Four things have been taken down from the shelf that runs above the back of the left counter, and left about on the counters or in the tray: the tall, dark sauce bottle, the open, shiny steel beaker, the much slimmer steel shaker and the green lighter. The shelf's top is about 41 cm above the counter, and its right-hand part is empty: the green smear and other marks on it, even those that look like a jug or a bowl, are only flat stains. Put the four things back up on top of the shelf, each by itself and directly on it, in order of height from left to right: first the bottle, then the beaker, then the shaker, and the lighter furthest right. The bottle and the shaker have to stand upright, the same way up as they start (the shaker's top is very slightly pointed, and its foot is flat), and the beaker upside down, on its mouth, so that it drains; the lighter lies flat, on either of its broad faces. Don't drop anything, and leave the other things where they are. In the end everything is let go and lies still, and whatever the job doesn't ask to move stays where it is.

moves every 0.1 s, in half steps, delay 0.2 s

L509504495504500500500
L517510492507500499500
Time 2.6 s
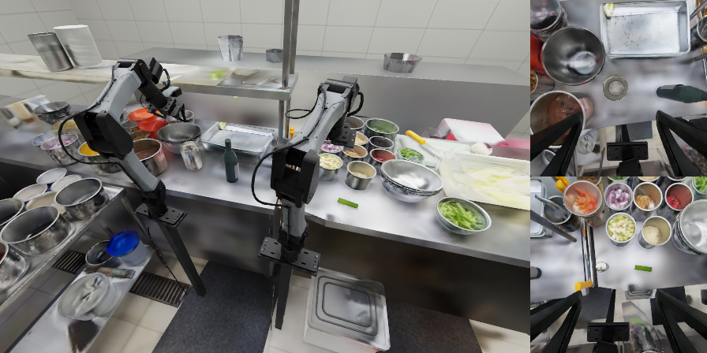C541 R556602408516589542594499467098 L403601461517588544594499465098

L535516485516502494500
L546514481526502492500
L557516479535500489500
L562514483541498485500
L561516490543496482500
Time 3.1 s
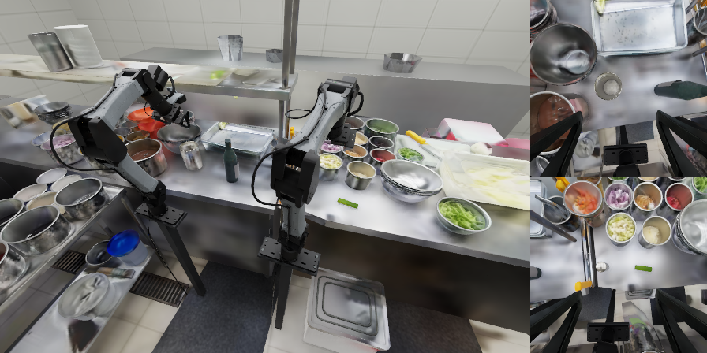C541 R556602408516589542594499467098 L409607456520587546592500461098

L561514496544494480500
L559512500545494478500
L561510501546494474500
L557510499547492473500
L558508497548492471500
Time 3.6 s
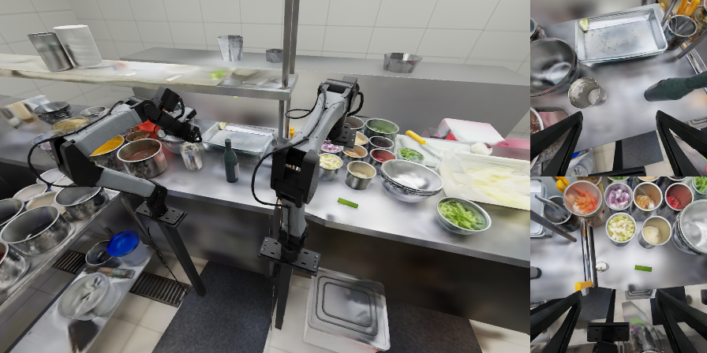C541 R556602408516589542594499467098 L422616448529575560589502454098

L557504494546490470500
L556502496545490467500
L553502495544488465500
L552502492544486465500
L551500489543486462500
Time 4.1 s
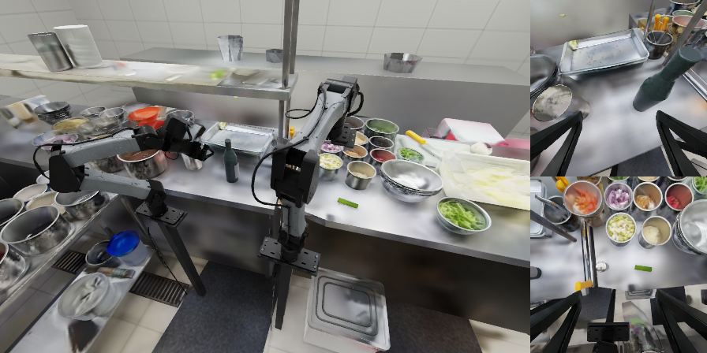C541 R556602408516589542594499467098 L435627440541556572586504448098

L551498489541486461500
L545500491538484462500
L540494494534482462500
L529480498527484464500
L523472502522484464500
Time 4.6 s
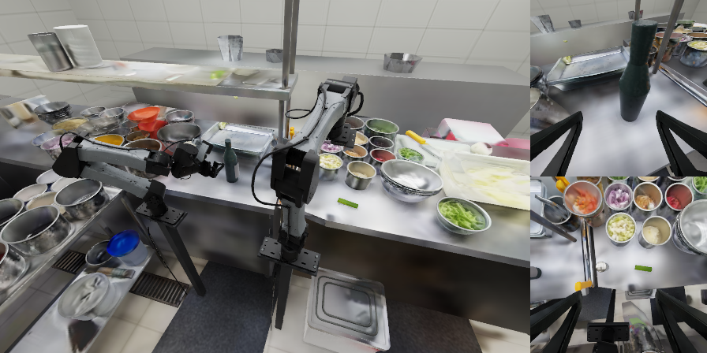C541 R556602408516589542594499467098 L445637434547535581585508447098

L520472500519486467500
L518480499517488470500
L512482499514490478500
L508480501511490479500
L509478500511492479500
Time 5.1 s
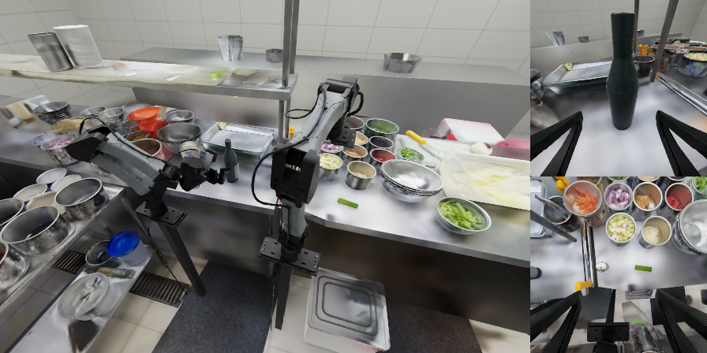C541 R556602408516589542594499467098 L451641432546521586587505452098

L509488500512494483500
L504490500510494487500
L505486502508494486500
L507482503509494484500
L505488502507494488500
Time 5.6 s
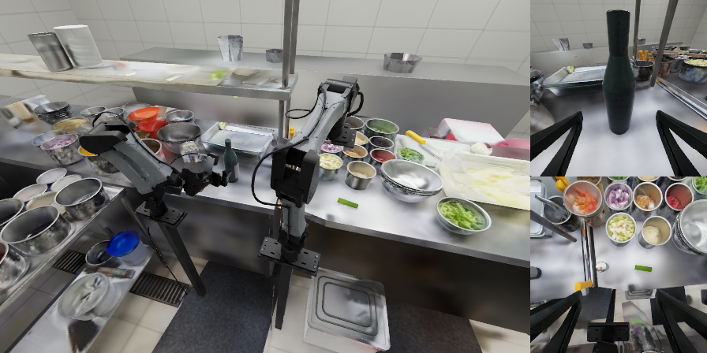C541 R556602408516589542594499467098 L453642432545514588589503454098

L504490502507496490500
L499484502505496489500
L497486501503498493500
L497490501
L497492501
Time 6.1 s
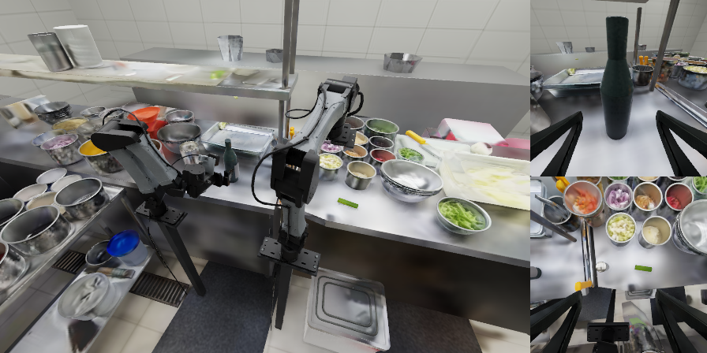C541 R556602408516589542594499467098 L454641432544509589590500456098

L497494501
L496496500
L497496501
hold
hold
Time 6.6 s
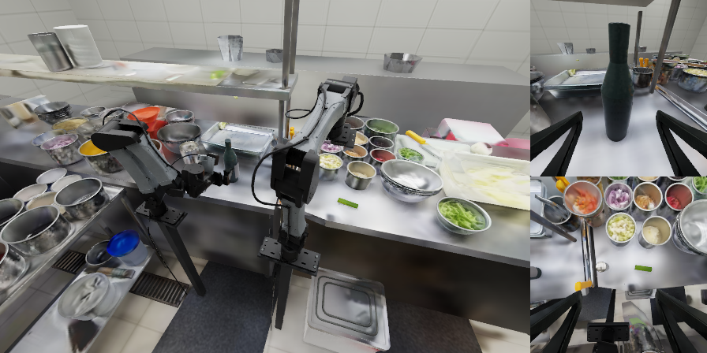C541 R556602408516589542594499467098 L454641432543508590590500456098

hold
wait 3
L506502511
L509502524
L521504542
L532504558
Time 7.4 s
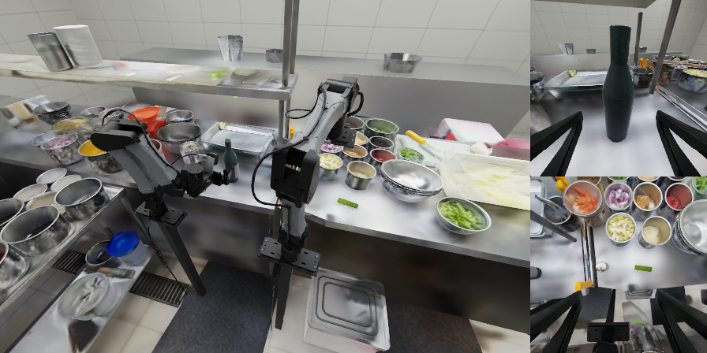C541 R556602408516589542594499467098 L453640433543508590590500457098

L541500555
L546494549501508494500
L545492537501510494500
L540494533502508495500
L534494528502508495500
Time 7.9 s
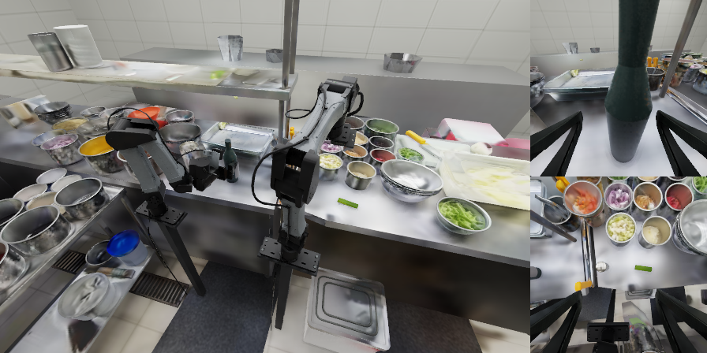C541 R556602408516589542594499467098 L456642444539509592592501461098

L530496526502508496500
L522494519502506496500
L519494511502506496500
L515498505501506498491
L514498504499504497491
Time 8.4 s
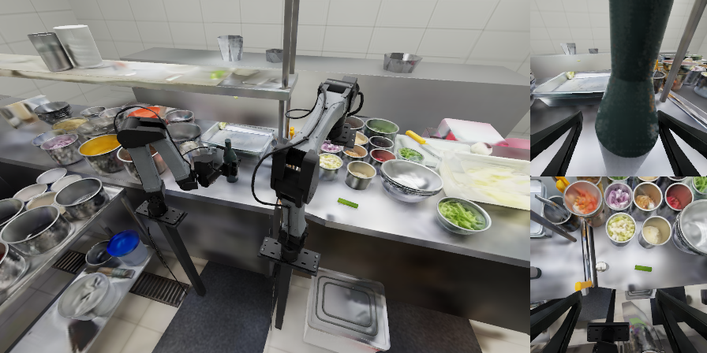C541 R556602408516589542594499467098 L459642448541508591591500459098

L511498505499504497482
L511498505499504497482
L509500504499502497482
L508502501500502500482
L504502500500502500482
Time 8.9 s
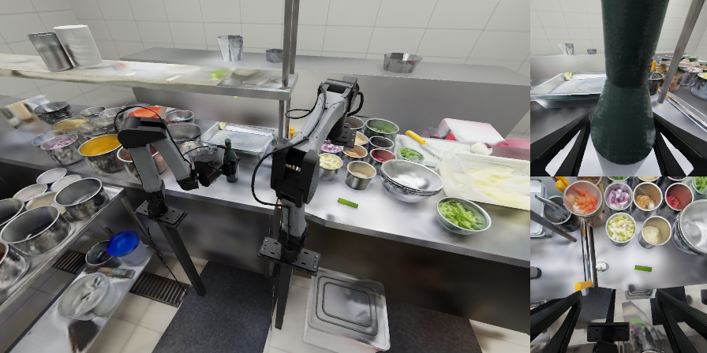C541 R556602408516589542594499467098 L461642449542507590591500458073

L500500500501500498482
L500498500501500498482
L500498500501500498482
L498500499500500500491
L498500499500500500491
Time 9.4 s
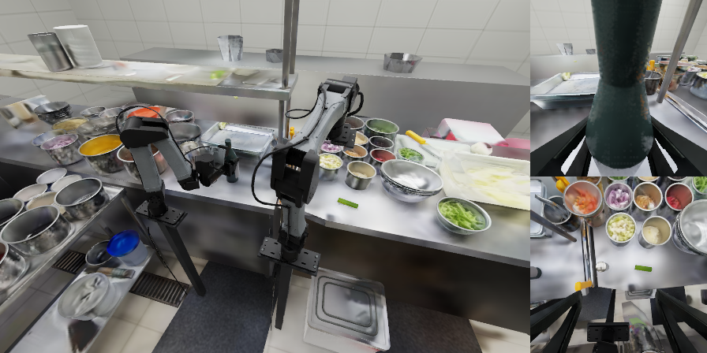C541 R556602408516589542594499467098 L461642449543507590590500457058

L498490499500500500491
L498480499
L498464499
L498450499
L500438500
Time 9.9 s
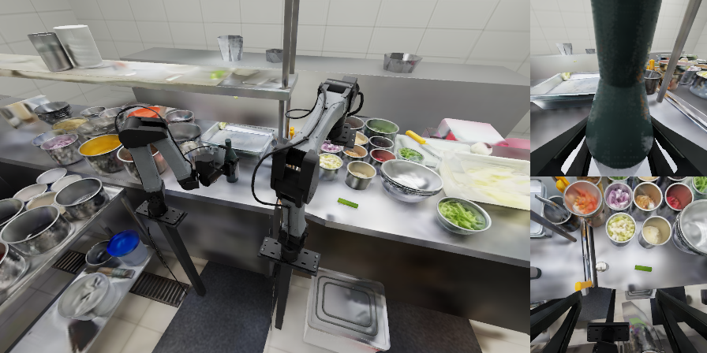C541 R556602408516589542594499467098 L461642449544509590590501456058

L502426501502498490490
L505420502505496485490
L507412503507496479490
L510412507509496474490
L513412506509496469490
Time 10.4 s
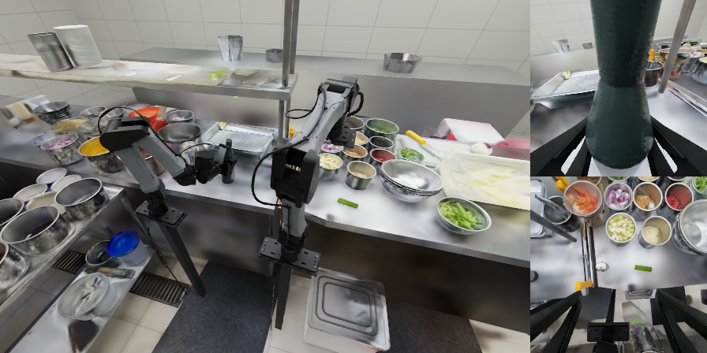C541 R556602408516589542594499467098 L460642448544517588589510454058

L514412508511496465490
L512412507511496465490
L512412507511496465490
L512412507511496465490
L512414507511496465490
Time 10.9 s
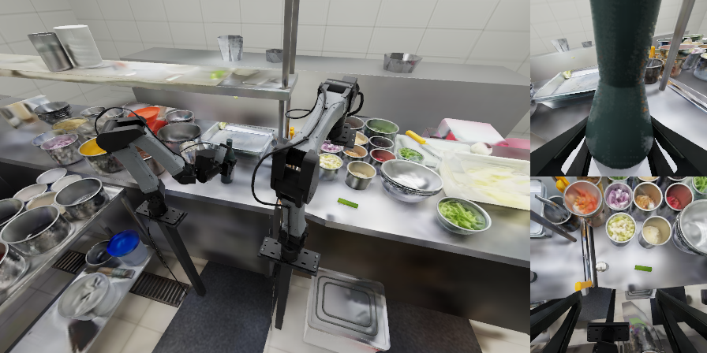C541 R556602408516589542594499467098 L460642447543519588588511454058

L510426507511496470490
L505450504509496475490
L498470504505496483490
L499482502503496488490
L500490500502498495490
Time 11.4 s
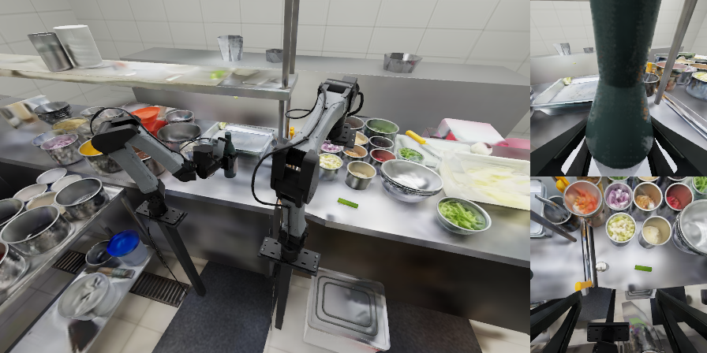C541 R556602408516589542594499467098 L461633448544511589589503455058

L503494499
L503498497
L505502498
L503504499
L503504499
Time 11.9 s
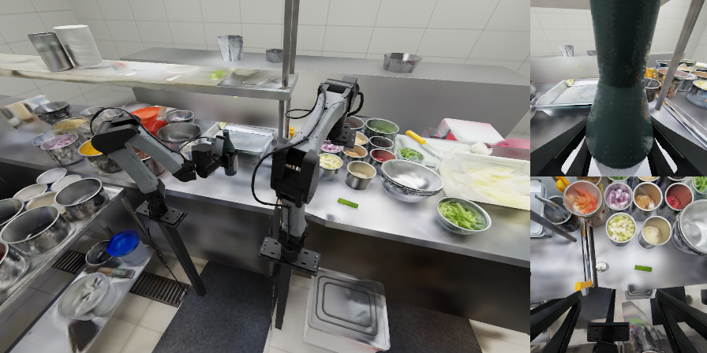C541 R556602408516589542594499467098 L461631449542508590591500457058

L503504499
L503504499
L503504499
L503504499
L503504499
R491502505 L501494503
R481504509502496501500 L498484504
R460508517502494501500 L492462509500500500490
R444508523506492501500 L483440514
R432504531509490500500 L473422521
R429500532513492499500 L468418523
R429500537513492499500 L469426521498498505490
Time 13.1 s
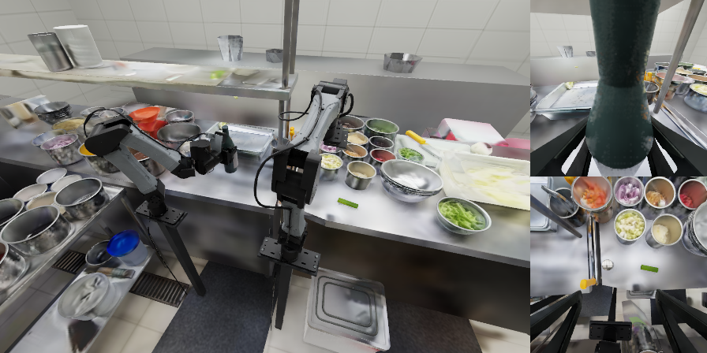C541 R549605410512590541596500473098 L460624450543507590590498457058

R429504537513494501500 L470436518497500512490
R431504538514496502500 L472444514496502514490
R431504538514496502500 L470444513494502513490
R431502538515496500500 L468438512494502513490
R430498539517496501500 L468432512495504511490
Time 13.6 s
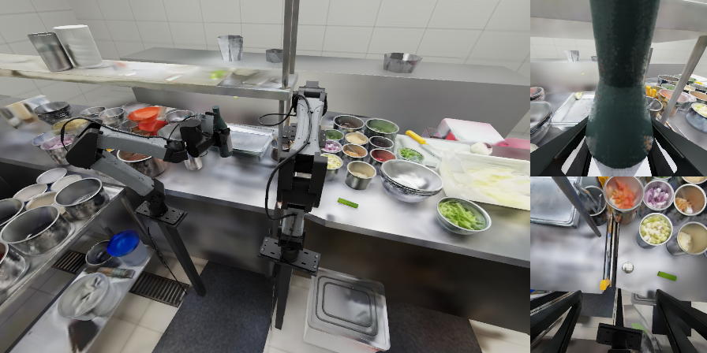C541 R532608416506589545599502484098 L454606454540504592592495460058

R429500539517496501500 L467428512496504509490
R429500539516496503500 L464428508497504507490
R428502540516496503500 L464430506495504507490
R429504543516496503500 L463430505495504507490
R426510544514498502500 L463428505495504507490
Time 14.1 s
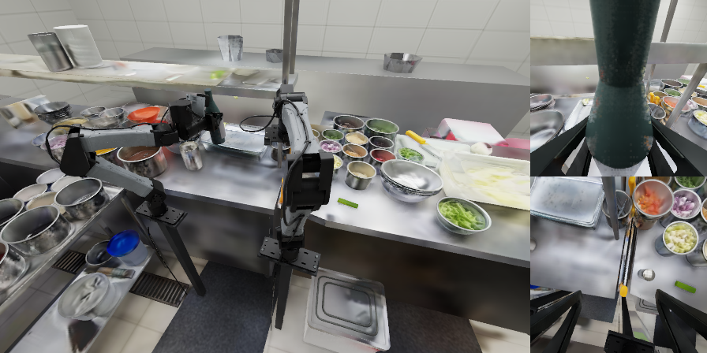C541 R516610421501587550600503494098 L448591458539506592592496461058

R426514544514498502500 L462426503496504505490
R424512543514498502500 L461424500496504505490
R424510543516496503500 L461424500496506505490
R423510545516496503500 L461426500498504505490
R422510542516496503500 L463430504498504505490
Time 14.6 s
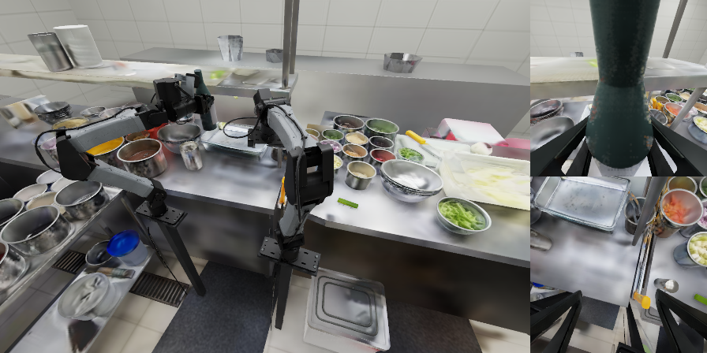C541 R500613426496584554600504502098 L440575461538508592592496462058

R421512542516498503500 L469438506495506507490
R419510541518496504500 L473442508495506507490
R419512541517496505500 L471442507495506507490
R421510542517498505500 L472440505495506507490
R419510541517498505500 L471436507496508505490
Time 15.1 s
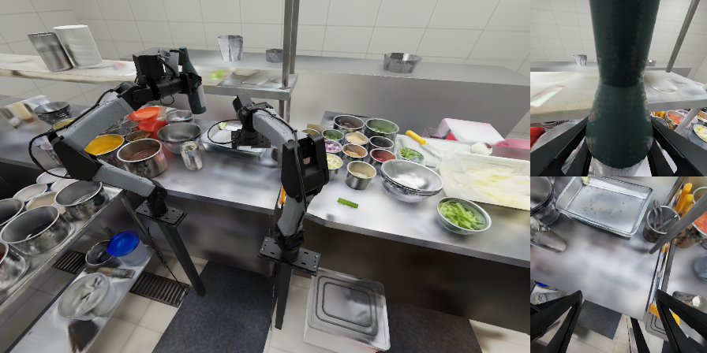C541 R483617431491581558599504510098 L431558463536507593593495464058

R415510539518496504500 L471434507498508504490
R415506539520496504500 L471438511498508504490
R415502539521496507500 L473442512498508504490
R412500540521496507500 L474444519498508504490
R412496542523496508500 L476448524498508504490
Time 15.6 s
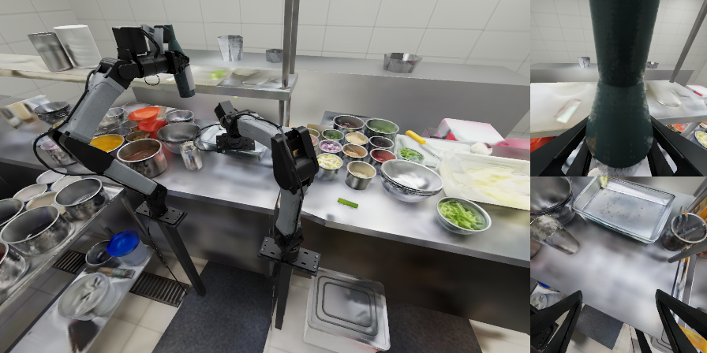C541 R468623435487578561599503517098 L422542466535507593594495466058

R407494542523496508500 L477454533500510504490
R407488542524496510500 L479460543500510504490
R407486542524496510500 L480472555500512504490
R407488542524496510500 L485480563500512504490
R405490541524496510500 L487494571500514504490
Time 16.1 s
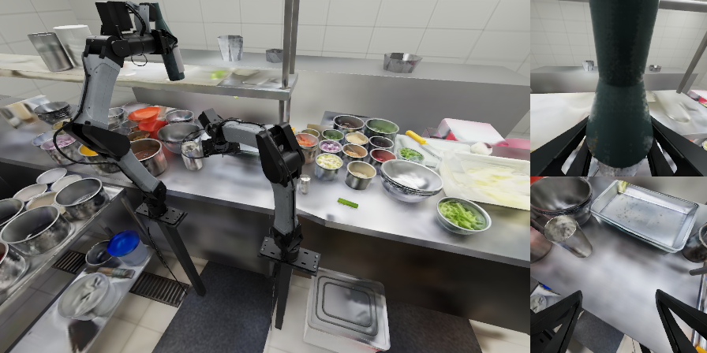C541 R451628439483574565597502523098 L413529473533505594595495468058

R406492540524496510500 L488500573500514504490
R406494540526494511500 L487506575500516504490
R406492540526494511500 L487504575502516505490
R405494541526494509500 L486508572502516505490
R405492543526492509500 L487512569502516505490
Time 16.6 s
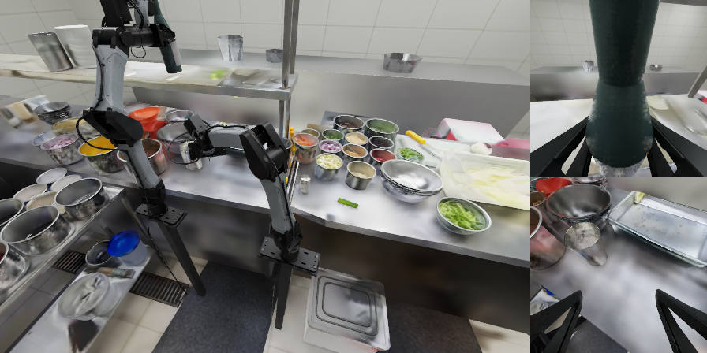C541 R435633443477568570596502529098 L407528490534507594594496466058

R408494545526492509500 L492522564501516507490
R416494542526494509500 L496526555499516506490
R434488536522496510500 L501520538500516504490
R444486532522496510500 L505512518505512504490
R451484533520496509500 L509504500507510503490
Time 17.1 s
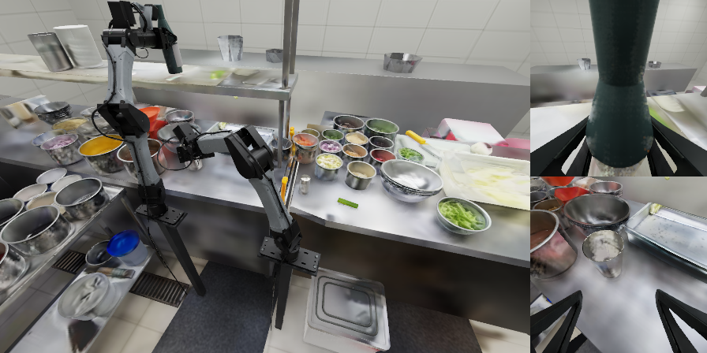C541 R420638449472561574594501535098 L403534505539510592592497461058

R455484533520498509500 L510498491510508502490
R460486526516498507500 L508482482513508501490
R467484520515498506500 L510486478511508500490
R473482517512498507500 L511490481510508502490
R473480517512498507500 L510496482508506501490
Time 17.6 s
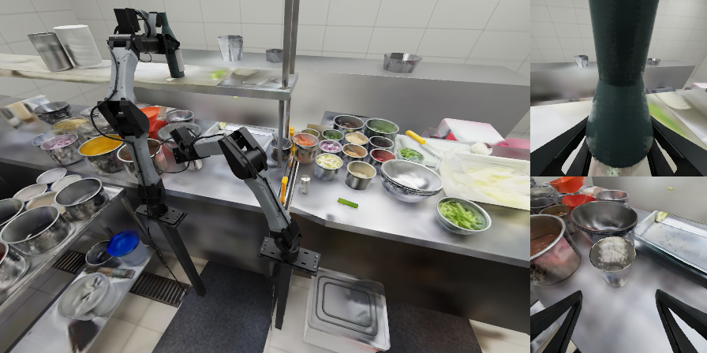C541 R414640453469556577593500537098 L403539509540512591591497460058

R473484517510500507500 L511500485506506501490
R477486514510500507500 L510506487506506501490
R480488511508500506500 L508510491504506502490
R483486510508500506500 L508510491
R483488508507500505500 L508510492
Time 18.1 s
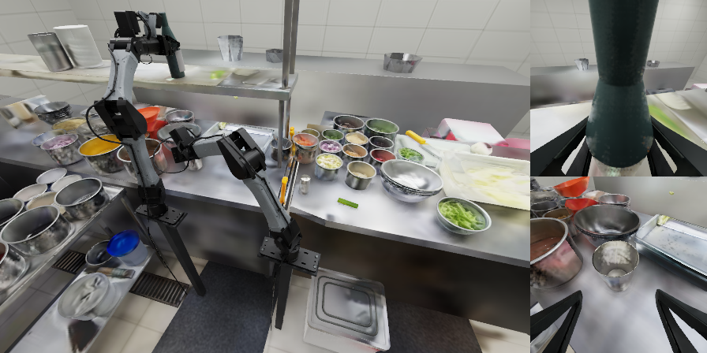C541 R412639454468554578593500538098 L403539509541509591591499459058

R483488508507500505500 L508510491
R485488509507500505500 L508510491
R486490507507500505500 L509510489
R491490505505500502500 L508510491
R495492502 L507508490
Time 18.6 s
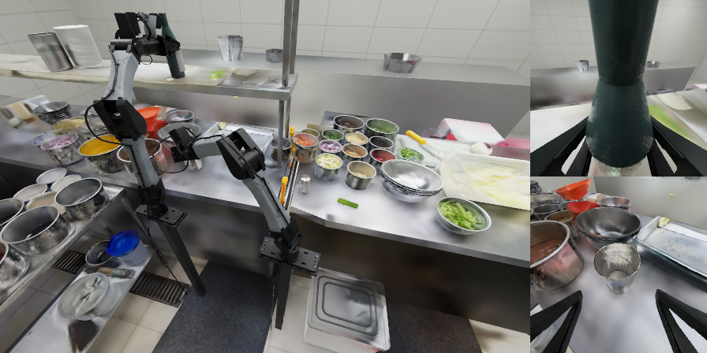C541 R411639455467552579592501538098 L403539509541507591591500459058

R497494501 L506508492
L505508493
L504508495
L502508496
L501508498
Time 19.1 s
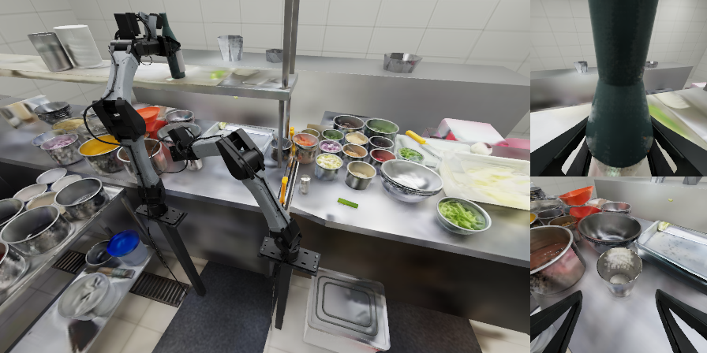C541 R410637455467550580592501538098 L404539508542507590590501457058

L500508500
L500508500
L499508502
L499508502
L499508502
L499508502
L499508502
L499508502
R498510510 L499508502496498498539
R494516519 L499506502496498498540
R488530538 L499506502498500499526
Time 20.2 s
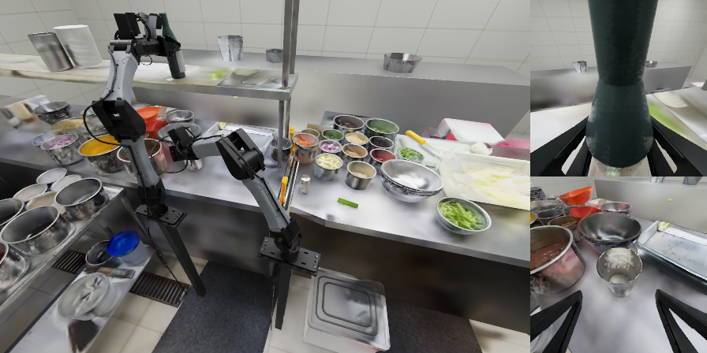C541 R410637455467550580592501538098 L404539507543507590590501457064

R484536552 L496524514491500500500
R481538559 L491540516487500501500
R486538568 L487544505485500500500
R492534562 L476542481485498500500
R494530554 L465534456487498501500
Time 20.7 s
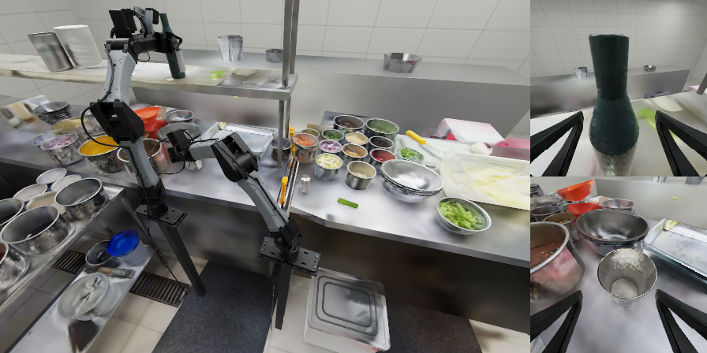C541 R405643462466549580592500538098 L405534504544502590590502456096

R496528540 L460516437491498500500
R496526533 L465506430493500501500
R499524528 L474514445493502501500
R500524526 L480530465488502501500
R503520519495498498500 L486542492485502500500
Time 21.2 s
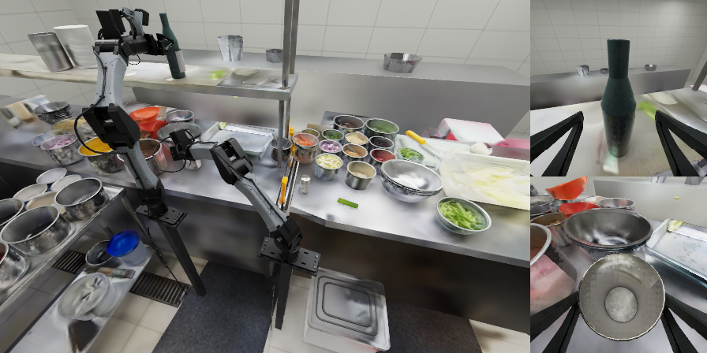C541 R402648471467548581593501538098 L399533493542502591591502458096

R506516511495500498500 L490542507485502500500
R510510507 L492540514485500500500
R511508505 L490538513487500501500
R508508506496500498491 L490536513487498501500
R508508506496500500491 L489536515487498501500
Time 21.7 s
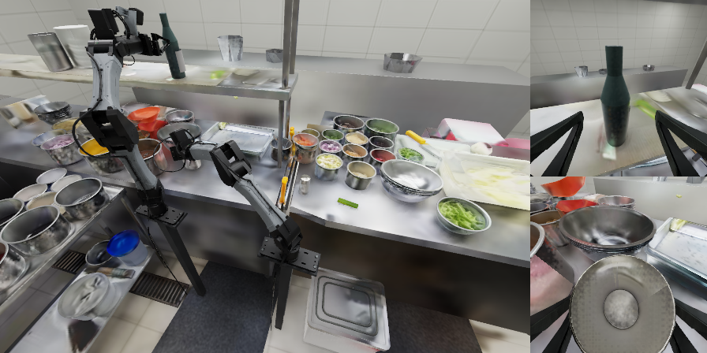C541 R401650473467549581592500538098 L398533489544502590590502456096

R508506506496500500482 L492532514488498501500
R507506505498500499482 L493526512491498500500
R505506502498500499482 L495518511493498501500
R505506502498500499491 L496510509
R504506502498500499491 L498502504
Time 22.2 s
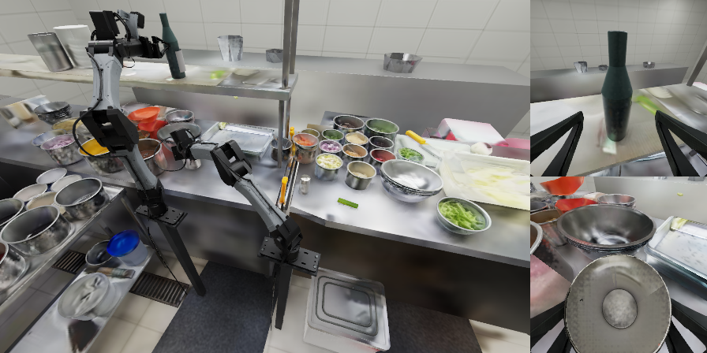C541 R402650474466550580592501539091 L397537490543507590590499457096

R504496500498500499491 L498492499
R503486499 L501486494
R503470497 L500486496
R502460496 L500488496
R499454497 L500488496
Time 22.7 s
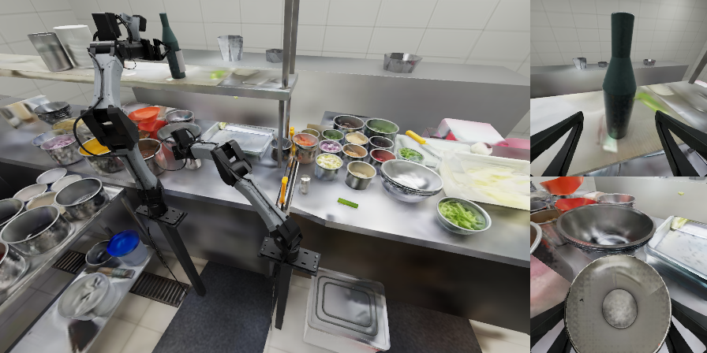C541 R402650474466551579592501539091 L397539491543510590590498457096

R495448498 L502492496
R493442501507500505490 L501494498
R490438502509500508490
R490438502509500508490
R488436501509500508490
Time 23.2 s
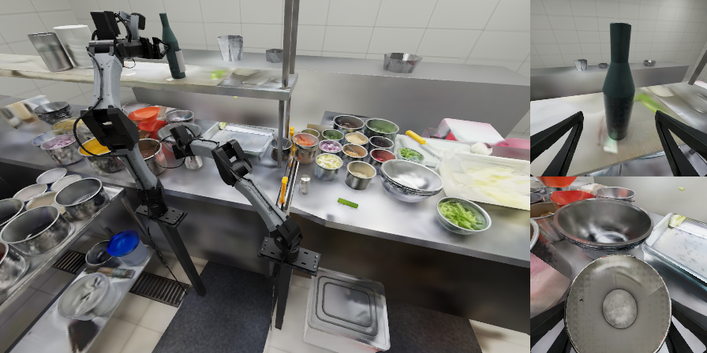C541 R403648473469555577592498539091 L397538490543508590590499457096

R488430503510500511490
R487430505512500512490
R488442503510500511490
R488446501509500508490
R488444503510500511490
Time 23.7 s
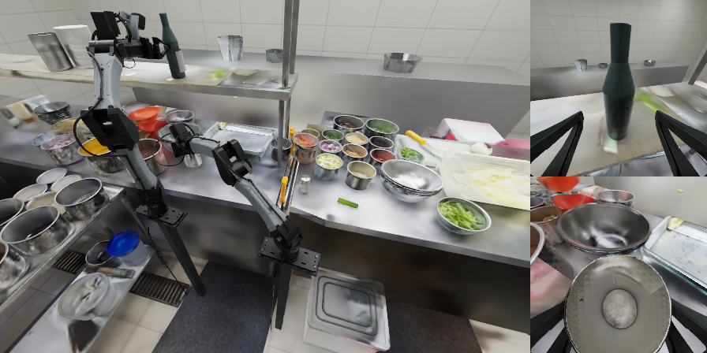C541 R403646473469555577592498539091 L397538490543508590590499457096

R488444503512500512490
R488450503510500511490
R488450503510500511490
R488450503510500511490
R488452503510500511490
R490454502509500508490
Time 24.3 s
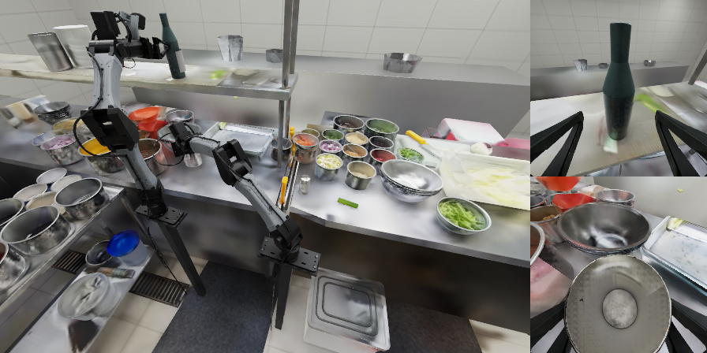C541 R403645473469555577592498539091 L397538490543508590590499457096

R495460502508500508490
R497464501507500505490
R500470500505500504490
R500474500
R503480499
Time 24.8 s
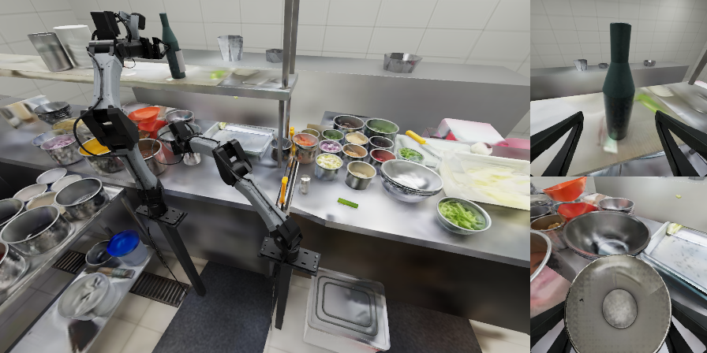C541 R402643474467552579592500539091 L397538490543508590590499457096

R503490499
hold
R501508498
R501514498
R502514501
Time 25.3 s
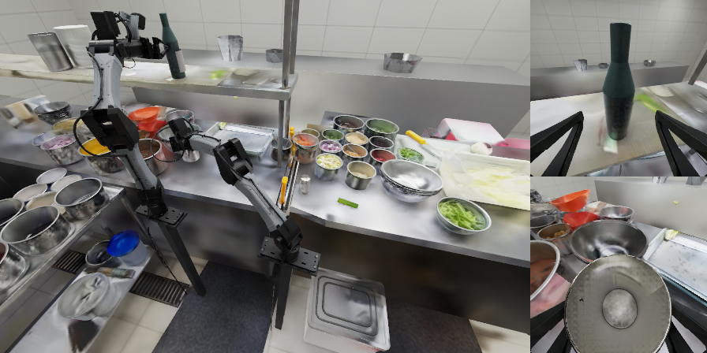C541 R402638474466549580592501539091 L397538490543508590590499457096

R502514501
R501512498
R501512498
R502512501
R502512501
R501512498
R506512501497500501490 L502502496501500498500
R513512501498500504490 L503504493500500496500
R529506504498500510490 L504508486498498490500
R541486505499500522490 L508510477495496487500
R557448510505502537490 L510512467494494480500
R565418516511504549490 L512512462493494475500
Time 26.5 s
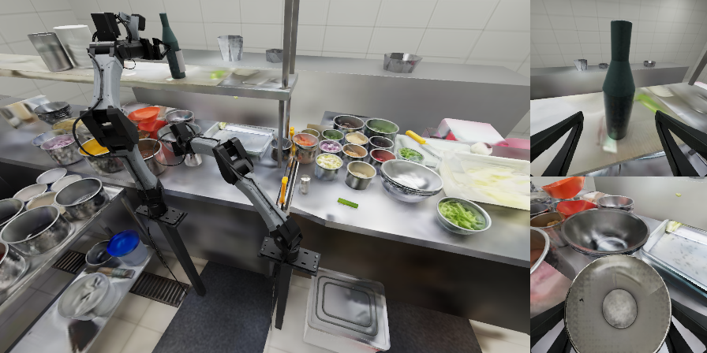C541 R405645473467554578592500539091 L397539490543508590590498457096

R561396509518504554490 L513518455491492470500
R550388500520504555490 L514520454491490466500
R539388486519504552490 L515524452491490461500
R534392478518506549490 L513526451490488458500
R535396476517508545490 L511526450491488457500
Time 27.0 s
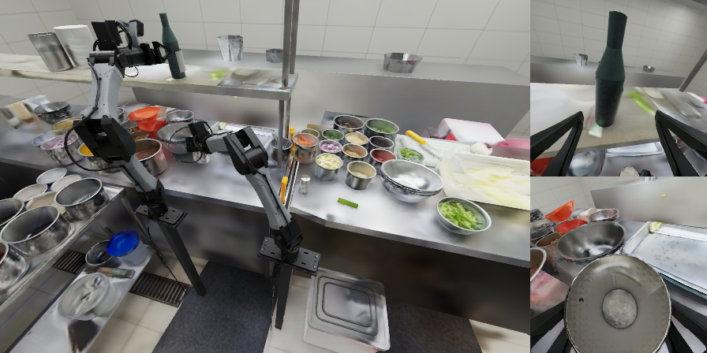C541 R421637472462545581593517533091 L400542481540506591591482461096

R539398476516508542490 L508528451491488457500
R543400477515510541490 L506532452491488457500
R547404477514512539490 L505532454491488455500
R550404476514514539490 L504534456491490455500
R549408473514514537490 L503536458491490455500
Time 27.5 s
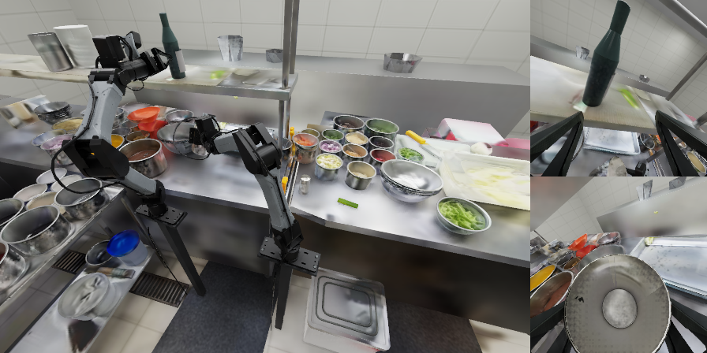C541 R428622466459530586589535531091 L403548470536502593585459468096

R549410473514512537490 L501538457491492455500
R549412473514512537490 L501540457491492455500
R549412473513512536490 L499540458492494453500
R550412472513512536490 L499540458492494453500
R550414472514512539490 L500540461492496453500
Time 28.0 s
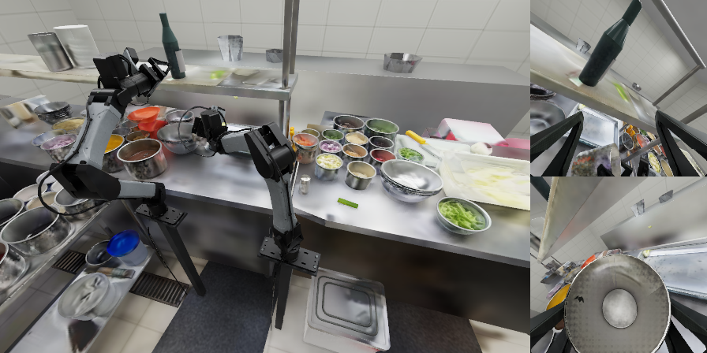C541 R437606460461516591583549527091 L406555458533496594572437472096

R550416472514510539490 L501544463492498453500
R547418473514510539490 L500544465494498454500
R544418474514508539490 L497544466496500455500
R542414475515508541490 L499540471498502455500
R539414476514506543490 L500538474500502456500
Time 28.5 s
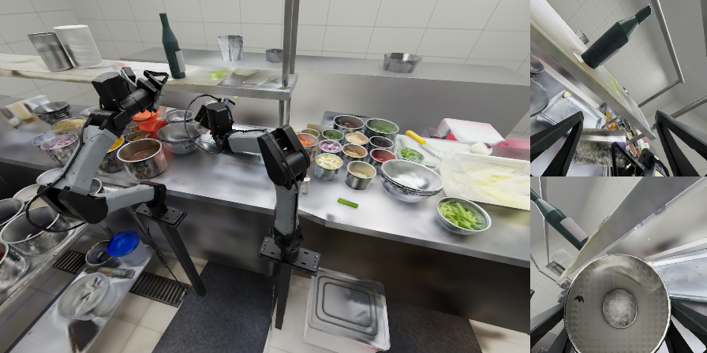C541 R446590454466502594573563525091 L408563448534490594552419473096

R526412481516504548490 L506532481501504457500
R514412482517500551490 L509528484504506456500
R490420493521494553490 L507520494506504457500
R472418503522490555490 L508514497506504457500
R445428511525482557490 L510506498507504459500
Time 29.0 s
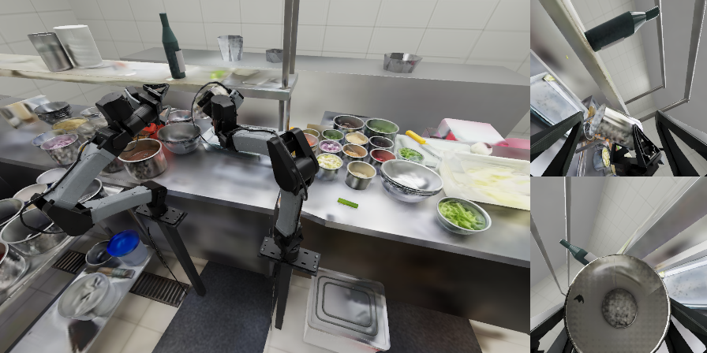C541 R453575450473486595557577527091 L412570443537481591528409469096

R427452516523478552490 L507500499508504462500
R435480513516480538490 L500496500506500472500
R440496507513478530490 L497496501504500476500
R448494499513476525490 L500498500504500480500
R447488496513476525490 L505506502503502484500
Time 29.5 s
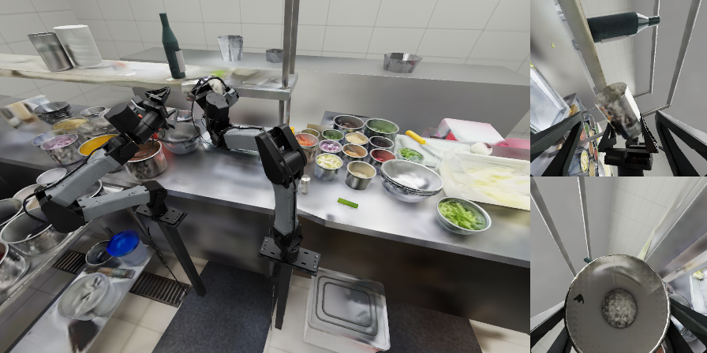C541 R446567453475469592532587538091 L415572442536470589507406466096

R451492496512478518490 L505510502500502489500
R452498494509478515490 L503510503500502491500
R457502494509478510490 L507512503499502493500
R457506494507478510490 L511516505498502495500
R455512493508478508490 L511518505498502495500
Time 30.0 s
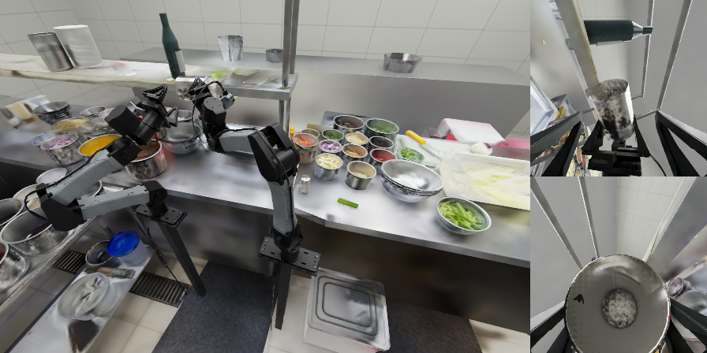C541 R442566453473461588518588544091 L415570442533464587498407463096

R457512494507482505490 L508518508
R457516494505482502490 L509520508496502498500
R459518495504482502490 L511520509
R463518495502484501490 L514522508496502500500
R466518498503486499490 L512520507
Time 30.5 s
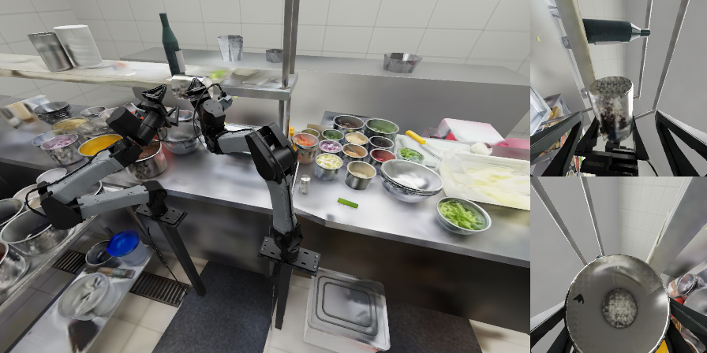C541 R440566452471457585511587548091 L415570442532461586493408461096

R468520499502488496490 L508516506
R467522501502488496490 L505514504
R467524501500488496490 L507514505
R467524501500488496490 L507514505
R471522502500490496490 L503508503
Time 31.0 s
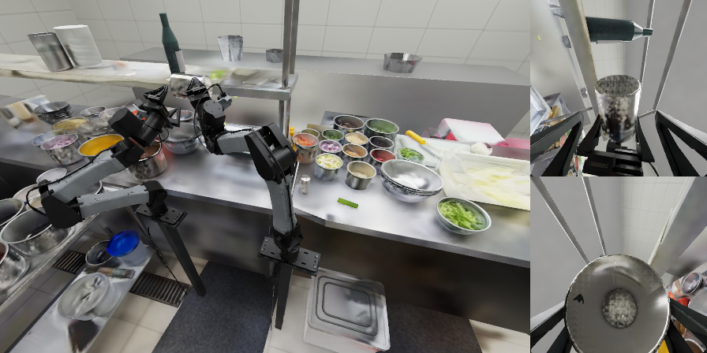C541 R439565451470455584508587549091 L416571442532462587493408462096

R482512501499494497490 L502504501
R494502499
R501492498 L503502499
R503492499
R503492499
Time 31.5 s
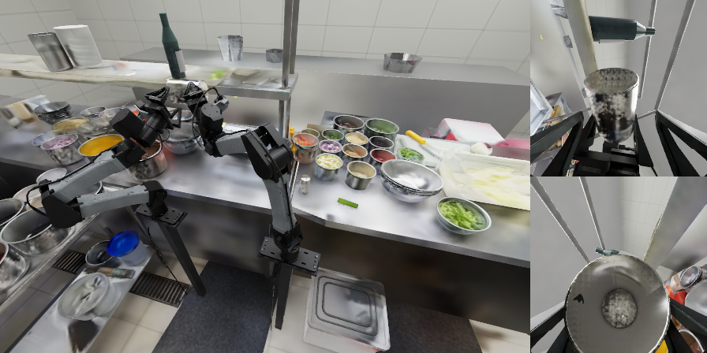C541 R435569451465457583508587549091 L416572443532463587493407463096

R503492499
R504492500
R504494500
R504494500
R504496500
R504496500
R504496500
R504496500
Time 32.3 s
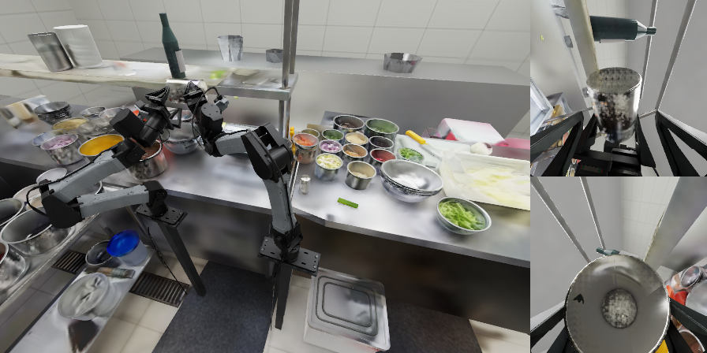C541 R435569451465456583508587549091 L416572443532463587493407463096

R503498499 L504500511
R503498499 L510498522
R503496499 L518494538
L521486546502500496500
L515476531505502493500
L509460519508504491500
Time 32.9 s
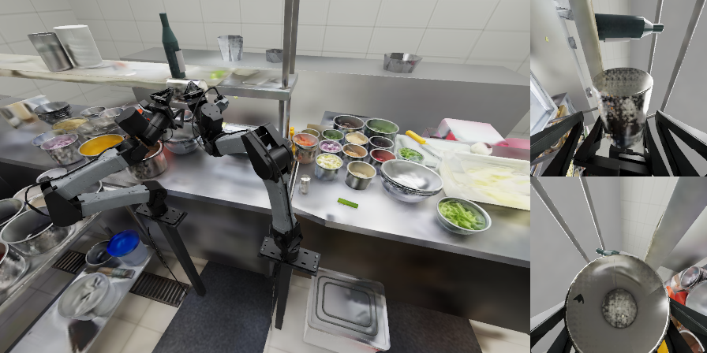C541 R435569451466456583508587549091 L418575447532467589497406466096

R491494492503494497490 L503456519508502491500
R489494491503492497490 L500458520508500492500
R491494492503494497490 L503466519507500494500
R492494492 L503472514507500494500
R496494494 L503474514504500495500
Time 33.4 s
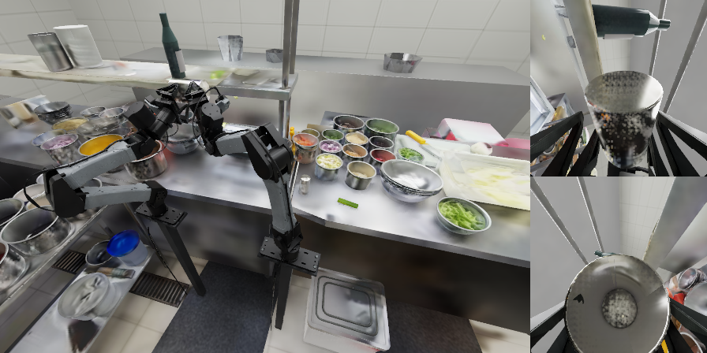C541 R436569452467457584509587548091 L421572453533466588495406465096

R498494495 L500476511
R500494496 L499478513
R503494497 L499478513
R507494499 L501478513
R509494500 L498480510
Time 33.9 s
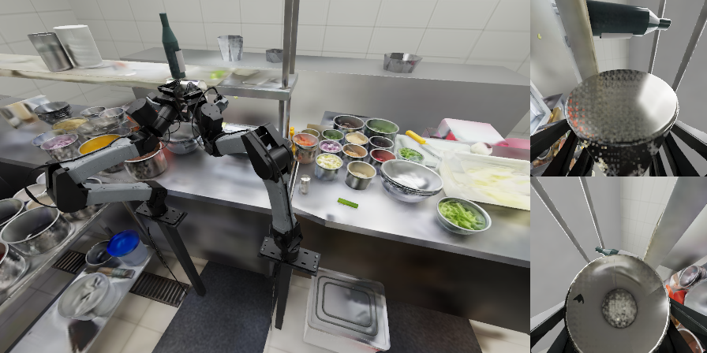C541 R434569451464457583509587549091 L422570456532464588494407464096

R509494500 L496482505
R509494500 L495484502
R506494501 L495484502
R506496501 L495486502503498497491
R506496501 L493486501503498497491
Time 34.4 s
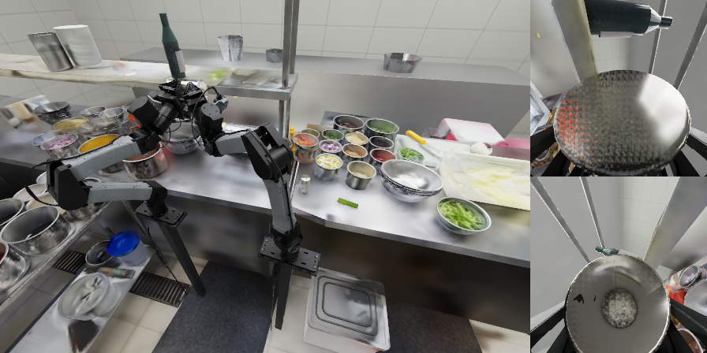C541 R434569451464457583509587549091 L423570457533464588494407464096

R506496501 L493488501503498497482
R506496501 L495494502501498498482
R506496501 L495494502501498498482
R504496500 L493494501501496498491
R504498500 L493496501501496498491
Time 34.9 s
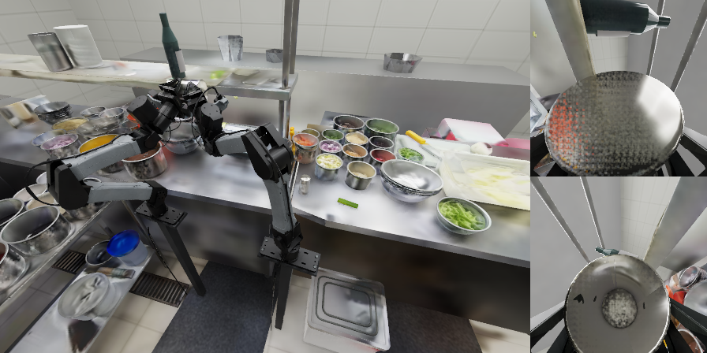C541 R434569451465457583509587549091 L423568457533463587493407463088

L493496501501496498491
L494496499
L494496499
L494496499
L494496499
L494496499
L494496499
L494496499
L494496499
L494496499
L496496500
L496498500
L496498500
L495500502
L495500502
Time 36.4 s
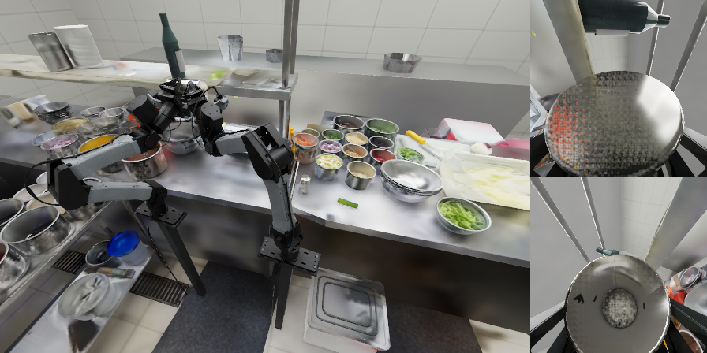C541 R435568451465457583509587549091 L423568457534463587493407463088

R500502500499500502514 L495500502
R500502500499500502509 L495500502
R502502501499500502507 L495500502
R495514507499502493500 L506506501500504504490
R490522509496502489500 L514514502498508510490
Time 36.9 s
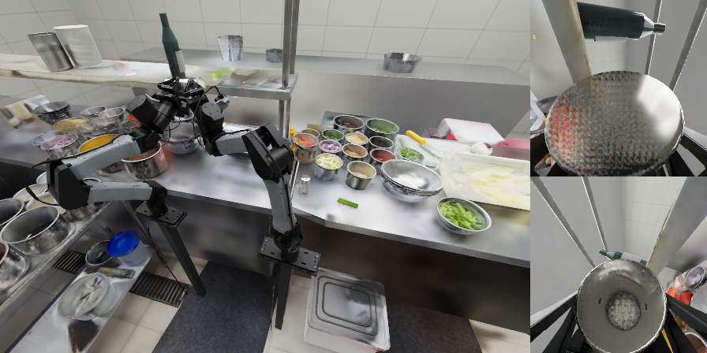C541 R436566450466454582504586550098 L421566457529461587491408462088

R488524508496502489500 L519516502498508510490
R492528499496502489500 L520516500496508509490
R498534490496502489500 L520516500496508509490
R506542467495500491500 L515512500497506507490
R512540448498500495500 L512504497501506503490
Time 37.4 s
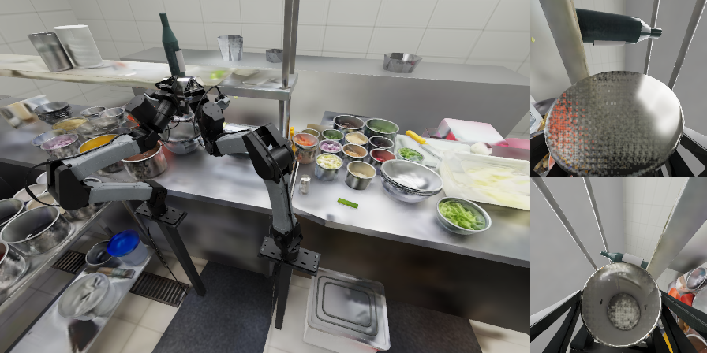C541 R437567450467454582505586550098 L421567457528461588492408462088

R514542434 L509498495
R513544429 L506494496
R522542435497500497500 L508488497504504502490
R527542444497500497500 L506478496503504503490
R534526452498500499500 L512462499503504512490
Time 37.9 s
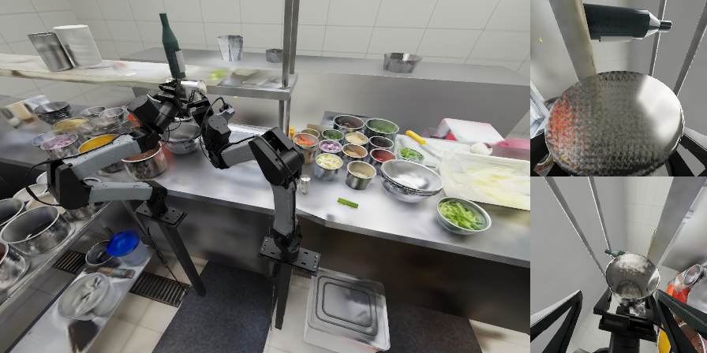C541 R442571437467452581504585552098 L422569458531465589496407465088

R538514458498500499500 L515442500505504519490
R538506462498500499500 L519418502507502529490
R536504463499500497500 L520410504506502536490
R532506466499500497500 L522414510504502545490
R528512471498500495500 L524422515502502551490
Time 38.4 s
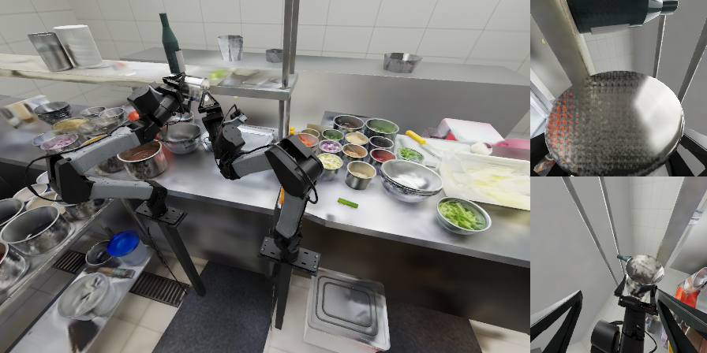C541 R454566424472444578496582557098 L426564460536471588507406466088

R527512473496500494500 L525432518502502555490
R526510474496500494500 L526438520501502557490
R526508474496500494500 L526446526500502559490
R523510477494498493500 L521446527500502559490
R520514480495500491500 L516448529505504559490
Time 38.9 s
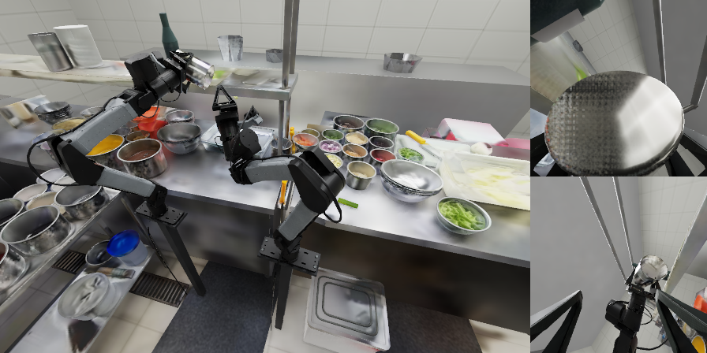C541 R468558413478435573489576564098 L432549466544484588536413466088

R516516483493500490500 L515452531506504557490
R512518488492500488500 L516466538507504558490
R511516490492500488500 L516474542509506559490
R505518493491500485500 L513484549512506558490
R498522499489500484500 L510490552514506557490
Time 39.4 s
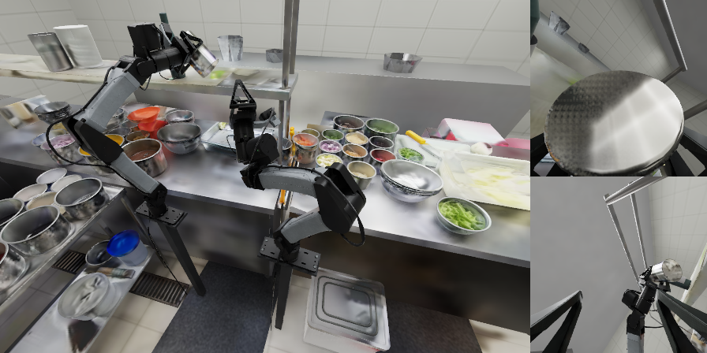C541 R482549402486426566481568571098 L437539475549500587564432464088

R482532512485500478500 L509496554519506556490
R471538522484500476500 L509500554522508555490
R454544535481500474500 L506504555524508554490
R444548543480500471500 L506506557528508551490
R439550545480498471500 L504506550528510550490
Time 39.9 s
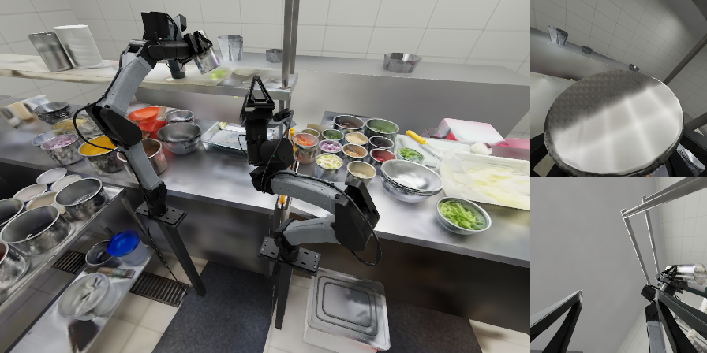C541 R492544393492421561476561575098 L440540489551513585582462457088

R441550546480500471500 L503504543528510545490
R441550546480498471500 L500488524524508530490
R441548546480498471500 L500488515522506520490
R449542537483498475500 L499488508520504515490
R459534530485498478500 L497486507518502510490
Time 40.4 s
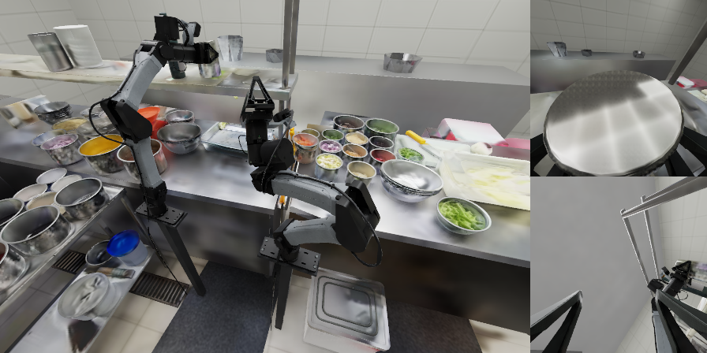C541 R492545394491423563477563574098 L442547499551521583586491450088

R471524520491498485500 L496488509516500503490
R483512510495500491500 L496480505517500496490
R494504504 L495482502513500495490
L494486499509498495490
R503496497 L493492501509498495490
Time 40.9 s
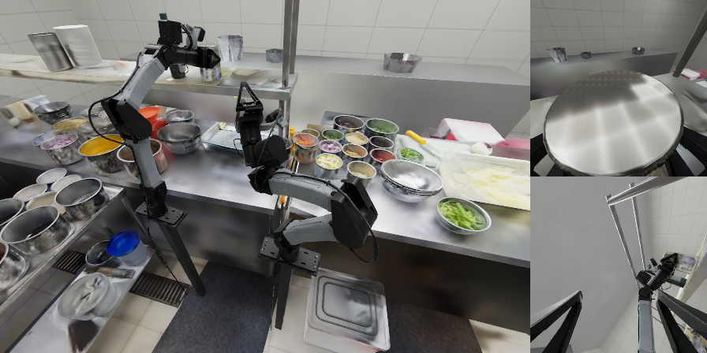C541 R485551399482429568484571569098 L443551501552521583585500447088

R503496497 L493498501507498494490
R503496497 L495500502504498495490
R503496497 L495500502
R505496498 L495500502
R505496498 L495500502
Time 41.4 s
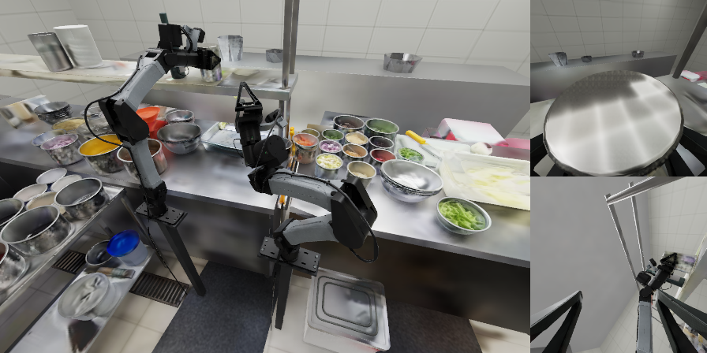C541 R484551399482429569484571569098 L443551501552517583585501447088

R505496498 L493500501
R503498499 L494500499
L494500499
L494500499
L494500499
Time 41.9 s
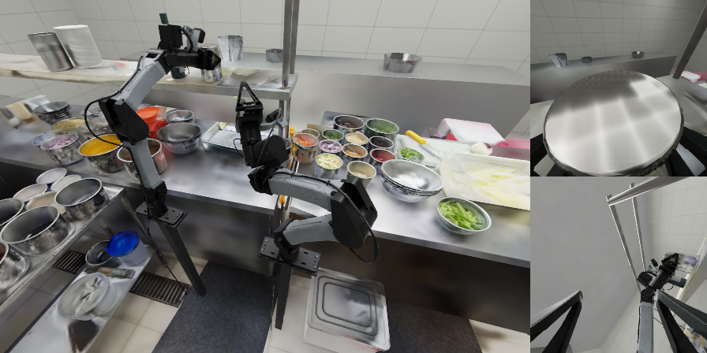C541 R485550399482429568484570569098 L443551501552516584585501447088

L494500499
L496500500
hold
hold
hold
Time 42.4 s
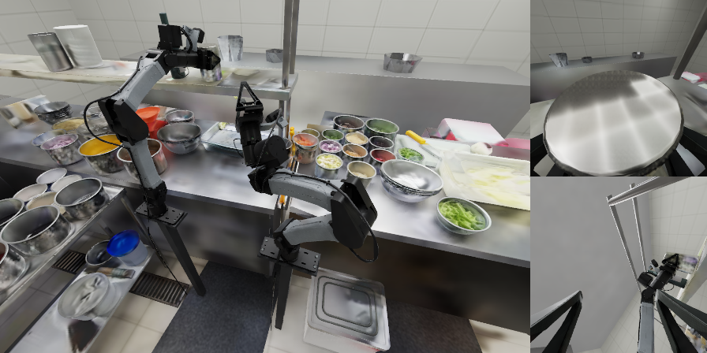C541 R485550399483429568484570570098 L443551501552516584585500447088

L498500499500498500514
L498500499500500500512
L499500497500500500509
L501496498
L501496498
L501496498
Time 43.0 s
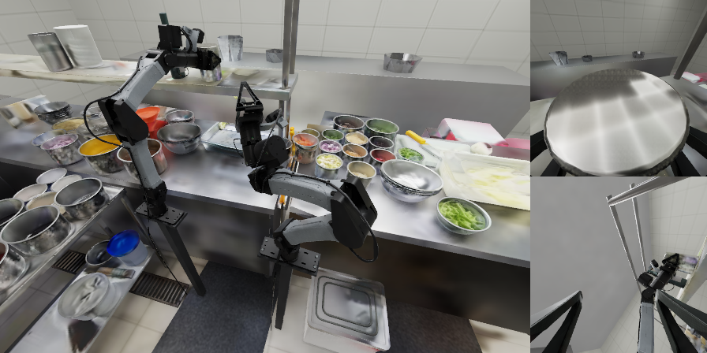C541 R485550399483429568484570569098 L442551501552517584585499448098

L496494489
L491492481
L479488463
L468486449
L460484437
L459484430
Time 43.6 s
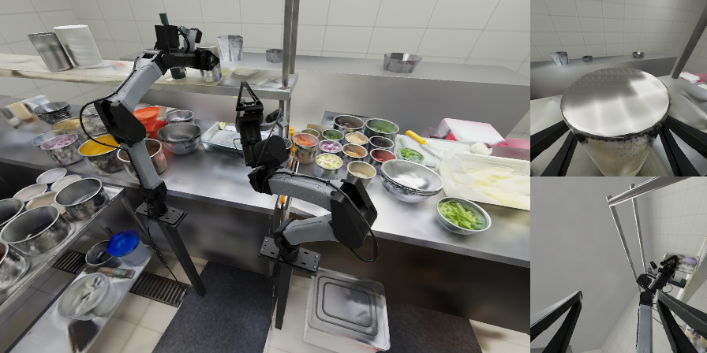C541 R485550399483429568484570569098 L440550498552516584585499448098

L465492426499506502500
L471504426498510504500
L499526432496522505479
L524544436498532505479
L547558442497540507488
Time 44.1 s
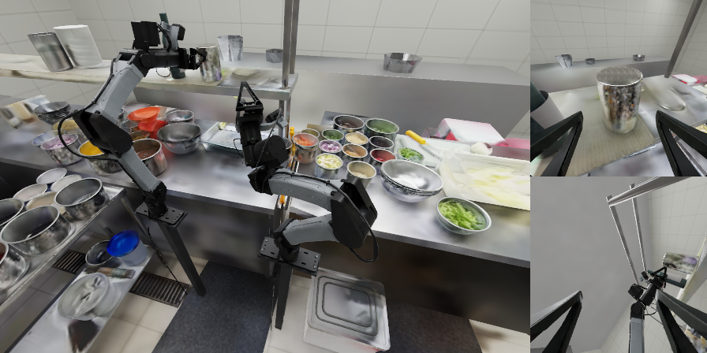C541 R485550399483429568484570569098 L431546482551513585586499448093

L556560446499542506500
L566548448505542504500
L570540445507542503500
L573536447508542501500
L571534453509540500500
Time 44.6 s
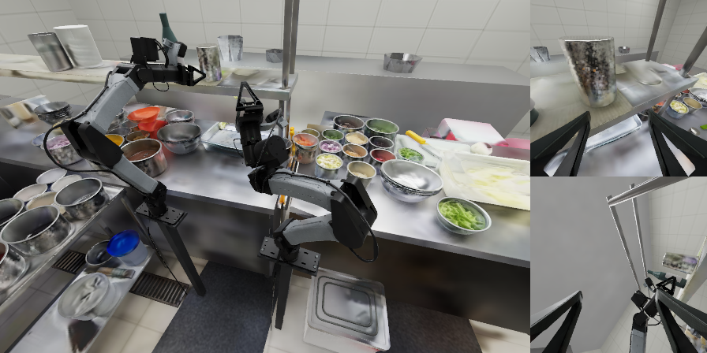C541 R485550399483429568484570569098 L436559471566521573575497433078

L571538457509538500500
L572540460509538500500
L573540462509538500500
L572540466510536498500
L572540470510536498500
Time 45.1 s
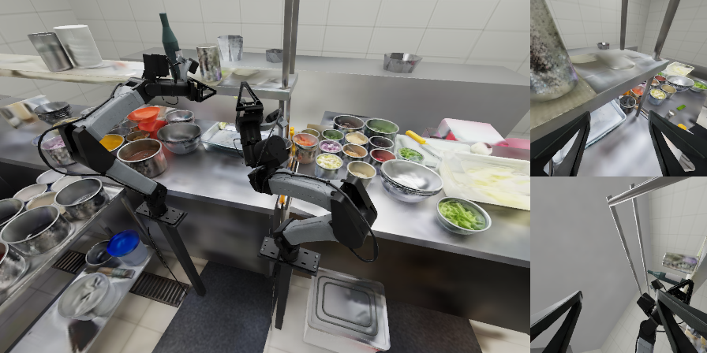C541 R485550399483429568484570569098 L448571462580523556558496419078

L574542471510536498500
L574540476512536497500
L579546480510536498500
L580552483508536497500
L580552483508536497500
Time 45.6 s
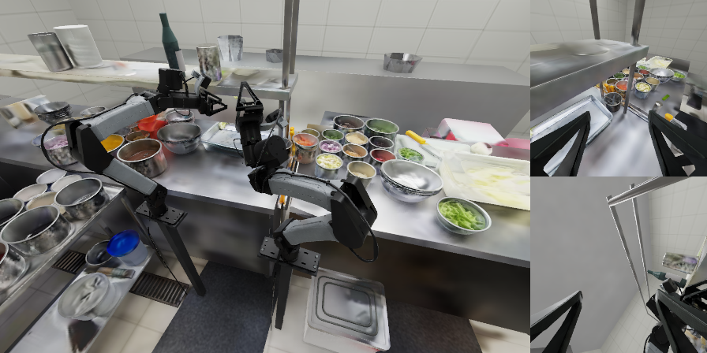C541 R485550399483429568484570569098 L460583456589523540542496409078

L578550482508536497500
L578548482511536496500
L577550479509536495500
L577554479509536495500
L575556478509536495500
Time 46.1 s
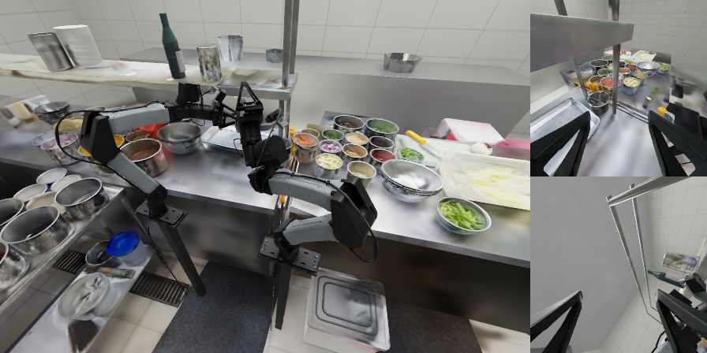C541 R485550399483429568484570569098 L473596454594525523525495403078

L575556478509536495500
L574558476509536495500
L573558473508536492500
L571560472508534492500
L571562472508534492500
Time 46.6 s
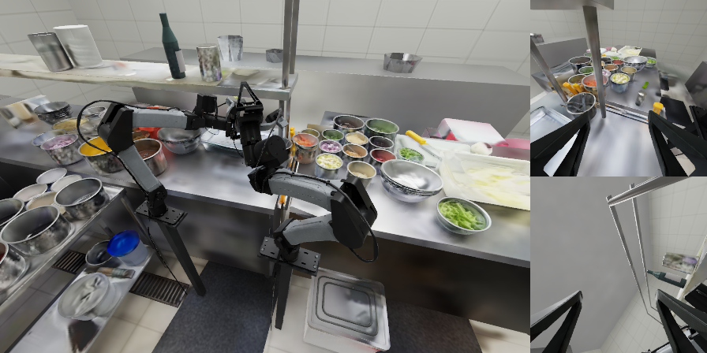C541 R485550399483429568484570569098 L486609451597525506507494400078

L569560471508534492500
L569560471506534492500
L569556471507534490500
L571548472507534488500
L573544473511536485500
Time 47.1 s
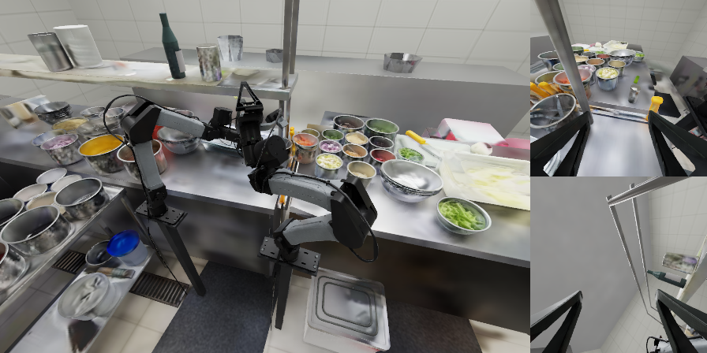C541 R485550399483429568484570569098 L497625448596525489491492401078

L571542472509536484500
L570548470509536484500
L567552466506534485500
L568554464506534485500
L566556464506534485500
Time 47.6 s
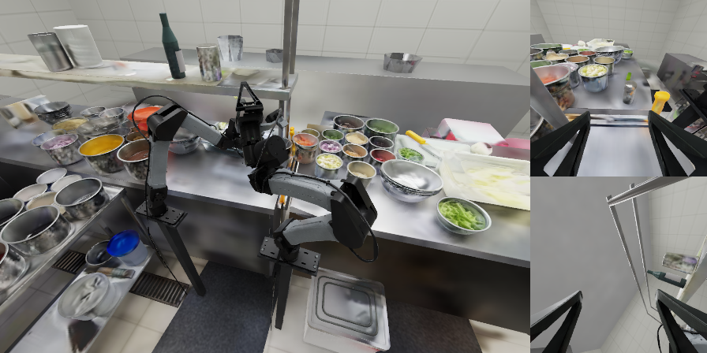C541 R485550399483429568484570569098 L509637445594522473474492404078

L567556462506536485500
L563558460505536485500
L544540465504528486500
L538538464504526486500
L535534465503526488500
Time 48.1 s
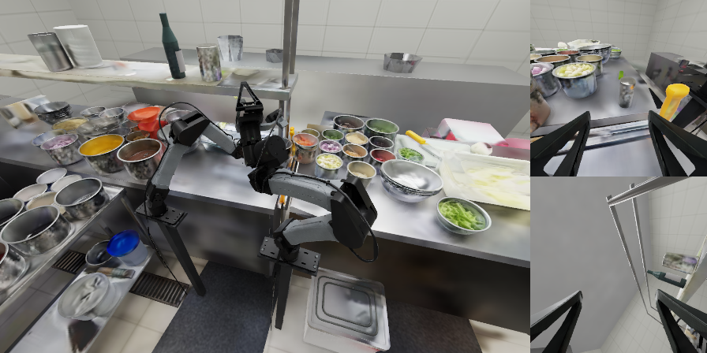C541 R485550399483429568484570569098 L521649440589518458459494409078

L542534468504526486500
L532534468501522492500
L523534467501520494500
L520528469501518494500
L523526473501518492500
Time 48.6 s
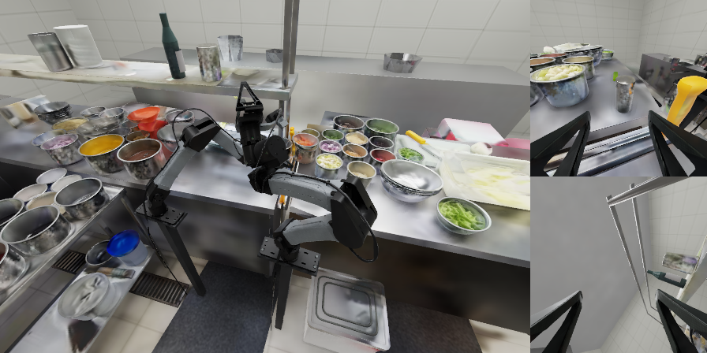C541 R485550399483429568484570569098 L528654437585514450450497414078

L520528474501516494500
L518530473500516496500
L513526475500514496500
L513526475499514497500
L516528474499514497500
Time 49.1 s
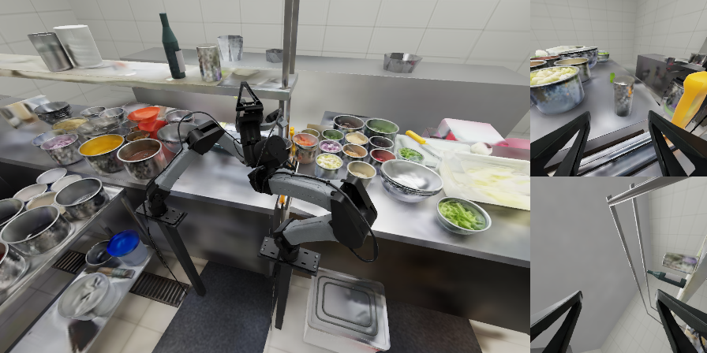C541 R485550399483429568484570569098 L531656435583512445445499416078

L515526476499514497500
L510528476498512499500
L505526478498510499500
L502524481498508499500
L504524482498508499500
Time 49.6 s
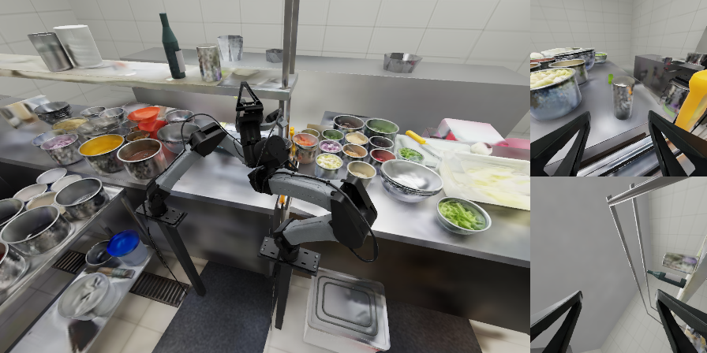C541 R485550399483429568484570569098 L533656434581510443443501418078

L502526481497508501500
L503522484497508501500
L500512489
hold
L501494503
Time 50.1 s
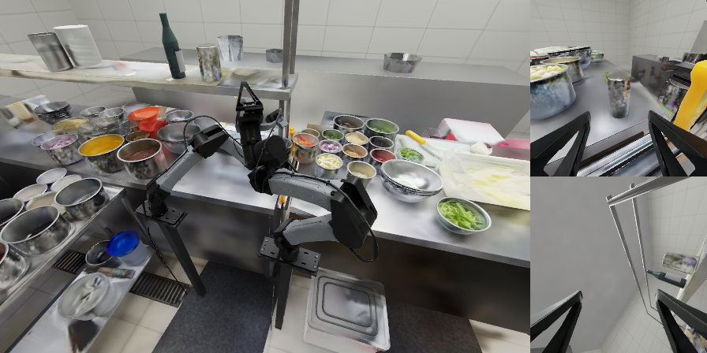C541 R485550399483429568484570569098 L533660432580510440440499420078

L501496503
hold
hold
hold
L511500494
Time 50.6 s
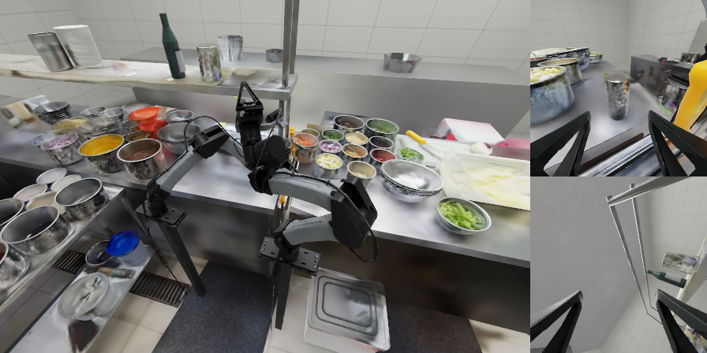C541 R485550399483429568484570569098 L533659431579509439439500421078

L522498485
L540498474
L554502462
L557510460
L550516465498494505500
L541520476497492507500
L534518487497492507500
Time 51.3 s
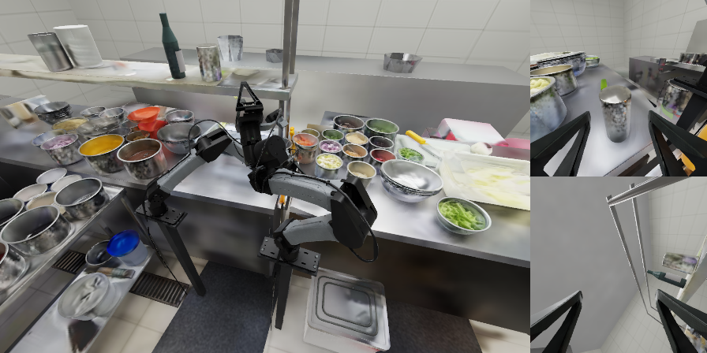C541 R485550399483429568484570569098 L541657424577508437437503423077

L530516491497492507500
L527514492498492505500
L521514498498494505500
L513514499499494506500
L508512501499494506493
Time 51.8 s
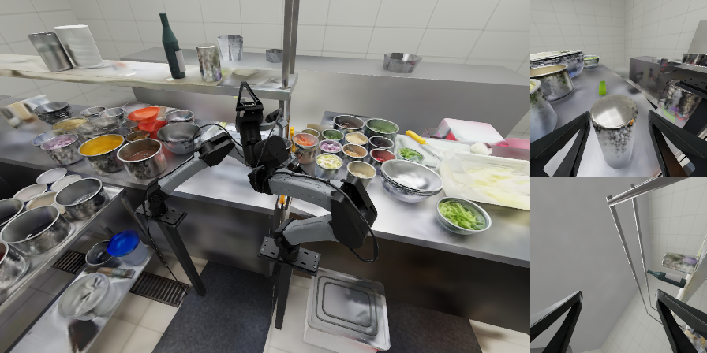C541 R485550399483429568484570569098 L546658420578508438437502422077

L505512502499494506493
L505510504499494506486
L505508502500496504486
L504506502498496504486
L502504501499498502486
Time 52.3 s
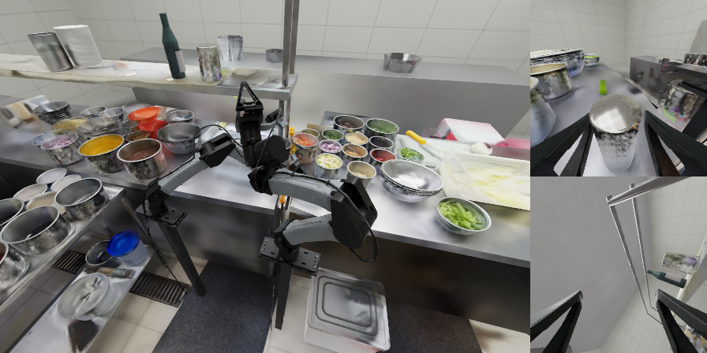C541 R485550399483429568484570569098 L547660420578509438438501421063

L502502501500498500486
L500502500500500500486
L500502500500500500486
L500500500500500500486
L500500500500500500493
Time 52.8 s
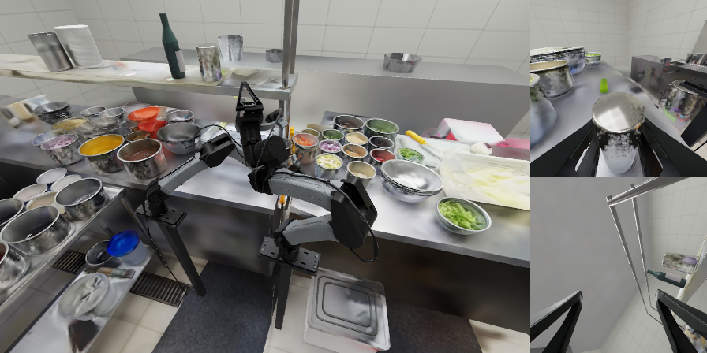C541 R485550399483429568484570569098 L548660421579509440439500421043

L500500500500500500493
L498490499500500500493
L498480499
L497464501
L497448501
L497436503
L497424503
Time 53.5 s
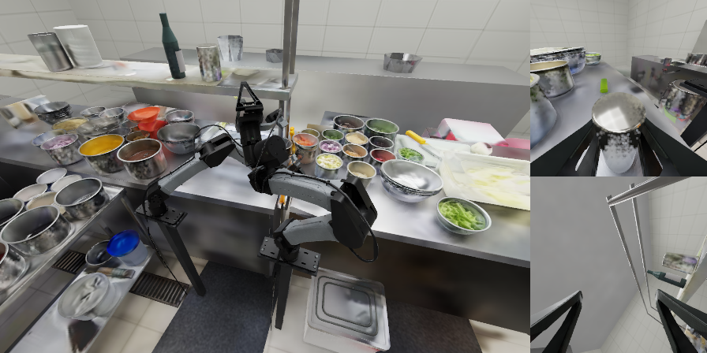C541 R485550399483429568484570569098 L548660421579510440439500421043

L497418503
L498414504504500491490
L498420504505500489490
L498428504505500489490
L498436504505500489490
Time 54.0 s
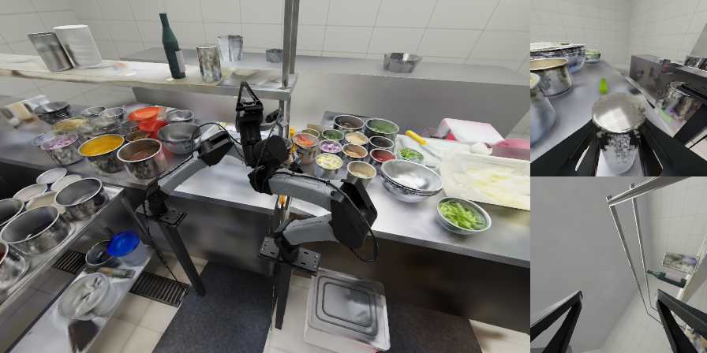C541 R485550399483429568484570569098 L548657420579512439439495421043

L498436504505500489490
L498436504506500487490
L498434504506500487490
L499440502505500489490
L499456502504500491490
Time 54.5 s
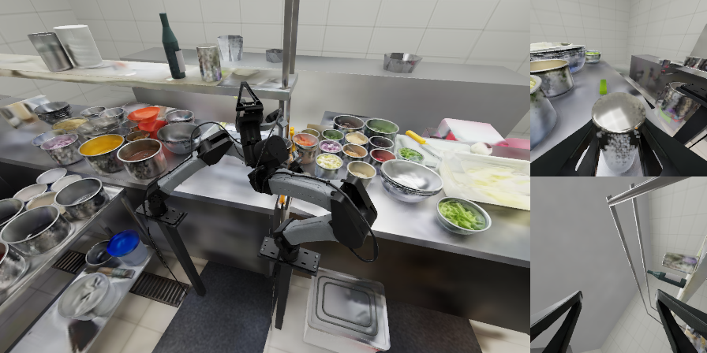C541 R485550399483429568484570569098 L548656420579512439439495421043

L497484501
L498506499
L498516499
L500510500
L500508500
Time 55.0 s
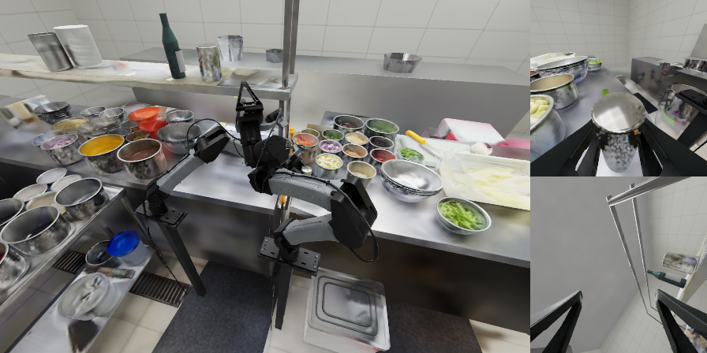C541 R485550399483429568484570569098 L548648420579509440439500420043

L501508498
L500508500
L500510500
L500510500
L500510500
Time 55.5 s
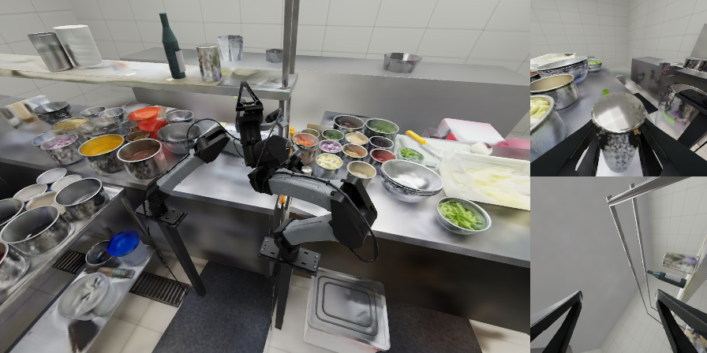C541 R485550399483429568484570569098 L548647420579509440439501420043

L500510500
L497500503499498502490
L496492505498496504490
L488470512500490504490
L483440519500486504490
L473396532502476505490
L470354544504470502490
L461332555504462502490
L453332562503458503490
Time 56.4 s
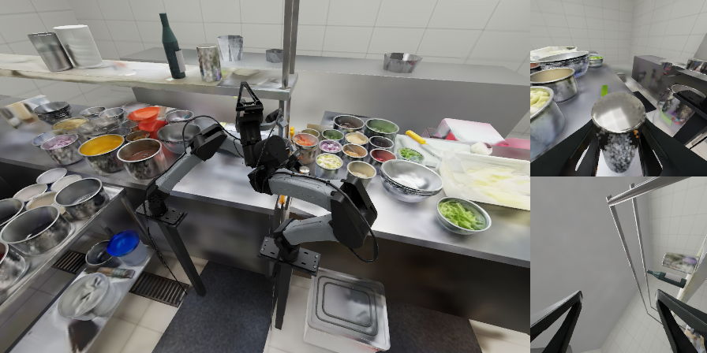C541 R485550399483429568484570569098 L544645421582513444444496417043

L445352561499456508490
L441368559497454512490
L437378555494454513490
L433380554494452513490
L428380554493450510490
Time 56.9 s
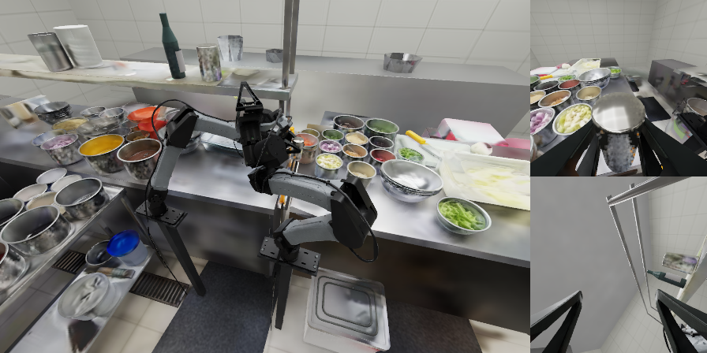C541 R485550399483429568484570569098 L536614429592513464463500407043

L424380554494450508490
L417382555494448508490
L414384556494448508490
L410378556496446505490
L406368555497446501490
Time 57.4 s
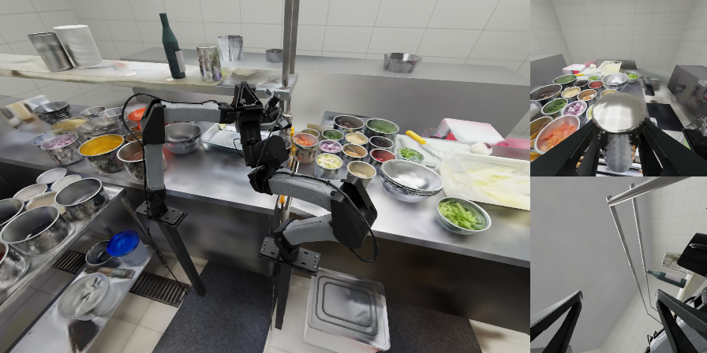C541 R485550399483429568484570569098 L523590436598516489489498401043

L399366556497446497490
L394368558497444497490
L392380562497444497490
L394392563497444497490
L400414563499448497490
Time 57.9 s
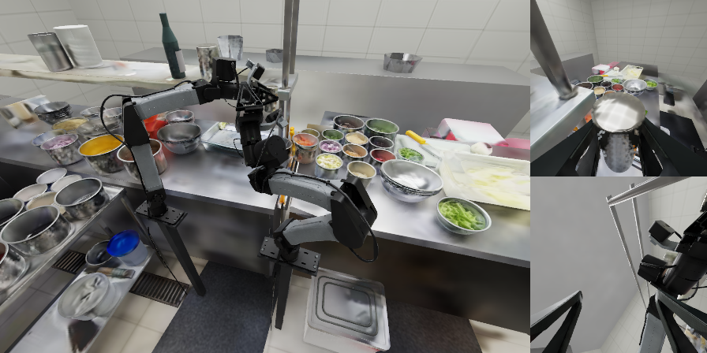C541 R485550399483429568484570569098 L508567445597515517518498402043

L406430564499452497490
L412444566499454497490
L414448567500456496490
L416450568502458495490
L417452570504458495490
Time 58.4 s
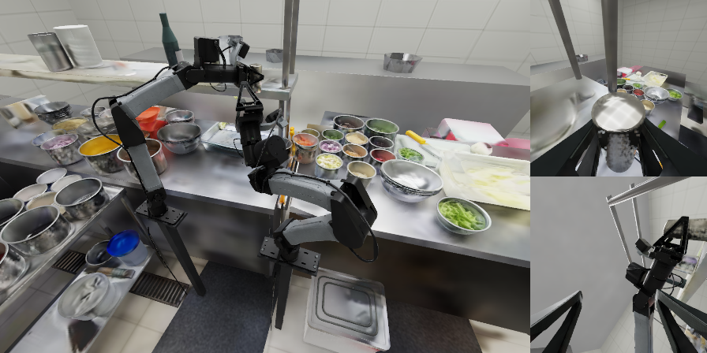C541 R485550399483429568484570569098 L494555456589514543544498410043

L417454570505458493490
L420460572505458493490
L423472576505458493490
L425478576505456493490
L431486577505456493490
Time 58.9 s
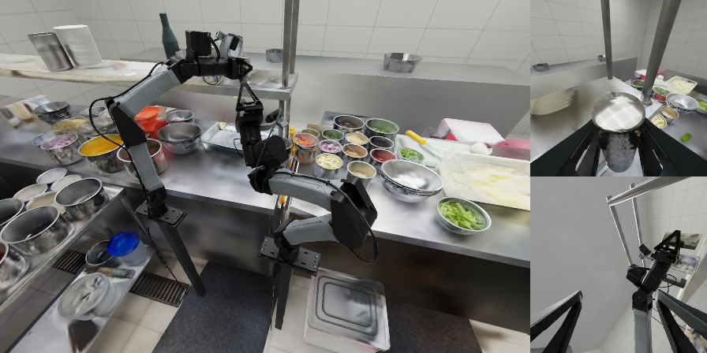C541 R485550399483429568484570569098 L483551470577513563563499423043

L440492572507458494490
L455496559505466493490
L467508551504470495490
L474512545504474495490
L478512541504478495490
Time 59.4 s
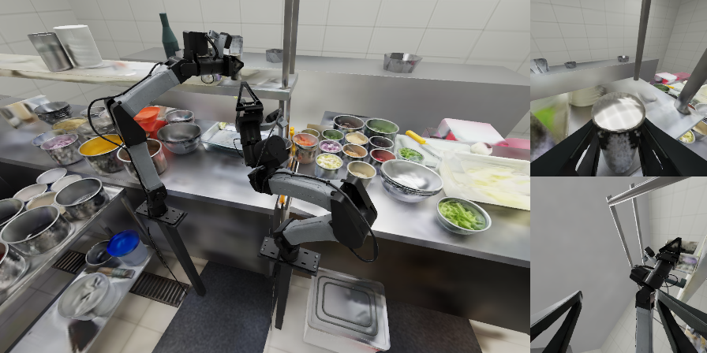C541 R485550399483429568484570569098 L473552481562512578578500438043

L483510534504482495490
L486504527505486493490
L489502521505490493490
L490502518503492493490
L487496514503492493490
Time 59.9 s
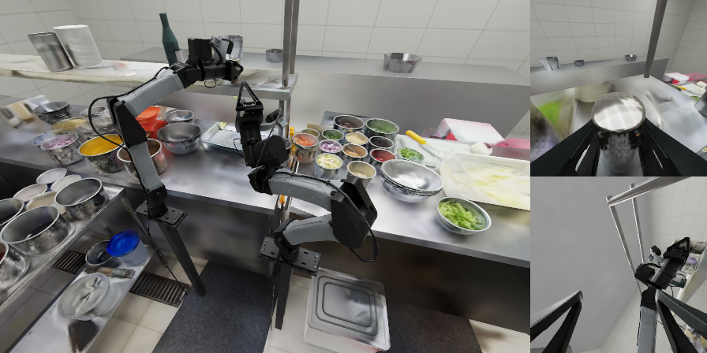C541 R485550399483429568484570569098 L472557486555512582583501444043

L487502514502492495490
L485508513502492496490
L485508513501492498490
L483510510498494499490
L483510508497494501490
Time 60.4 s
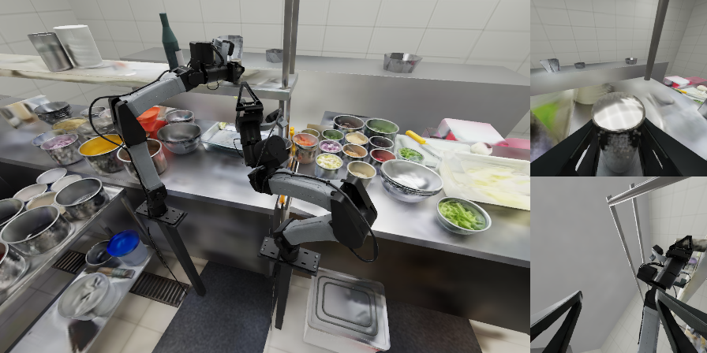C541 R485550399483429568484570569098 L473557487555508583583500445043

L482510507497494503490
L482512507497494503490
L482512505497494503490
L484510506497494503490
L488510503496496505490
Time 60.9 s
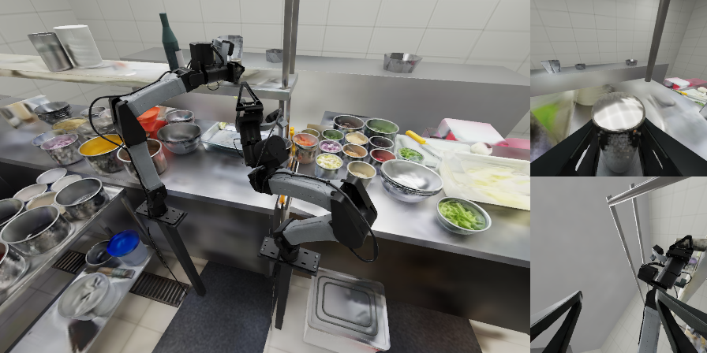C541 R485550399483429568484570569098 L473557488555507583584499445043

L492510503497496503490
L495510502497498503490
L497510501
L498510499
L500510500
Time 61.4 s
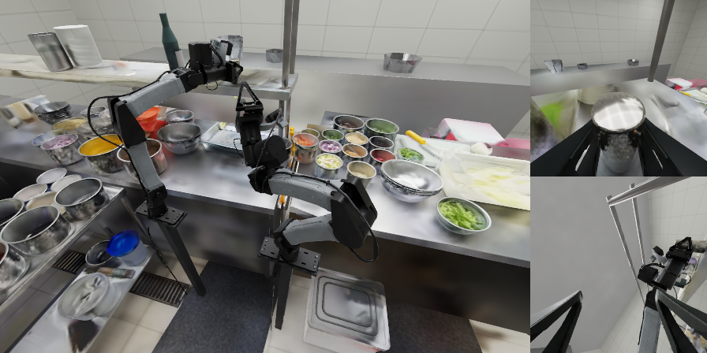C541 R485550399483429568484570569098 L471557488553507584585499447043

L502510501
L502508501
L502508501
L502508501
L502508501
L502508501
L502508501
R505506502499502497500 L502508501497500503528
R510512507498504495500 L502508501497500503528
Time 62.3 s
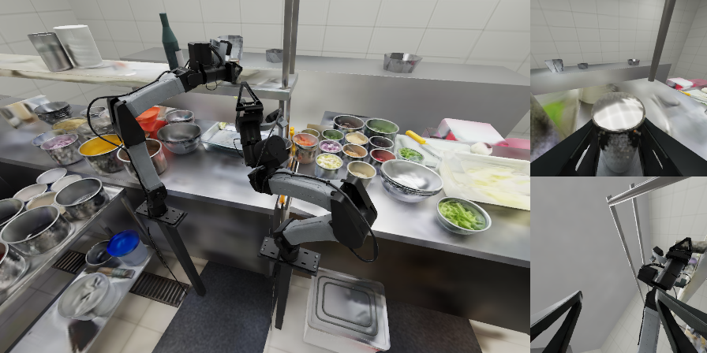C541 R485550399483429568484570569098 L471557488553507585585499447043

R522528514494508489500 L504502502500500500519
R531544520490510483500 L504480500507500494500
R535564529484514476500 L502472496508500491500
R533576534482514470500 L498470490508500491500
R531586538480514467500 L492470479508500492500
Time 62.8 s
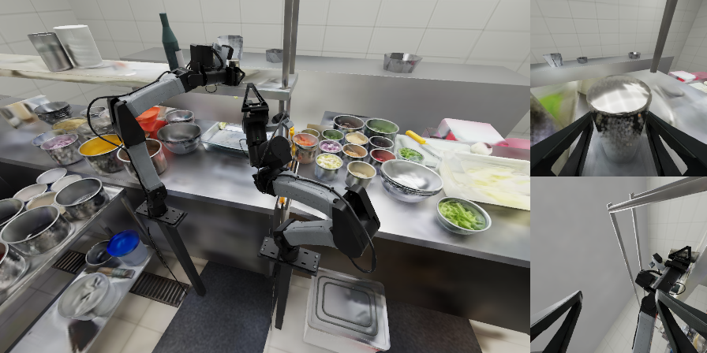C541 R491553400485430570491572569098 L470562488552514584585501447069

R529590539476514465500 L484468467508500492500
R530588537475512467500 L475458452508502491500
R530588535475512467500 L467450442511502490500
R533590534472512468500 L466450437510502491500
R534592532472510468500 L472458435508502492500
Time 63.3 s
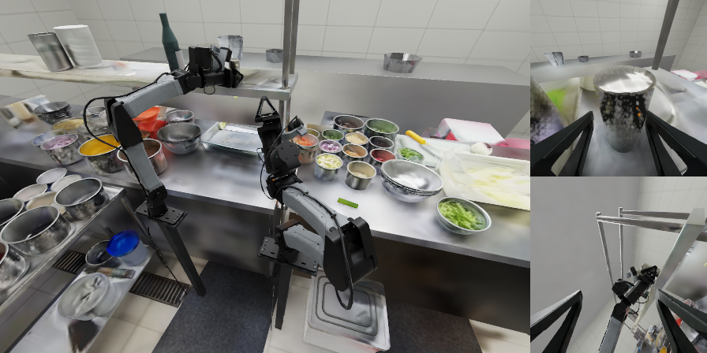C541 R502564406486440579514578561098 L468563486551515585586501448069

R535592530472510470500 L468468444507498494500
R538592528472510470500 L462480453504496495500
R538588523471510472500 L454486467504492495500
R539586520472512470500 L448486475504490495500
R541584516473512471500 L444488482504490495500
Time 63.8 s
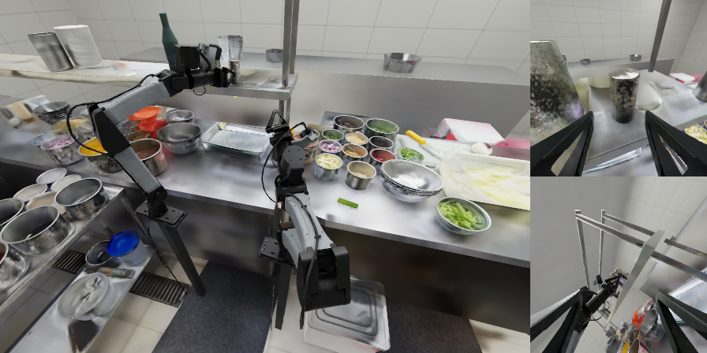C541 R513578411489456589536582545098 L461559477550512586586500449069

R544586515472512470500 L445488487504490495500
R547584512472512470500 L439490495504488495500
R546580509473510471500 L438490497504488495500
R548578506474510469500 L440492498504488495500
R548580506474510469500 L443492497504488495500
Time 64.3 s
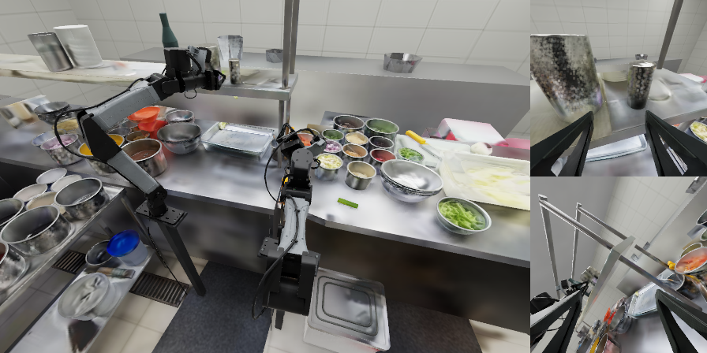C541 R525592414495474596554581525098 L451561475545512589589500455069

R550580505472510470500 L445490496504490495500
R551578503472510470500 L447490496506490496500
R554576497473510471500 L454490495506492496500
R554574495473508471500 L461490494506494496500
R555574494473508471500 L472484494506498496500
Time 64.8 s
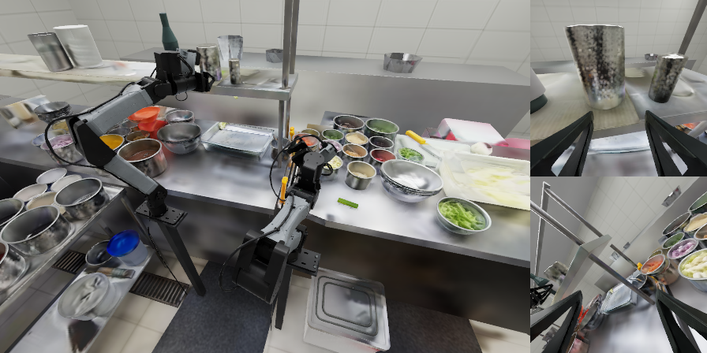C541 R538606415504492600568574504098 L439563476536512593593500464069

R554570491474508469500 L478482495506498496500
R553568488474506469500 L490480493506502496500
R555566485475506467500 L498482490506504496500
R557566484474506469500 L500482491506504496500
R557564484475506467500 L500482489506504496500
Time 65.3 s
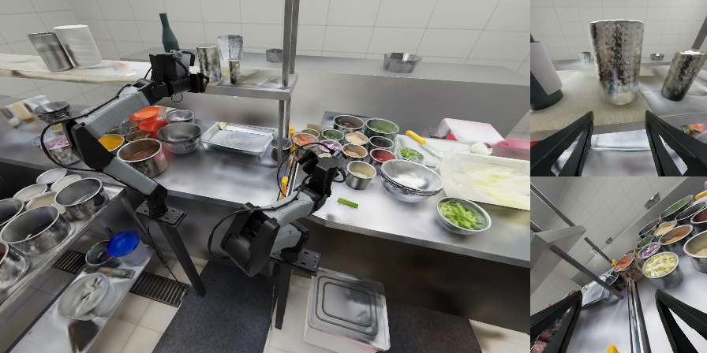C541 R551619413513509599577562484098 L434564477532512594595500468069

R558560482475506467500 L500480489506504496500
R559556480475506467500 L500478489506504496500
R562550479476506465500 L501480492506504496500
R563548480476504465500 L502484495505502498500
R566544479475504463500 L503488499
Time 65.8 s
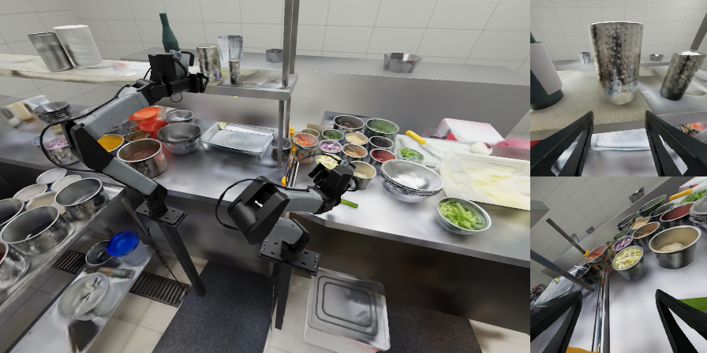C541 R563634410521527594581548468098 L434564476533511594594500467069

R568536480476502461500 L502490501
R570532480475502458500 L502490501
R571532483475502458500 L502492501
R558518488481502463500 L502494501
R553512488485502465500 L500496500
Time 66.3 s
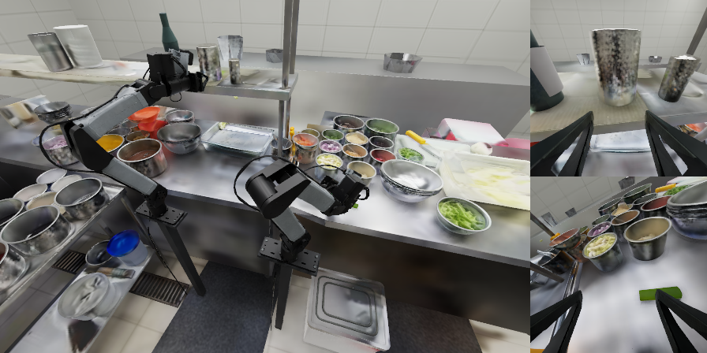C541 R574648405528542587585531458098 L434562476533510594594499467069

R550506491486504468500
R550508491487504470500
R544506493488504473500
R542504494489504475500
R537500495493504477500
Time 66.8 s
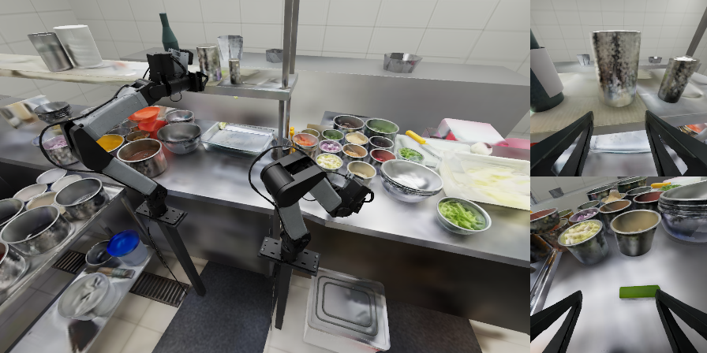C541 R580655403532548581588516455098 L434562476533509594594499467069

R535498496492504479500
R532498497494504480500
R529496498495502482500
R529496498496502483500
R529496499496502483500
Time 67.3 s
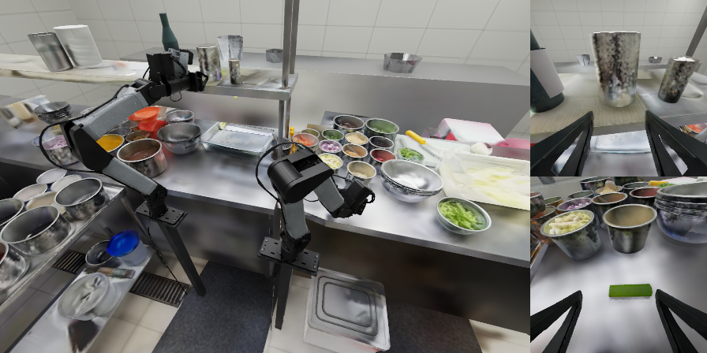C541 R583658402536552578589508454098 L434562476533509594594500467069

R527492499497504486500
R524488500499504487500
R522484501501504487500
R520486500501502487500
R519486502500502489500
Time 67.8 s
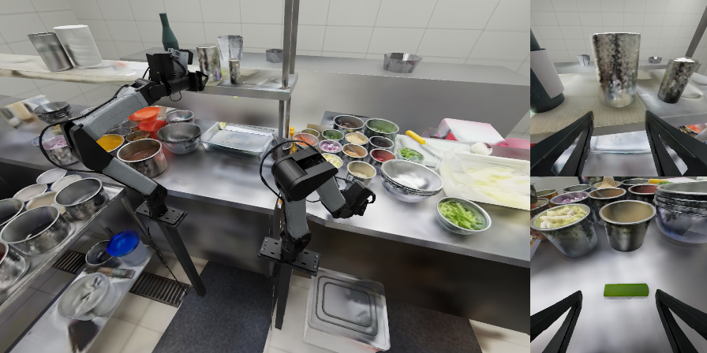C541 R585660401537553576589504454098 L434562476533509594594500467069

R517486501500502489500
R515488500501502492500
R509494500
R507498499
R503500499
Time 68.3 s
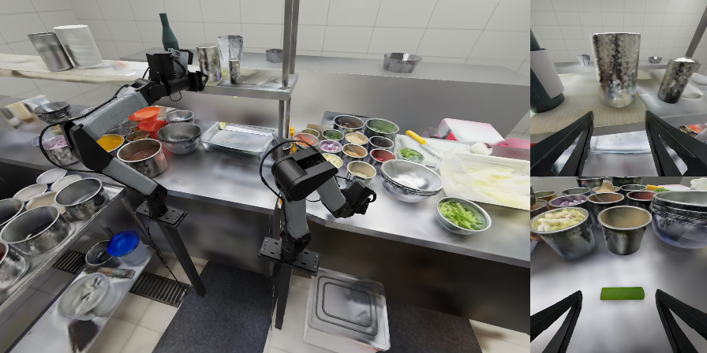C541 R587658402540551576589501454098 L434562476533509594594500467069

hold
hold
hold
R501510503
R505522504
R507540510
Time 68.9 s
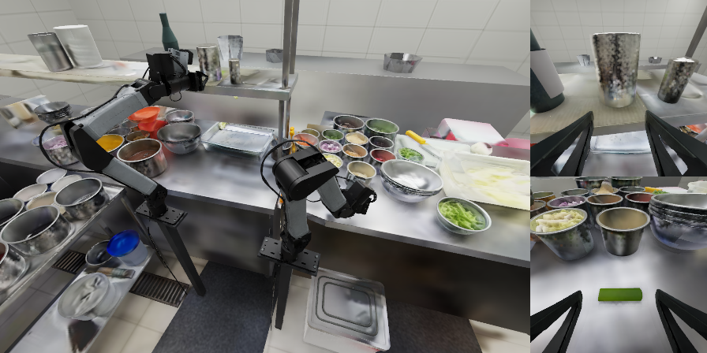C541 R587658402540550576588500453098 L434562476533509594594500467069

R508552512
R507550514
R504542515
R500530515
R495526515
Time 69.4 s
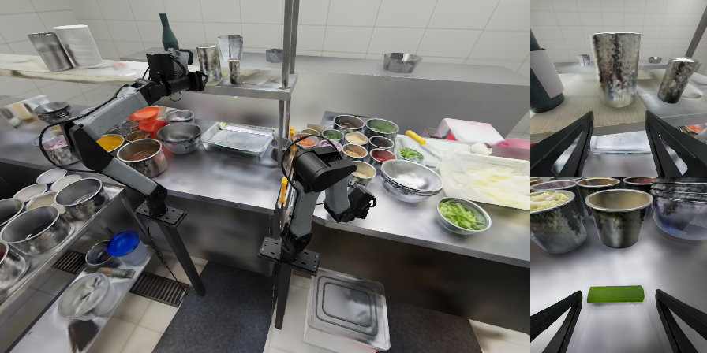C541 R590667402540552575588501452098 L434562476533509594594500467069

R493526512
R491526511
R488518508
R486510507
R484512502
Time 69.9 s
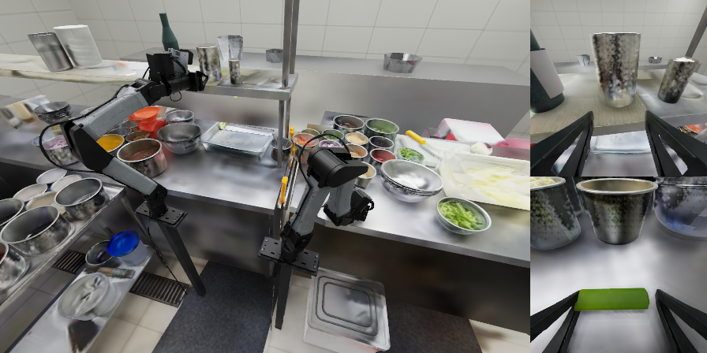C541 R592672405542550576588499452098 L434562476533509594594500467069

R482512501499500506500
R480514500499500508495
R480514500499500508495
R482514501499498508492
R486512498498500505492
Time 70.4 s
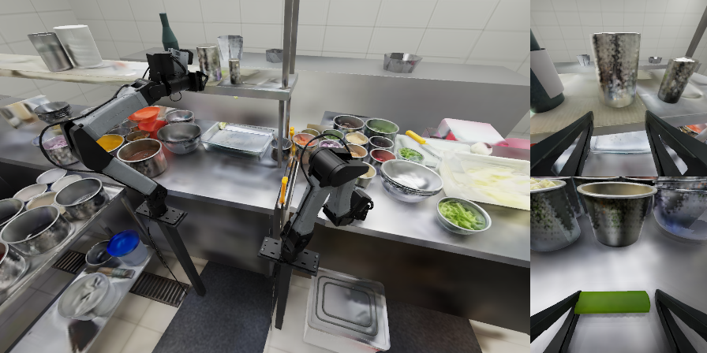C541 R592672405543549576588498452095 L434562476533509594594500467069

R490510498498500505492
R491510496498500504492
R493510495497500503492
R495510496497500503495
R495510496497500503495
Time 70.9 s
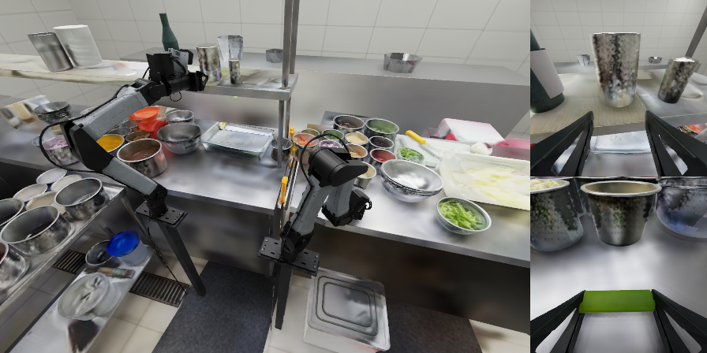C541 R591672406542549576588499452085 L434562476533509594594500467069

R495496496497500503506
R495482496
R497464497
R501446498
R506440501
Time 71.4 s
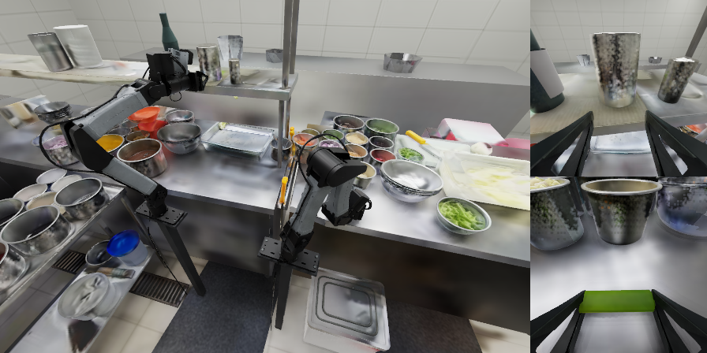C541 R590672405541551576588500452085 L434562476533509594594500467069

R511440505504500495500
R516452507505500493500
R518460508506500492500
R522462510507500490500
R524458510507500488500
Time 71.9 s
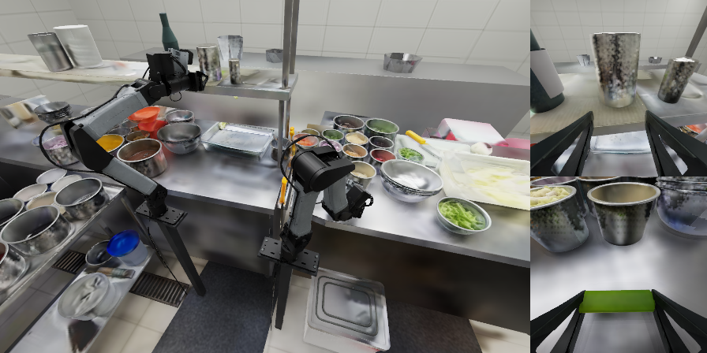C541 R588668404539555574588503452085 L434562476533509594594500467069

R526456511508500486500
R527454512509500484500
R525458513508500486500
R516470509507498490500
R508482506503498493500
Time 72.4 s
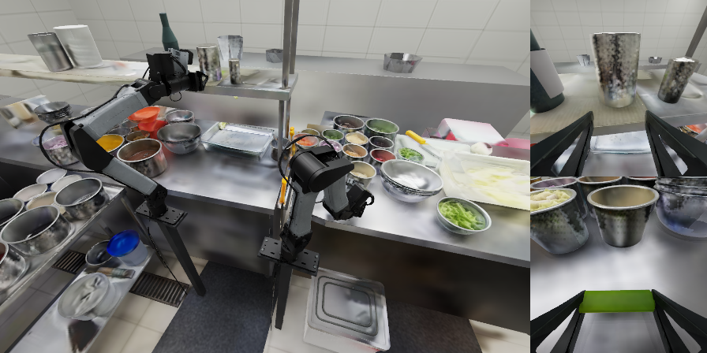C541 R589666404539554574588502452085 L434562476533509594594500467069

R503490503
R500494504
R501496503
hold
hold
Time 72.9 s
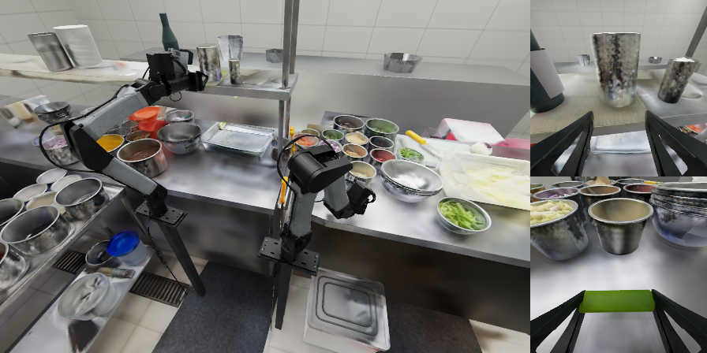C541 R590663405541551575588500452085 L434562476533509594594500467069

hold
hold
R494492504
R489486510502498501500
R476468520
R463460530501496503500
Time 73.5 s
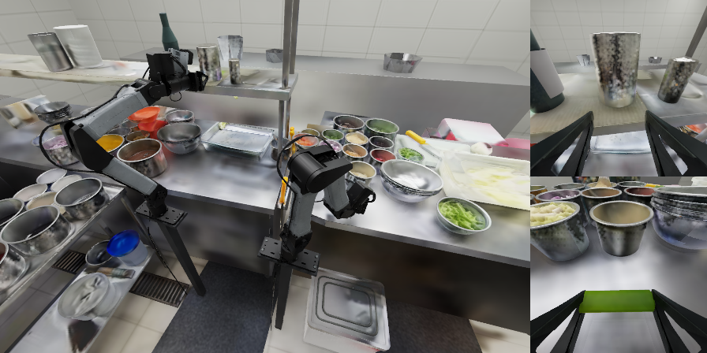C541 R590662405541550576588499453085 L434562476533509594594500467069

R446442538500494504500
R438432541500496509500
R427426542498496510500
R422428542496498514500
R420432537494500515500
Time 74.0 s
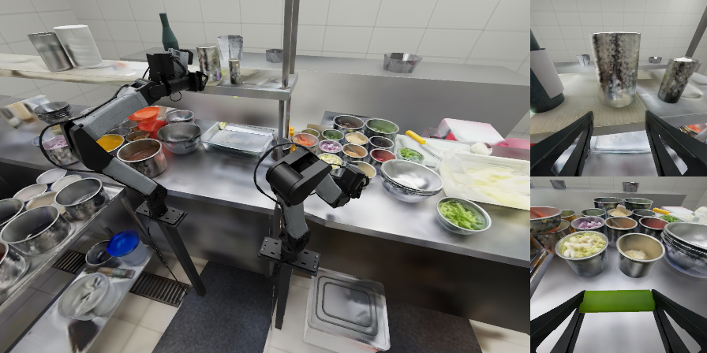C541 R581646415537542583592495461085 L434562476533509594594500467069

R422436533493502516500
R423436527491502516500
R425434526492504514500
R426432524491504511500
R427430522491504511500
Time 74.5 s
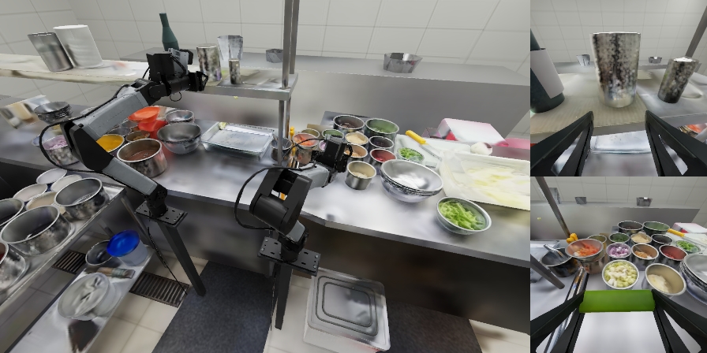C541 R563623427528537589596497471085 L434562476533509594594500467069

R428430521492504509500
R430428520492506508500
R430426520493506506500
R431426522491506505500
R434432526491508505500
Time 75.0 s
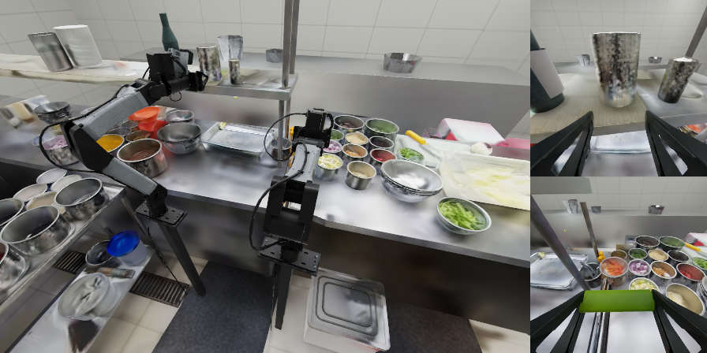C541 R543601435519534592598499480085 L434562476533509594594500467069

R433438528490508502500
R433442529491508500500
R434438532493508501500
R435442535494508499500
R437446538494508499500
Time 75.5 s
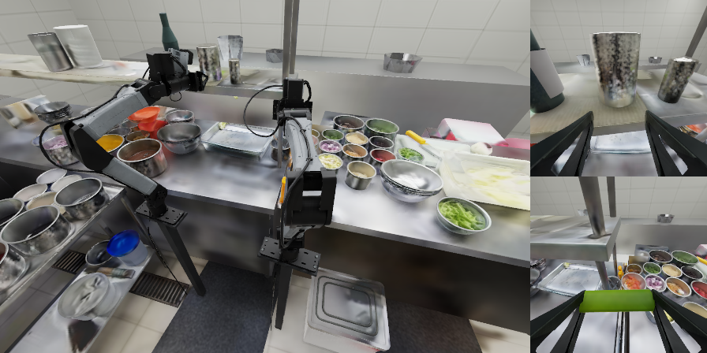C541 R523579442512530595599501488085 L434562476533509594594500467069

R446462539492510499500
R452474540492510499500
R457488544490512498500
R459494550490510498500
R459502558490510498500
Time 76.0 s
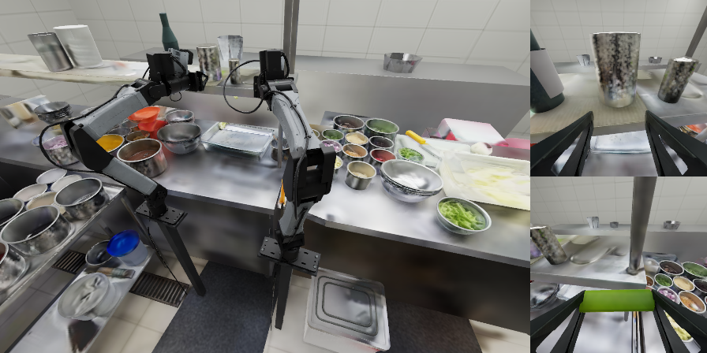C541 R507562450508526596600502491085 L434562476533509594594500467069

R459510563490510498500
R461520568488510497500
R466530568487510499500
R480534550486510498500
R488544543486510498500
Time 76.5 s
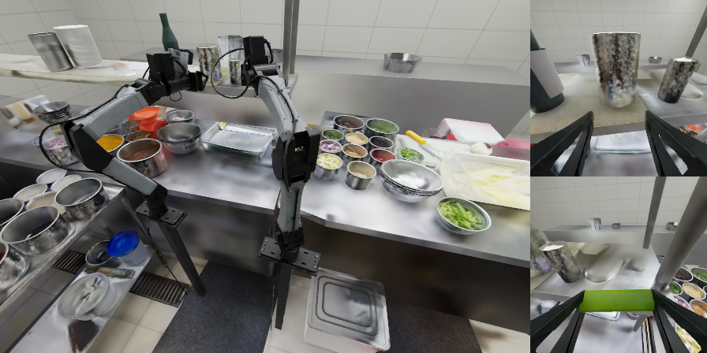C541 R496557462507526596600502492085 L434562476533509594594500467069

R492546538484510497500
R492546538486510498500
R494546533486508498500
R498552523486508496500
R502550516488508497500
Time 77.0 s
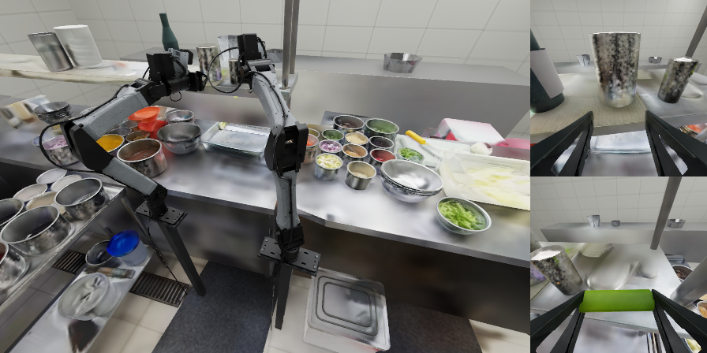C541 R492559471508530595600502490085 L434562476533509594594500467069

R504548515492508499500
R504552515492508499500
R505542513494508499500
R508524508500508500500
R509514508502508501500
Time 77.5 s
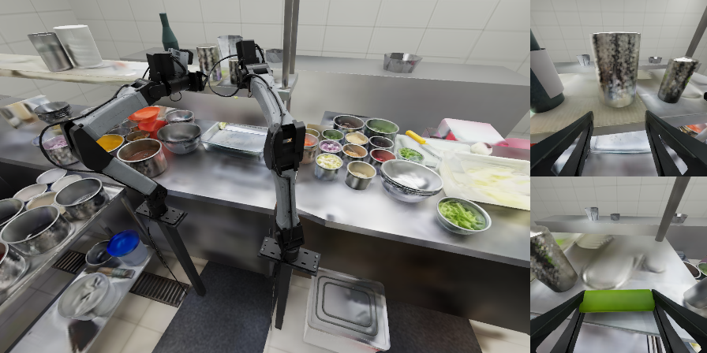C541 R492567473509535593600500490085 L434562476533509594594500467069

R510518507502508501500
R512510503502508501500
R511506500502508501500
R512506499500506500500
R512506499500506500500
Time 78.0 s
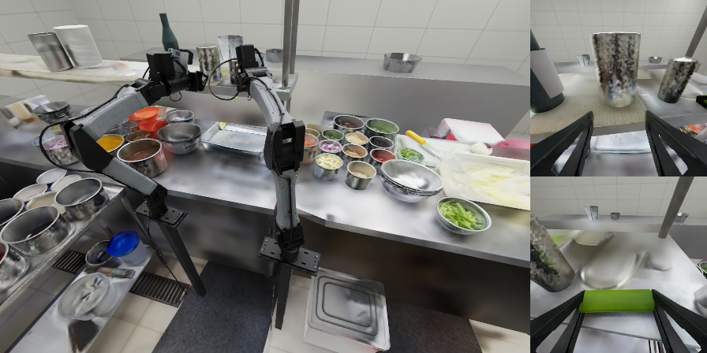C541 R491569475509535593600500490085 L434562476533509594594500467069

R512506499500506500500
R508506497500506500500
R508506497498506499500
R508506497498506499500
R507506499
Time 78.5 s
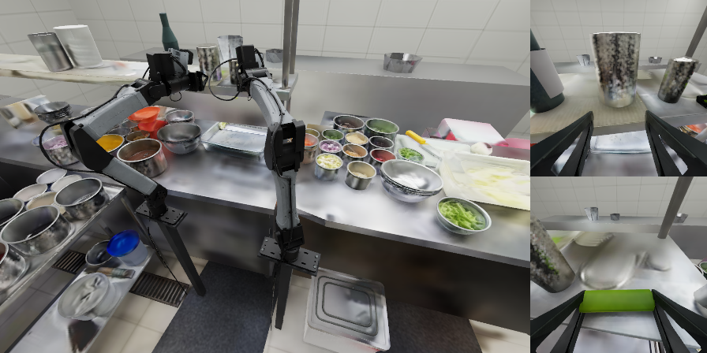C541 R491569475510534594599501490085 L434562476533509594594500467069

R504508500
R503506499
R501506498
R500506500
R500506500
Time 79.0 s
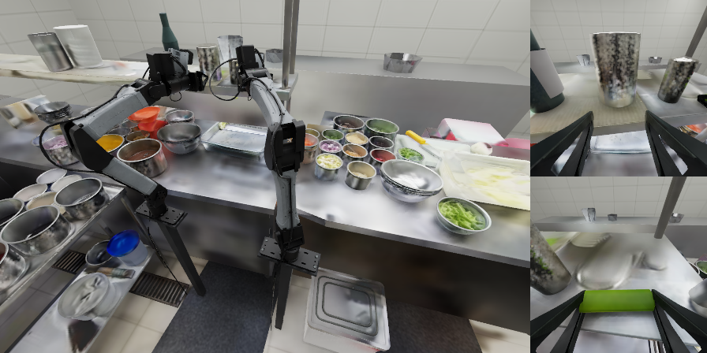C541 R492569474512534593599501487085 L434562476533509594594500467069

R500506500
R498506499
R498506499
R500506500
R500506500
R500506500
R498506499498500499514
R500506500498500499514
R500506500497500501509
R500506500
R498506499
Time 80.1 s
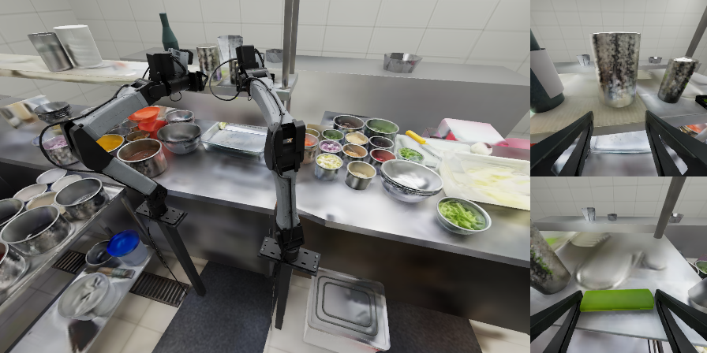C541 R492569474512534593599500487097 L434562476533509594594500467069

R498506499
R497500486
R497496472
R494486449
R489478430
R487468420
R490458423
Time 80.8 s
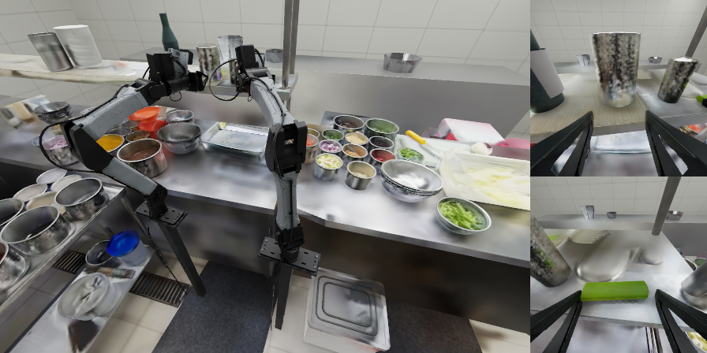C541 R492569470512536592599500487097 L434562476533509594594500467069

R495456441509502500500
R499460454509502500500
R499468462507502499500
R497472468506502501500
R497470472508502501500
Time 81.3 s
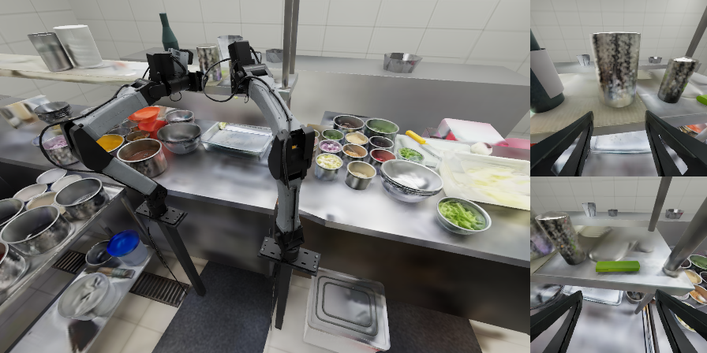C541 R490565457512538592599500488097 L434562476533509594594500467069

R498468475510502502500
R501468483510502502500
R500468485510502502500
R500468485510500502500
R496466483510500502500
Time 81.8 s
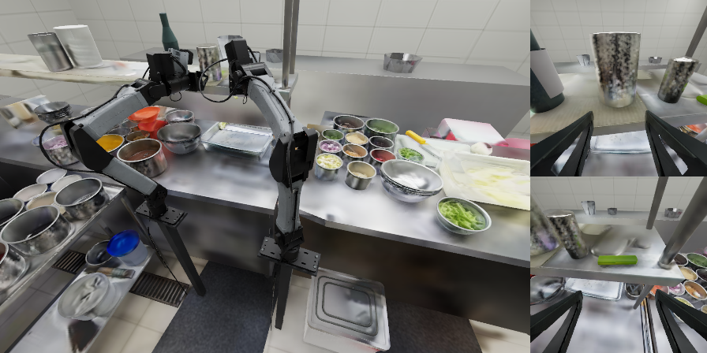C541 R490565452512539591599499487097 L434562476533509594594500467069

R498462479512500503500
R498462484512500503500
R500464489512500503500
R500466496512500503500
R499468497512500503500
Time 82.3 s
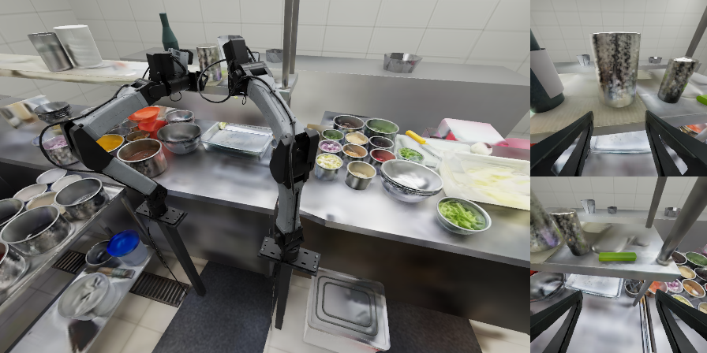C541 R489564449512540591599499487097 L434562476533509594594500467069

R499466497514500504500
R498466499514500504500
R498468499512500503500
R499474502510500502500
R498482504508500501500
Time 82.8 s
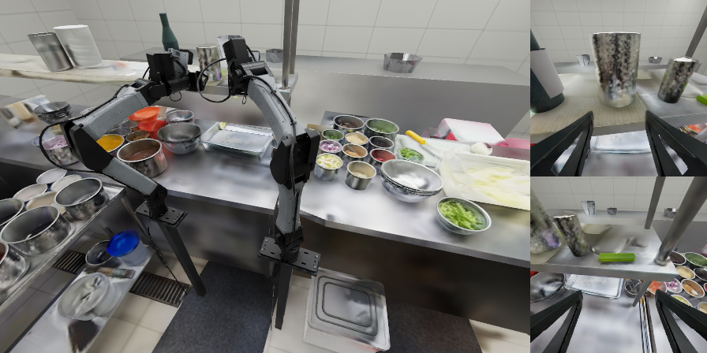C541 R489563448512538592599499487098 L434562476533509594594500467069

R498486504
R499492502
hold
hold
R500504500
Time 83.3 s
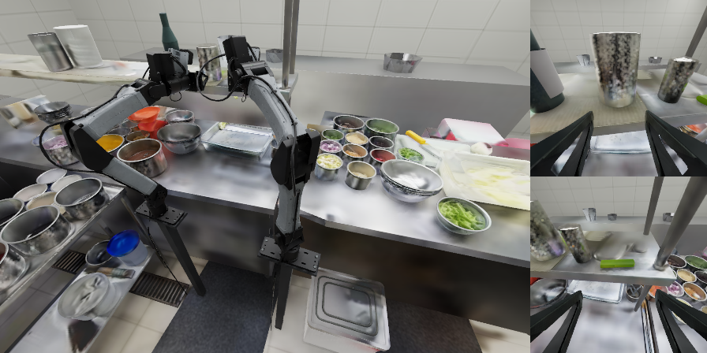C541 R489560449512534593599501487098 L434562476533509594594500467069

R500506500
R500506500
R500506500
R498506499
R500506500
R500506500
R500504500
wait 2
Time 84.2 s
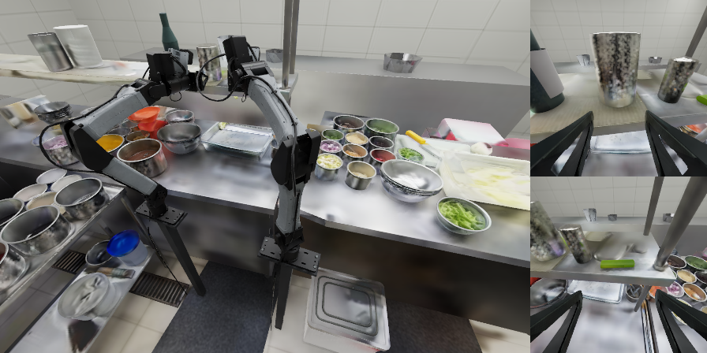C541 R489560449512534593599501487098 L434562476533509594594500467069

hold
hold
hold
hold
hold
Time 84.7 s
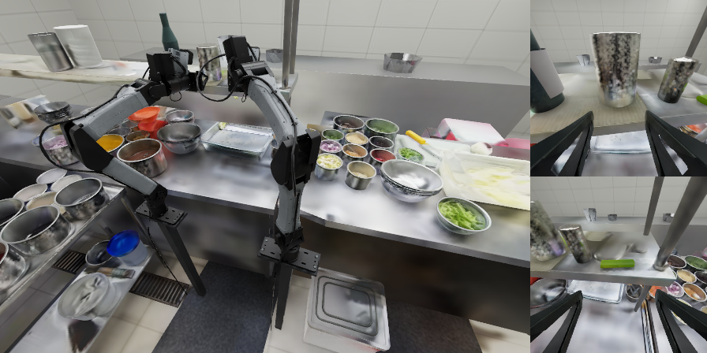C541 R489560449512534593599501487098 L434562476533509594594500467069

hold
hold
hold
hold
hold
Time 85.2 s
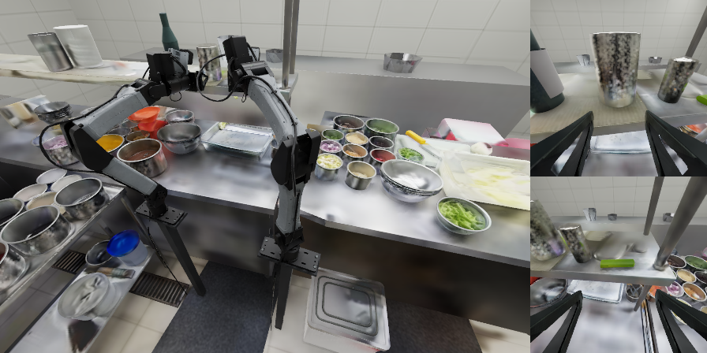C541 R489560449512534593599501487098 L434562476533509594594500467069

hold
hold
hold
hold
hold
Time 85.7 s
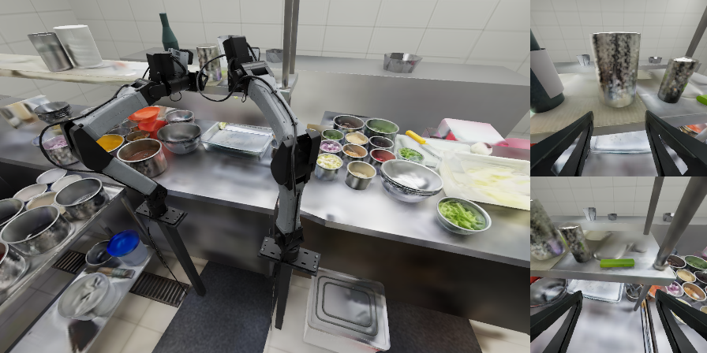C541 R489560449512535593599500487098 L434562476533509594594500467069

done
